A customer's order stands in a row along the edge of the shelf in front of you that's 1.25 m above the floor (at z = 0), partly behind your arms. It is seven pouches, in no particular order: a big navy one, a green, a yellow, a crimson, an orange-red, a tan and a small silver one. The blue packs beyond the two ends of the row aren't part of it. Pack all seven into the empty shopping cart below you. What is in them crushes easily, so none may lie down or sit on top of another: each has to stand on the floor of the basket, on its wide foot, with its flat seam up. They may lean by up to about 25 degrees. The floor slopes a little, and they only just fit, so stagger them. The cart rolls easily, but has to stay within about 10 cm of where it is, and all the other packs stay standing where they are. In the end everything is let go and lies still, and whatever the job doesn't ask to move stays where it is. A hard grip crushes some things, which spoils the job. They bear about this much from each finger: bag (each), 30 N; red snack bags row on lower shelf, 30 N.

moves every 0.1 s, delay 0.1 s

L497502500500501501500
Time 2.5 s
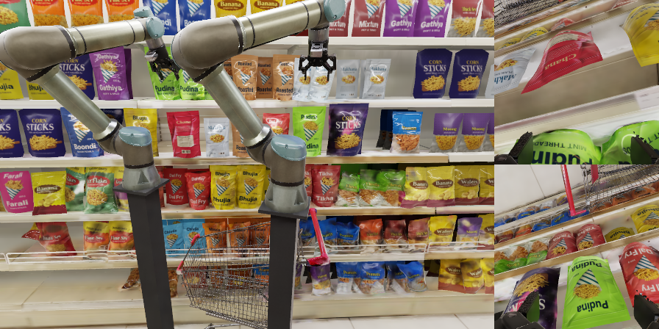C517 R577496544514587547404500528088 L403495596515586548404501529088

L488506501500503502500
L476513501500506505500
L465519500501509507500
L459523498501511508500
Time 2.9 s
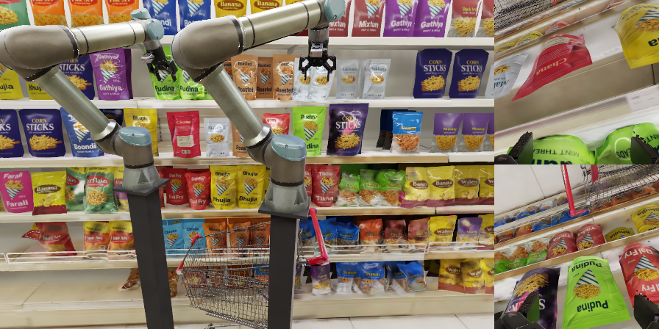C517 R577496544514587547404500528088 L398498596514587547406497534088

L455524496502512508500
L455523495501512508500
L459522493502511508500
L468517493501508506500
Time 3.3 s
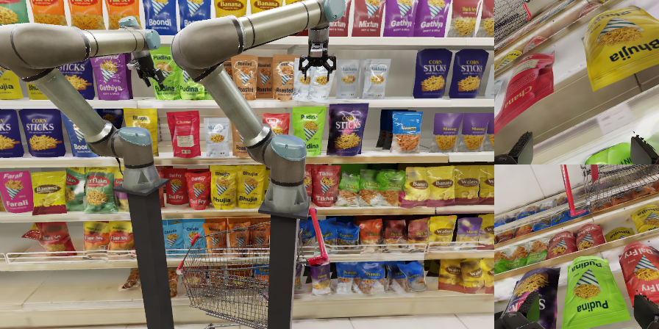C517 R577496544514587547404500528088 L382506595512587547413487547088

L480511495501505504500
L491504498
L498502500
hold
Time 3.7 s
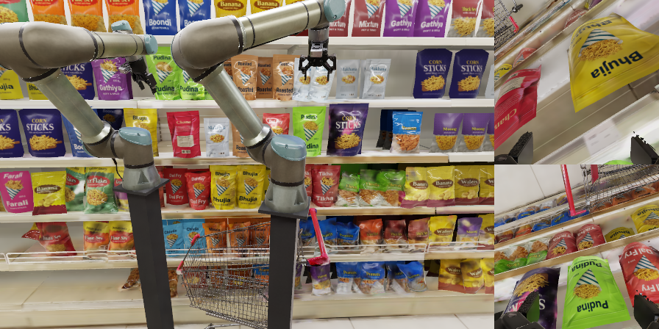C517 R577496544514587547404500528088 L375510593511588547417482552088

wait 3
L499500500500501500500
L497502500501504502500
L493504501502508506500
L489506501503512509500
L485506501503515512500
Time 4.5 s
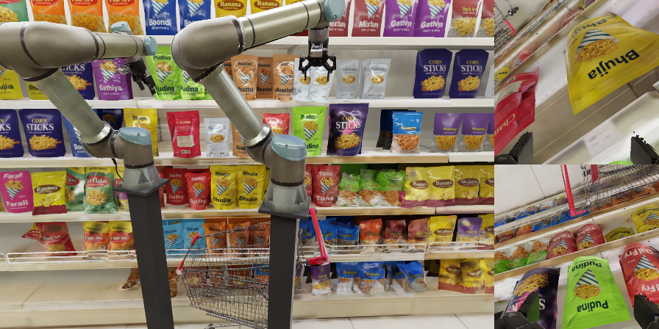C517 R577496544514587547404500528087 L374511593510587548423477559088

L482508501503518514500
L482509501503520516500
L480510501503522517500
L479510500502522517500
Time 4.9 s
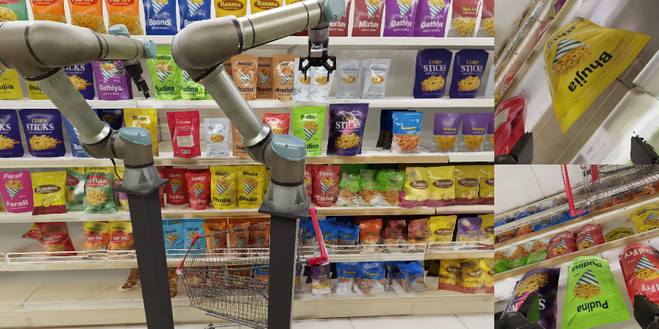C517 R577496544514587547404500528087 L367514593505587549445462574088

L478511500502522517500
L479510499501521516500
L481509498501520516500
L483508498501517514500
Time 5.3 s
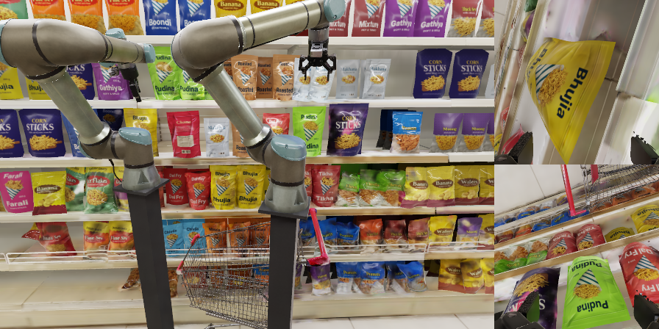C517 R577496544514587547404500528087 L361518593501587549472453584088

L486507498501514512500
L489505499500511509500
L493503499500507506500
L497502500500503502500
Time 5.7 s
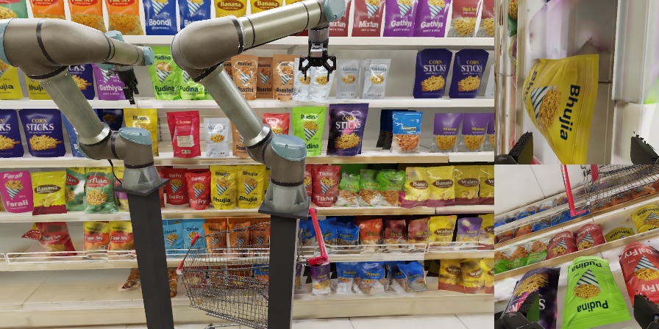C517 R577496544514587547404500528087 L356520592497587550493450586088

hold
hold
hold
hold
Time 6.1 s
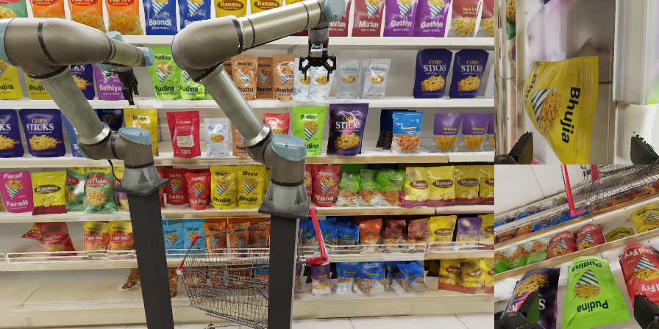C517 R577496544514587547404500528087 L356520592497587550495450587088

L500502504500501500460
L500506507500502500460
L500509510500503500460
L500510510500503500460
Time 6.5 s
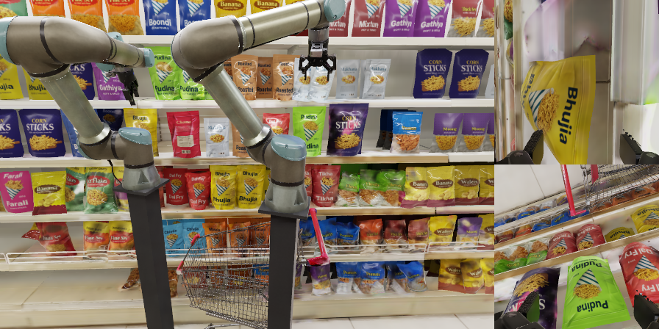C517 R577496544514587547404500528087 L356521594498587550496450587064

L500510511500503500471
L500511510500503500481
L500511510500503500495
L500511510499503500500
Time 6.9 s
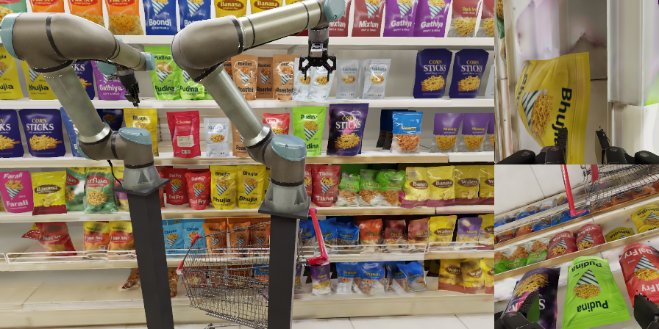C517 R577496544514587547404500528087 L356525598500586550500450586027

L500510510499503500500
L500510510500503500500
L500510507498502501500
L501514503495501501500
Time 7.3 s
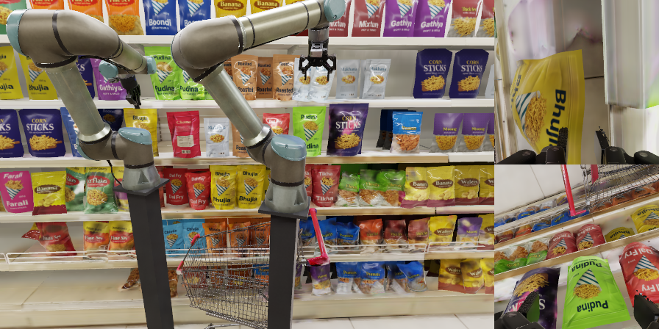C517 R577496544514587547404500528087 L355529602502587550503450587027

L500514500492500501500
L500513500492500500500
L500513500492500500500
L500513499493500500500
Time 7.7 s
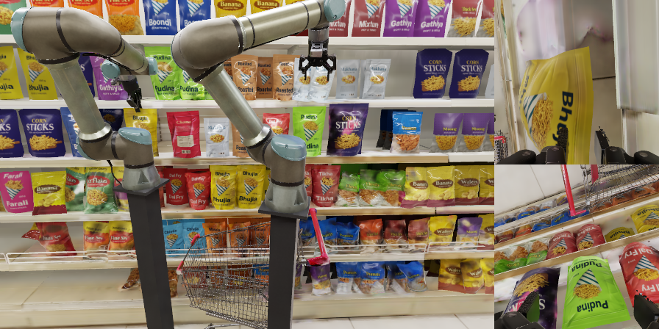C517 R577496544514587547404500528087 L355533602501591542504458591027

L500508496493500500500
L500504492493500501500
L500500489492500501500
L500501488493500501500
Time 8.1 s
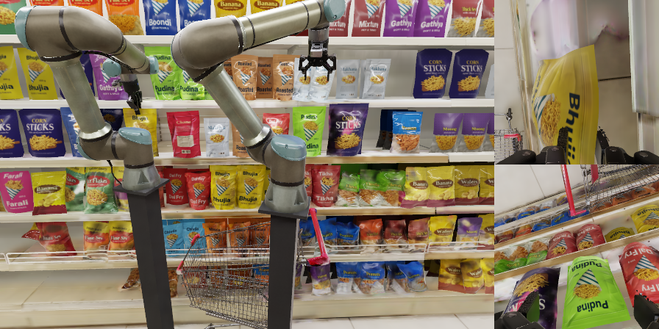C517 R577496544514587547404500528087 L355536600501594534504466594027

L499500489493500500500
L499501489493500500500
L499499489492500500500
L500500489492500500500
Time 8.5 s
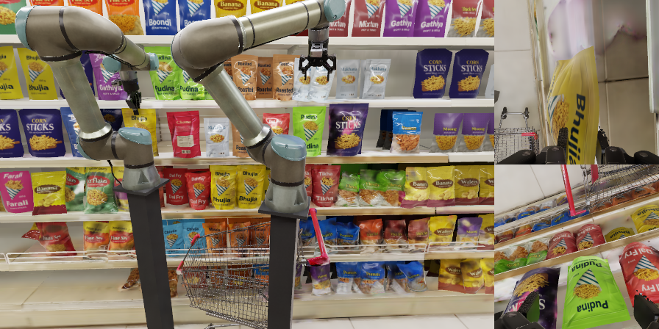C517 R577496544514587547404500528087 L355536595501597524504476597027

L500500493495500500473
L500500497498500500473
L500500500500500501475
L500500500500500501490
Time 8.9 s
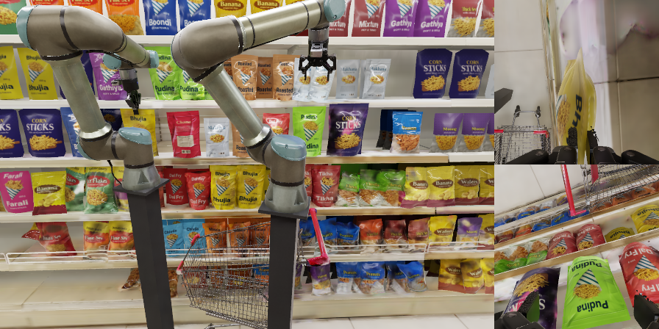C517 R577496544514587547404500528087 L355536594501598519504481598009

L500500500500500500492
L500500499500500500492
L500500499500500500492
hold
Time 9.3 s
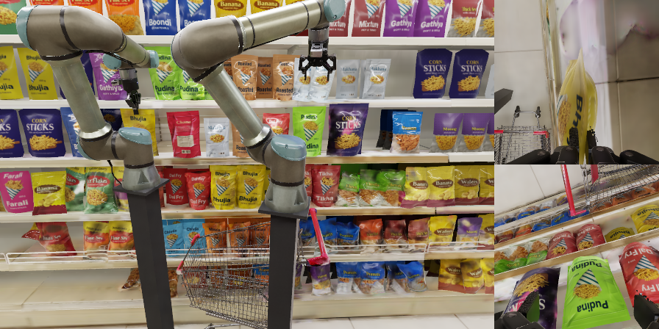C517 R577496544514587547404500528087 L355536594500598520504480598008

hold
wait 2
L500495499
L500490499
L500485498
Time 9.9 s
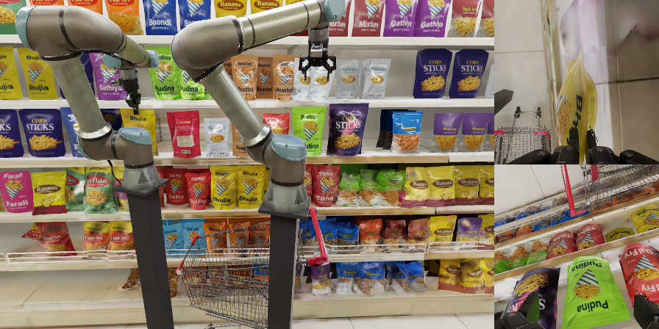C517 R577496544514587547404500528087 L355535593500598519504481598008

L500485499
L500485498
L499485499
L499484499
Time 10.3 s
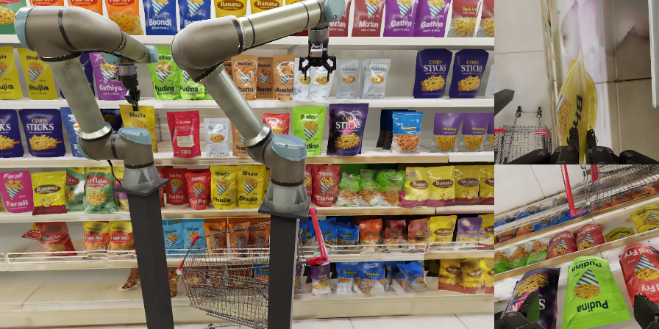C517 R577496544514587547404500528087 L355531592500598519504481598008

L500484499
L500489499
L500494500
hold
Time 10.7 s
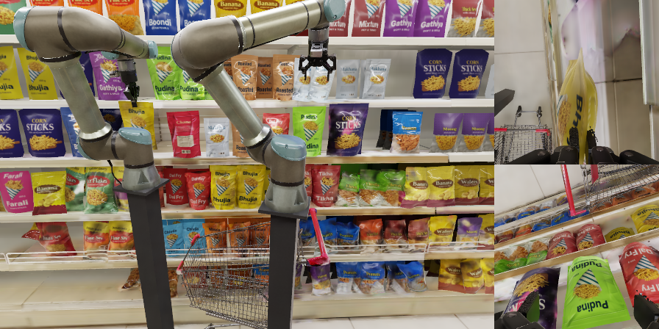C517 R577496544514587547404500528087 L355527592500598519504481598008

hold
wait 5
L510502492499501499492
L531508469497505499492
L554519439494510499492
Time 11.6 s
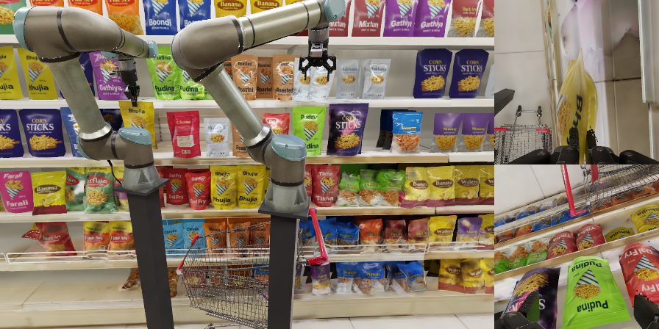C517 R577496544514587547404500528087 L357527590501598519505481598008

L559531417491513501492
L547539413491514502492
L529540424492512503492
L514531450495509502492
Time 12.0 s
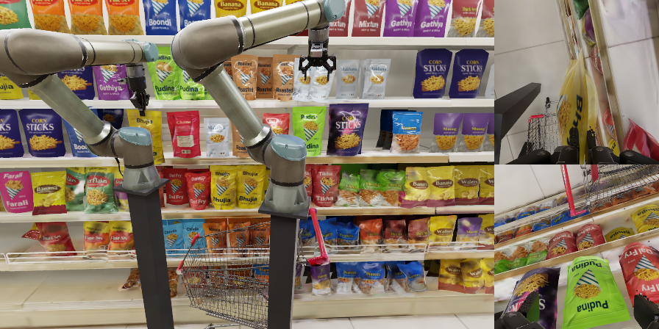C517 R577496544514587547404500528087 L376537563502600508520491598008

L505516477497504501492
L500505495
hold
hold
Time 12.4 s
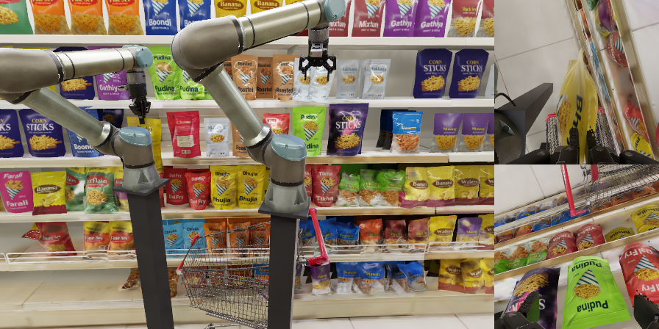C517 R577496544514587547404500528087 L379543554501600505526495597008

hold
hold
L503502503
L512505511
L526511523
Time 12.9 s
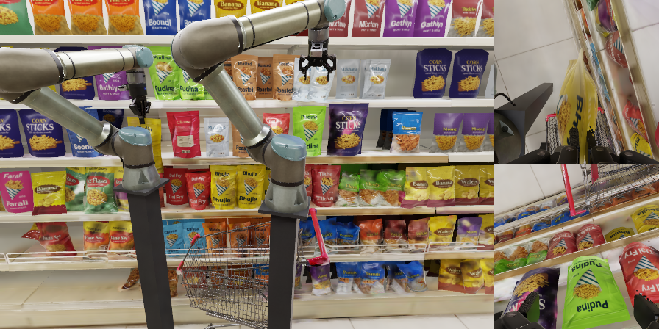C517 R577496544514587547404500528087 L379543555502600505526495597008

L541517534
L555524540
L569532540
L581540535
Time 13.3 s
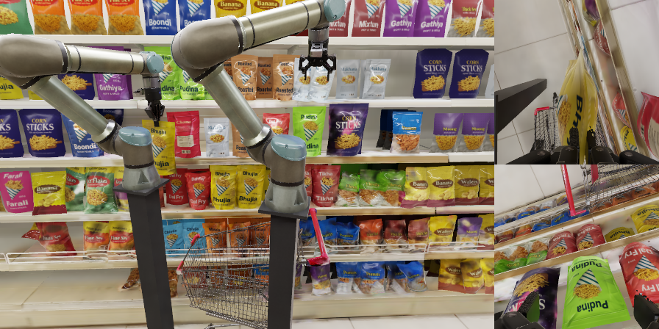C517 R577496544514587547404500528087 L395550567502600505526495597008

L591547526
L596553515
L597559501
L593562488499501501492
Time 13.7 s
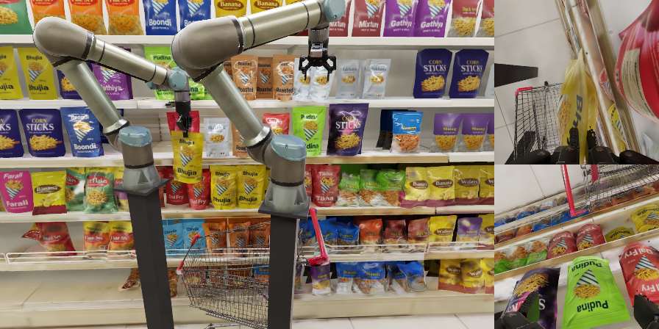C517 R577496544514587547404500528087 L432569577502600505526495597008

L586563476
L577561468
L564557462
L551550462
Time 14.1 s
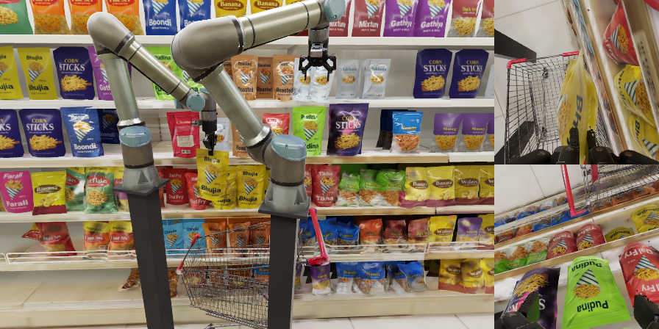C517 R577496544514587547404500528087 L461591567501600504526496596008

L538542465
L526532472
L514520482
L505509492
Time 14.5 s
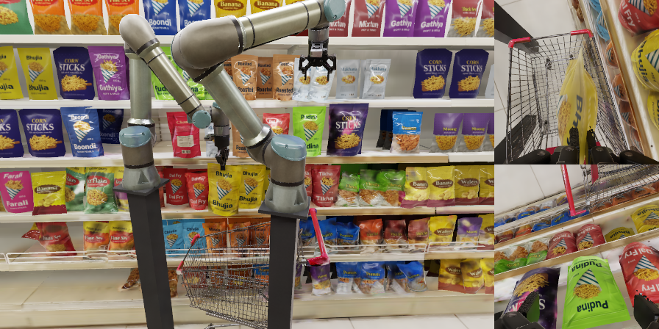C517 R577496544514587547404500528087 L473604557501600504526496596008

L501502498
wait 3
L502501501
L509505502
L520510504
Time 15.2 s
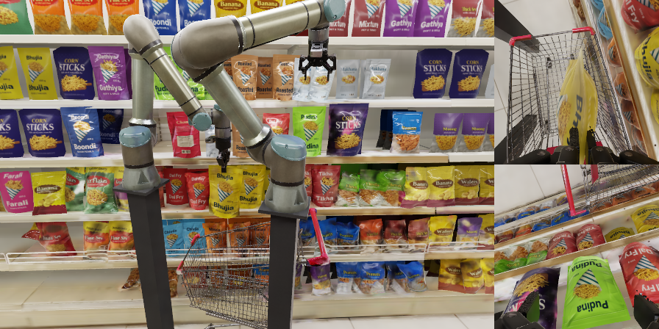C517 R577496544514587547404500528087 L474604556501600504526496596008

L531517507
L540525509
L546534511
L551544512
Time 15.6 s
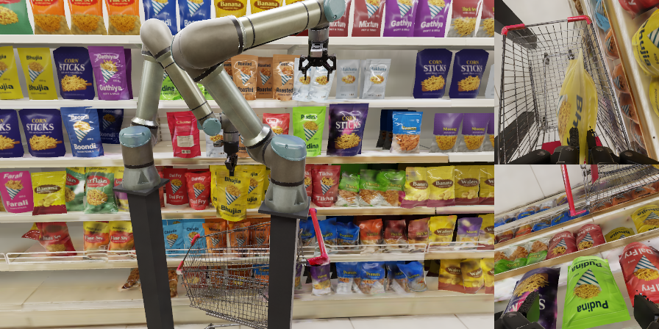C517 R577496544514587547404500528087 L487613559501600504527496596008

L553554513
L553565513
L550575513
L545585513
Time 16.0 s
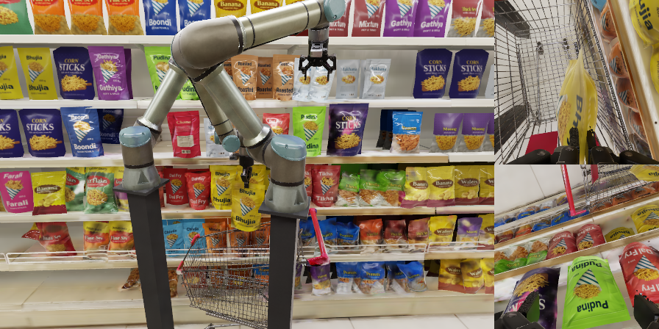C517 R577496544514587547404500528087 L506635564501600504527496596008

L538593511
L530598510
L521600507
L512600506
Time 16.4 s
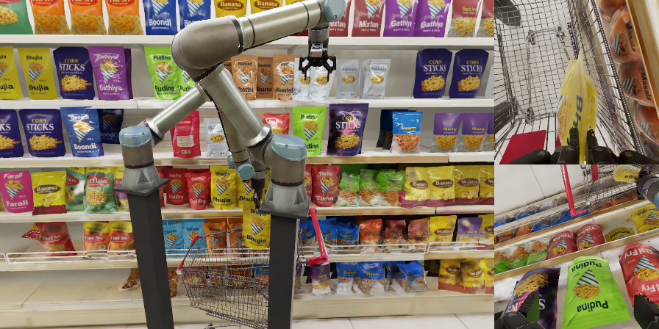C517 R577496544514587547404500528087 L518669568501600504527496596008

L503598503
L496592502
L491584500
L487573499
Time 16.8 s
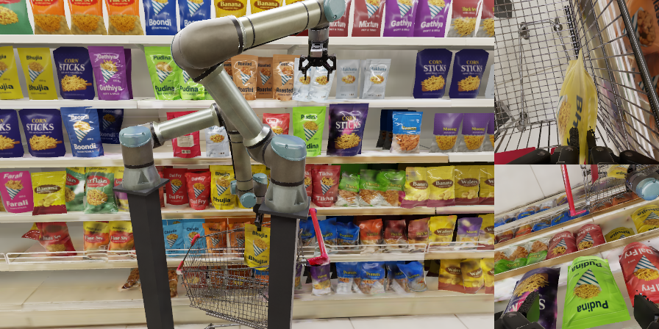C517 R577496544514587547404500528087 L518699569501600504527496596008

L486560499
L488544499
L492527499
L497512499
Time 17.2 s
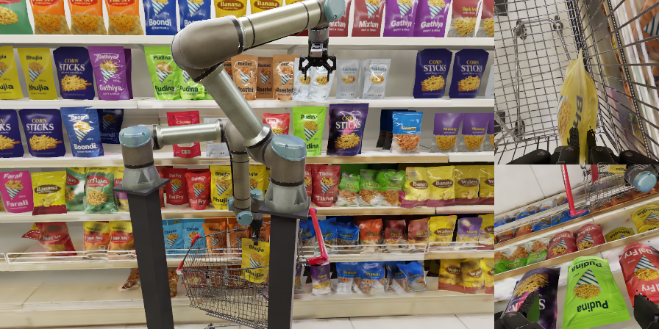C517 R577496544514587547404500528087 L514721568501600504527496596008

L499503500
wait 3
L500505500
L501510500
L502514500501500501492
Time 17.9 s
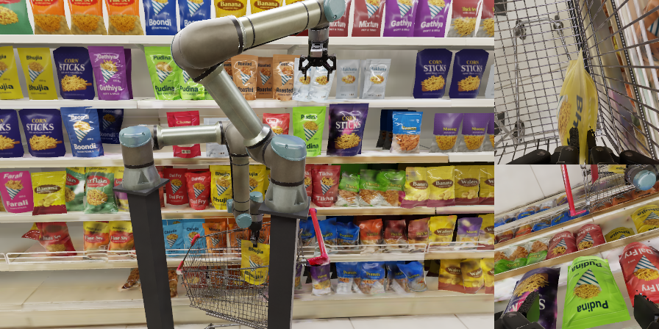C517 R577496544514587547404500528087 L514723568501600504526496596008

L502513500
L501513500
L501513500
L503511500500500502492
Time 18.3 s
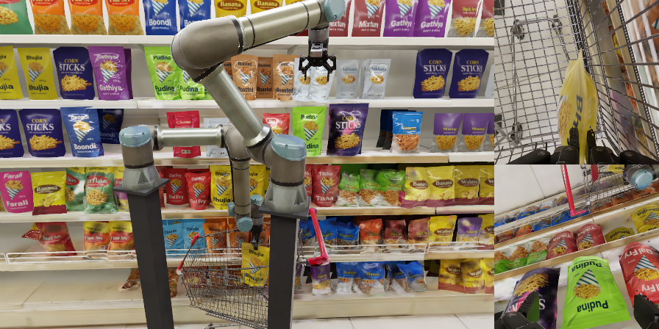C517 R577496544514587547404500528087 L514727568500600505527495596008

L505508499501500504492
L508506499501500505492
L508506499501500505492
L508506499500500504492
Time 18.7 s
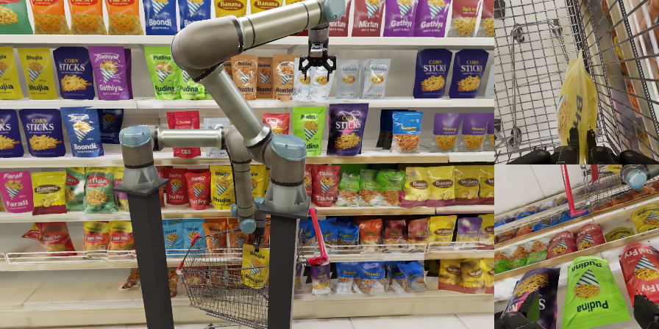C517 R577496544514587547404500528087 L517730568495600506527496596008

L507505499500500504492
L507505499500500504492
L507505499501500504492
L505504499501501503519
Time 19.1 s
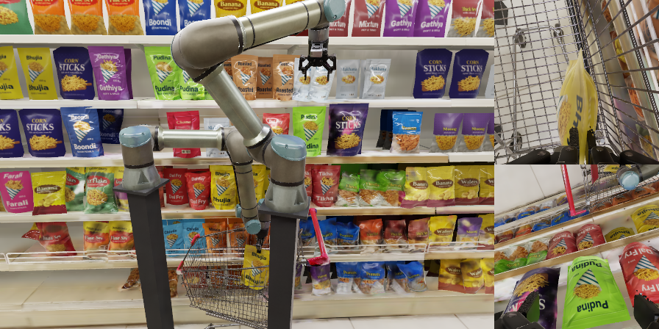C517 R577496544514587547404500528087 L520732568490599506527497596008

L502502499501501501519
L500501500500500500519
L499501499500500500509
hold
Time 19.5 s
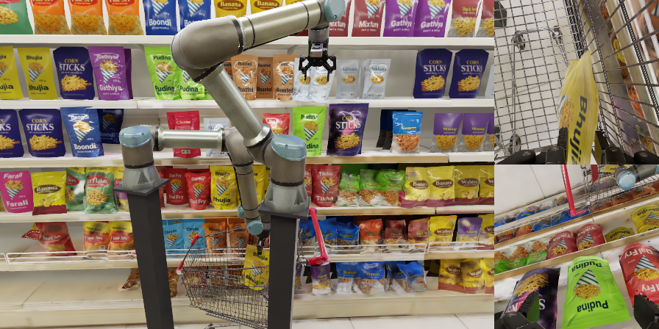C517 R577496544514587547404500528087 L520732568490599506527497596027

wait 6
L500495500
L500490500
L500485500
L502484501
L502484501
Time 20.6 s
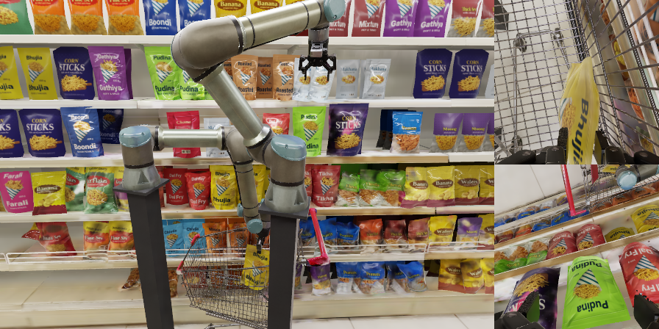C517 R577496544514587547404500528087 L519729567489599506528497596027

L503484501
L502484501
L502484501
L501489501
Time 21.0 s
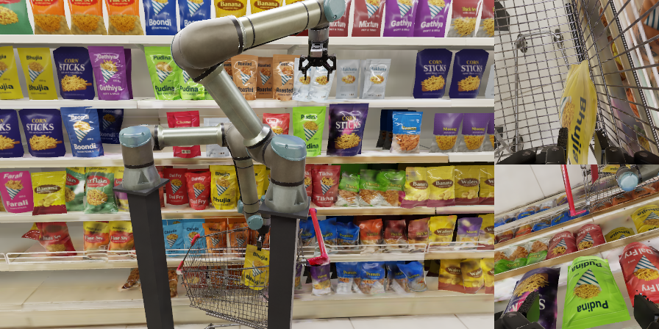C517 R577496544514587547404500528087 L520724567489599506528497596027

L502494501
hold
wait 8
L500494500
L501480499
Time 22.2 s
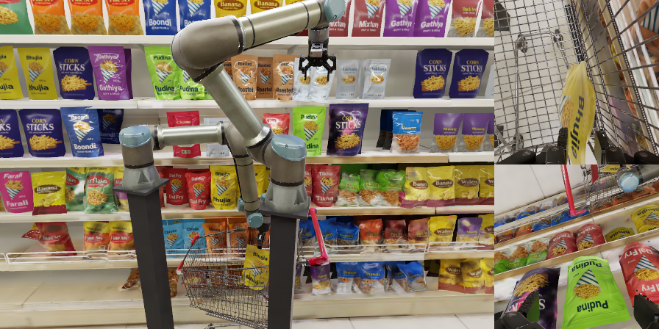C517 R577496544514587547404500528087 L520722568489599506528497596027

L502458499
L500436498
L495417497
L487404495
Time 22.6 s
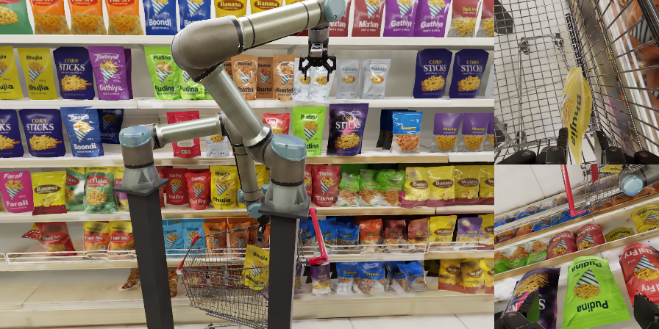C517 R577496544514587547404500528087 L520706567489599506528497596027

L477396493500499499500
L466394491
L454396489
L446403488
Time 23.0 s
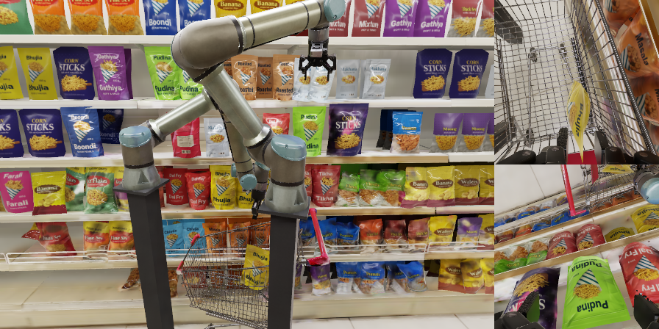C517 R577496544514587547404500528087 L509664564490599506527497596027

L439413486501499500500
L437426486
L439440487
L445454490
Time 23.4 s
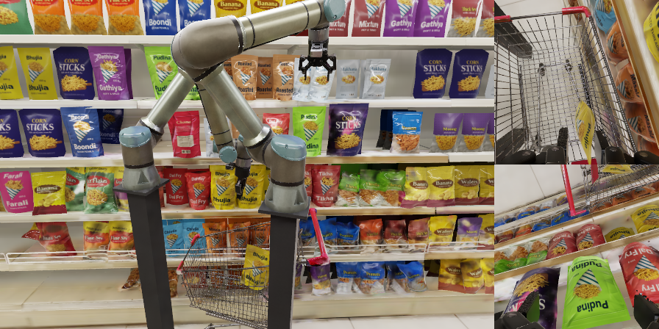C517 R577496544514587547404500528087 L486635559490599507526496597027

L456468491
L472482494
L488493497
L497499499
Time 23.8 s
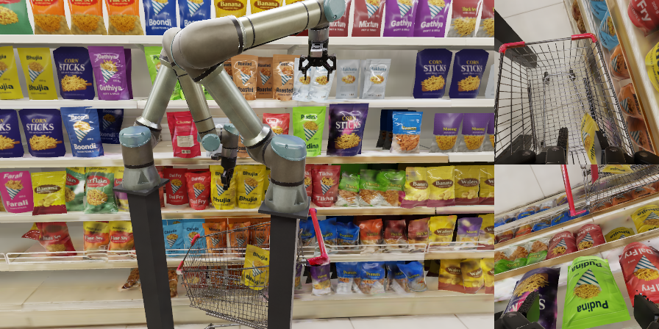C517 R577496544514587547404500528087 L474627557490599507526496597027

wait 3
L501497502500500499500
L502487508502499498500
L503471518504497498500
L502454528506495498500
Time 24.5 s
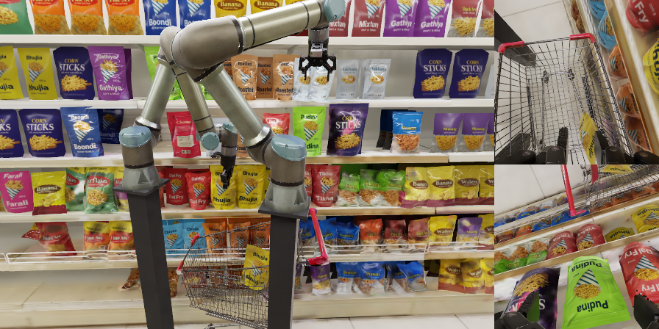C517 R577496544514587547404500528087 L475624558491599508525494597027

L499439537507494497500
L493426543509493495500
L484415546510492495500
L473406547511491495500
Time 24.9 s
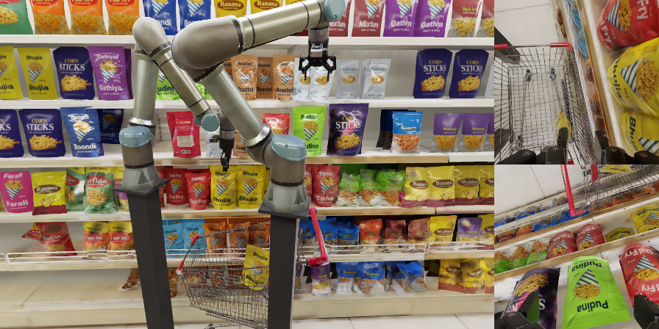C517 R577496544514587547404500528087 L473602571494598517517484597027

L461401545512490496500
L448398541512490496500
L438401534512490496500
L429406526512490497500
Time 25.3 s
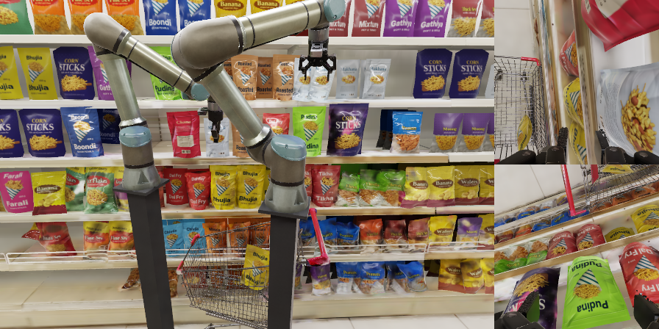C517 R577496544514587547404500528087 L458566587496595531504469595027

L424414518512490497500
L424424510511491498500
L428437504509492498500
L438450500508493499500
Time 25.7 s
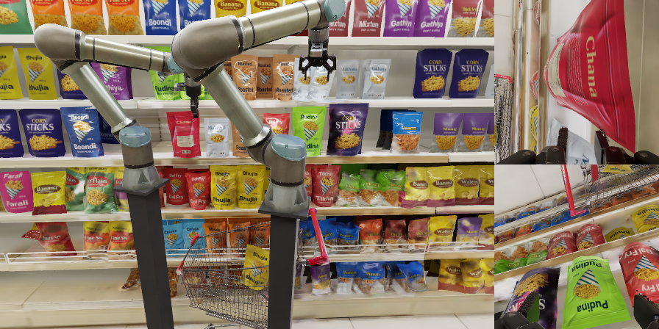C517 R577496544514587547404500528087 L431536592494590544492456590027

L451464498506494499500
L470479497504497499500
L487491499
L497497500
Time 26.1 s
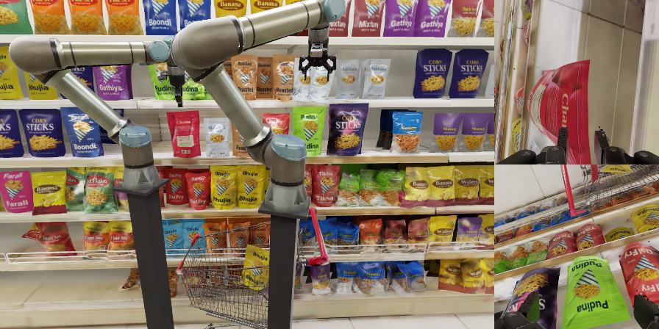C517 R577496544514587547404500528087 L414524591492587550486450585027

hold
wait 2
L501504504
L501509507
L501513510499499500500
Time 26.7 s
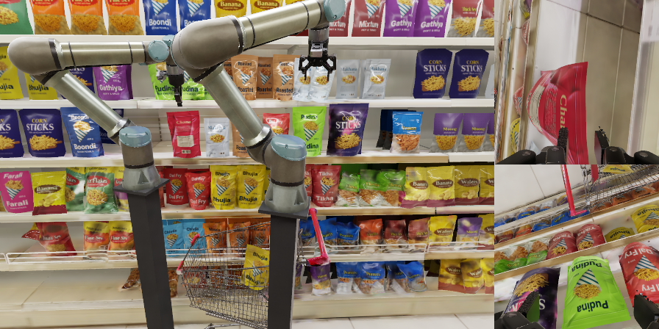C517 R577496544514587547404500528087 L414525593492586550486450585027

L501513510
L501513510
L501514509
L501514509
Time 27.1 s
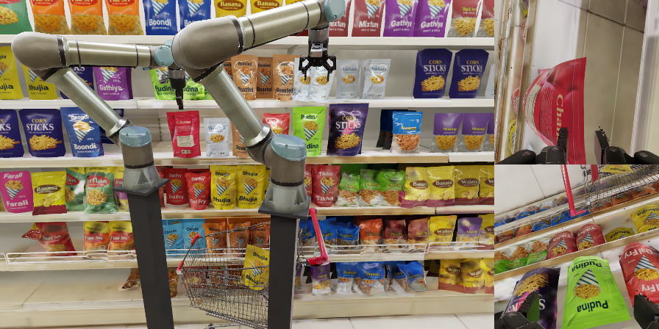C517 R577496544514587547404500528087 L415529596492587549486450586027

L501513510
L500513506497499500500
L500514503495499500500
L500514500493500500500
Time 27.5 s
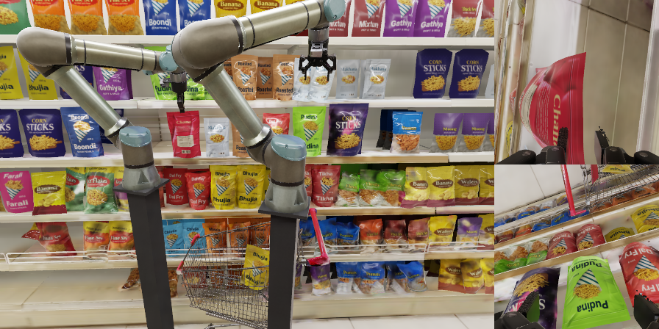C517 R577496544514587547404500528087 L415534598492588546485453587027

L501513500493500499500
L500513500493500499500
L500513500493500498500
L501509497488500498500
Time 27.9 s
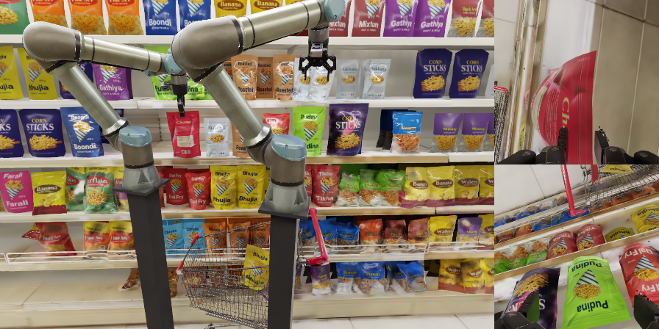C517 R577496544514587547404500528087 L415538598493592539485460590027

L501504494482500497500
L502501492478500497500
L501502492478500497500
L501501494487500498473
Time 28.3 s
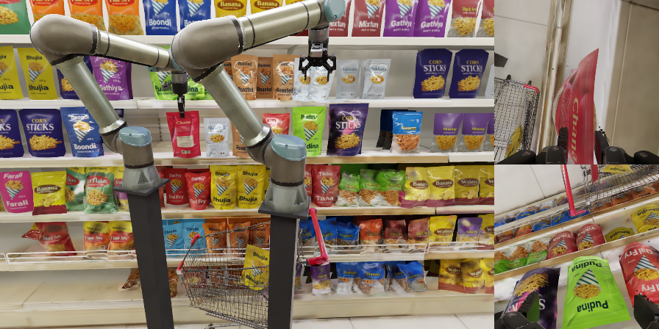C517 R577496544514587547404500528087 L415540596496598519484481597027

L500501498495500499473
L500500500500500500475
L500501500500500500490
L500500500500500500494
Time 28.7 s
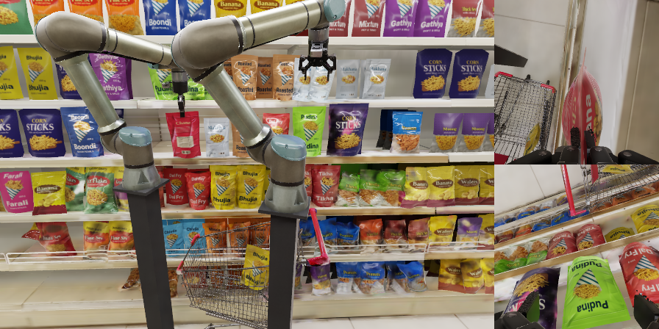C517 R577496544514587547404500528087 L415540596498599511483489598006

L500501499500500500495
L500501500500500500495
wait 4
L500495499
L500490498
L500485498
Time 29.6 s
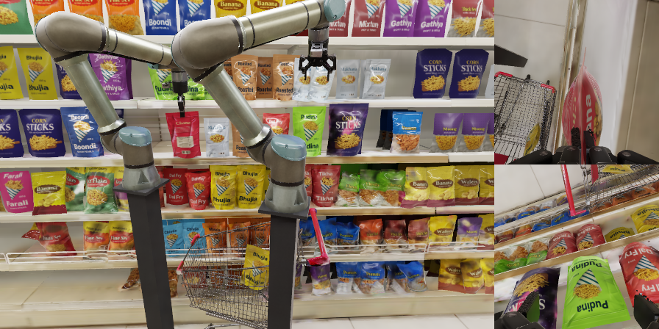C517 R577496544514587547404500528087 L415539595497599511483489598005

L501484499
L501484499
L501485498
L501484498
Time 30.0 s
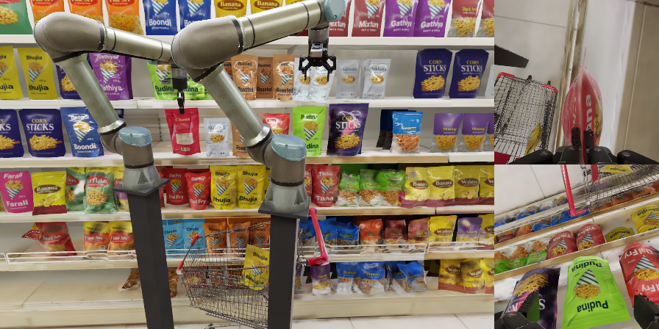C517 R577496544514587547404500528087 L415534594498599511483489598005

L501484498
L501489499
L501494500
hold
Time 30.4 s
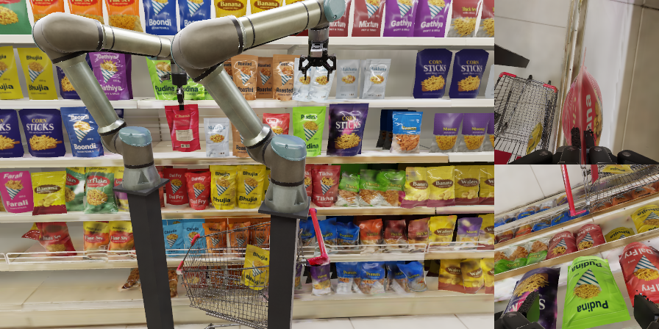C517 R577496544514587547404500528087 L415531594498599511483489598005

hold
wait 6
L505504480498509500495
L512516438495528500495
L512531402493545500495
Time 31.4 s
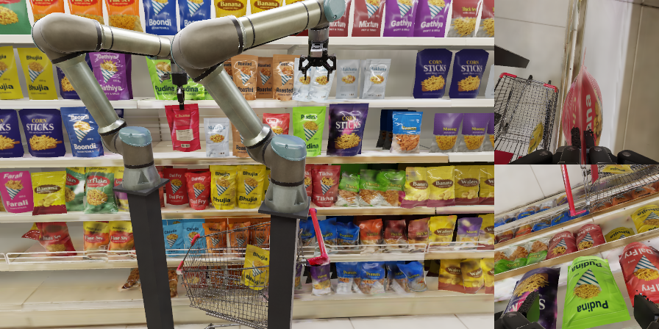C517 R577496544514587547404500528087 L417531590498599510490490599005

L506533411494542500495
L500520454497523500495
L499507488499507501495
hold
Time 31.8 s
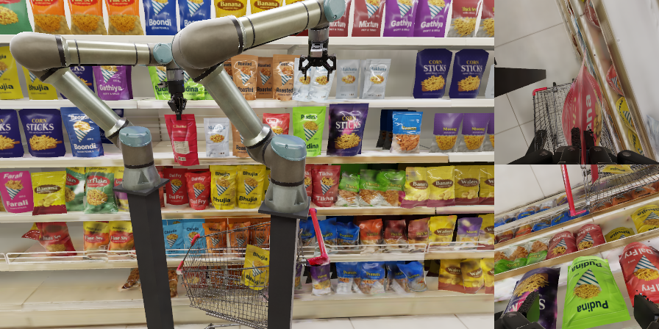C517 R577496544514587547404500528087 L419540564501600504531496595005

hold
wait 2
L503502501
L509505504
L520510508
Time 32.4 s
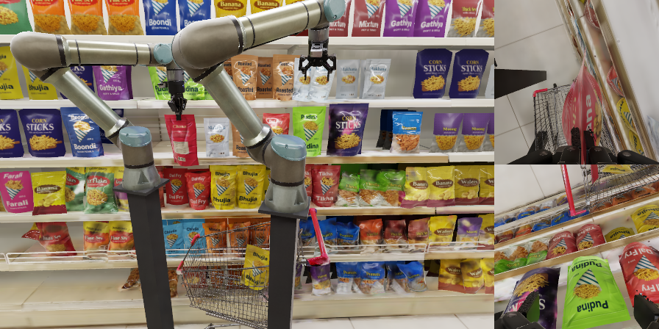C517 R577496544514587547404500528087 L420540565501600504531496595005

L530517511
L540525514
L547532515
L553540514
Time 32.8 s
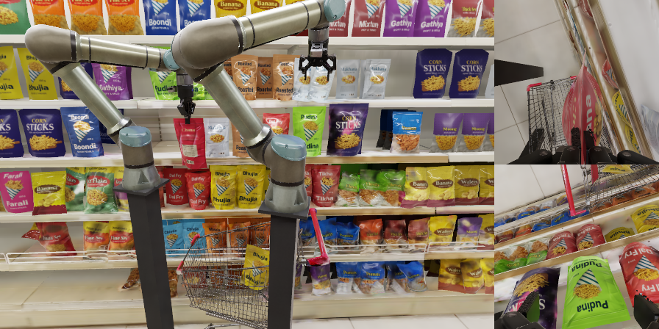C517 R577496544514587547404500528087 L431547569501600504531496595005

L558547512
L561555508
L562562504
L560568498
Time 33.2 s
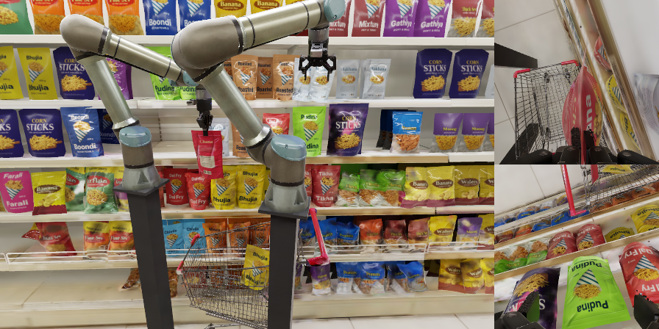C517 R577496544514587547404500528087 L452564574501600504531496595005

L557574493
L552579487
L545582482
L538583478
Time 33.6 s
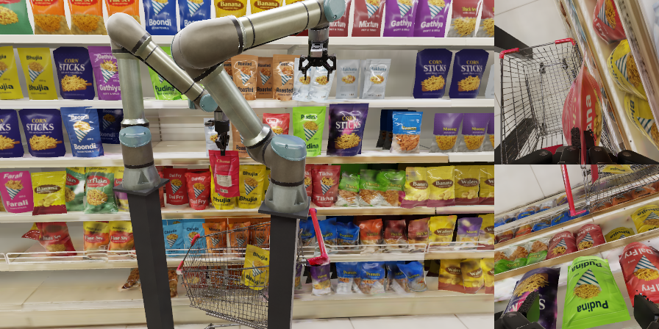C517 R577496544514587547404500528087 L473590571501600504531496595005

L530582474
L521580471
L513577469
L505572469
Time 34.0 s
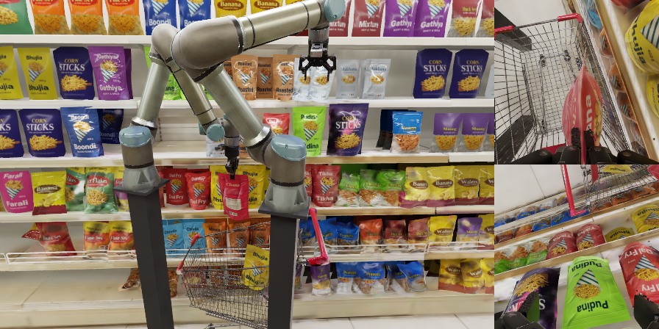C517 R577496544514587547404500528087 L484623561501600504531496595005

L499566470
L494559472
L491552475
L488545478
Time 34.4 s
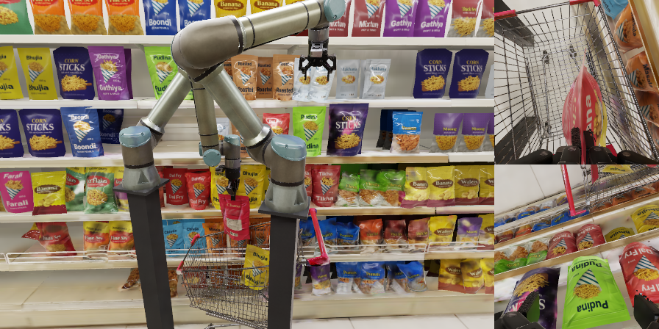C517 R577496544514587547404500528087 L484643552501600504531496595005

L487537482
L488529485
L491520489
L494512493
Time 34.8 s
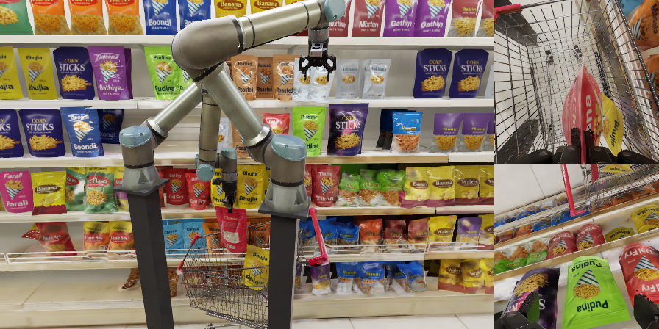C517 R577496544514587547404500528087 L480656545501600504531496595005

L497505498
L498501500
hold
hold
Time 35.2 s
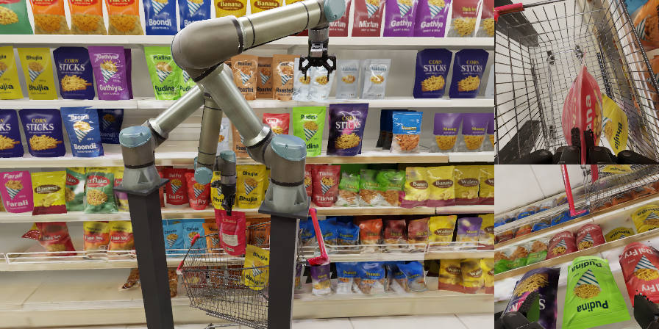C517 R577496544514587547404500528087 L479658544501600504531496595005

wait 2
L502506503
L507522509
L512547519
L512571528
L505590535
L495600536
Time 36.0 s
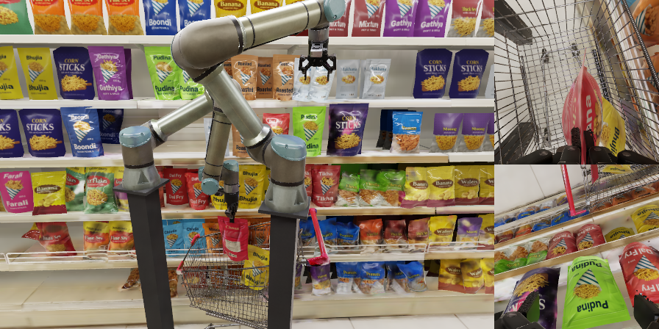C517 R577496544514587547404500528087 L483680553501600504531496595005

L484602534
L477593528
L475576521
L481550512
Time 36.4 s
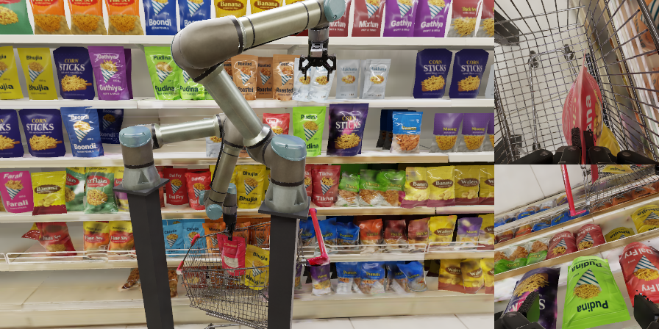C517 R577496544514587547404500528087 L477710563501600504531496595005

L490523505
L497506501
hold
hold
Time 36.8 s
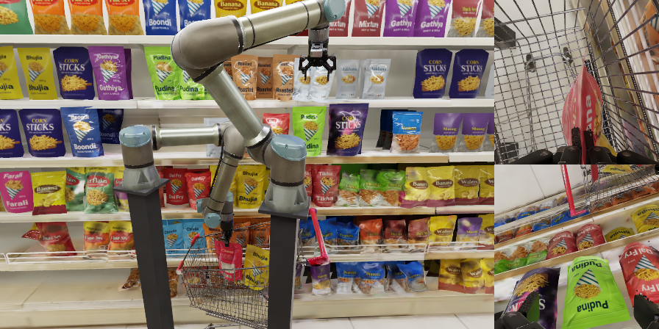C517 R577496544514587547404500528087 L473719565501600504531496595005

hold
L501505499
L501510499
L502514499
L502514499
L502514499499501501496
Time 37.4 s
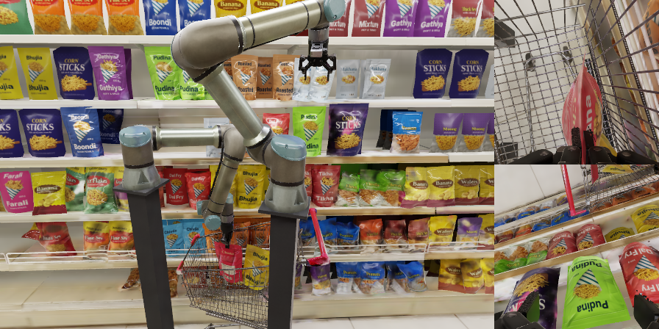C517 R577496544514587547404500528087 L474723565501600504531496595005

L501513499
L503510499500501502496
L505507499501500503495
L507506499501500505496
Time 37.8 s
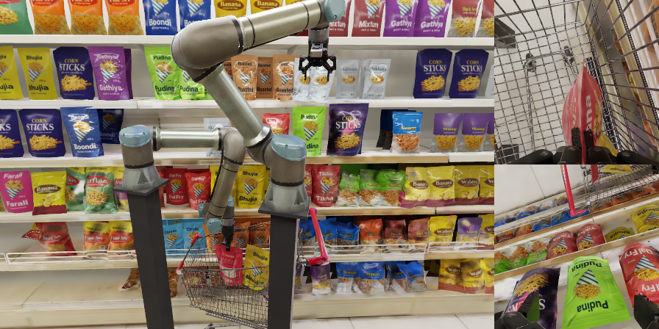C517 R577496544514587547404500528087 L475727565499600503532497595005

L508505499500500505496
L509504500500500504496
L507504500501500504496
L507505500501500504496
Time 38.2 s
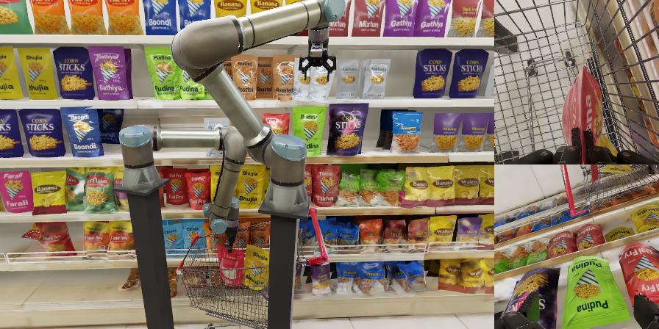C517 R577496544514587547404500528087 L478729565494600504532499595005

L507505499501500505495
L504503500500500503522
L500502500501500502522
L498501500500500500522
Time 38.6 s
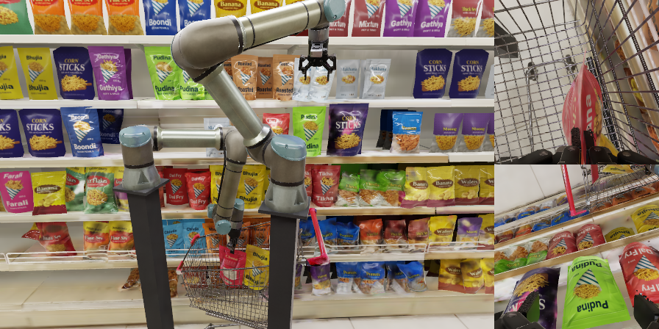C517 R577496544514587547404500528087 L480730565490599504533499595011

L499500500500500500511
L499500499
hold
hold
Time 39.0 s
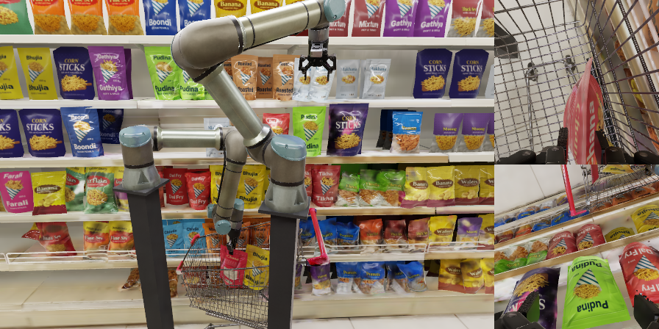C517 R577496544514587547404500528087 L480730565490599504533499595027

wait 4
L500495500
L500490500
L501486501
L502485501
L501485501
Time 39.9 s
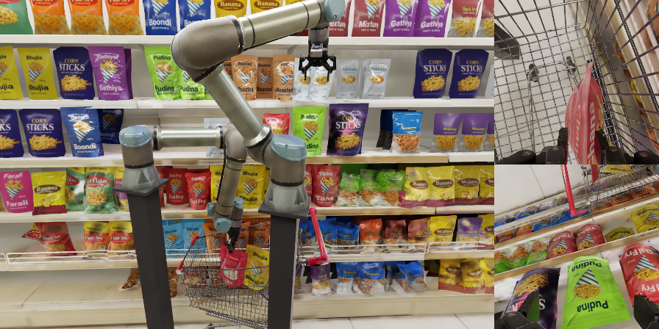C517 R577496544514587547404500528087 L480727564489599504533499595027

L501485501
L501486501
L502485501
L501490501
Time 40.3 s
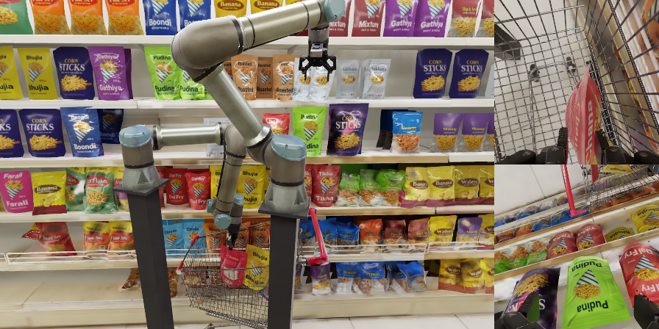C517 R577496544514587547404500528087 L479722564489599504533499595027

L502495501
hold
hold
L499492502
L493470507500498500500
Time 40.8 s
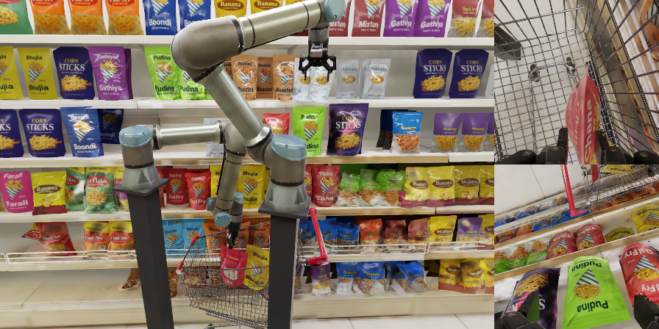C517 R577496544514587547404500528087 L480720565490599504533499595027

L483440512500496499500
L471414515499495498500
L460401514499495498500
L451399510499495498500
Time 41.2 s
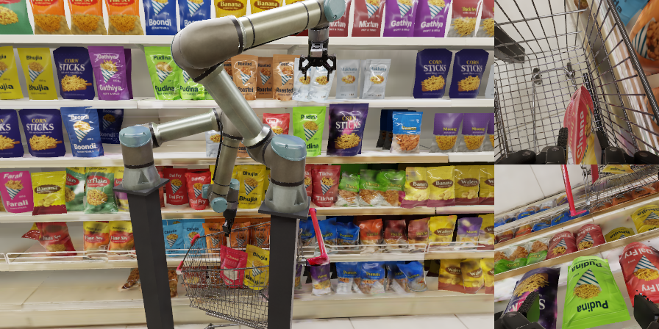C517 R577496544514587547404500528087 L470694569491600503528500596027

L447408505499495498500
L452427501499495498500
L467453499500497498500
L485479499
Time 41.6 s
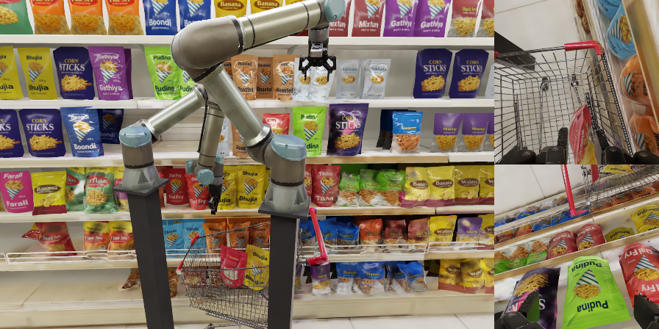C517 R577496544514587547404500528087 L453666570493600502522500598027

L496495499
hold
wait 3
L490491502499498500500
L462469507499493499500
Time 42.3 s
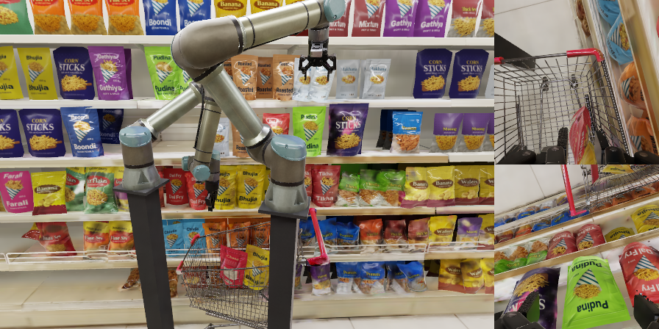C517 R577496544514587547404500528087 L452664570493600502522499598027

L426442508499488497500
L398425501499484496500
L391425487499483495500
L403438476500484495500
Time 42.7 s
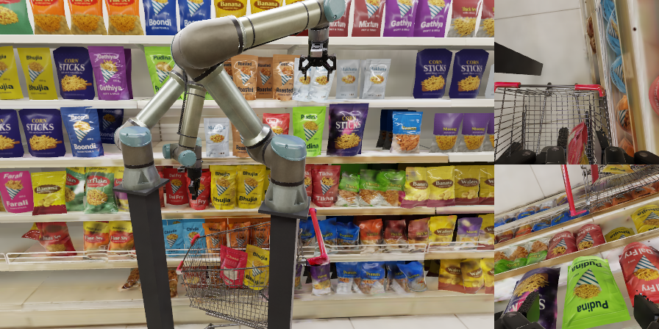C517 R577496544514587547404500528087 L425644570496600500507500600027

L433460476500489497500
L470482487500495499500
L493496496
hold
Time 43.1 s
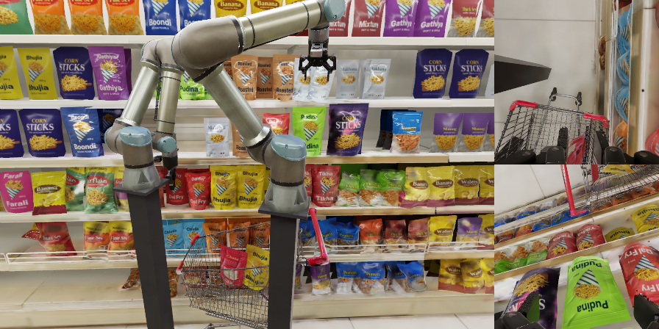C517 R577496544514587547404500528087 L403631563500600500494500600027

hold
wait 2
R500500501
R500501503500501501500
R501502506501503502500
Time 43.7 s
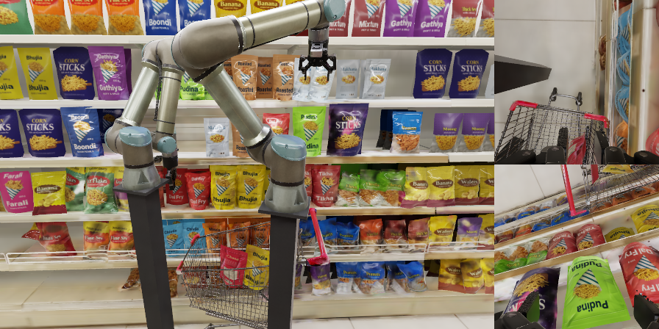C517 R577496544514587547404500528087 L403631563500600500494500600027

R501503509501505504500
R501504513501507505500
R500506517501508507500
R501505520502510507500
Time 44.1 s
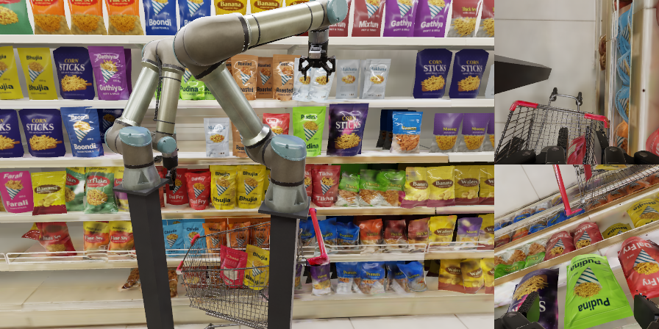C517 R577498549513587547407494536087 L403631563500600500495500600027

R500506522502511508500
R498508525502512509500
R496510528502513510500
R495511531502514510500
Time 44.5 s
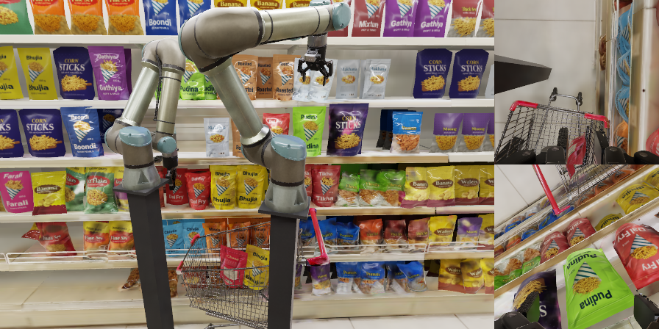C517 R576500557510587548414483549087 L403631563500600500495500600027

R493512533502515511500
R491513535502515511500
R488514536502516512500
R485516537502516511500
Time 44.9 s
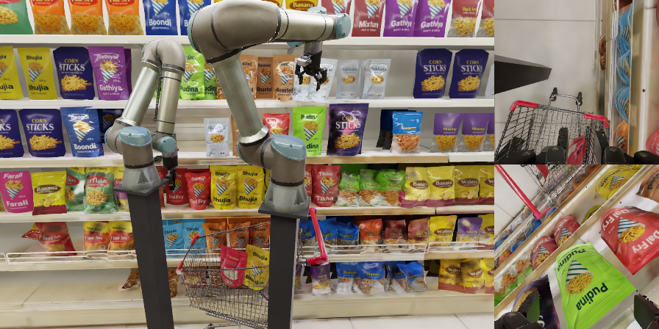C517 R573505570507587548429470563087 L403631563500600500495500600027

R482517537502516512500
R480518537502516512500
R477520536501516512500
R476520535501516511500
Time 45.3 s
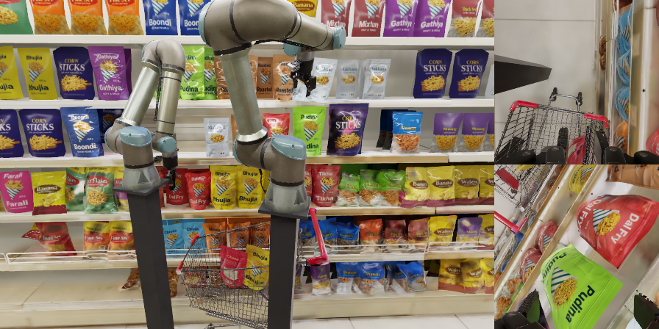C517 R566512583503587549448460575087 L403631563500600500495500600027

R474520533501515511500
R473519531501515511500
R472520529501514511500
R472519527500513510500
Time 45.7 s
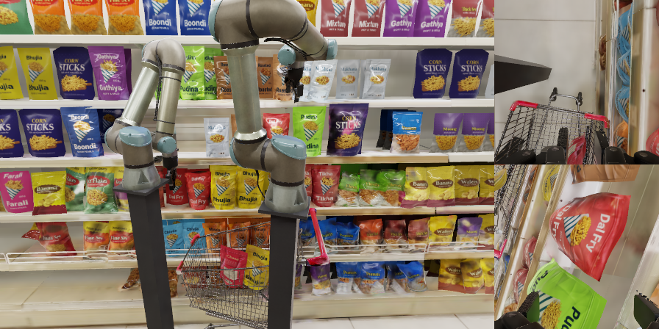C517 R557518593501587549467454582087 L403631563500600500495500600027

R474518525500512509500
R474517521500511508500
R477514518501510507500
R480512515500508506500
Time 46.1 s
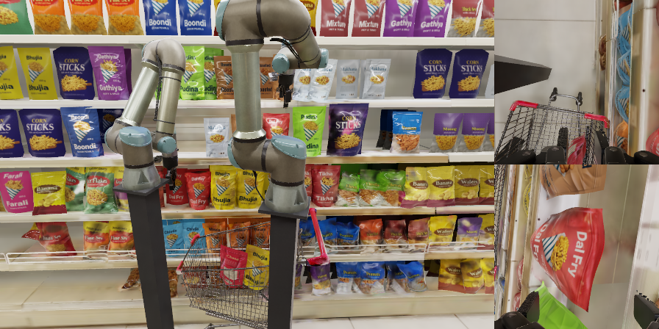C517 R547525602499587550487450586087 L403631563500600500495500600027

R484511511500506505500
R488508509500505504500
R492504505500503502500
R496503502
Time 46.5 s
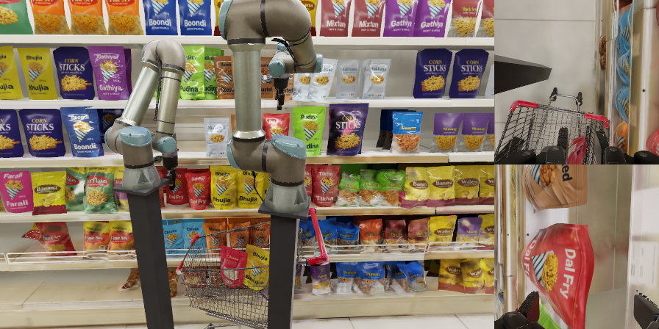C517 R542528606497587550495450587087 L403631563500600500495500600027

hold
hold
hold
hold
R500505504500499500460
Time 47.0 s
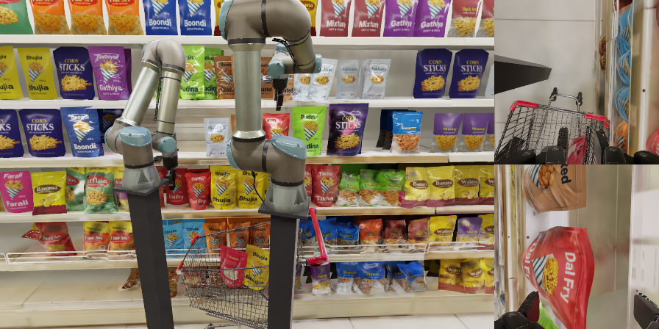C517 R542528606497587549495451587087 L403631563500600500495500600027

R500509507500499500460
R500512509501499500460
R499512509501499500473
R499513509500498500489
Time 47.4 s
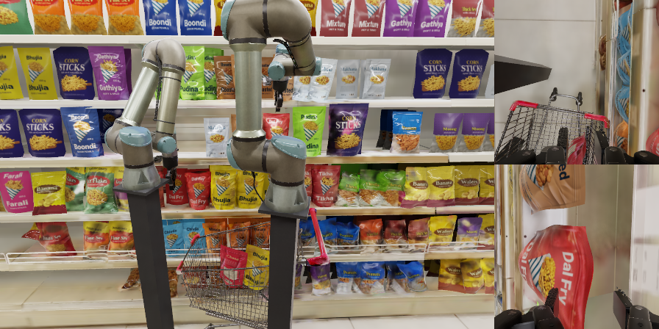C517 R542531608497586550494450586046 L403631563500600500494500600027

R499514509
R500513509
R500512509501498501500
R500513506498499500500
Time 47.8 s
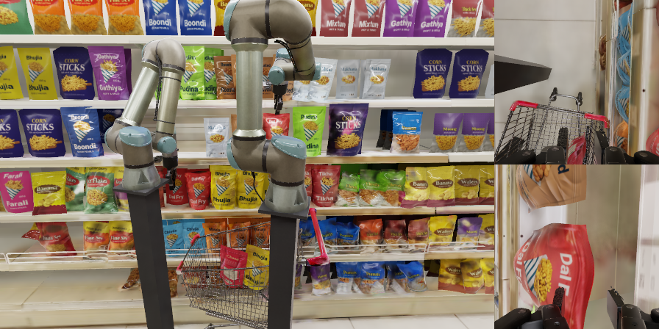C517 R542535611496587550493450586043 L403631563500600500494500600027

R499513502495499500500
R500513500492500499500
R500511500492500500500
R500511500493500499500
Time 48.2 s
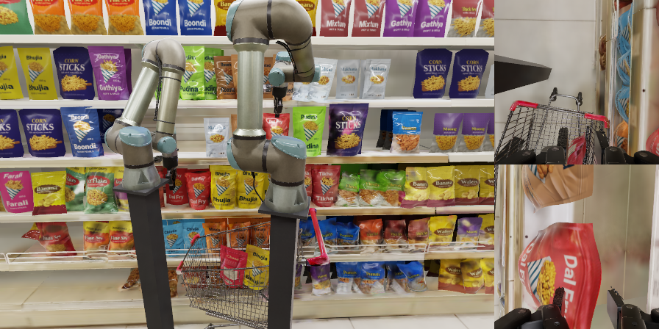C517 R542540612496590544492456589043 L403631563500600500494500600027

R499512500493500499500
R500508496492500499500
R500504492490500500500
R501500489489500500500
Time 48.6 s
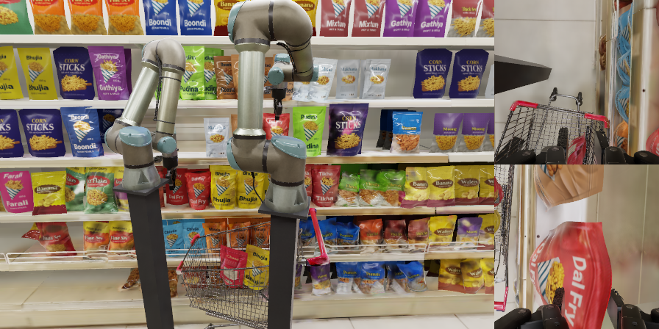C517 R542543612497594535491465593043 L403631563500600500494500600027

R500501489489500499500
R501501489489500499500
R500501489490500499500
R501501489490500499500
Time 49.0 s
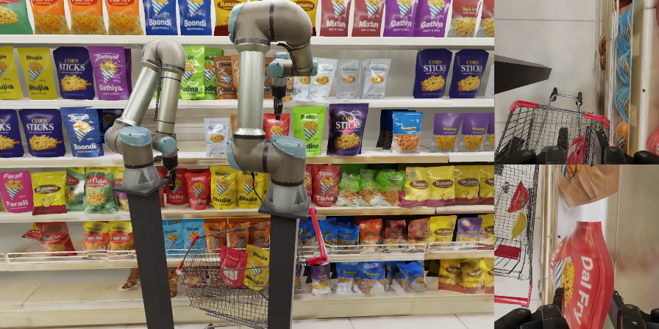C517 R542544607498598522491478597043 L403631563500600500494500600027

R500501489490500499500
R501501489489500499500
R500501489489500500500
R500500493493500500460
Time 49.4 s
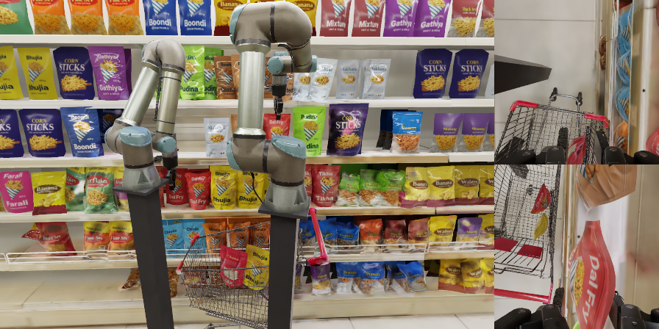C517 R543544603499600509491491599043 L403631563500600500494500600027

R500500497497500500460
R500500500500500500460
R500500501500500500474
R500500500500500500483
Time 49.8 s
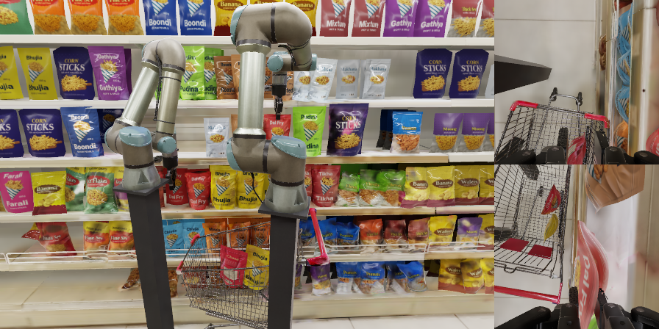C517 R543544602499600505491495599017 L403631563500600500494500600027

R500500500500500500483
R499500500500500500483
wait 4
R500496499
R500491498
R501487498
R501485499
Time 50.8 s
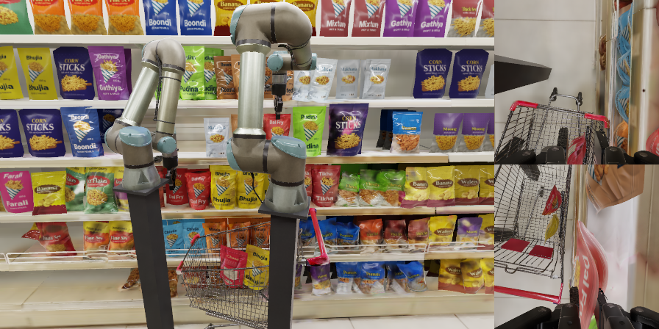C517 R542543602499600504491496600017 L403631563500600500494500600027

R501485499
R501485498
R501485498
R501486498
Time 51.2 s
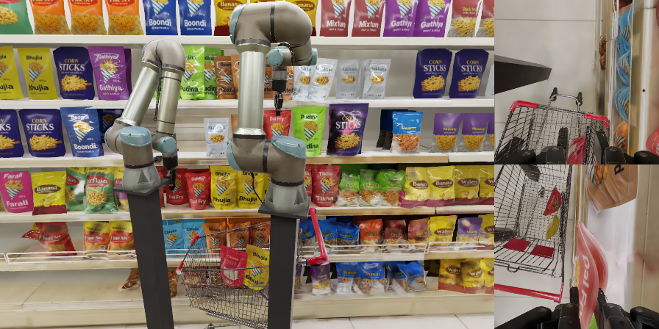C517 R543538601499600504491496600017 L403631563500600500494500600027

R500490499
R501495500
R501498501
R501498501
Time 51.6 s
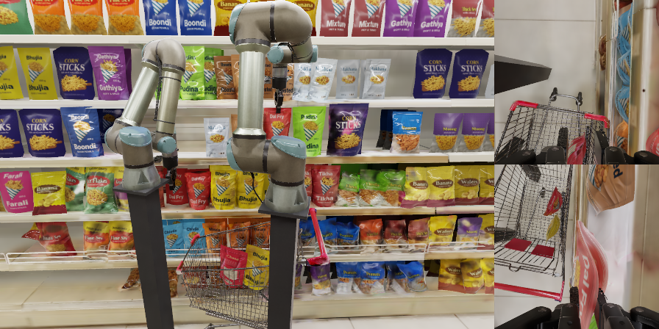C517 R543535601499600504491496599016 L403631563500600500494500600027

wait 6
R495502492
R484507472
R469515445499501500490
R460522425499502500490
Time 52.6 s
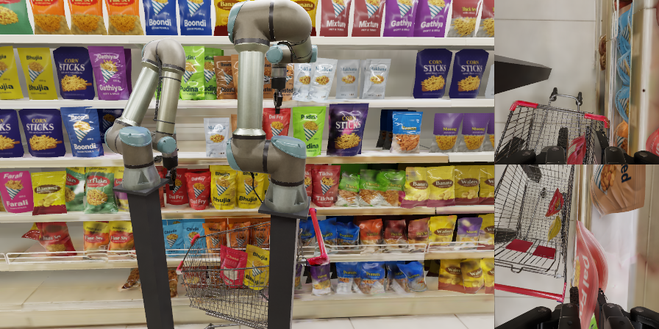C517 R538537592499600504491496600016 L403631563500600500494500600027

R459528419498503499490
R465529426
R477522449
R489511475
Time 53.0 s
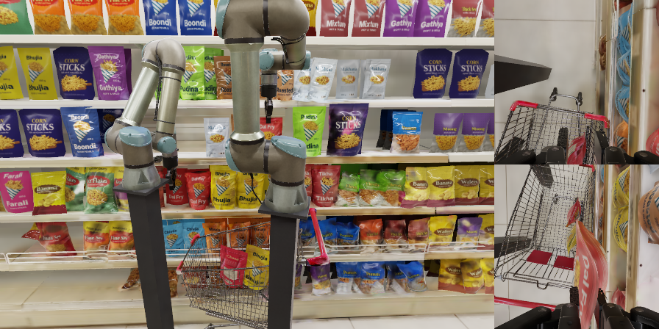C517 R526546566500600503494497600016 L403631563500600500494500600027

R497503494
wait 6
R500503501500501500490
R501511506
R500524513499502501490
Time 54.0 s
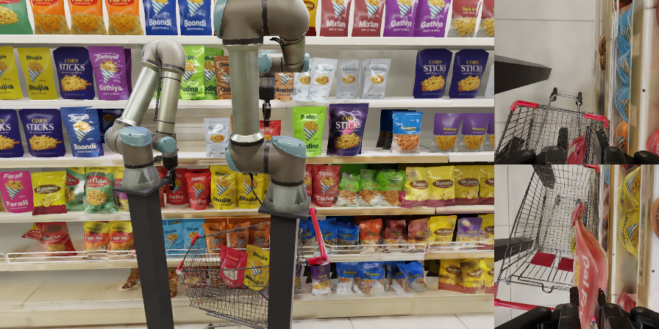C517 R525548565500600503495497600016 L403631563500600500494500600027

R500538519498502501490
R498552522498503501490
R497563524498503501490
R495574523497504501490
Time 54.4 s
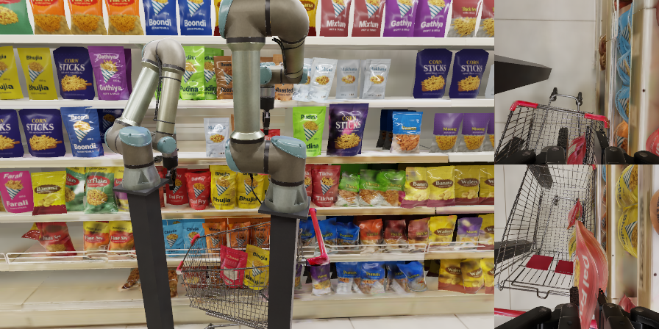C517 R525565572499600501498499600016 L403631563500600500494500600027

R494583520497505501490
R491591513497505501490
R489597505497505501490
R486600497496505501490
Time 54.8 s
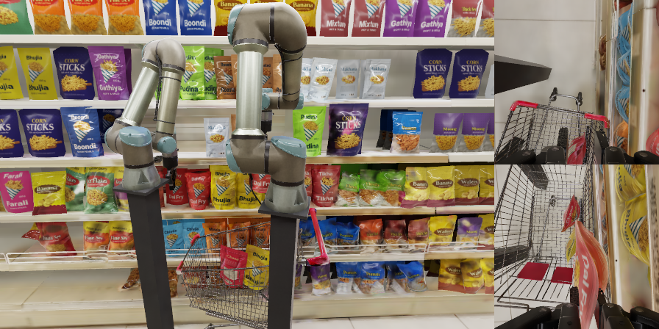C517 R522596578498600498504502600016 L403631563500600500494500600027

R485601488496506501490
R484599479496506501490
R483596469497506500490
R483590462497505500490
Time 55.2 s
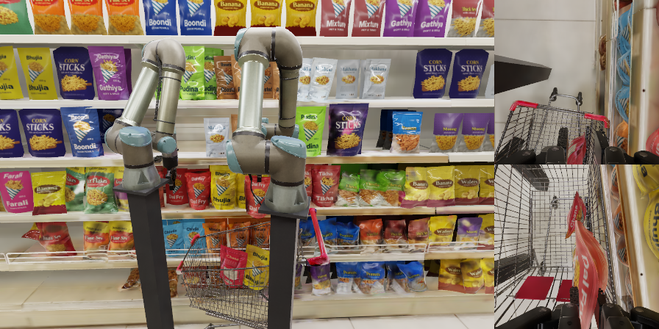C517 R517632572497600494511507599016 L403631563500600500494500600027

R483583455497505500490
R484574452496505500490
R484565449496505500490
R486555450497505500490
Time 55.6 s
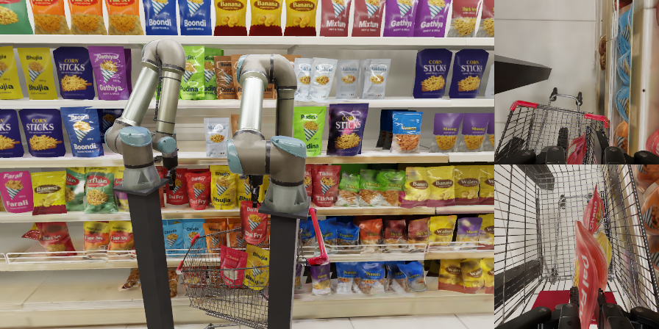C517 R512657557497600491517510598016 L403631563500600500494500600027

R489545452497504500490
R490536457498503500490
R492528464498502500490
R494520472498502500490
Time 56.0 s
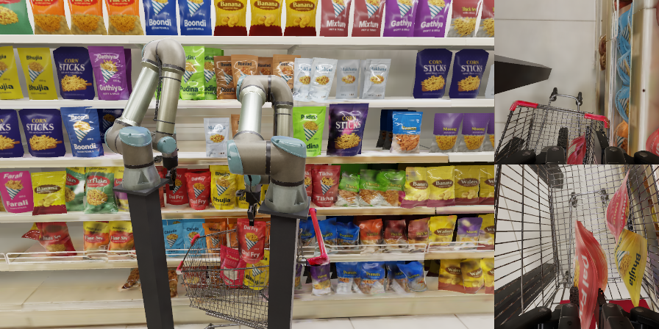C517 R508673540497599488522512597016 L403631563500600500494500600027

R496512483
R498505492
R499502497
hold
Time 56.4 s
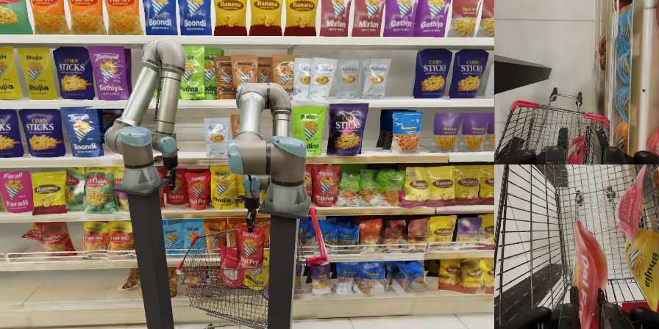C517 R507676536497599487523514596016 L403631563500600500494500600027

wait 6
R501506503
R505525511
R511551522
R516575527
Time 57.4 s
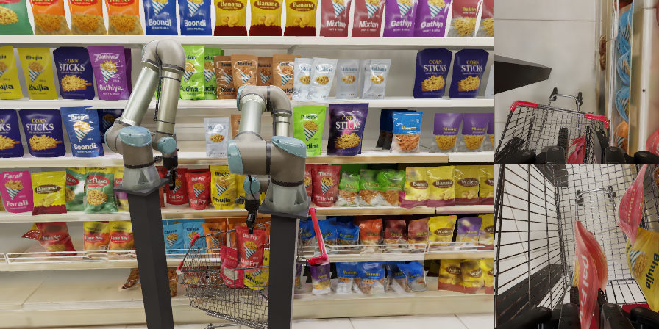C517 R508682537497599486523514596016 L403631563500600500494500600027

R519589524
R519594517
R517589509
R513574503
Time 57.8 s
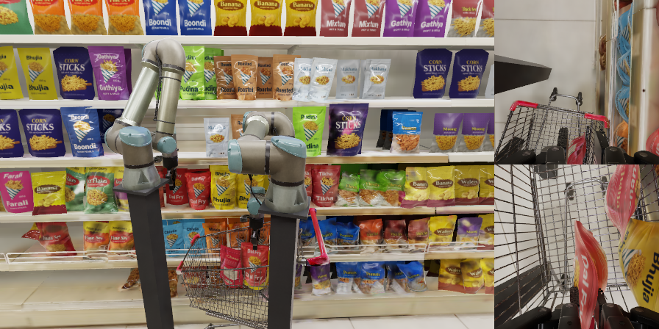C517 R514713545497599486523514596016 L403631563500600500494500600027

R509549499
R505523499
R502506501
hold
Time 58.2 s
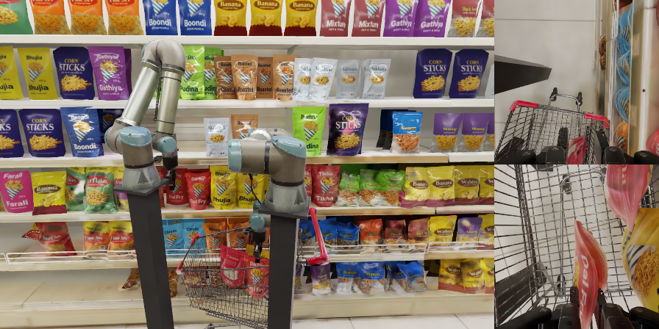C517 R517729545497599486523514596016 L403631563500600500494500600027

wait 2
R501504501
R502509501501500501490
R502513501
R502513501
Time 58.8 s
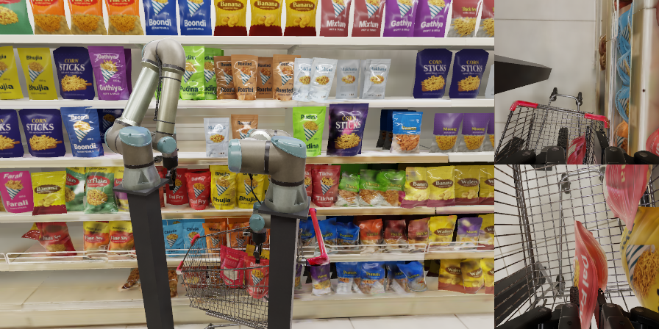C517 R517732545496599487523514596016 L403631563500600500494500600027

R501513501
R502513500500500501490
R504511500500500503490
R505508499501500504490
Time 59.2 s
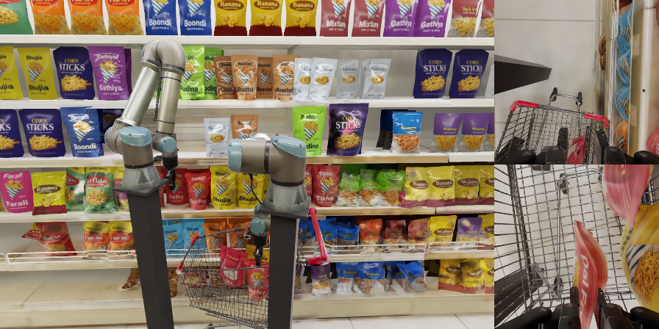C517 R518736546495599487522514596016 L403631563500600500494500600027

R506506499501500504490
R507505499501500504490
R507505500500500504490
R507505499500500505490
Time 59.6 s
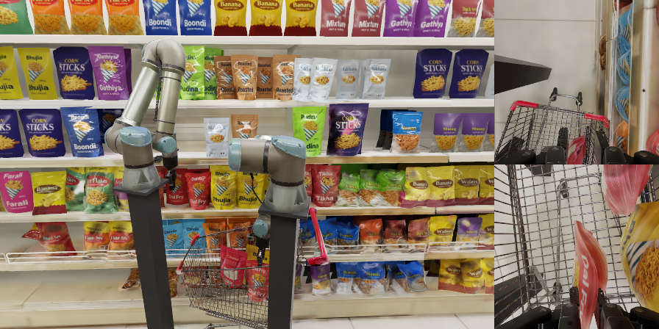C517 R521738545490599488522514597016 L403631563500600500494500600027

R506505500500500504490
R507505499501500505490
R504504500501500503521
R502502500500500502521
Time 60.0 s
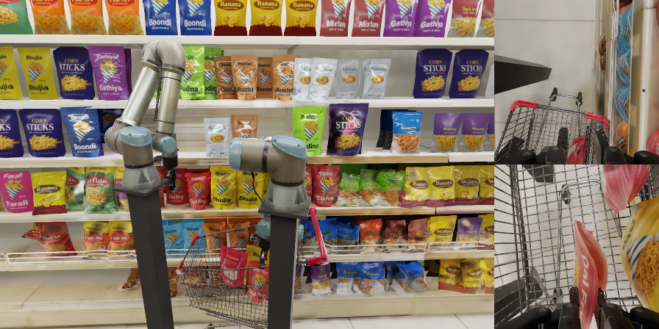C517 R523740545484598488521515597016 L403631563500600500494500600027

R500500501500500500521
R500500500500500500511
hold
hold
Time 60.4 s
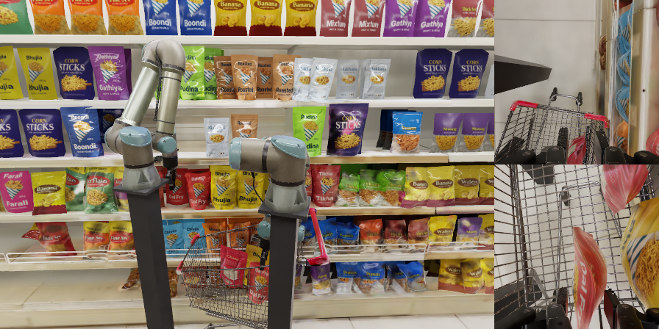C517 R523740545484598488521515597037 L403631563500600500494500600027

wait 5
R500495500
R500491500
R500487501
R501487502
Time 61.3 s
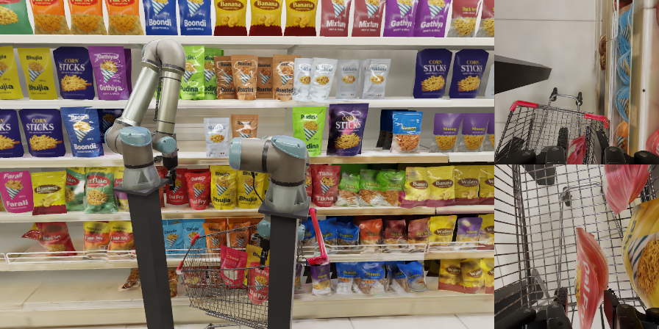C517 R523737545484598488521515597037 L403631563500600500494500600027

R501486502
R501486502
R501486502
R500486502
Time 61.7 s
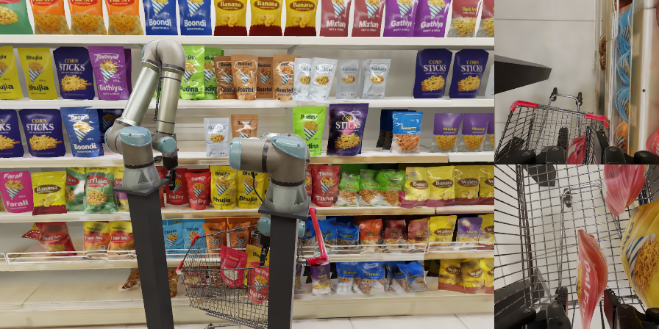C517 R523733545484598488521515597037 L403631563500600500495500600027

R500491502
R500496502
hold
hold
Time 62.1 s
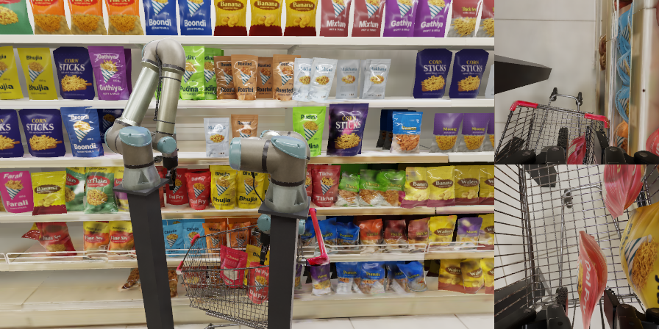C517 R523730545484598488521515597037 L403631563500600500495500600027

R503496504
R511487512
R523472524
R535457534
R546442539
R555429539
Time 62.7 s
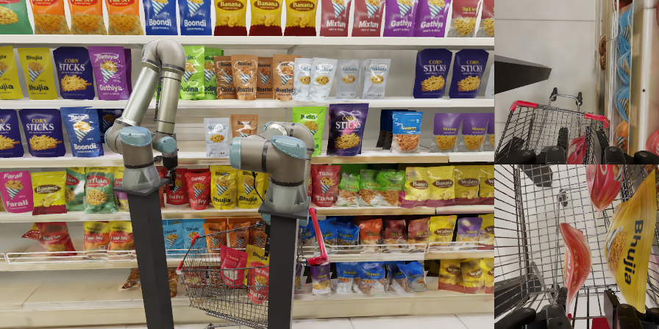C517 R533717555484598488521515597037 L403631563500600500495500600027

R563417535500500499500
R567407528
R568400518
R566396506
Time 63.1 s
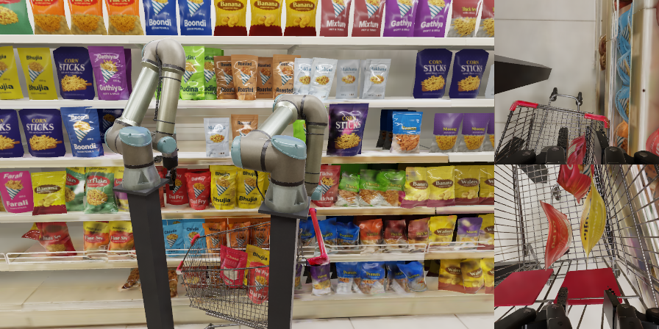C517 R556685566485598488521515597037 L403631563500600500495500600027

R561396494
R554399483
R546405475
R537413469
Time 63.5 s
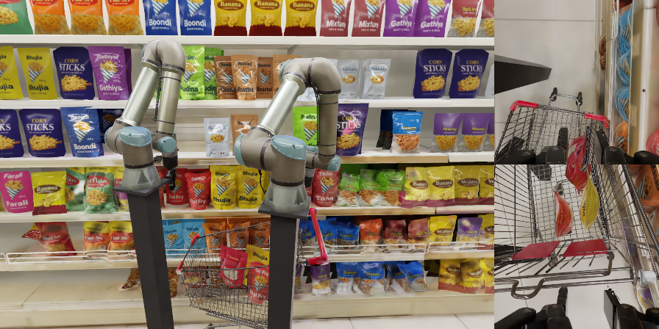C517 R576649562485598488521515597037 L403631563500600500495500600027

R528423467
R520435467
R513448471
R508463477
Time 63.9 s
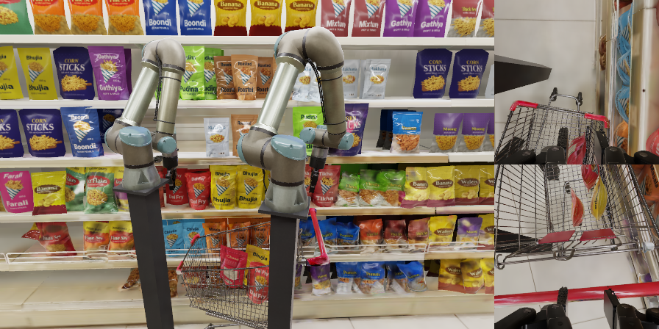C517 R585624550485598488521515597037 L403631563500600500495500600027

R504477485
R502490493
R501497498
hold
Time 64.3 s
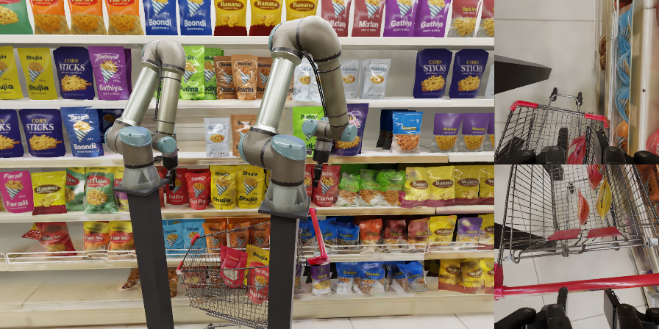C517 R586619547485598488521515597037 L403631563500600500495500600027

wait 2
R505491511502499499500
R517465540509498497500
R530424579519495494500
R534379607528492492500
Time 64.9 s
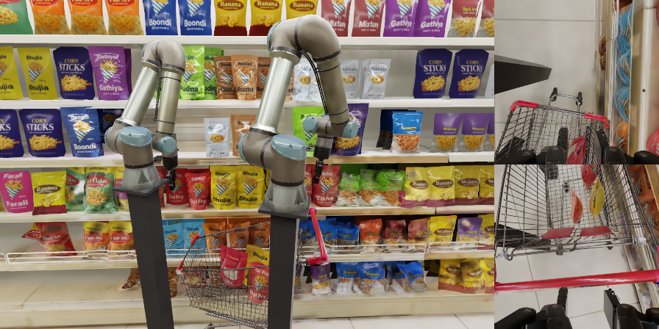C517 R591608559488599497519505598037 L403631563500600500495500600027

R520409575520494494500
R509387574522492494500
R496363572524491493500
R497374564522491493500
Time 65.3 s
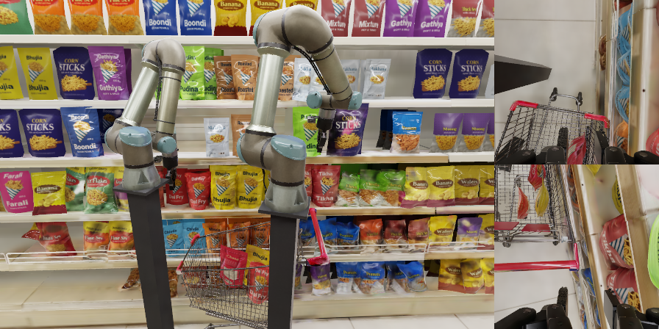C517 R596573585494597522510479597037 L403631563500600500495500600027

R484383545519492494500
R479394532517492495500
R481404528515493496500
R487449512508496498500
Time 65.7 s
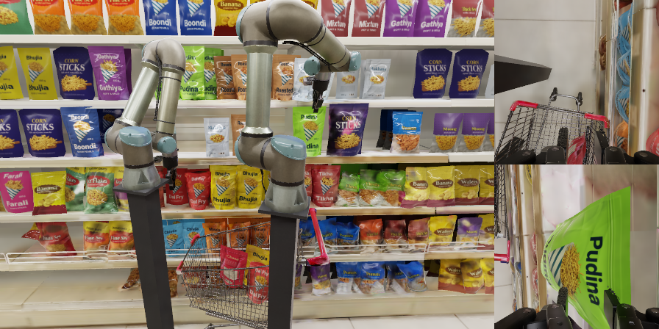C517 R591528603497589546498454589037 L403631563500600500495500600027

R495483504
R496486503
R498499500
R499499501
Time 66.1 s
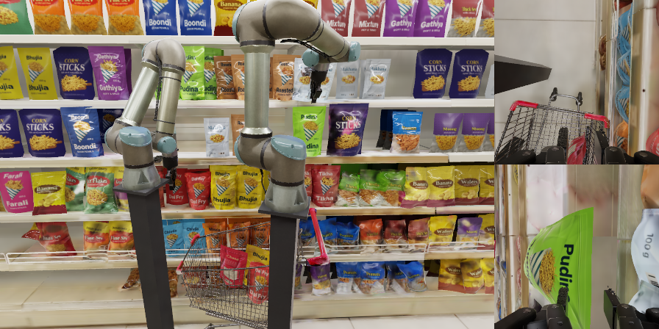C517 R589519605497587550495450587037 L403631563500600500495500600027

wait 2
R498504504500500500490
R498508508500500500490
R497512510500500500491
R498514510
R497514509
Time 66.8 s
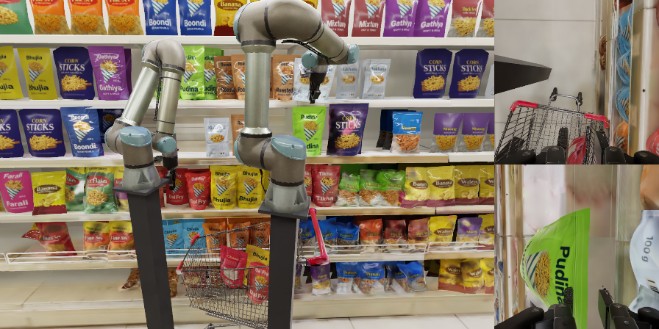C517 R587522608497587550495450586027 L403631563500600500495500600027

R498514510499501500500
R497514510
R497514510
R499512506498501500500
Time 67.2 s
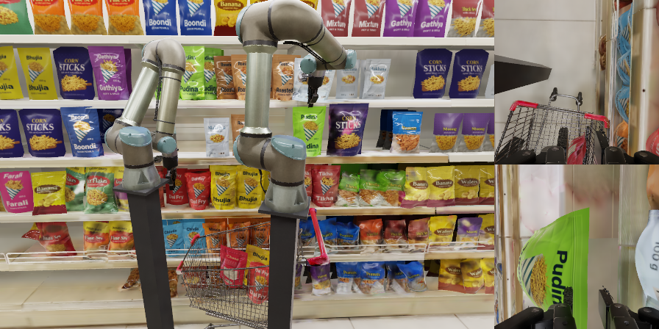C517 R586527611498587550496450587027 L403631563500600500495500600027

R500512502496501500500
R500513500495500500500
R500512500495500500500
R500512500494500500500
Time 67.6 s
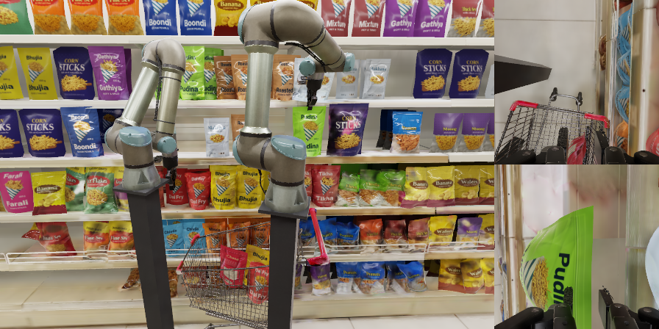C517 R586531612498589546496454589027 L403631563500600500495500600027

R501512500494500500500
R500512501494500500500
R500512500495500500500
R500508497491500500500
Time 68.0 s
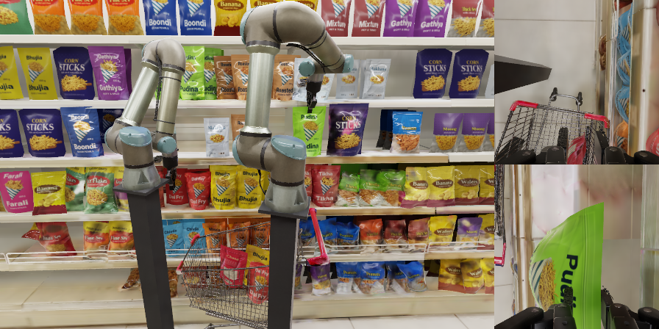C517 R586535612498592539496461592027 L403631563500600500495500600027

R501504493487500500500
R501501491485500499500
R501501491485500499500
R501502491485500499500
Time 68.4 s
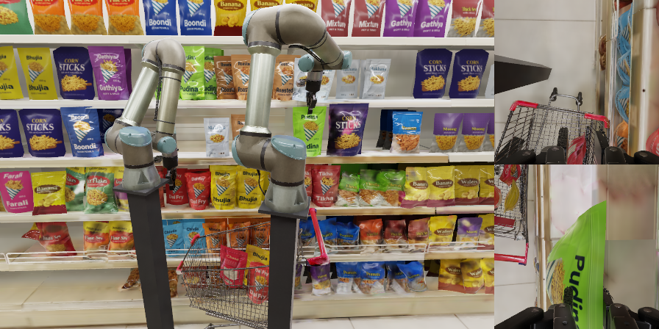C517 R586536609499597523496477597027 L403631563500600500495500600027

R501501491485500500500
R500501494490500500473
R500501498496500500473
R500501500500500500474
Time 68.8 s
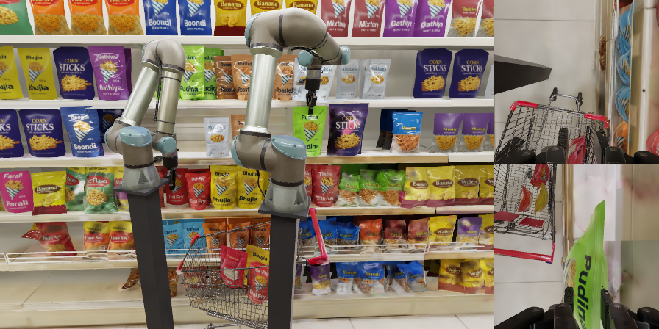C517 R586537607499600510495490599018 L403631563500600500495500600027

R501501500500500500490
R500500500500500500492
R500501500500500500493
R500501500500500500493
hold
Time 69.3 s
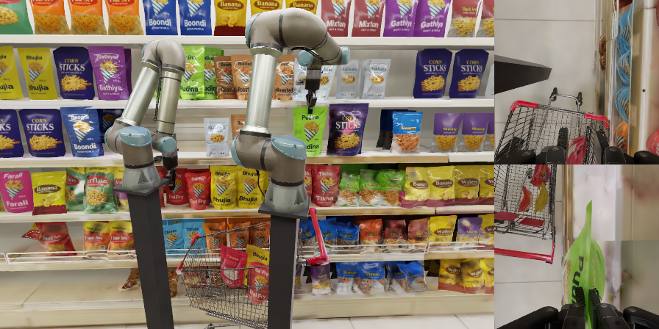C517 R587537607499600510495490599007 L403631563500600500495500600027

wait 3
R500495499
R500489498
R500483498
R501480499
R501481499
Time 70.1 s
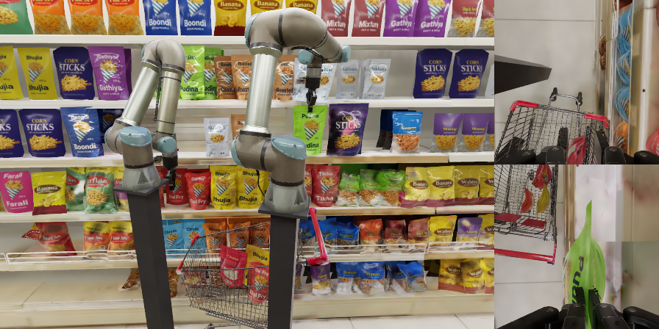C517 R586534606499600509495491599006 L403631563500600500495500600027

R501481498
R501481498
R501480498
R501486500
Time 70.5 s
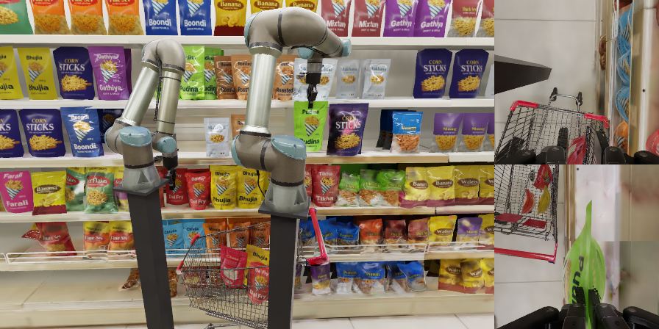C517 R586528605499600509495491599006 L403631563500600500495500600027

R501491500
R501496501
R501497500
R501497500
R501497500
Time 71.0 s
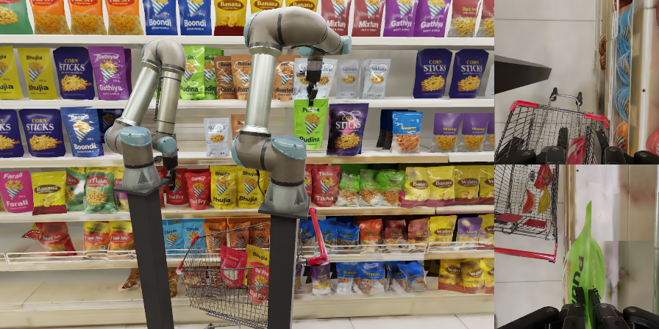C517 R586526605499600509495491599006 L403631563500600500495500600027

R500498501
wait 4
R490500497
R463502489499502500493
R426506475499503500493
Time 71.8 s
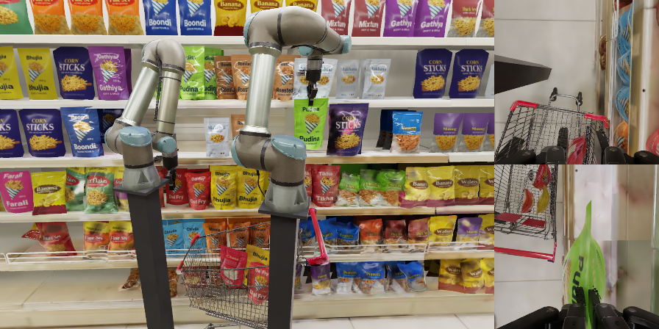C517 R585526605499600510496490599006 L403631563500600500495500600027

R395513458498505500493
R380519440498505500493
R380526426498505500493
R391531418498505500493
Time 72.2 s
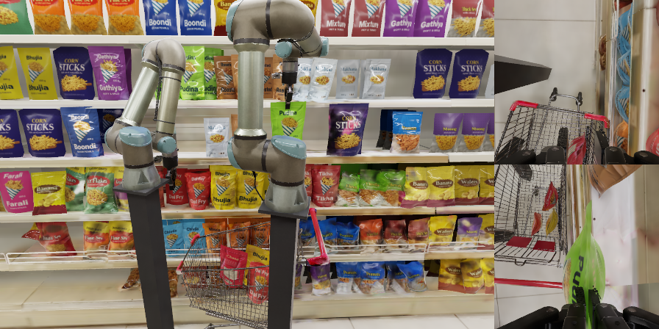C517 R548530588500600508501492600006 L403631563500600500495500600027

R410533419499505500493
R434530431499504500493
R460521453
R484510478
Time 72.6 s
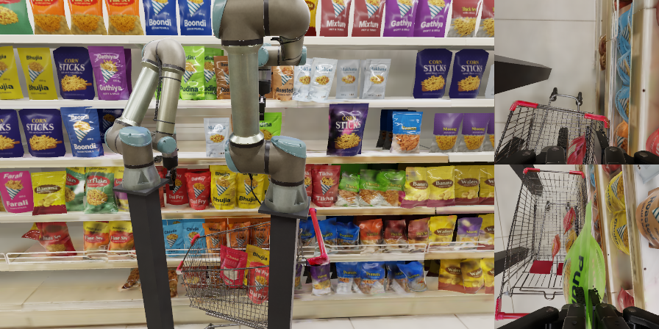C517 R516541559500600507507493600006 L403631563500600500495500600027

R496503494
hold
R500502499
R501502499
R501502499
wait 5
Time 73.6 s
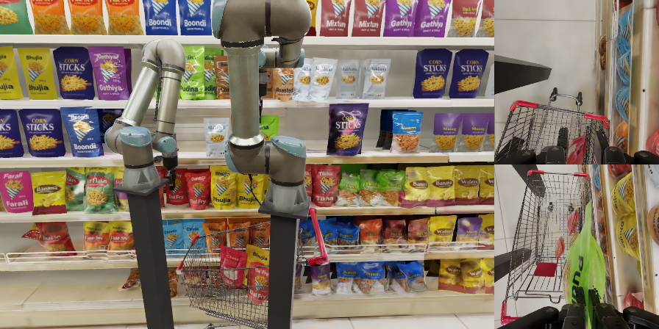C517 R516542557500600506507494600006 L403631563500600500495500600027

R499502502
R496509508499501500493
R491520517
R485533525500502500493
R480544531500503500493
R474557532499503501493
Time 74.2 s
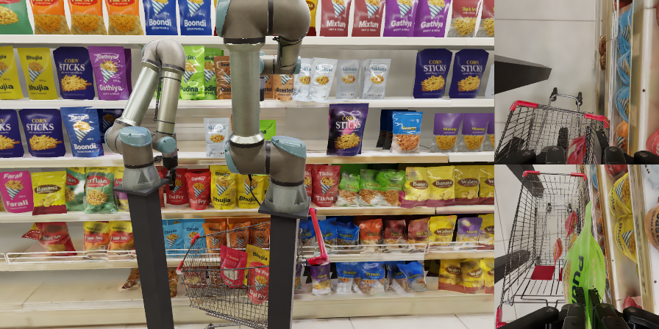C517 R512551564500600506508494599006 L403631563500600500495500600027

R468568532499503501493
R461579529499503501493
R455589523499504501493
R452596515499505500493
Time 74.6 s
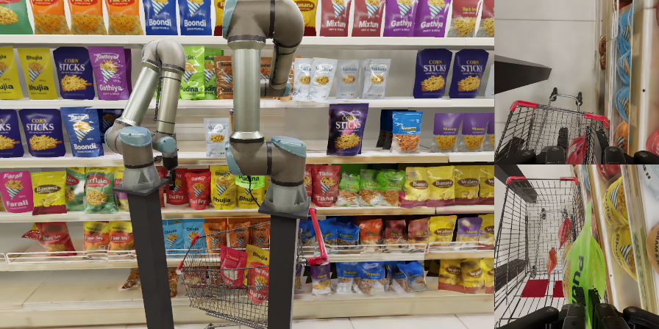C517 R500576575499600505513495599006 L403631563500600500495500600027

R449602504499505500493
R448606492498505500493
R449608480498504501493
R452607468498504501493
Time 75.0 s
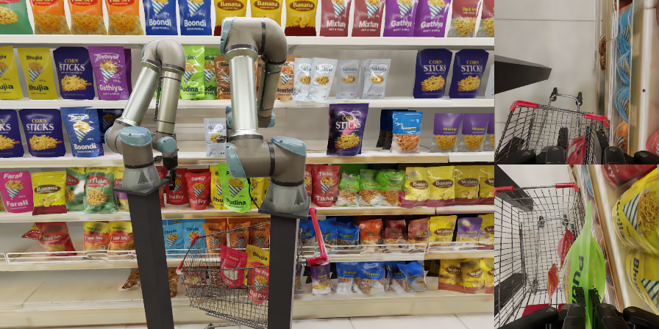C517 R480618574500600503519497598006 L403631563500600500495500600027

R456603457499504500493
R462598448499504500493
R469590442499504500493
R477581439498504500493
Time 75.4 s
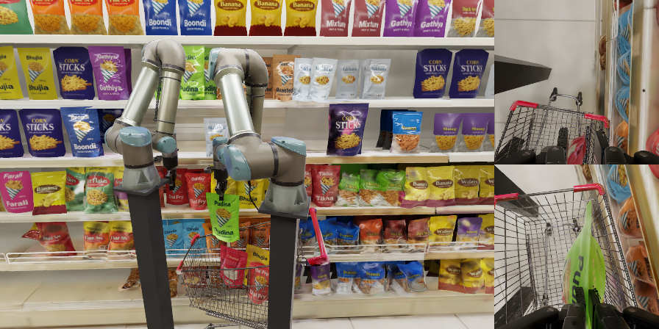C517 R467649560499600502524498597006 L403631563500600500495500600027

R483571439498504500493
R489561441499503500493
R493549447499503500493
R496538455
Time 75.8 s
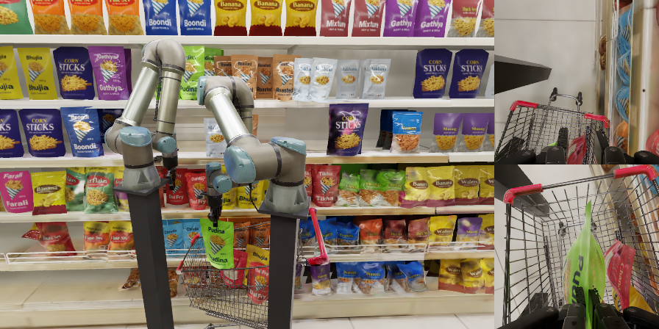C517 R462674538500600501528500596006 L403631563500600500495500600027

R498527467
R499517479500501500493
R500507491
R500502497
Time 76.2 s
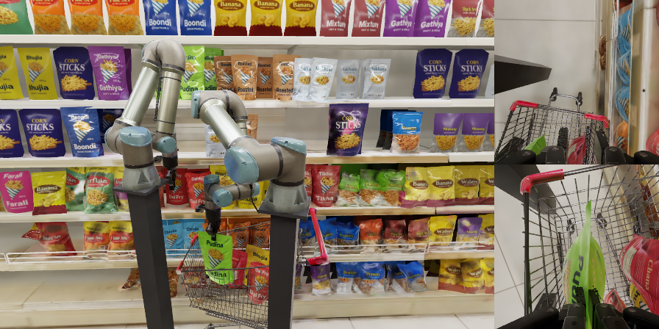C517 R462684527500600500530500596006 L403631563500600500495500600027

hold
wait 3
R506505502
R522519507
R546538511
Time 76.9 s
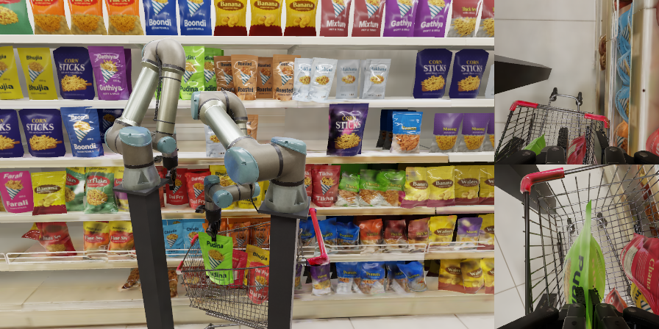C517 R463685527500600500530500595006 L403631563500600500495500600027

R566554509
R579562500
R581563487
R575558475
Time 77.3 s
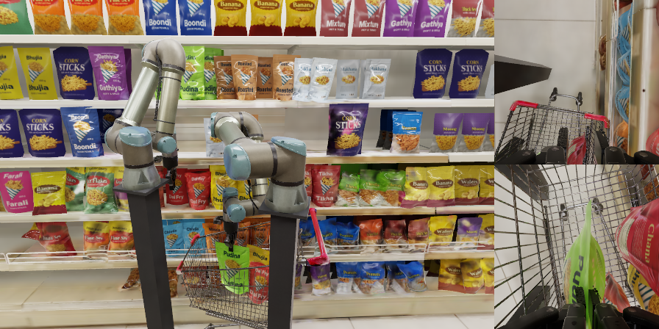C517 R486704530500600500530500595006 L403631563500600500495500600027

R562548467
R545535467
R526521476
R511509489
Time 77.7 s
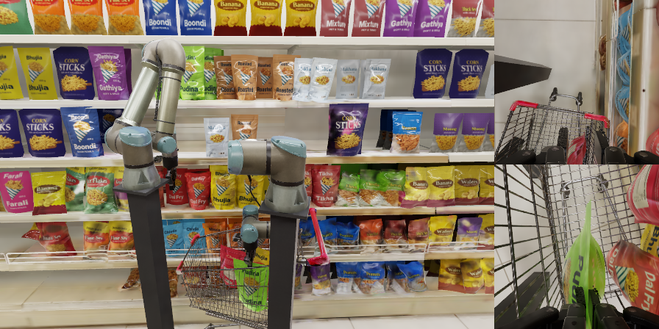C517 R509721518500600500530500595006 L403631563500600500495500600027

R502503499
R500501502
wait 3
R501505501500501500493
R502509501
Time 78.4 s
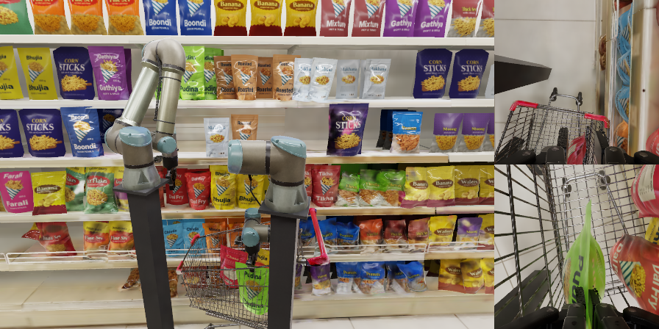C517 R509722517500600500530500595006 L403631563500600500495500600027

R502513500
R502513499500501501493
R502514499
R502513500
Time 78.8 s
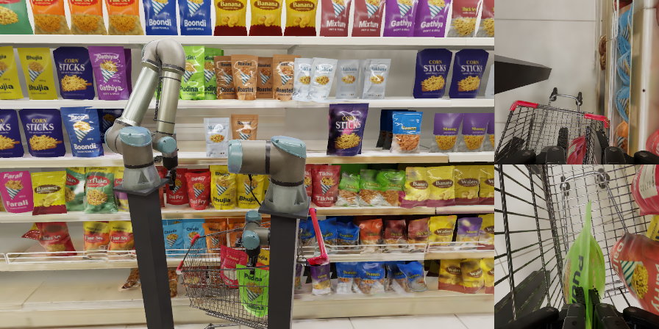C517 R510726518499600500531500595006 L403631563500600500495500600027

R503510500500500502493
R504507499
R505506499500500503493
R505506500500500503493
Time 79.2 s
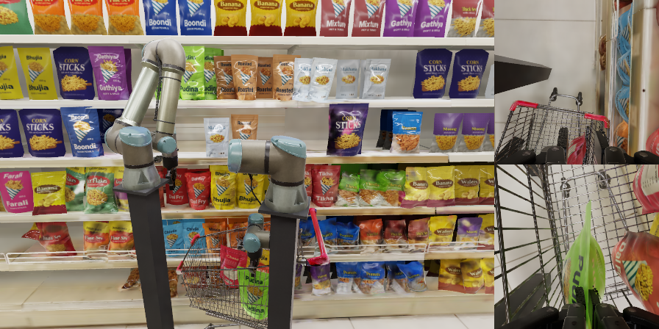C517 R511729518497600500532501595006 L403631563500600500495500600027

R503504500500500503520
R501501499500500501520
R499500499500500500520
R500500499500500500510
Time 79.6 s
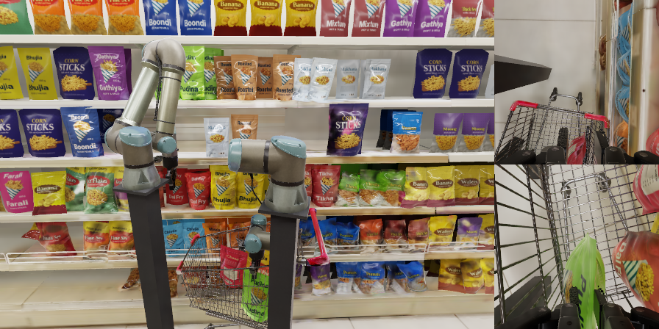C517 R512730518495600500532502595022 L403631563500600500495500600027

hold
hold
hold
hold
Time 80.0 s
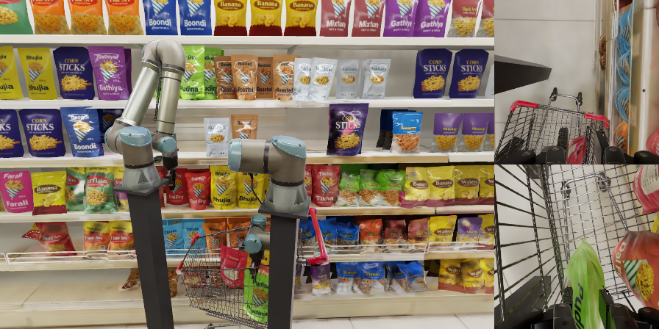C517 R512730518495600500532502595027 L403631563500600500495500600027

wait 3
R500494500
R500489500
R500484501
R500484502
R500484502
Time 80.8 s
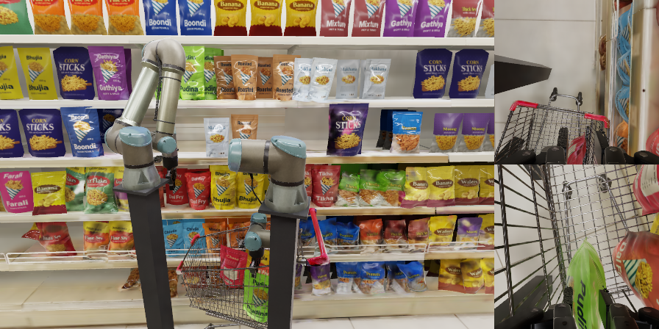C517 R512726517495600500532502595027 L403631563500600500495500600027

R500484502
R500484502
R500484502
R501490502
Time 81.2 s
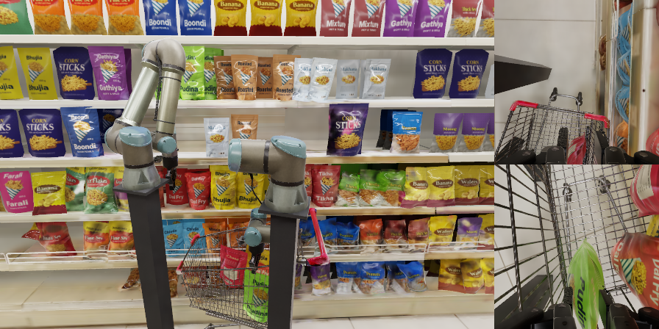C517 R512721517495600500532502595027 L403631563500600500495500600027

R501495502
R501499502
hold
hold
hold
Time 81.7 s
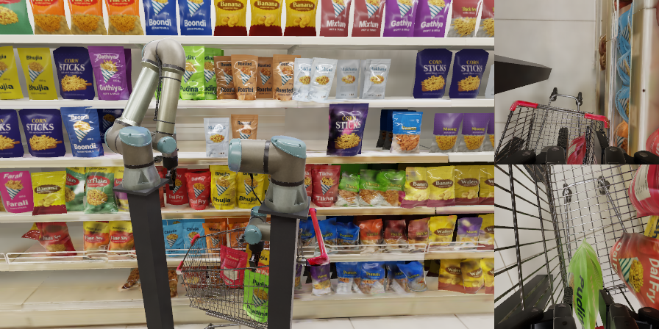C517 R512719517495600500532502595027 L403631563500600500495500600027

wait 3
R500499503
R500496510
R499491522501499499500
R498485534
R496478544502498498500
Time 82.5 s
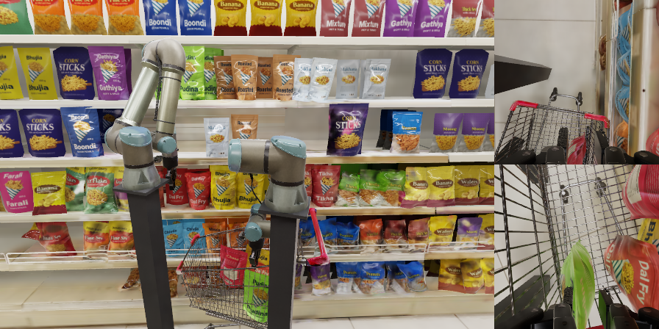C517 R512717522495600500531501595027 L403631563500600500495500600027

R493470553
R488462559502498498500
R482452564502498498500
R476443565503497498500
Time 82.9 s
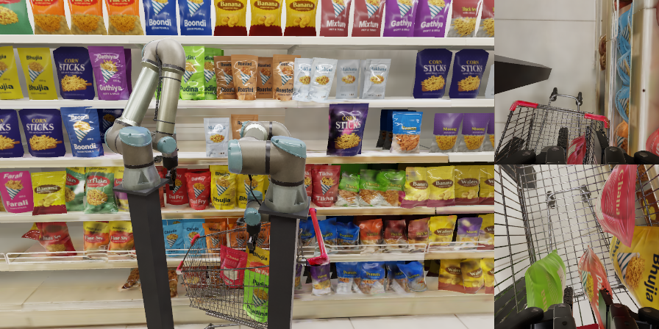C517 R508703544497600503529498596027 L403631563500600500495500600027

R469432564504497498500
R463424558504497499500
R457416551504498499500
R453409541504498499500
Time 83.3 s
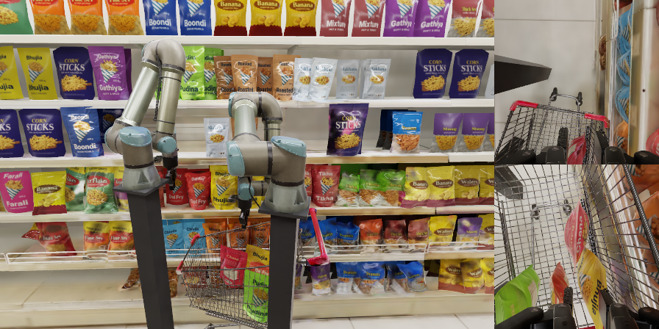C517 R497681563499600507525494597027 L403631563500600500495500600027

R450404531504498499500
R449402520504497499500
R450403510504497499500
R453405500504497499500
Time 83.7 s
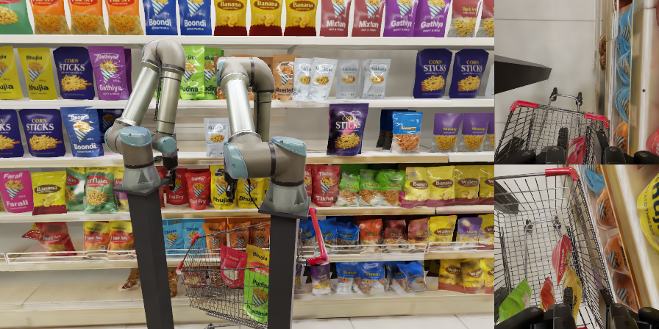C517 R479647573499599511523489597027 L403631563500600500495500600027

R457410493504498500500
R462416486503498501500
R468426482503498501500
R474436481503498500500
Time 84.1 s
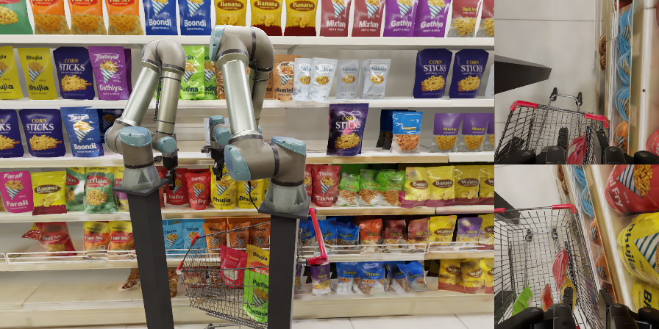C517 R462612568498599515519485597027 L403631563500600500495500600027

R480449482
R486462485
R492477491
R496490496
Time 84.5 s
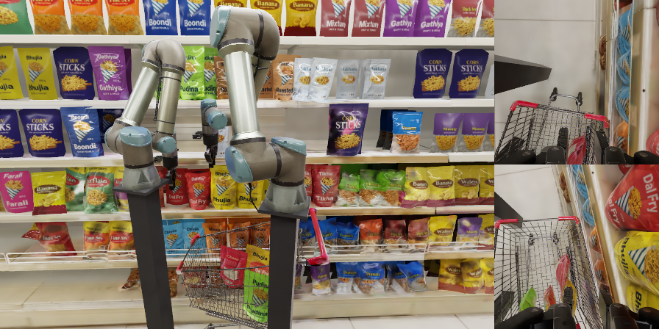C517 R457598563498599517518484597027 L403631563500600500495500600027

R499497500
hold
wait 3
R498484514504498500500
R496444546511492500500
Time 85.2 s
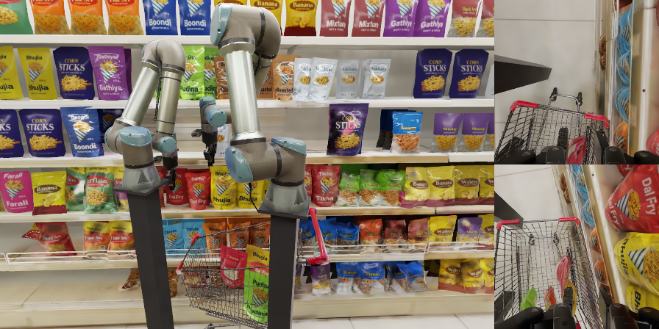C517 R457596563498598518518483597027 L403631563500600500495500600027

R497389580520485498500
R499410562515488498500
R504393558517488496500
R509391548516489495500
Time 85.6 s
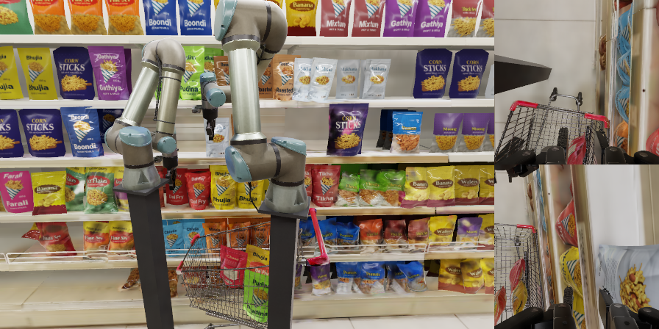C517 R455565584496594535504465594027 L403631563500600500495500600027

R508401543515490496500
R507442520508495497500
R503481506503498499500
R502484505
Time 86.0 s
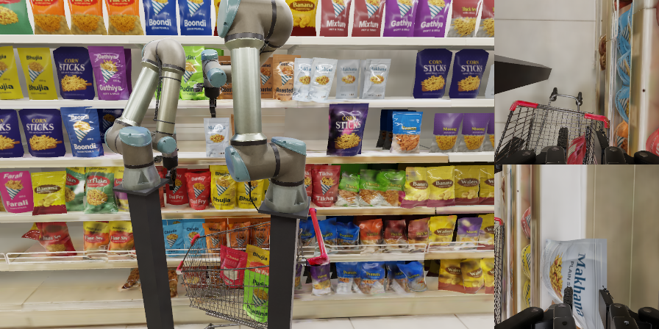C517 R458534597496587549493450587027 L403631563500600500495500600027

hold
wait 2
R500505503
R501508506
R502511509
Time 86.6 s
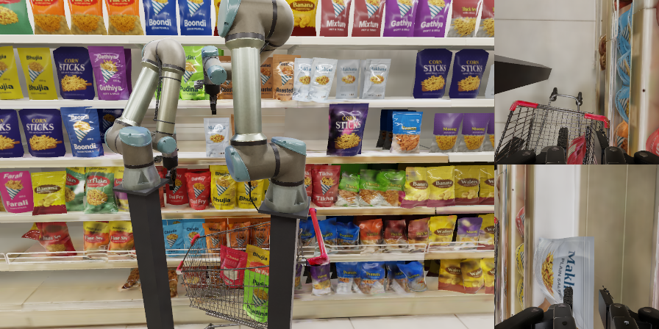C517 R458535598496587550493450586027 L403631563500600500495500600027

R503511509
R503512509
R502512509
R502512509
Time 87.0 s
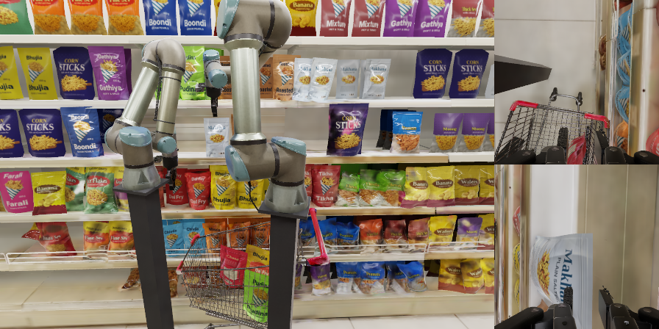C517 R459539601496587550493450586027 L403631563500600500495500600027

R502511509
R502510509
R502511509
R501511506498500499500
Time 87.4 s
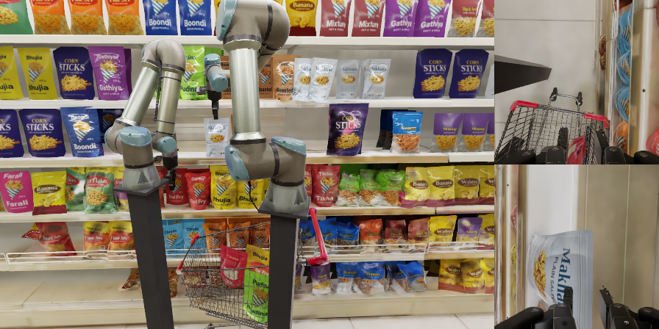C517 R459542604496587550493450586027 L403631563500600500495500600027

R501510503496500499500
R500510501494500499500
R500510501494500500500
R500511501494500500500
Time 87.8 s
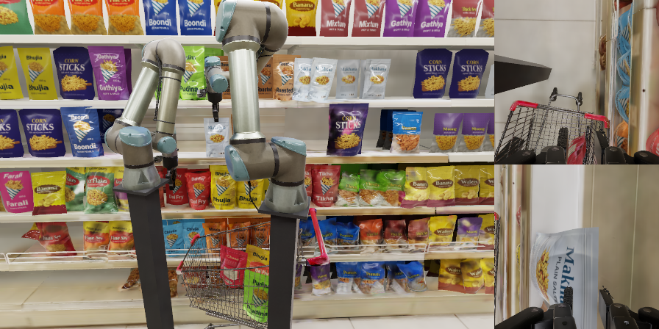C517 R460546605497589545492455589027 L403631563500600500495500600027

R500511500495500500500
R500511501495500500500
R500511501495500500500
R500507498492500499500
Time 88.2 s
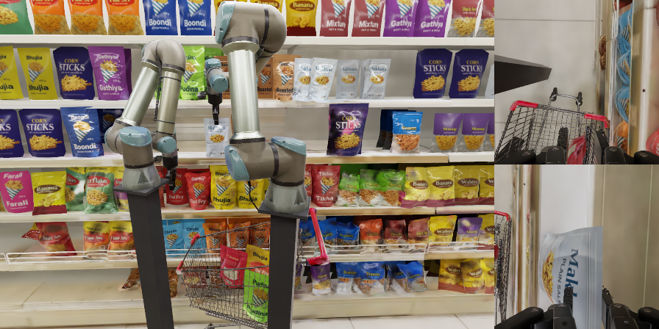C517 R460550605497592538492462592027 L403631563500600500495500600027

R500504493490500499500
R501501491488500499500
R501501491489500500500
R501501492489500499500
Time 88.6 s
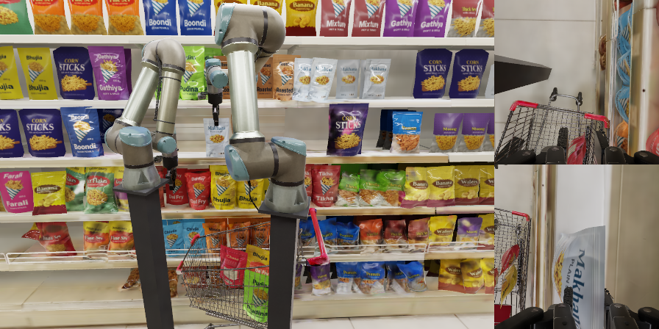C517 R460551602498597525492474596027 L403631563500600500495500600027

R500501491489500499500
R500501495493500499473
R500500498497500500473
R500500501500500500474
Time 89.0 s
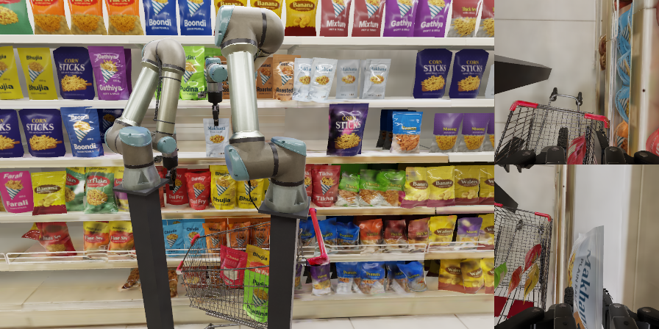C517 R460551599499599516491484598018 L403631563500600500495500600027

R501501500500500500490
R500501500500500500495
hold
hold
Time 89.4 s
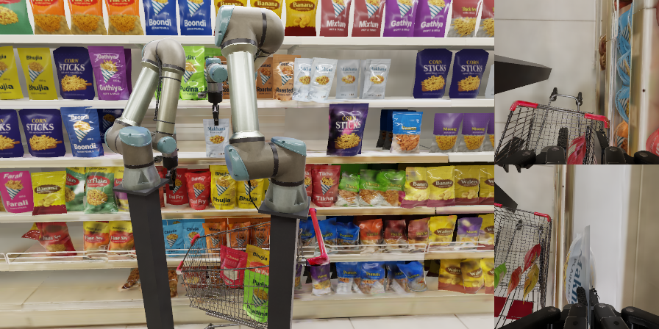C517 R460551600499599516491484598004 L403631563500600500495500600027

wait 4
R500495500
R500489499
R500485498
R500482498
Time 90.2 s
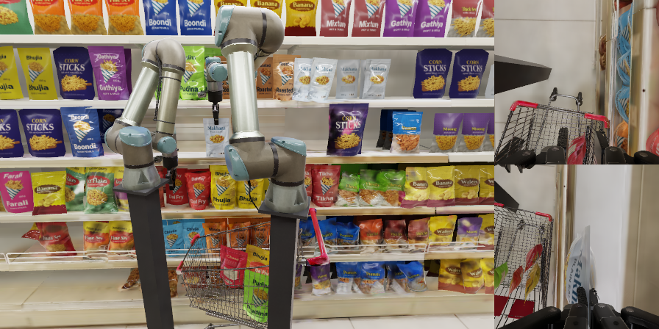C517 R460549599499599516491484598003 L403631563500600500495500600027

R500483498
R500482499
R500483499
R500482499
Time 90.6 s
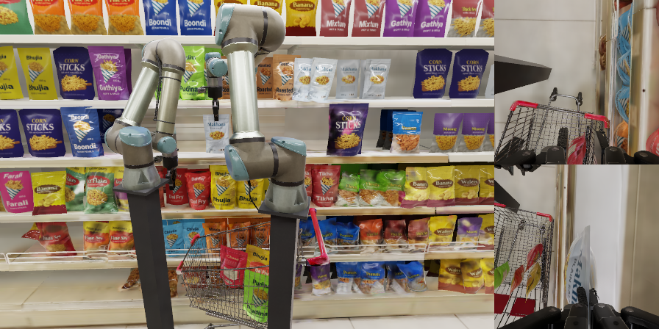C517 R460545598499599516491484598003 L403631563500600500495500600027

R499488499
R499493500
R499498500
R500498500
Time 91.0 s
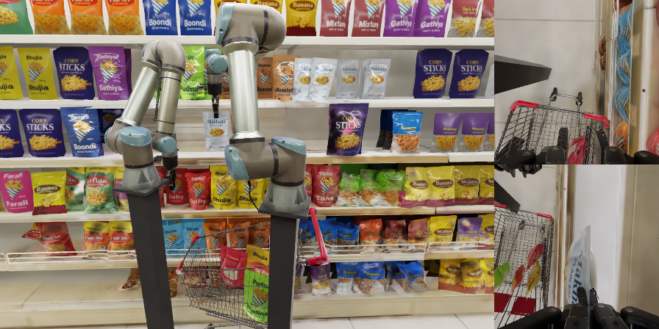C517 R460541598499599516491484598003 L403631563500600500495500600027

R500498500
hold
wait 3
R500502493
R500508474499501500497
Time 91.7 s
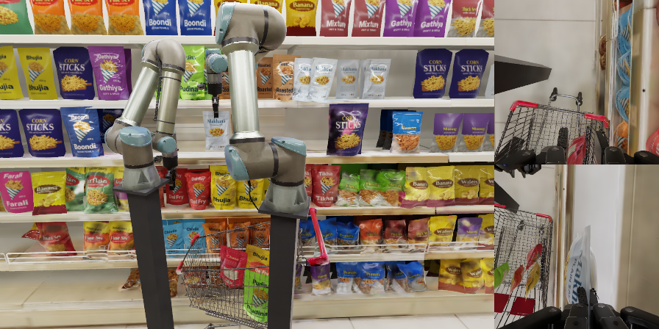C517 R460541598499599516491484598003 L403631563500600500495500600027

R501517451499502500497
R502523436499503500497
R504524437
R503517454499502500497
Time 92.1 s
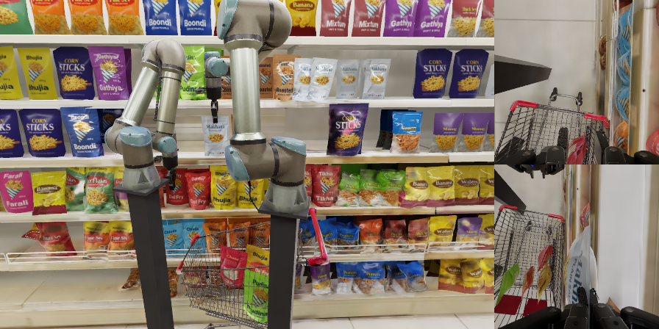C517 R461548578499599515494485599003 L403631563500600500495500600027

R502509478
R501502495
hold
hold
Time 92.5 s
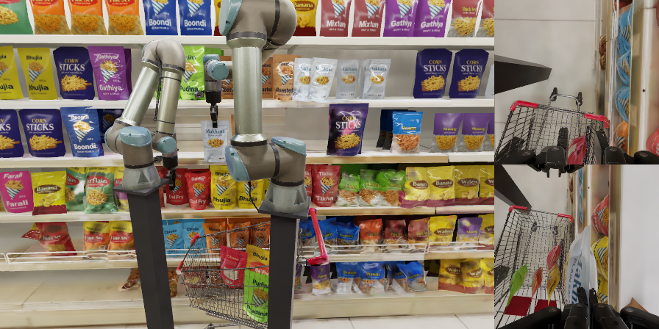C517 R462550572500599515495485599003 L403631563500600500495500600027

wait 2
R499505501
R495517505
R490536510499502500497
R485557514499503500497
R483575514498505501497
R481591511498505501497
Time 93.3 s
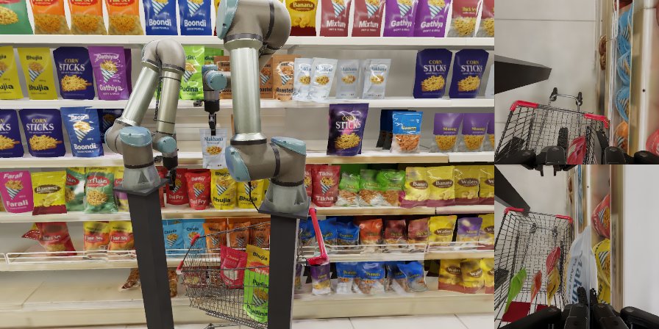C517 R458564576500599514498486599003 L403631563500600500495500600027

R481603505497506501497
R481613497497505500497
R485619487496506500497
R489621476496506500497
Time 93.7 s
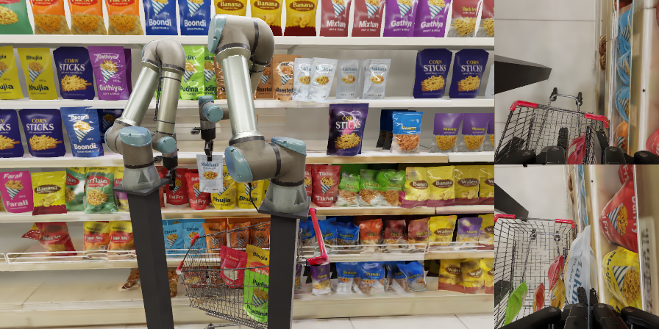C517 R452601577500599511505489599003 L403631563500600500495500600027

R494618466496507501497
R499612457497506501497
R503604451497506500497
R507594447497506500497
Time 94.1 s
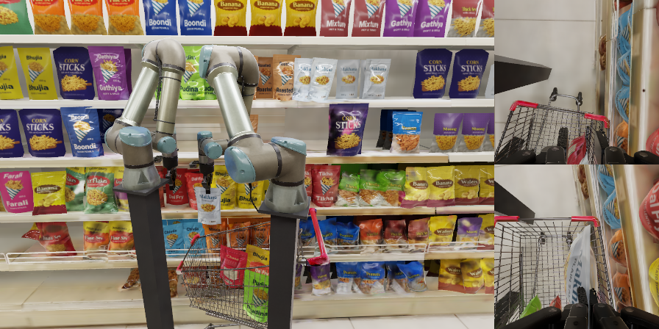C517 R450643565500600507513493599003 L403631563500600500495500600027

R510581447497506500497
R512567449498505500497
R511552456498504499497
R509538465498503499497
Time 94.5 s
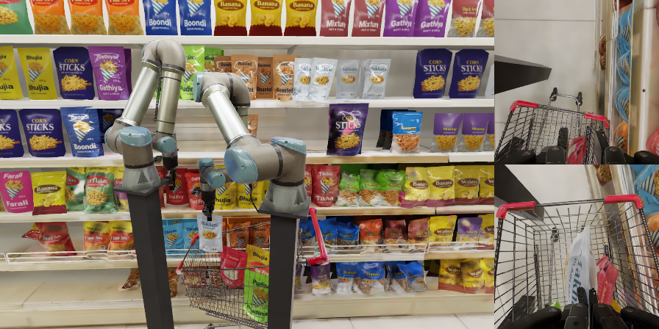C517 R454673545500600504520497598003 L403631563500600500495500600027

R506522479
R503510490
R500503497
R500501498
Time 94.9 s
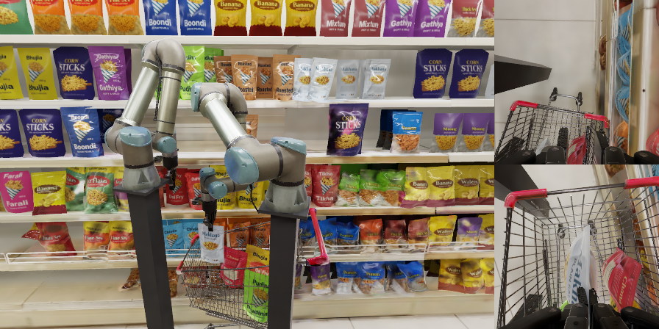C517 R456678540501600502521497598003 L403631563500600500495500600027

hold
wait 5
R503508503
R513528510
R528555517
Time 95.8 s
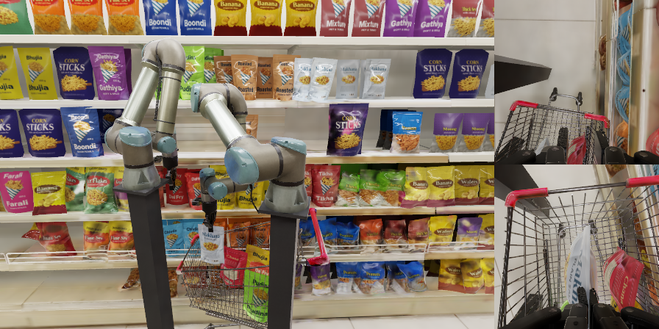C517 R457682541501600502521498598003 L403631563500600500495500600027

R543578518
R553593511
R557596500
R554589489
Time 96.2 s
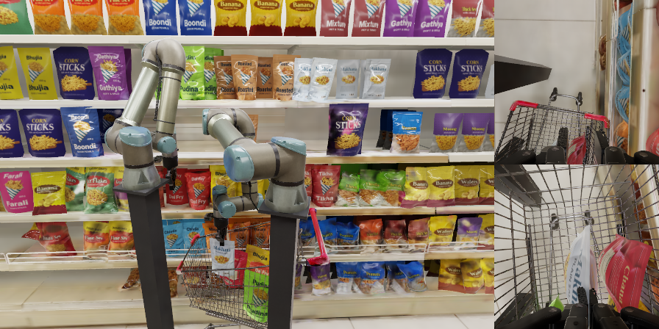C517 R474713545501600502521497598003 L403631563500600500495500600027

R545572483
R530546485
R514520493
R503505499
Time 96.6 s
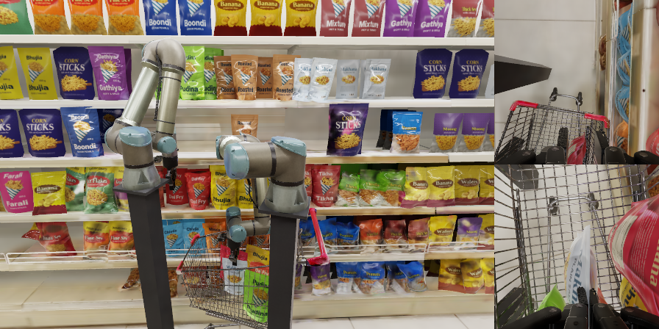C517 R487732540501600502521498598003 L403631563500600500495500600027

hold
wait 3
R501504500500499501497
R502509500
R502513500
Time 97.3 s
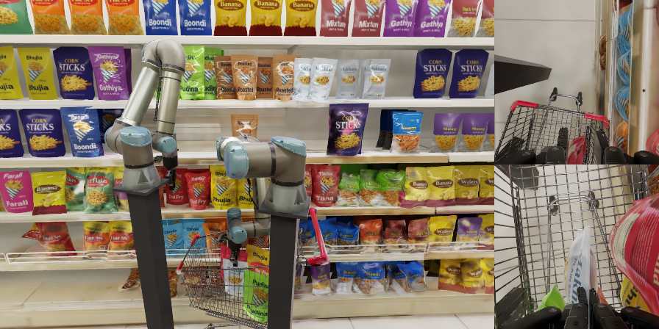C517 R487734540500600502521498598003 L403631563500600500495500600027

R502513501
R502513500500500501497
R502512500
R504510500501500503497
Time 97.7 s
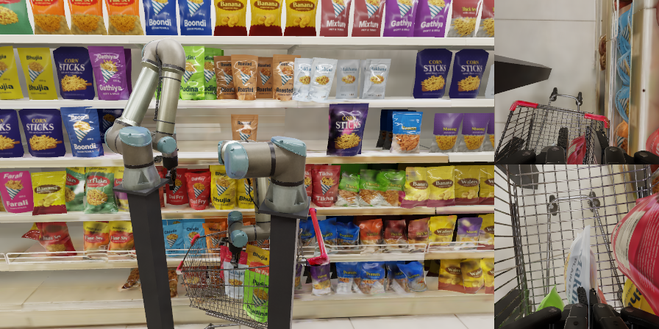C517 R487738541499600502521498598003 L403631563500600500495500600027

R506508501501500505497
R508507500501500506497
R508507500501500506497
R508507499501500505497
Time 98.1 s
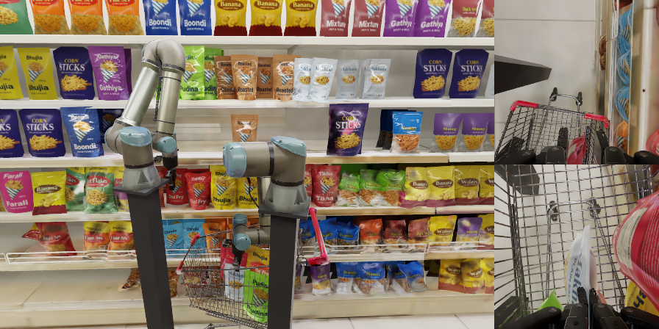C517 R490741540493600503521498598003 L403631563500600500495500600027

R508507500501500505497
R505504500500500503524
R503502501500500502524
R500500500500500500524
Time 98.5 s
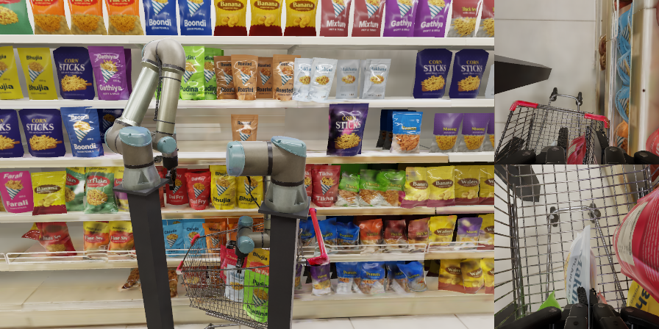C517 R492743540488599504521499598009 L403631563500600500495500600027

R500500501500500500512
hold
hold
hold
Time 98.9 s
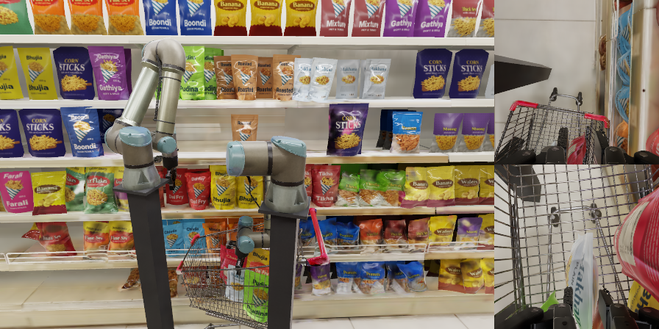C517 R492743540488599503521499598027 L403631563500600500495500600027

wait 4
R500494501
R500489500
R500485499
R500485499
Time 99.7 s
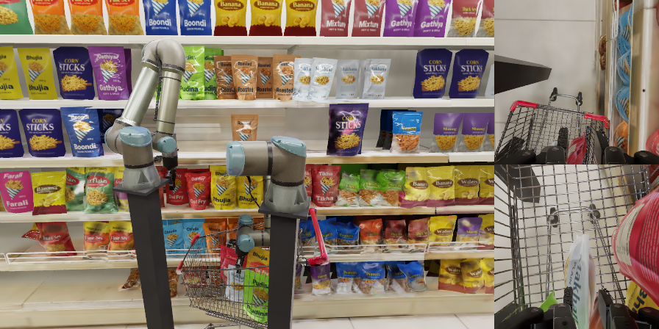C517 R492740541488599504521499598027 L403631563500600500495500600027

R500485499
R500485499
R500486498
R500485499
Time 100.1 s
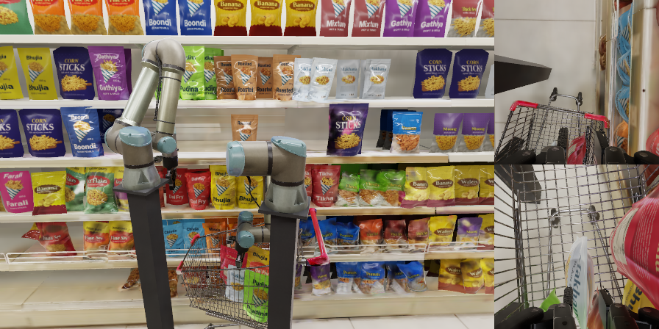C517 R492735541488599504521499598027 L403631563500600500495500600027

R500491499
R500496499
hold
hold
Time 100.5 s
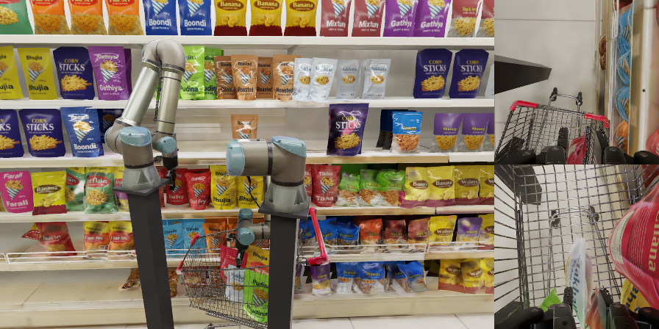C517 R492732541488599504521499598027 L403631563500600500495500600027

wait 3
R503497503
R512488516
R527475534
R545460551
R562446559501500499500
R580433561
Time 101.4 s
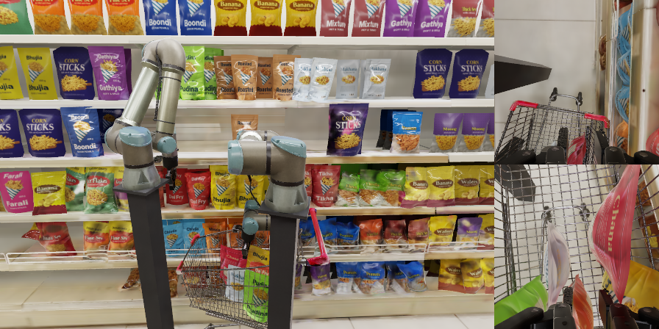C517 R505720556488599503521499598027 L403631563500600500495500600027

R596422555
R610413543499500499500
R618406526
R578438512
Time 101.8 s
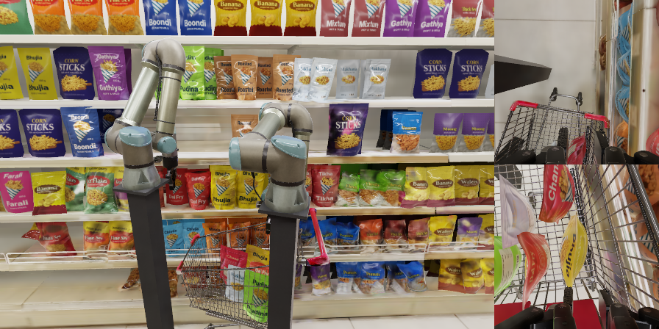C517 R537695572490599503521499598027 L403631563500600500495500600027

R578437498
R583431484
R576436486
R567440475
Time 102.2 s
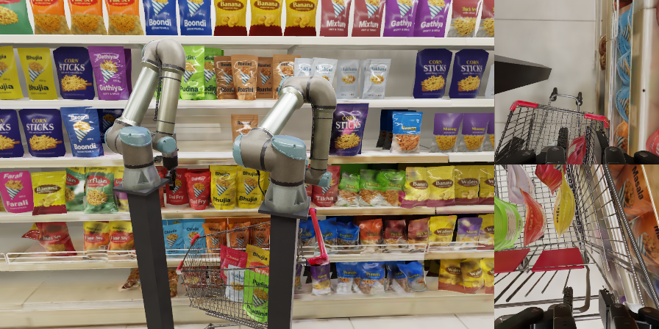C517 R572666570490599503521499598027 L403631563500600500495500600027

R565437463
R583416445
R565427442500500501500
R549440444
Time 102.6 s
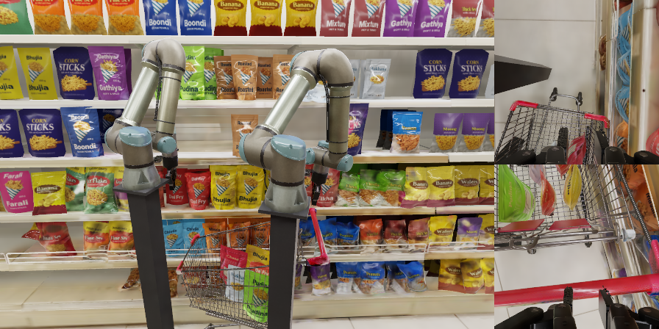C517 R592646557490599503521499598027 L403631563500600500495500600027

R535452450
R522465462
R512478476
R505490490
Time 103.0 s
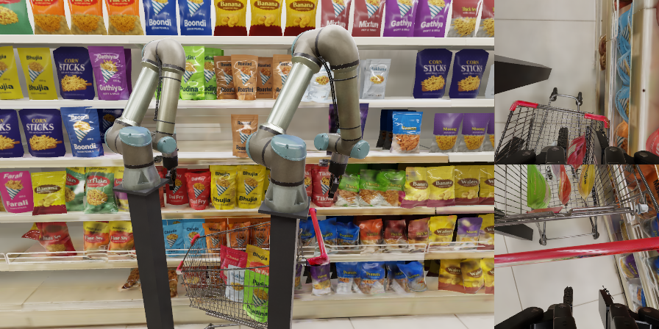C517 R605629541489599503521500598027 L403631563500600500495500600027

R501498497
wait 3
R504497504502500500500
R516488516504499499500
R534474535507498498500
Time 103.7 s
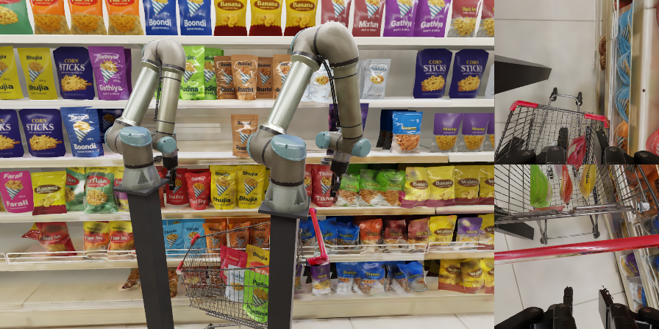C517 R607627540489599505521498598027 L403631563500600500495500600027

R550456554509497497500
R559437568511496496500
R561417578513495495500
R559397583515494494500
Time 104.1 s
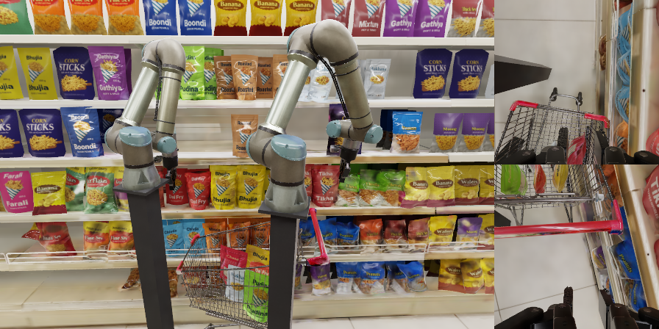C517 R623611559492599515517487598027 L403631563500600500495500600027

R551381583516493495500
R530418553510495496500
R521412549510495496500
R514400549511494496500
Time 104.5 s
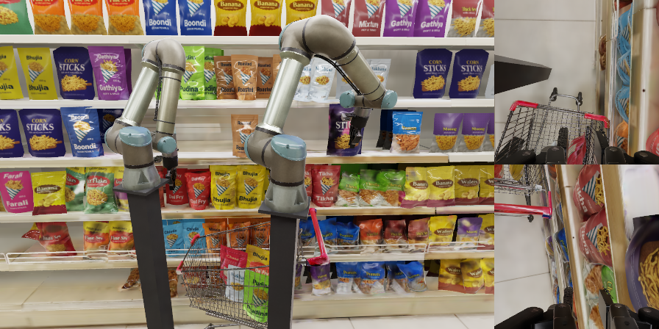C517 R639575585496595530508470595027 L403631563500600500495500600027

R513408544510495497500
R503413536509495497500
R497411532509495497500
R494387538512494496500
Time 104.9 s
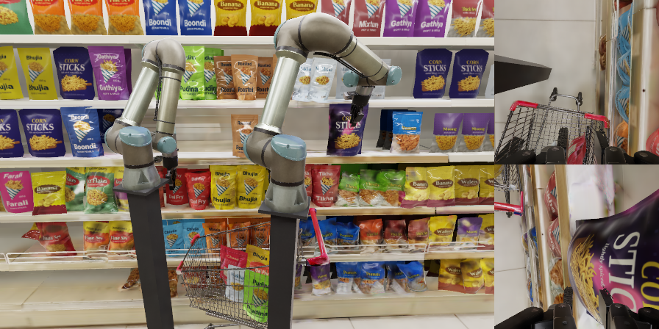C517 R642539601497590542500458591027 L403631563500600500495500600027

R490413525509495497500
R491445514505497498500
R495474506
R498492502
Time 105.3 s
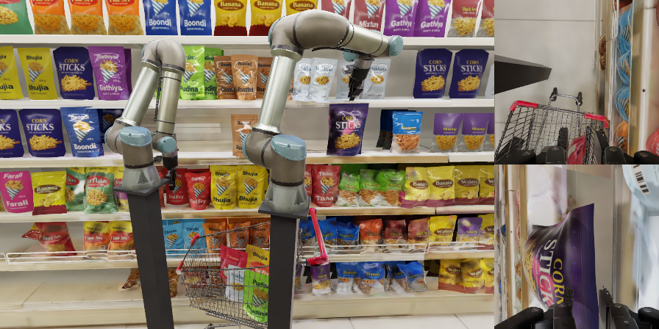C517 R639516608497587549495451587027 L403631563500600500495500600027

R499497501
R499498501
R499498501
R500498501
R500498501
R500498500
hold
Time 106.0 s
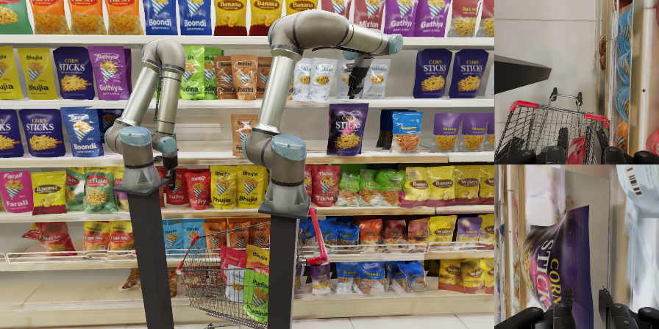C517 R639515608497587549495451587027 L403631563500600500495500600027

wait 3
R501505504
R502509507500499500500
R503513511500498500500
R504513511
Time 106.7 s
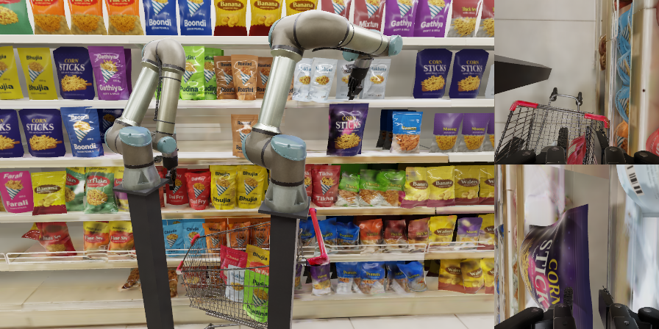C517 R640517609497587549494450587027 L403631563500600500495500600027

R504512511501498500500
R504513511
R504512511501498501500
R504514511
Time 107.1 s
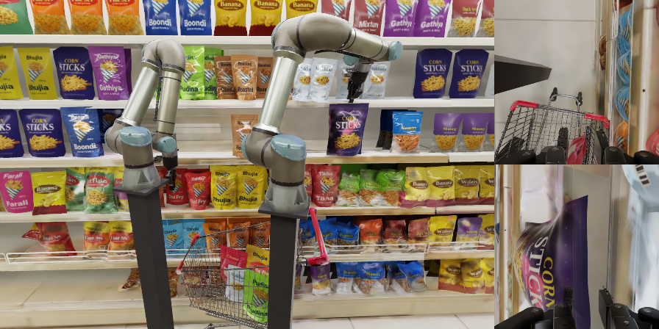C517 R641522614496586550493450586027 L403631563500600500495500600027

R503512507498498500500
R501513504496499499500
R500512501494499499500
R500513500494500500500
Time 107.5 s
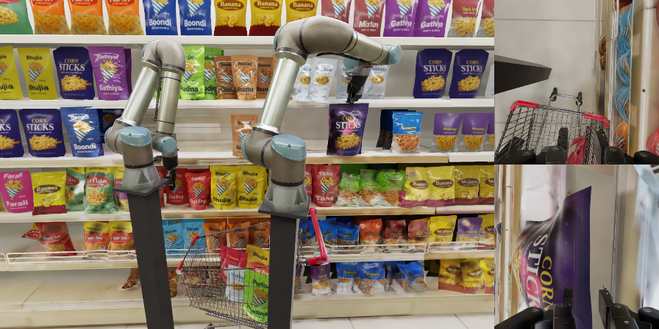C517 R641525615495588548491452587027 L403631563500600500495500600027

R501513500494500500500
R501513500494500499500
R501513501494500499500
R500513501494500499500
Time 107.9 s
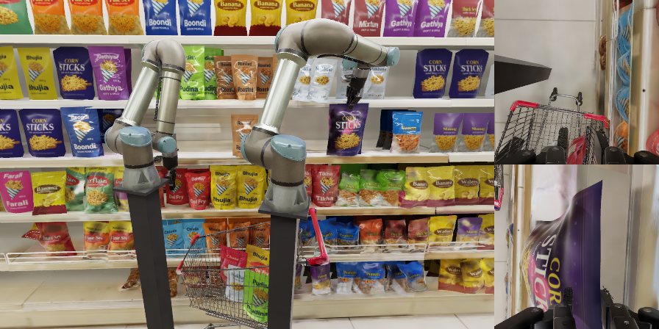C517 R641530615495591541491459591027 L403631563500600500495500600027

R501509497492500500500
R501505493489500499500
R502502490487500499500
R501503491486500499500
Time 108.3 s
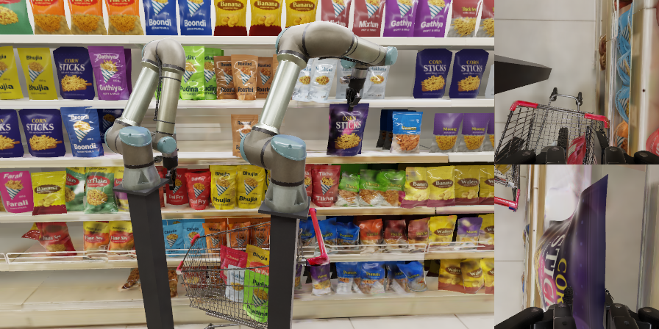C517 R642532614496595531490469595027 L403631563500600500495500600027

R501502491487500499500
R501502491487500499500
R501502494492500499473
R501501498496500500473
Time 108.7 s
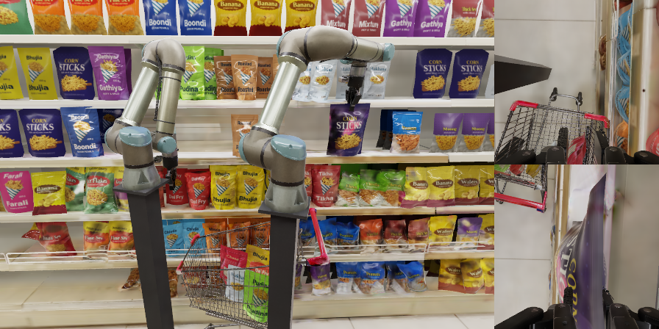C517 R642533610498599515490485598027 L403631563500600500495500600027

R500501500499500500474
R500501500500500500490
R500501501500500499494
R501501501500500500494
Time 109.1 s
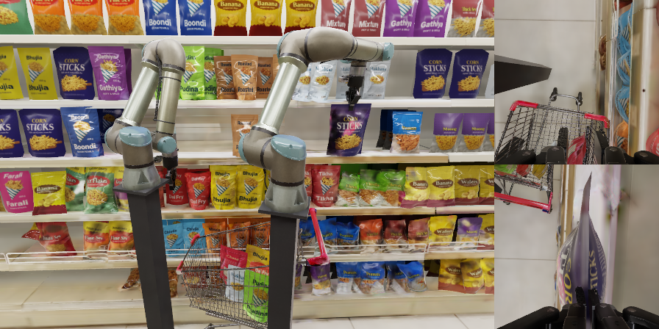C517 R642533610498599513490486599006 L403631563500600500495500600027

R500501500500500500494
hold
hold
hold
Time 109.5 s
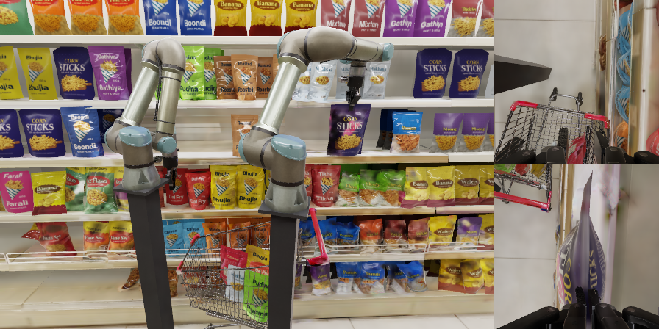C517 R642533610498599514490486599006 L403631563500600500495500600027

hold
R500495499
R500489498
R501484497
R501481498
R501480498
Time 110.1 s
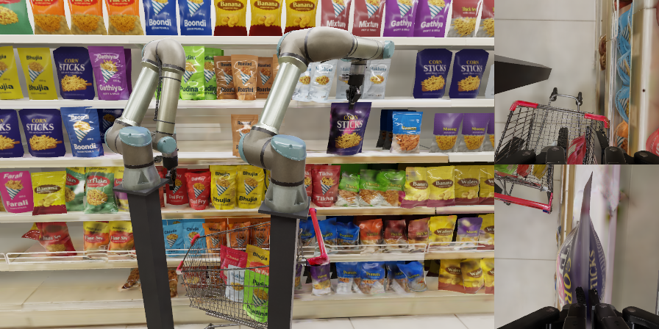C517 R642529609498599513490487599006 L403631563500600500495500600027

R500480498
R501480498
R501480498
R501486499
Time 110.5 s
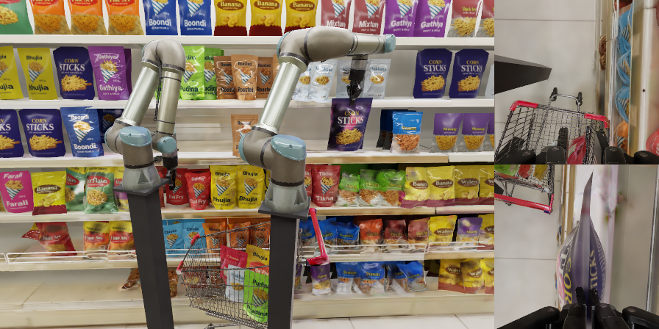C517 R642524609498599513490487599006 L403631563500600500495500600027

R500493500
R500497500
R500497501
R500497501
R500497500
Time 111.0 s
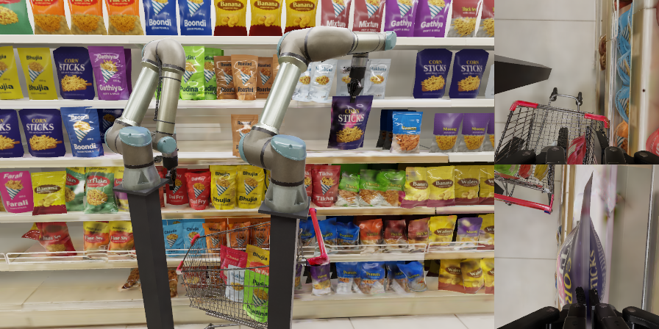C517 R642522608498599513490486599006 L403631563500600500495500600027

hold
hold
hold
hold
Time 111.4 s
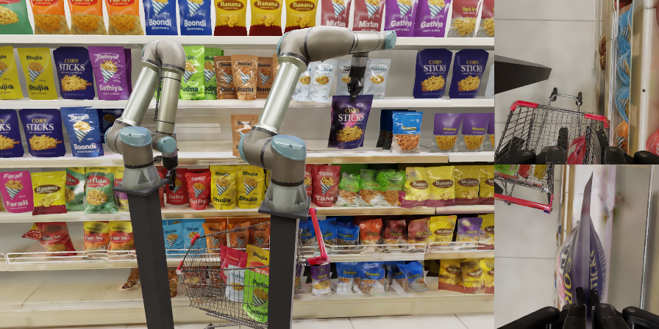C517 R642521608498599514490486599006 L403631563500600500495500600027

hold
R497500499
R487500496499502500494
R472500490498505501494
R456501483498507501494
R445503476498508501494
R435507469497509500494
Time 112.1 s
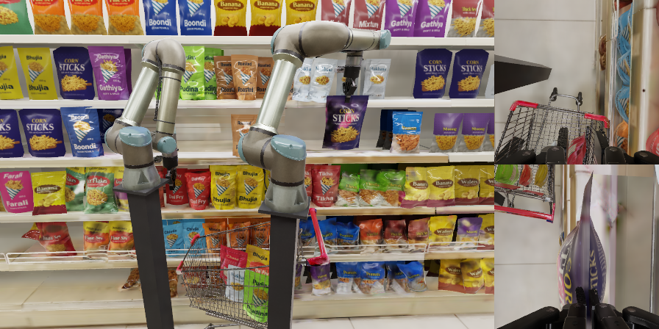C517 R631522604498599512496488599006 L403631563500600500495500600027

R428511463497511500494
R423516456497511500494
R422521452497512500494
R423526448496511500494
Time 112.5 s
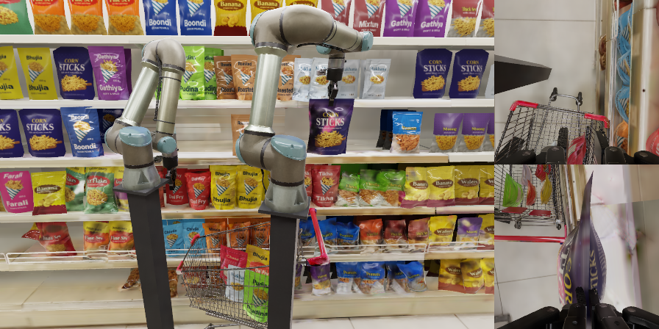C517 R602527587499600508511492599006 L403631563500600500495500600027

R427530447497511500494
R433531447497510500494
R442531451498510500494
R453529458498508499494
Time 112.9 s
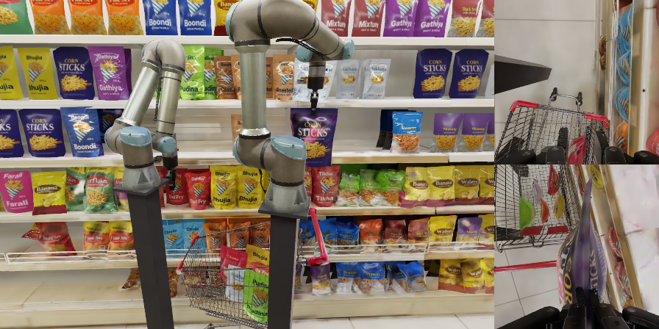C517 R578538568500600505524496597006 L403631563500600500495500600027

R465524467499506499494
R479515479499503499494
R491506491
R498502498
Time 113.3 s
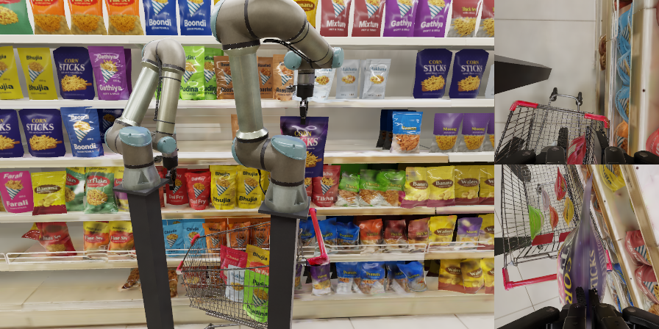C517 R569544559501600504529496596006 L403631563500600500495500600027

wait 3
R499503502
R494511509
R485524518
R474538528
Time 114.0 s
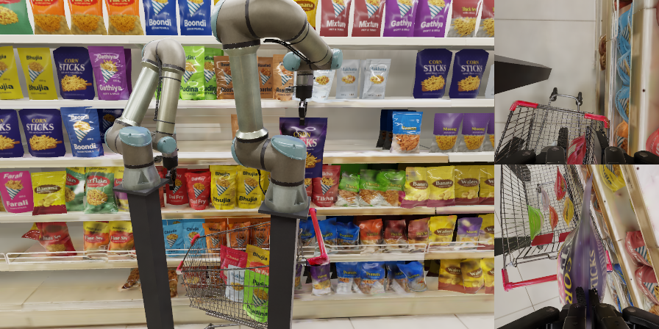C517 R567546561501600504529496596006 L403631563500600500495500600027

R463550534
R452560537
R439570534499501501494
R426578529
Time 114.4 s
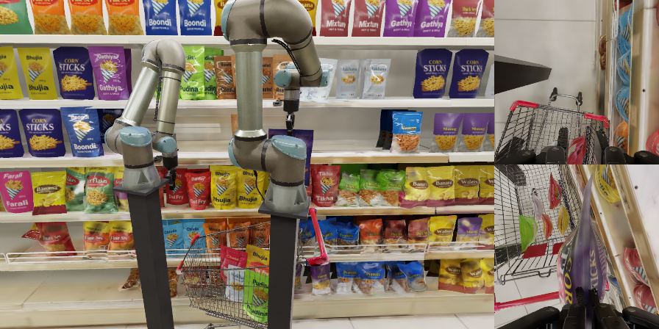C517 R553564573501600504529496596006 L403631563500600500495500600027

R415585520
R406589509
R401591494
R399590478
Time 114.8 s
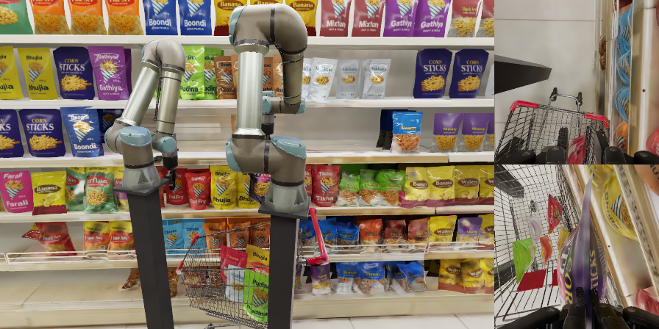C517 R518599578500600503530497595006 L403631563500600500495500600027

R401587462
R408582449
R417576439
R429569432
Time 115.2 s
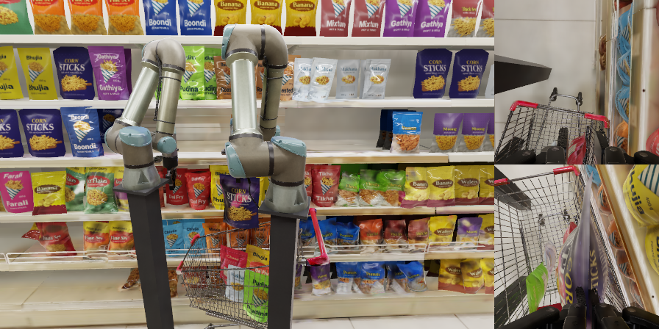C517 R484629562500600503530497595006 L403631563500600500495500600027

R441560429
R454551431
R466542437
R476533447
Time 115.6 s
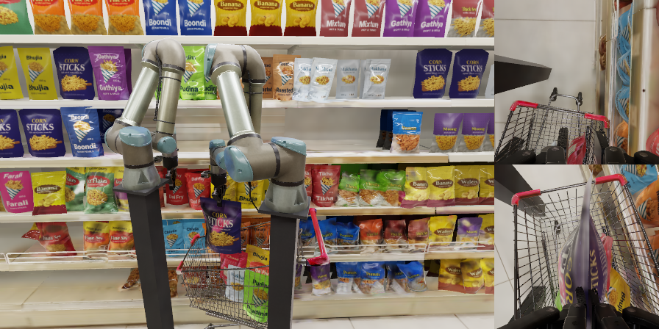C517 R467646540500600503530497595006 L403631563500600500495500600027

R484524459
R491514474
R497506488
R500502496
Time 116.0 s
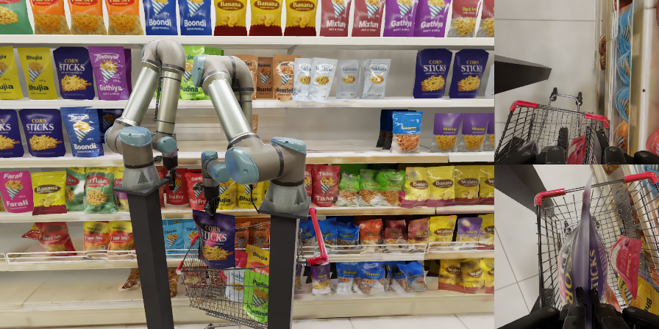C517 R461654526500600503530497595006 L403631563500600500495500600027

hold
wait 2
R500506501
R497521507
R493543513
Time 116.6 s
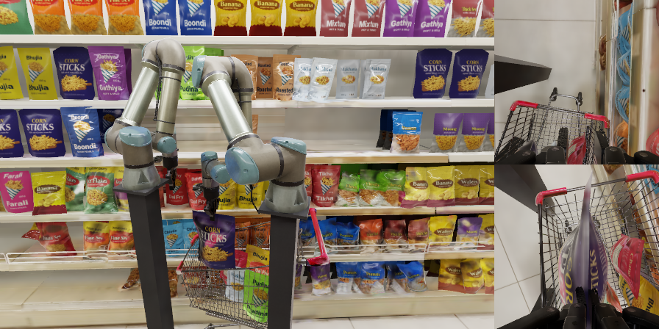C517 R461655526501600503530497595006 L403631563500600500495500600027

R492565516
R494581512
R497590506
R501592499
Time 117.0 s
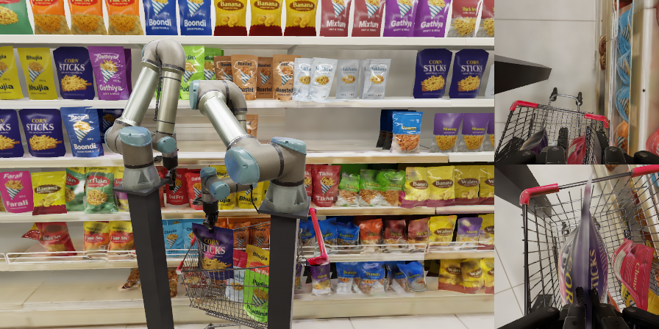C517 R458683531501600503530497595006 L403631563500600500495500600027

R505585493
R507569489
R506545491
R503520496
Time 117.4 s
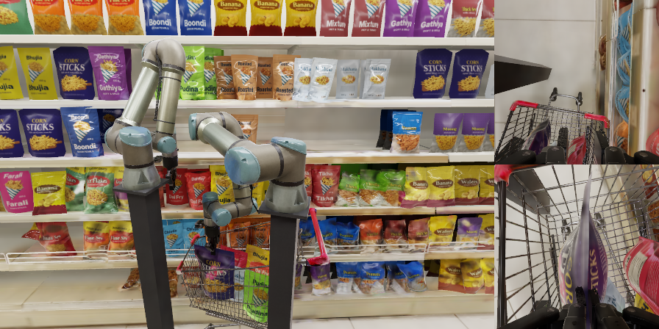C517 R460707528501600503530497595006 L403631563500600500495500600027

R500505500
hold
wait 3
R500504501
R501509501
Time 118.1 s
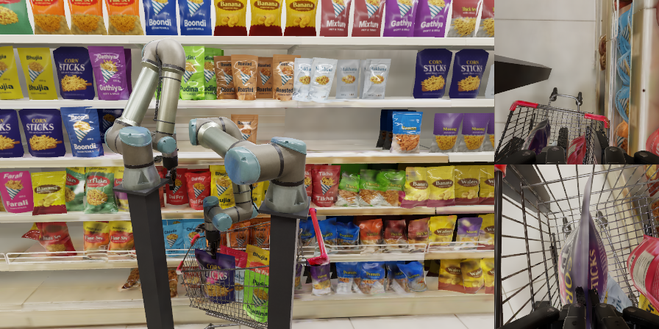C517 R461710528501600503530497595006 L403631563500600500495500600027

R502513500
R503514500
R503514500500501501494
R503514500
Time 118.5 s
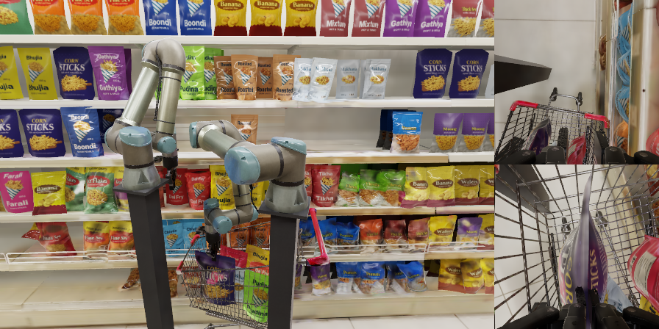C517 R461715528500600503530497595006 L403631563500600500495500600027

R505511499500500503494
R506508498500500503494
R509506498501500504494
R509506497500500504494
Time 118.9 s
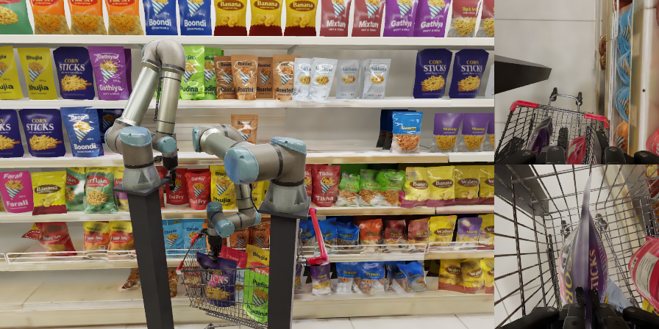C517 R462718528497600504530497595006 L403631563500600500495500600027

R510506497500500504494
R509506497500500504494
R510506496500500504494
R510506497500500505494
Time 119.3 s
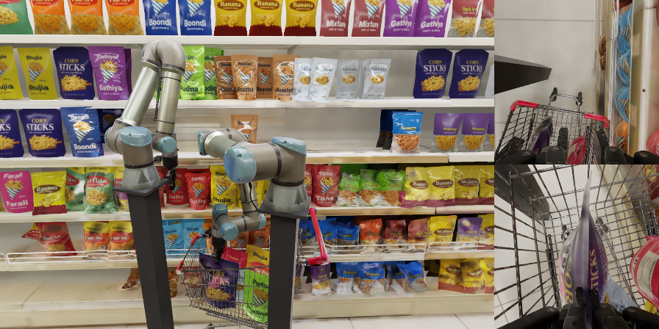C517 R466720528492600505531498595006 L403631563500600500495500600027

R507504497500500503521
R503502497500500501521
R500500497500500500521
R500500497499500500510
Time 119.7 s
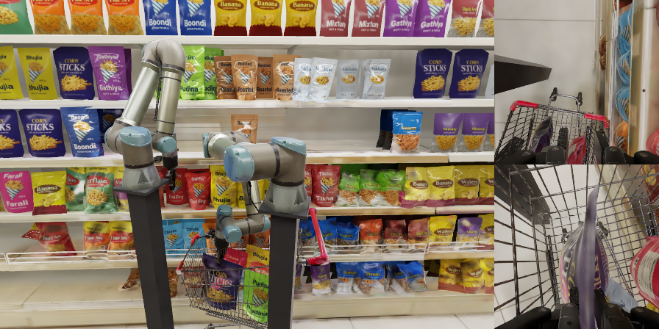C517 R467721528489599505531499595027 L403631563500600500495500600027

R500500499
R501501498
hold
hold
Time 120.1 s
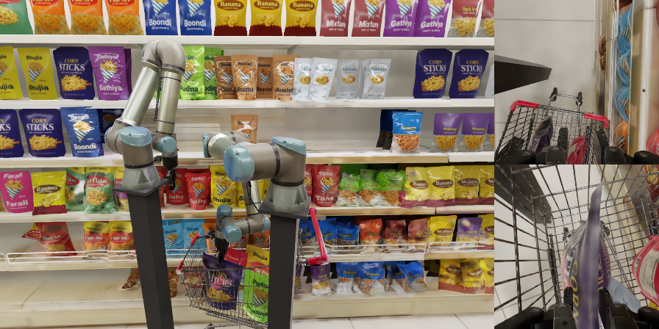C517 R468721528489599504531499595027 L403631563500600500495500600027

hold
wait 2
R500494500
R500489500
R499483501
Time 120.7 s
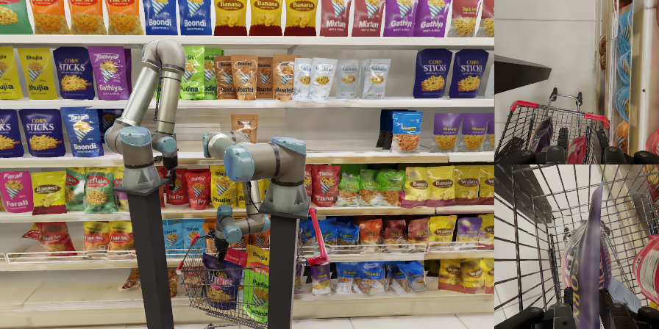C517 R468720527489599504531500595027 L403631563500600500495500600027

R499483502
R499483502
R499483502
R499483502
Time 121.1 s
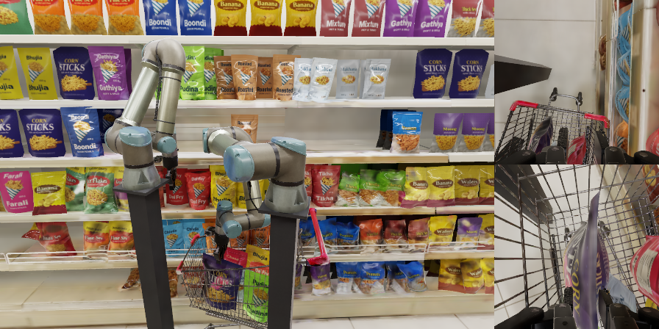C517 R468714527489599504531500595027 L403631563500600500495500600027

R499483502
R499489502
R499494502
R499499502
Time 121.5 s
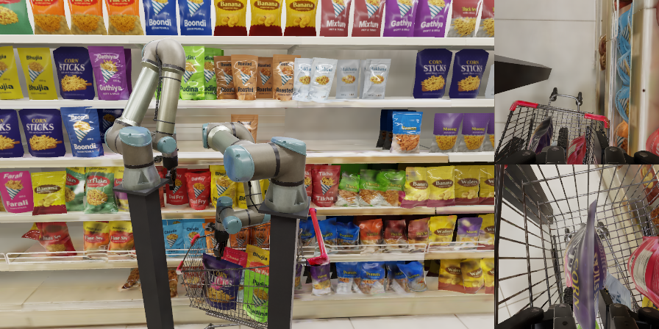C517 R468710527489599504531500595027 L403631563500600500495500600027

R499499502
R499499502
R499499502
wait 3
R499498503
R498491512501499500500
R496479526
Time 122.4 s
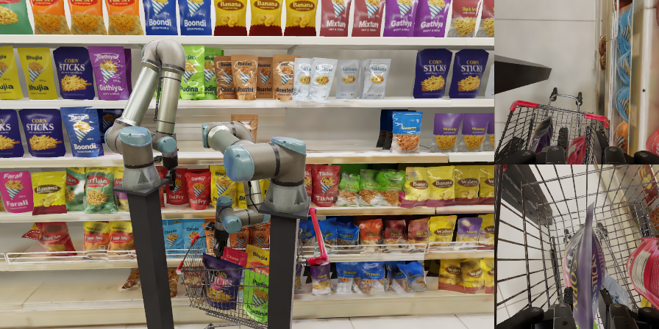C517 R467709528489599504530499595027 L403631563500600500495500600027

R494466539502499499500
R494454549503499499500
R495443556504498499500
R498431561504497499500
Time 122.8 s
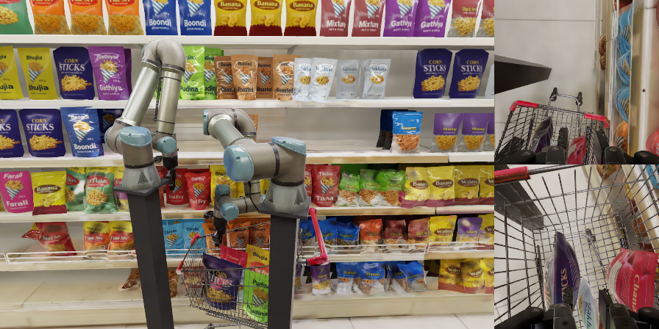C517 R464693545489599508529496596027 L403631563500600500495500600027

R500420561504497499500
R503409559504497499500
R507401555504497499500
R511396548504497498500
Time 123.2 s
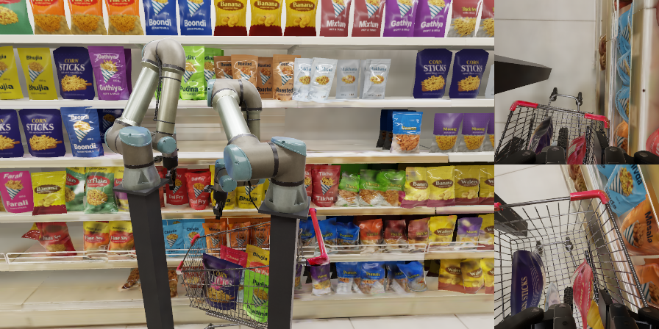C517 R464667564490599511525491596027 L403631563500600500495500600027

R515393539505497498500
R518393528505497498500
R521394518505497498500
R523399508504497497500
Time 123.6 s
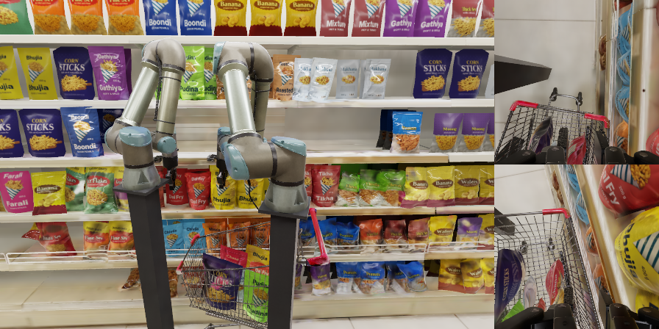C517 R470623579491598518521485597027 L403631563500600500495500600027

R523406500504498497500
R523416493504498498500
R521427488503498498500
R519439485502498498500
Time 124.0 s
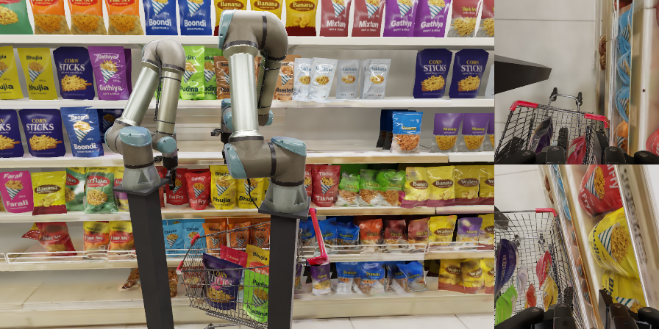C517 R476595578493597522518480596027 L403631563500600500495500600027

R515452486502499498500
R512466488
R508480492
R505492496
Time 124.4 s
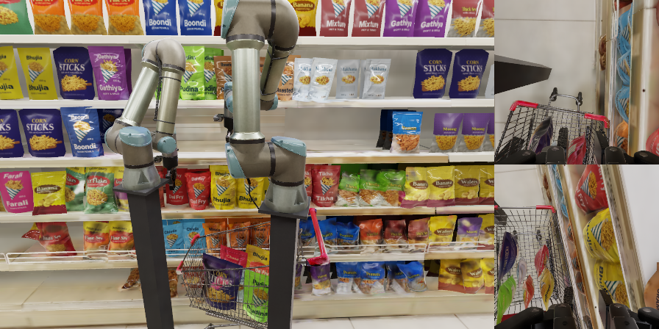C517 R482577573494597524516477596027 L403631563500600500495500600027

R502499498
hold
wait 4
R503488511503498499500
R512456537509493498500
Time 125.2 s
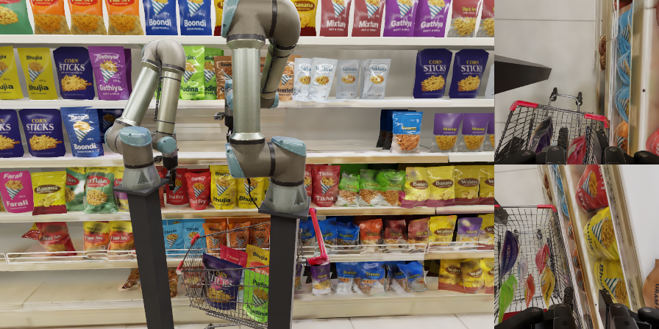C517 R482576573495597524516477596027 L403631563500600500495500600027

R524413565516489495500
R534383576520487493500
R535381564520488492500
R528411541515491493500
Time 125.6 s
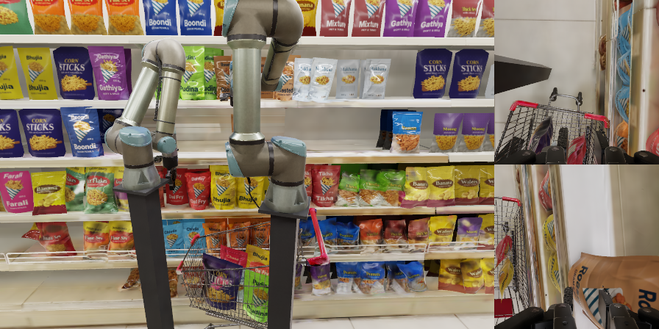C517 R490546594496591541502459591027 L403631563500600500495500600027

R514456518507496496500
R504488505
hold
hold
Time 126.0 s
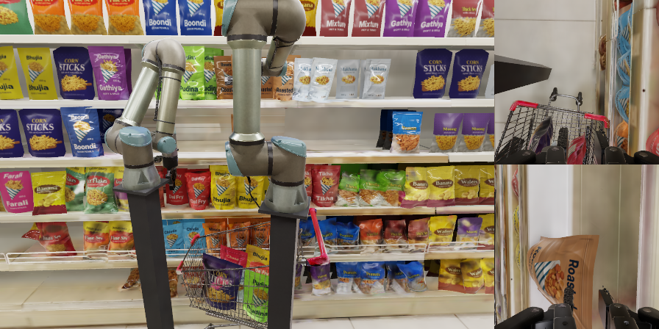C517 R495530601497587550495450587027 L403631563500600500495500600027

hold
R502504505
R503509508500502500500
R504512511500503500500
R504512510500504500500
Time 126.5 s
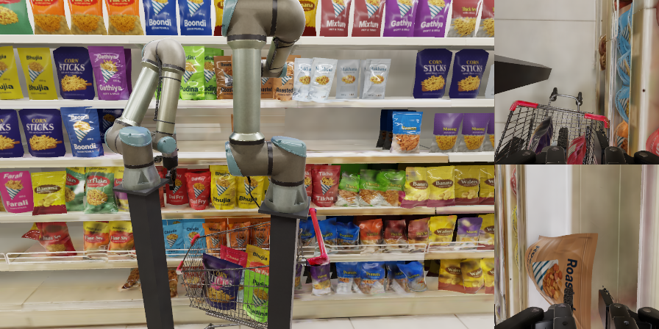C517 R496532603498587550496450587027 L403631563500600500495500600027

R503512510500503500500
R504512511500503500500
R504512511500503500500
R504512511500503500500
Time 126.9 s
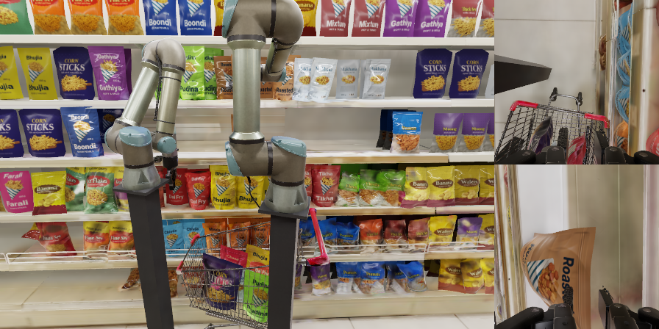C517 R497536607500587550500450587027 L403631563500600500495500600027

R502511507498502501500
R501511503495501501500
R500510500493500501500
R500511500492500500500
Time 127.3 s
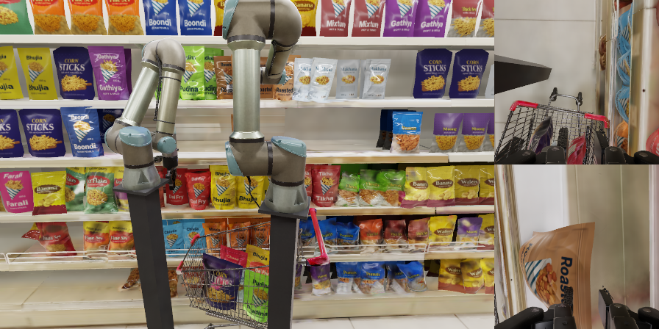C517 R498541609501589545502455589027 L403631563500600500495500600027

R500511501493500500500
R500511500493500500500
R500508495491500500500
R500504491489500501500
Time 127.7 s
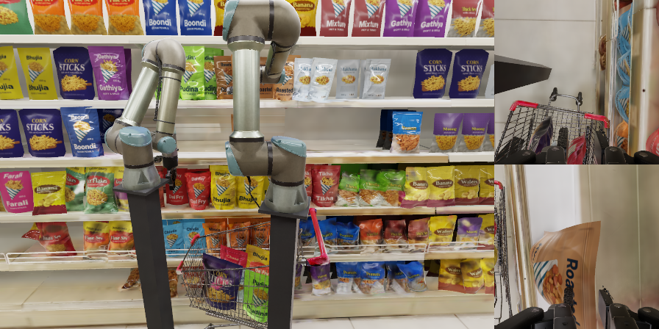C517 R498544608501593537502463593027 L403631563500600500495500600027

R500501488488500501500
R499501488488500501500
R499501488488500500500
R499501488488500501500
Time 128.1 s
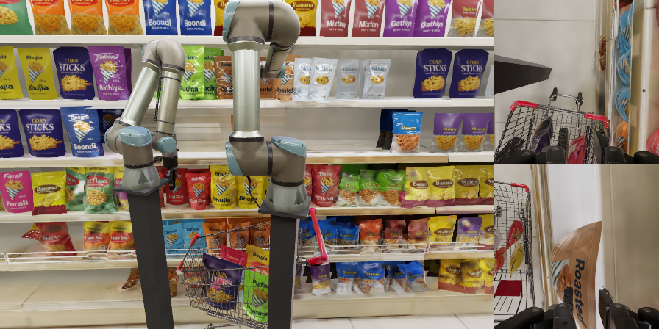C517 R498545605500597524502476597027 L403631563500600500495500600027

R499501492492500501500
R499500496496500501473
R500501500500500500473
R500500500500500500475
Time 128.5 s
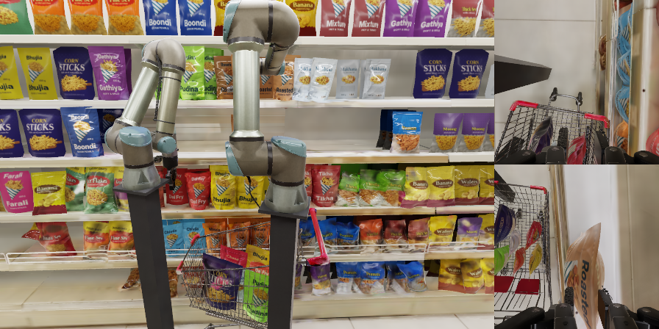C517 R498545602500599515502485599009 L403631563500600500495500600027

R500500500500500500490
R500500499500500500493
R500500500500500500493
R500500500500500500493
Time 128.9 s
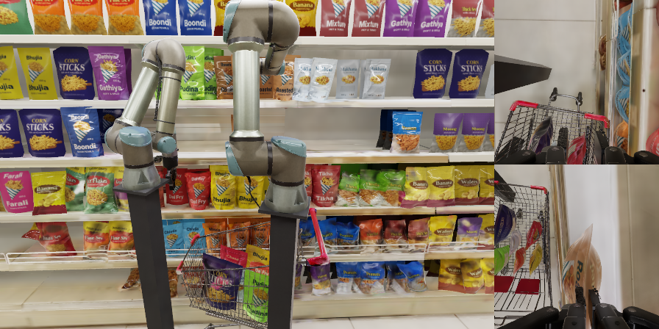C517 R498545602500599515502485599006 L403631563500600500495500600027

hold
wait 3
R500496500
R500491499
R500487499
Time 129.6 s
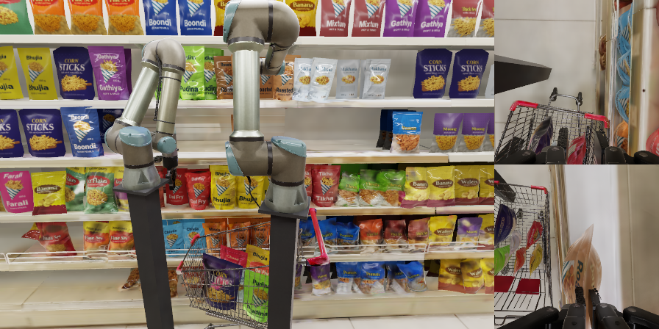C517 R498544602500599515502485599007 L403631563500600500495500600027

R500486498
R500486498
R500486498
R500486498
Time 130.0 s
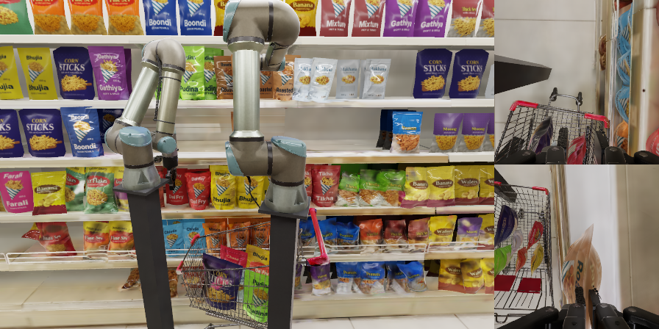C517 R498540601500599514502486599007 L403631563500600500495500600027

R500486498
R500491499
R500495500
hold
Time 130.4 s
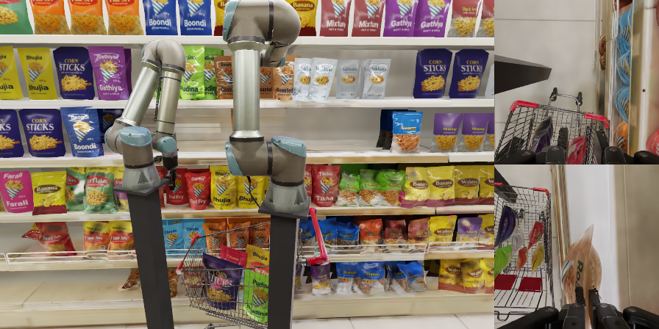C517 R498536600500599514502486599007 L403631563500600500495500600027

hold
R486502484
R457510446499502500493
R435519410497503500493
R443519413497504500493
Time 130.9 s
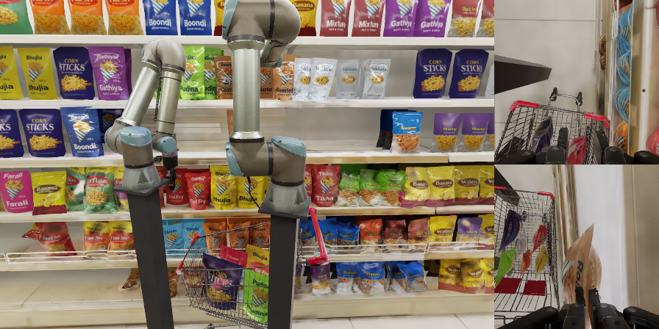C517 R489538589500599514503486599007 L403631563500600500495500600027

R472511452
R493504486
hold
hold
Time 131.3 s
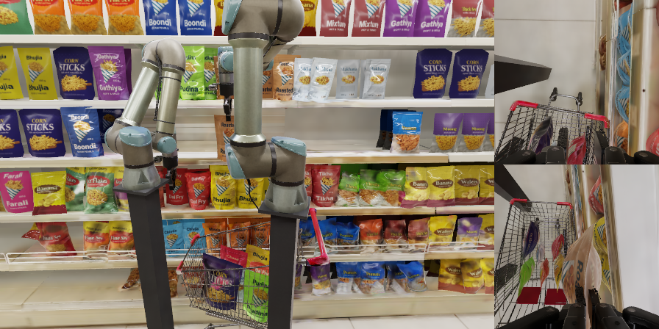C517 R479542572500599512506488599006 L403631563500600500495500600027

hold
R499506501
R493520506
R485541512498501500494
R478564515497502501494
R473583514497503501494
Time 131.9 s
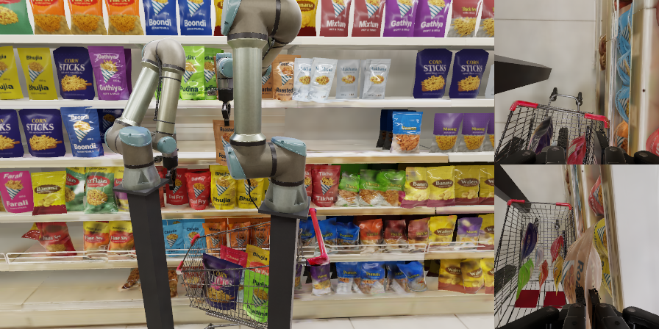C517 R476551575500599511507489599006 L403631563500600500495500600027

R468599508497503501494
R466610499497504501494
R468618488496504501494
R471619476496504501494
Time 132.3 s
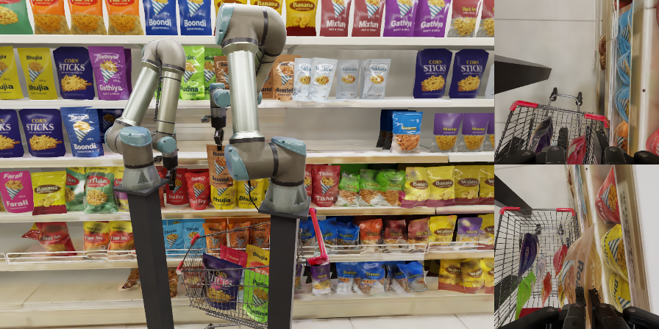C517 R463592577499600507512493599006 L403631563500600500495500600027

R475616466496504500494
R480608457496504500494
R486597452496504500494
R491583451497503500494
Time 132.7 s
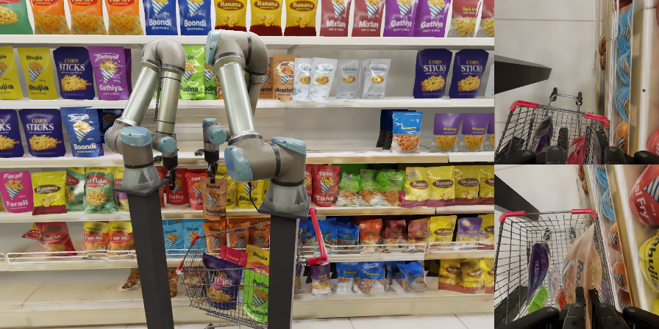C517 R456632563500600503517497599006 L403631563500600500495500600027

R495567455498503500494
R498549464
R500530477498501500494
R500513489
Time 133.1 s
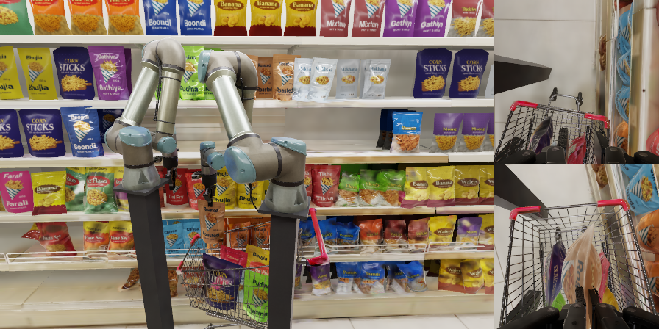C517 R455651550500600501519499598006 L403631563500600500495500600027

R499503497
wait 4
R499505502
R497518507
R495538514
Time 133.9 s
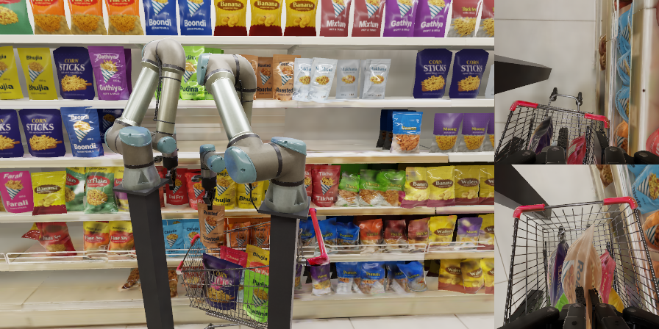C517 R455653549500600500519500598006 L403631563500600500495500600027

R494558519
R495575520
R497587516
R500595510
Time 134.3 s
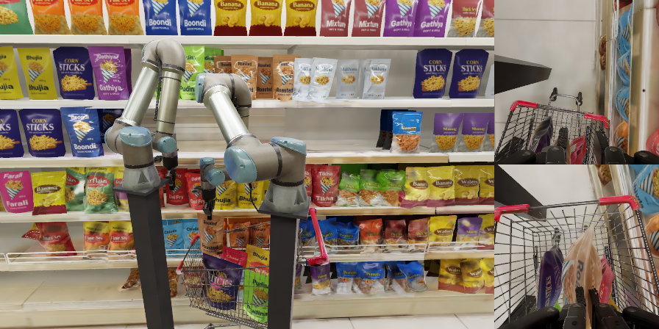C517 R452678556500600500519500598006 L403631563500600500495500600027

R504596503
R507592496
R508581491
R508564489
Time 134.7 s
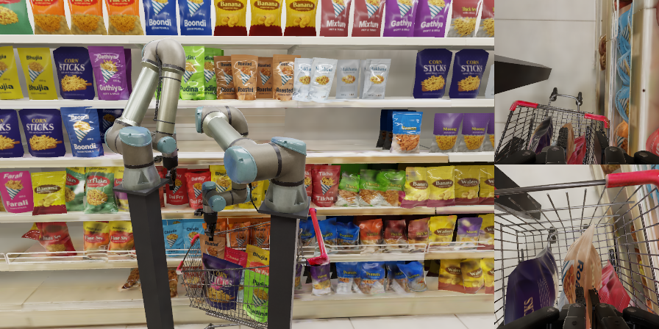C517 R454711556500600500519500598006 L403631563500600500495500600027

R506540492
R504518496
R501505499
hold
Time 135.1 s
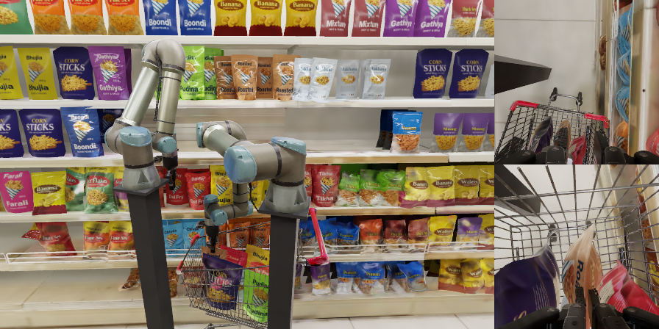C517 R455721554500600500519500598006 L403631563500600500495500600027

hold
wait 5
R501505500
R502509500
R502513500
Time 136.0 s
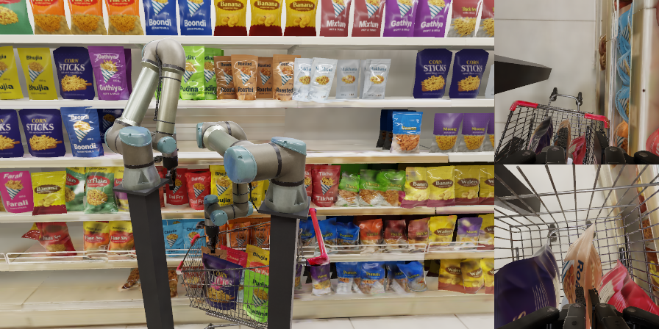C517 R455722554500600500519500598006 L403631563500600500495500600027

R502513500501500501494
R502513500
R502513499
R504510500500500502494
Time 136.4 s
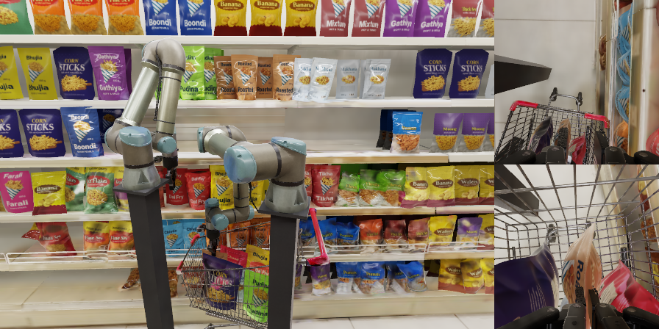C517 R456727554499600500519500598006 L403631563500600500495500600027

R505507500500500504494
R507505500501500505494
R507505498501500504494
R508505498500500504494
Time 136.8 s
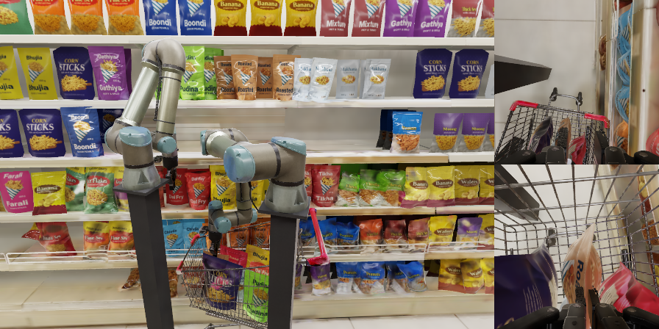C517 R458730554494600501519500598006 L403631563500600500495500600027

R507505499500500504494
R507505499500500504494
R507505498501500504494
R505503498500500503521
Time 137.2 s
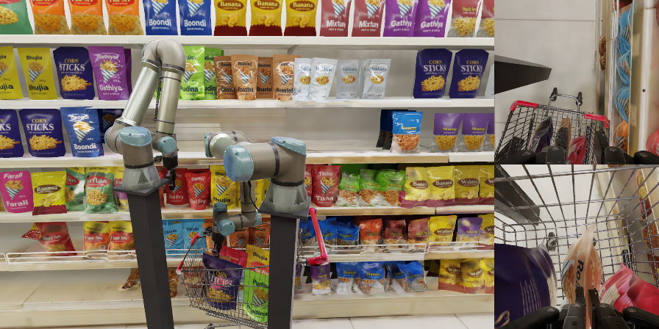C517 R461732554489599501519501598006 L403631563500600500495500600027

R502502499500500501521
R500500500500500500521
R500500500500500500510
hold
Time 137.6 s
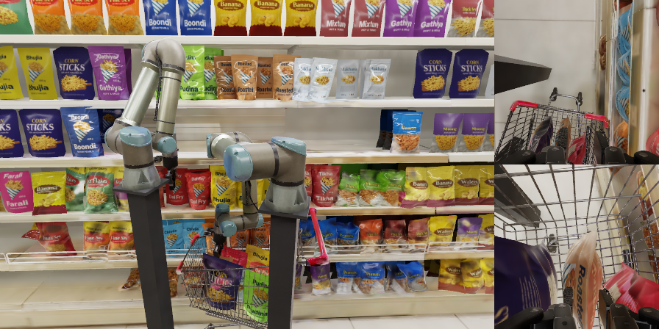C517 R461732554488599501519501598027 L403631563500600500495500600027

hold
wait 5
R500494500
R500488500
R500483501
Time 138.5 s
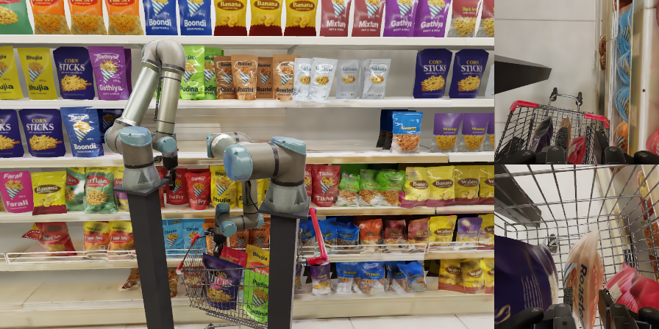C517 R461731553488599501519501598027 L403631563500600500495500600027

R499482503
R499482502
R499482503
R499489502
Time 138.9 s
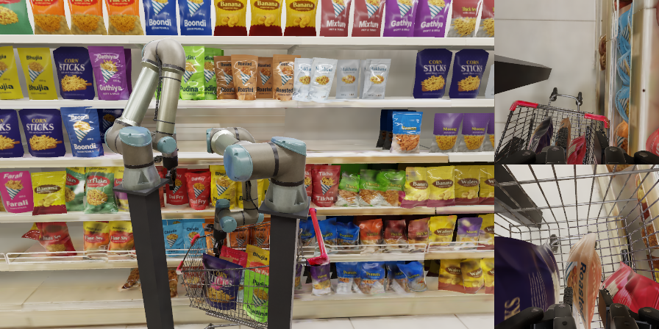C517 R462725553488599501519501598027 L403631563500600500495500600027

R499494502
hold
hold
R499499502
R499499502
R499499502
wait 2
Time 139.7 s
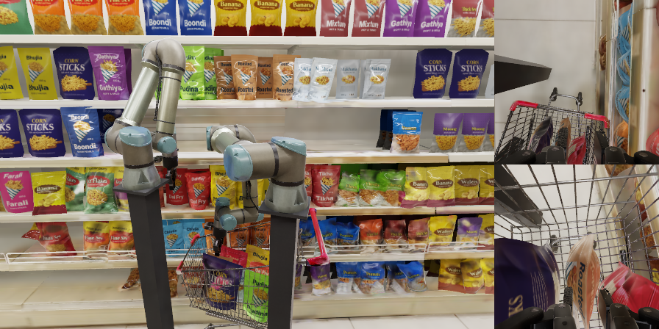C517 R461723553488599501519501598027 L403631563500600500495500600027

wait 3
R502495501
R508479506500500499500
R517457510500499498500
R528434513500498497500
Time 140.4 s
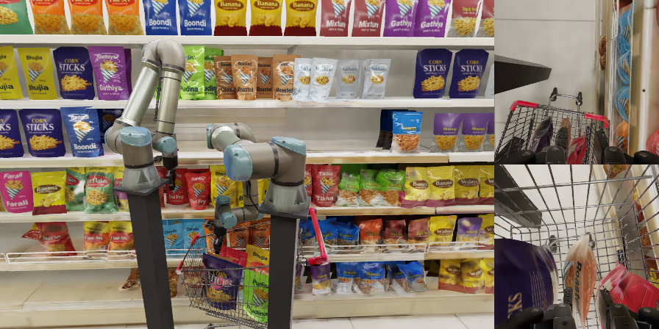C517 R463719555488599501519501598027 L403631563500600500495500600027

R536419509500497496500
R543407503500497495500
R547403493500496495500
R549405483500496496500
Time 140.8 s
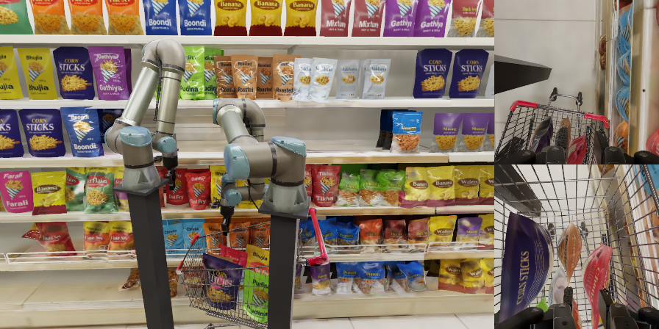C517 R477685557494600501515500599027 L403631563500600500495500600027

R547412474500496496500
R542423467499497496500
R535436465499497496500
R527453469499498497500
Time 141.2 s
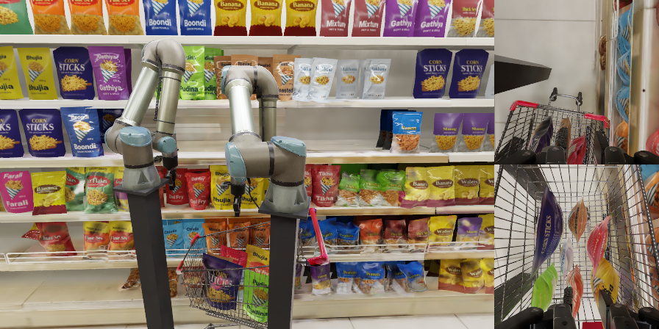C517 R493656547499600500511500599027 L403631563500600500495500600027

R517471478
R508488490
R503497497
hold
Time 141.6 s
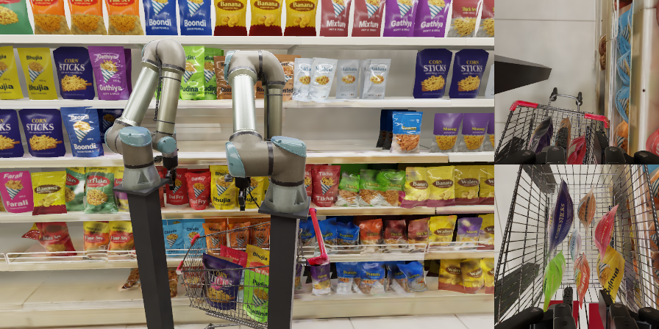C517 R497648542500600500510500600027 L403631563500600500495500600027

hold
hold
hold
hold
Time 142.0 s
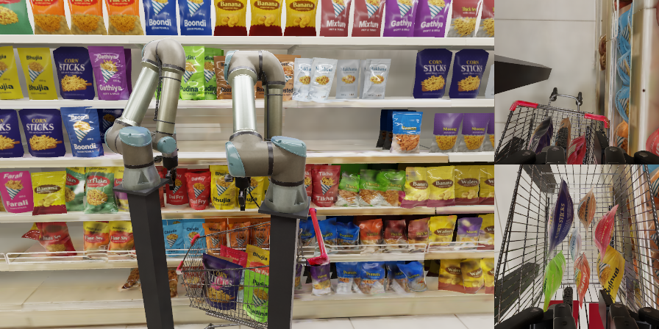C517 R497648542500600500510500600027 L403631563500600500495500600027

hold
hold
hold
hold
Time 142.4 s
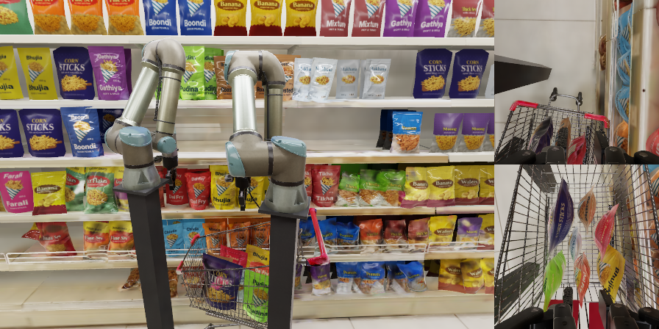C517 R497648542500600500510500600027 L403631563500600500495500600027

hold
hold
hold
hold
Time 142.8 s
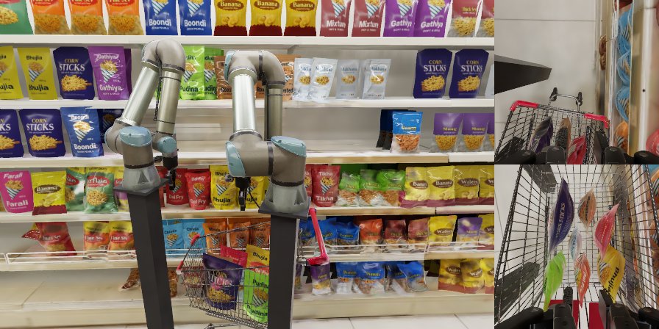C517 R497648542500600500510500600027 L403631563500600500495500600027

done
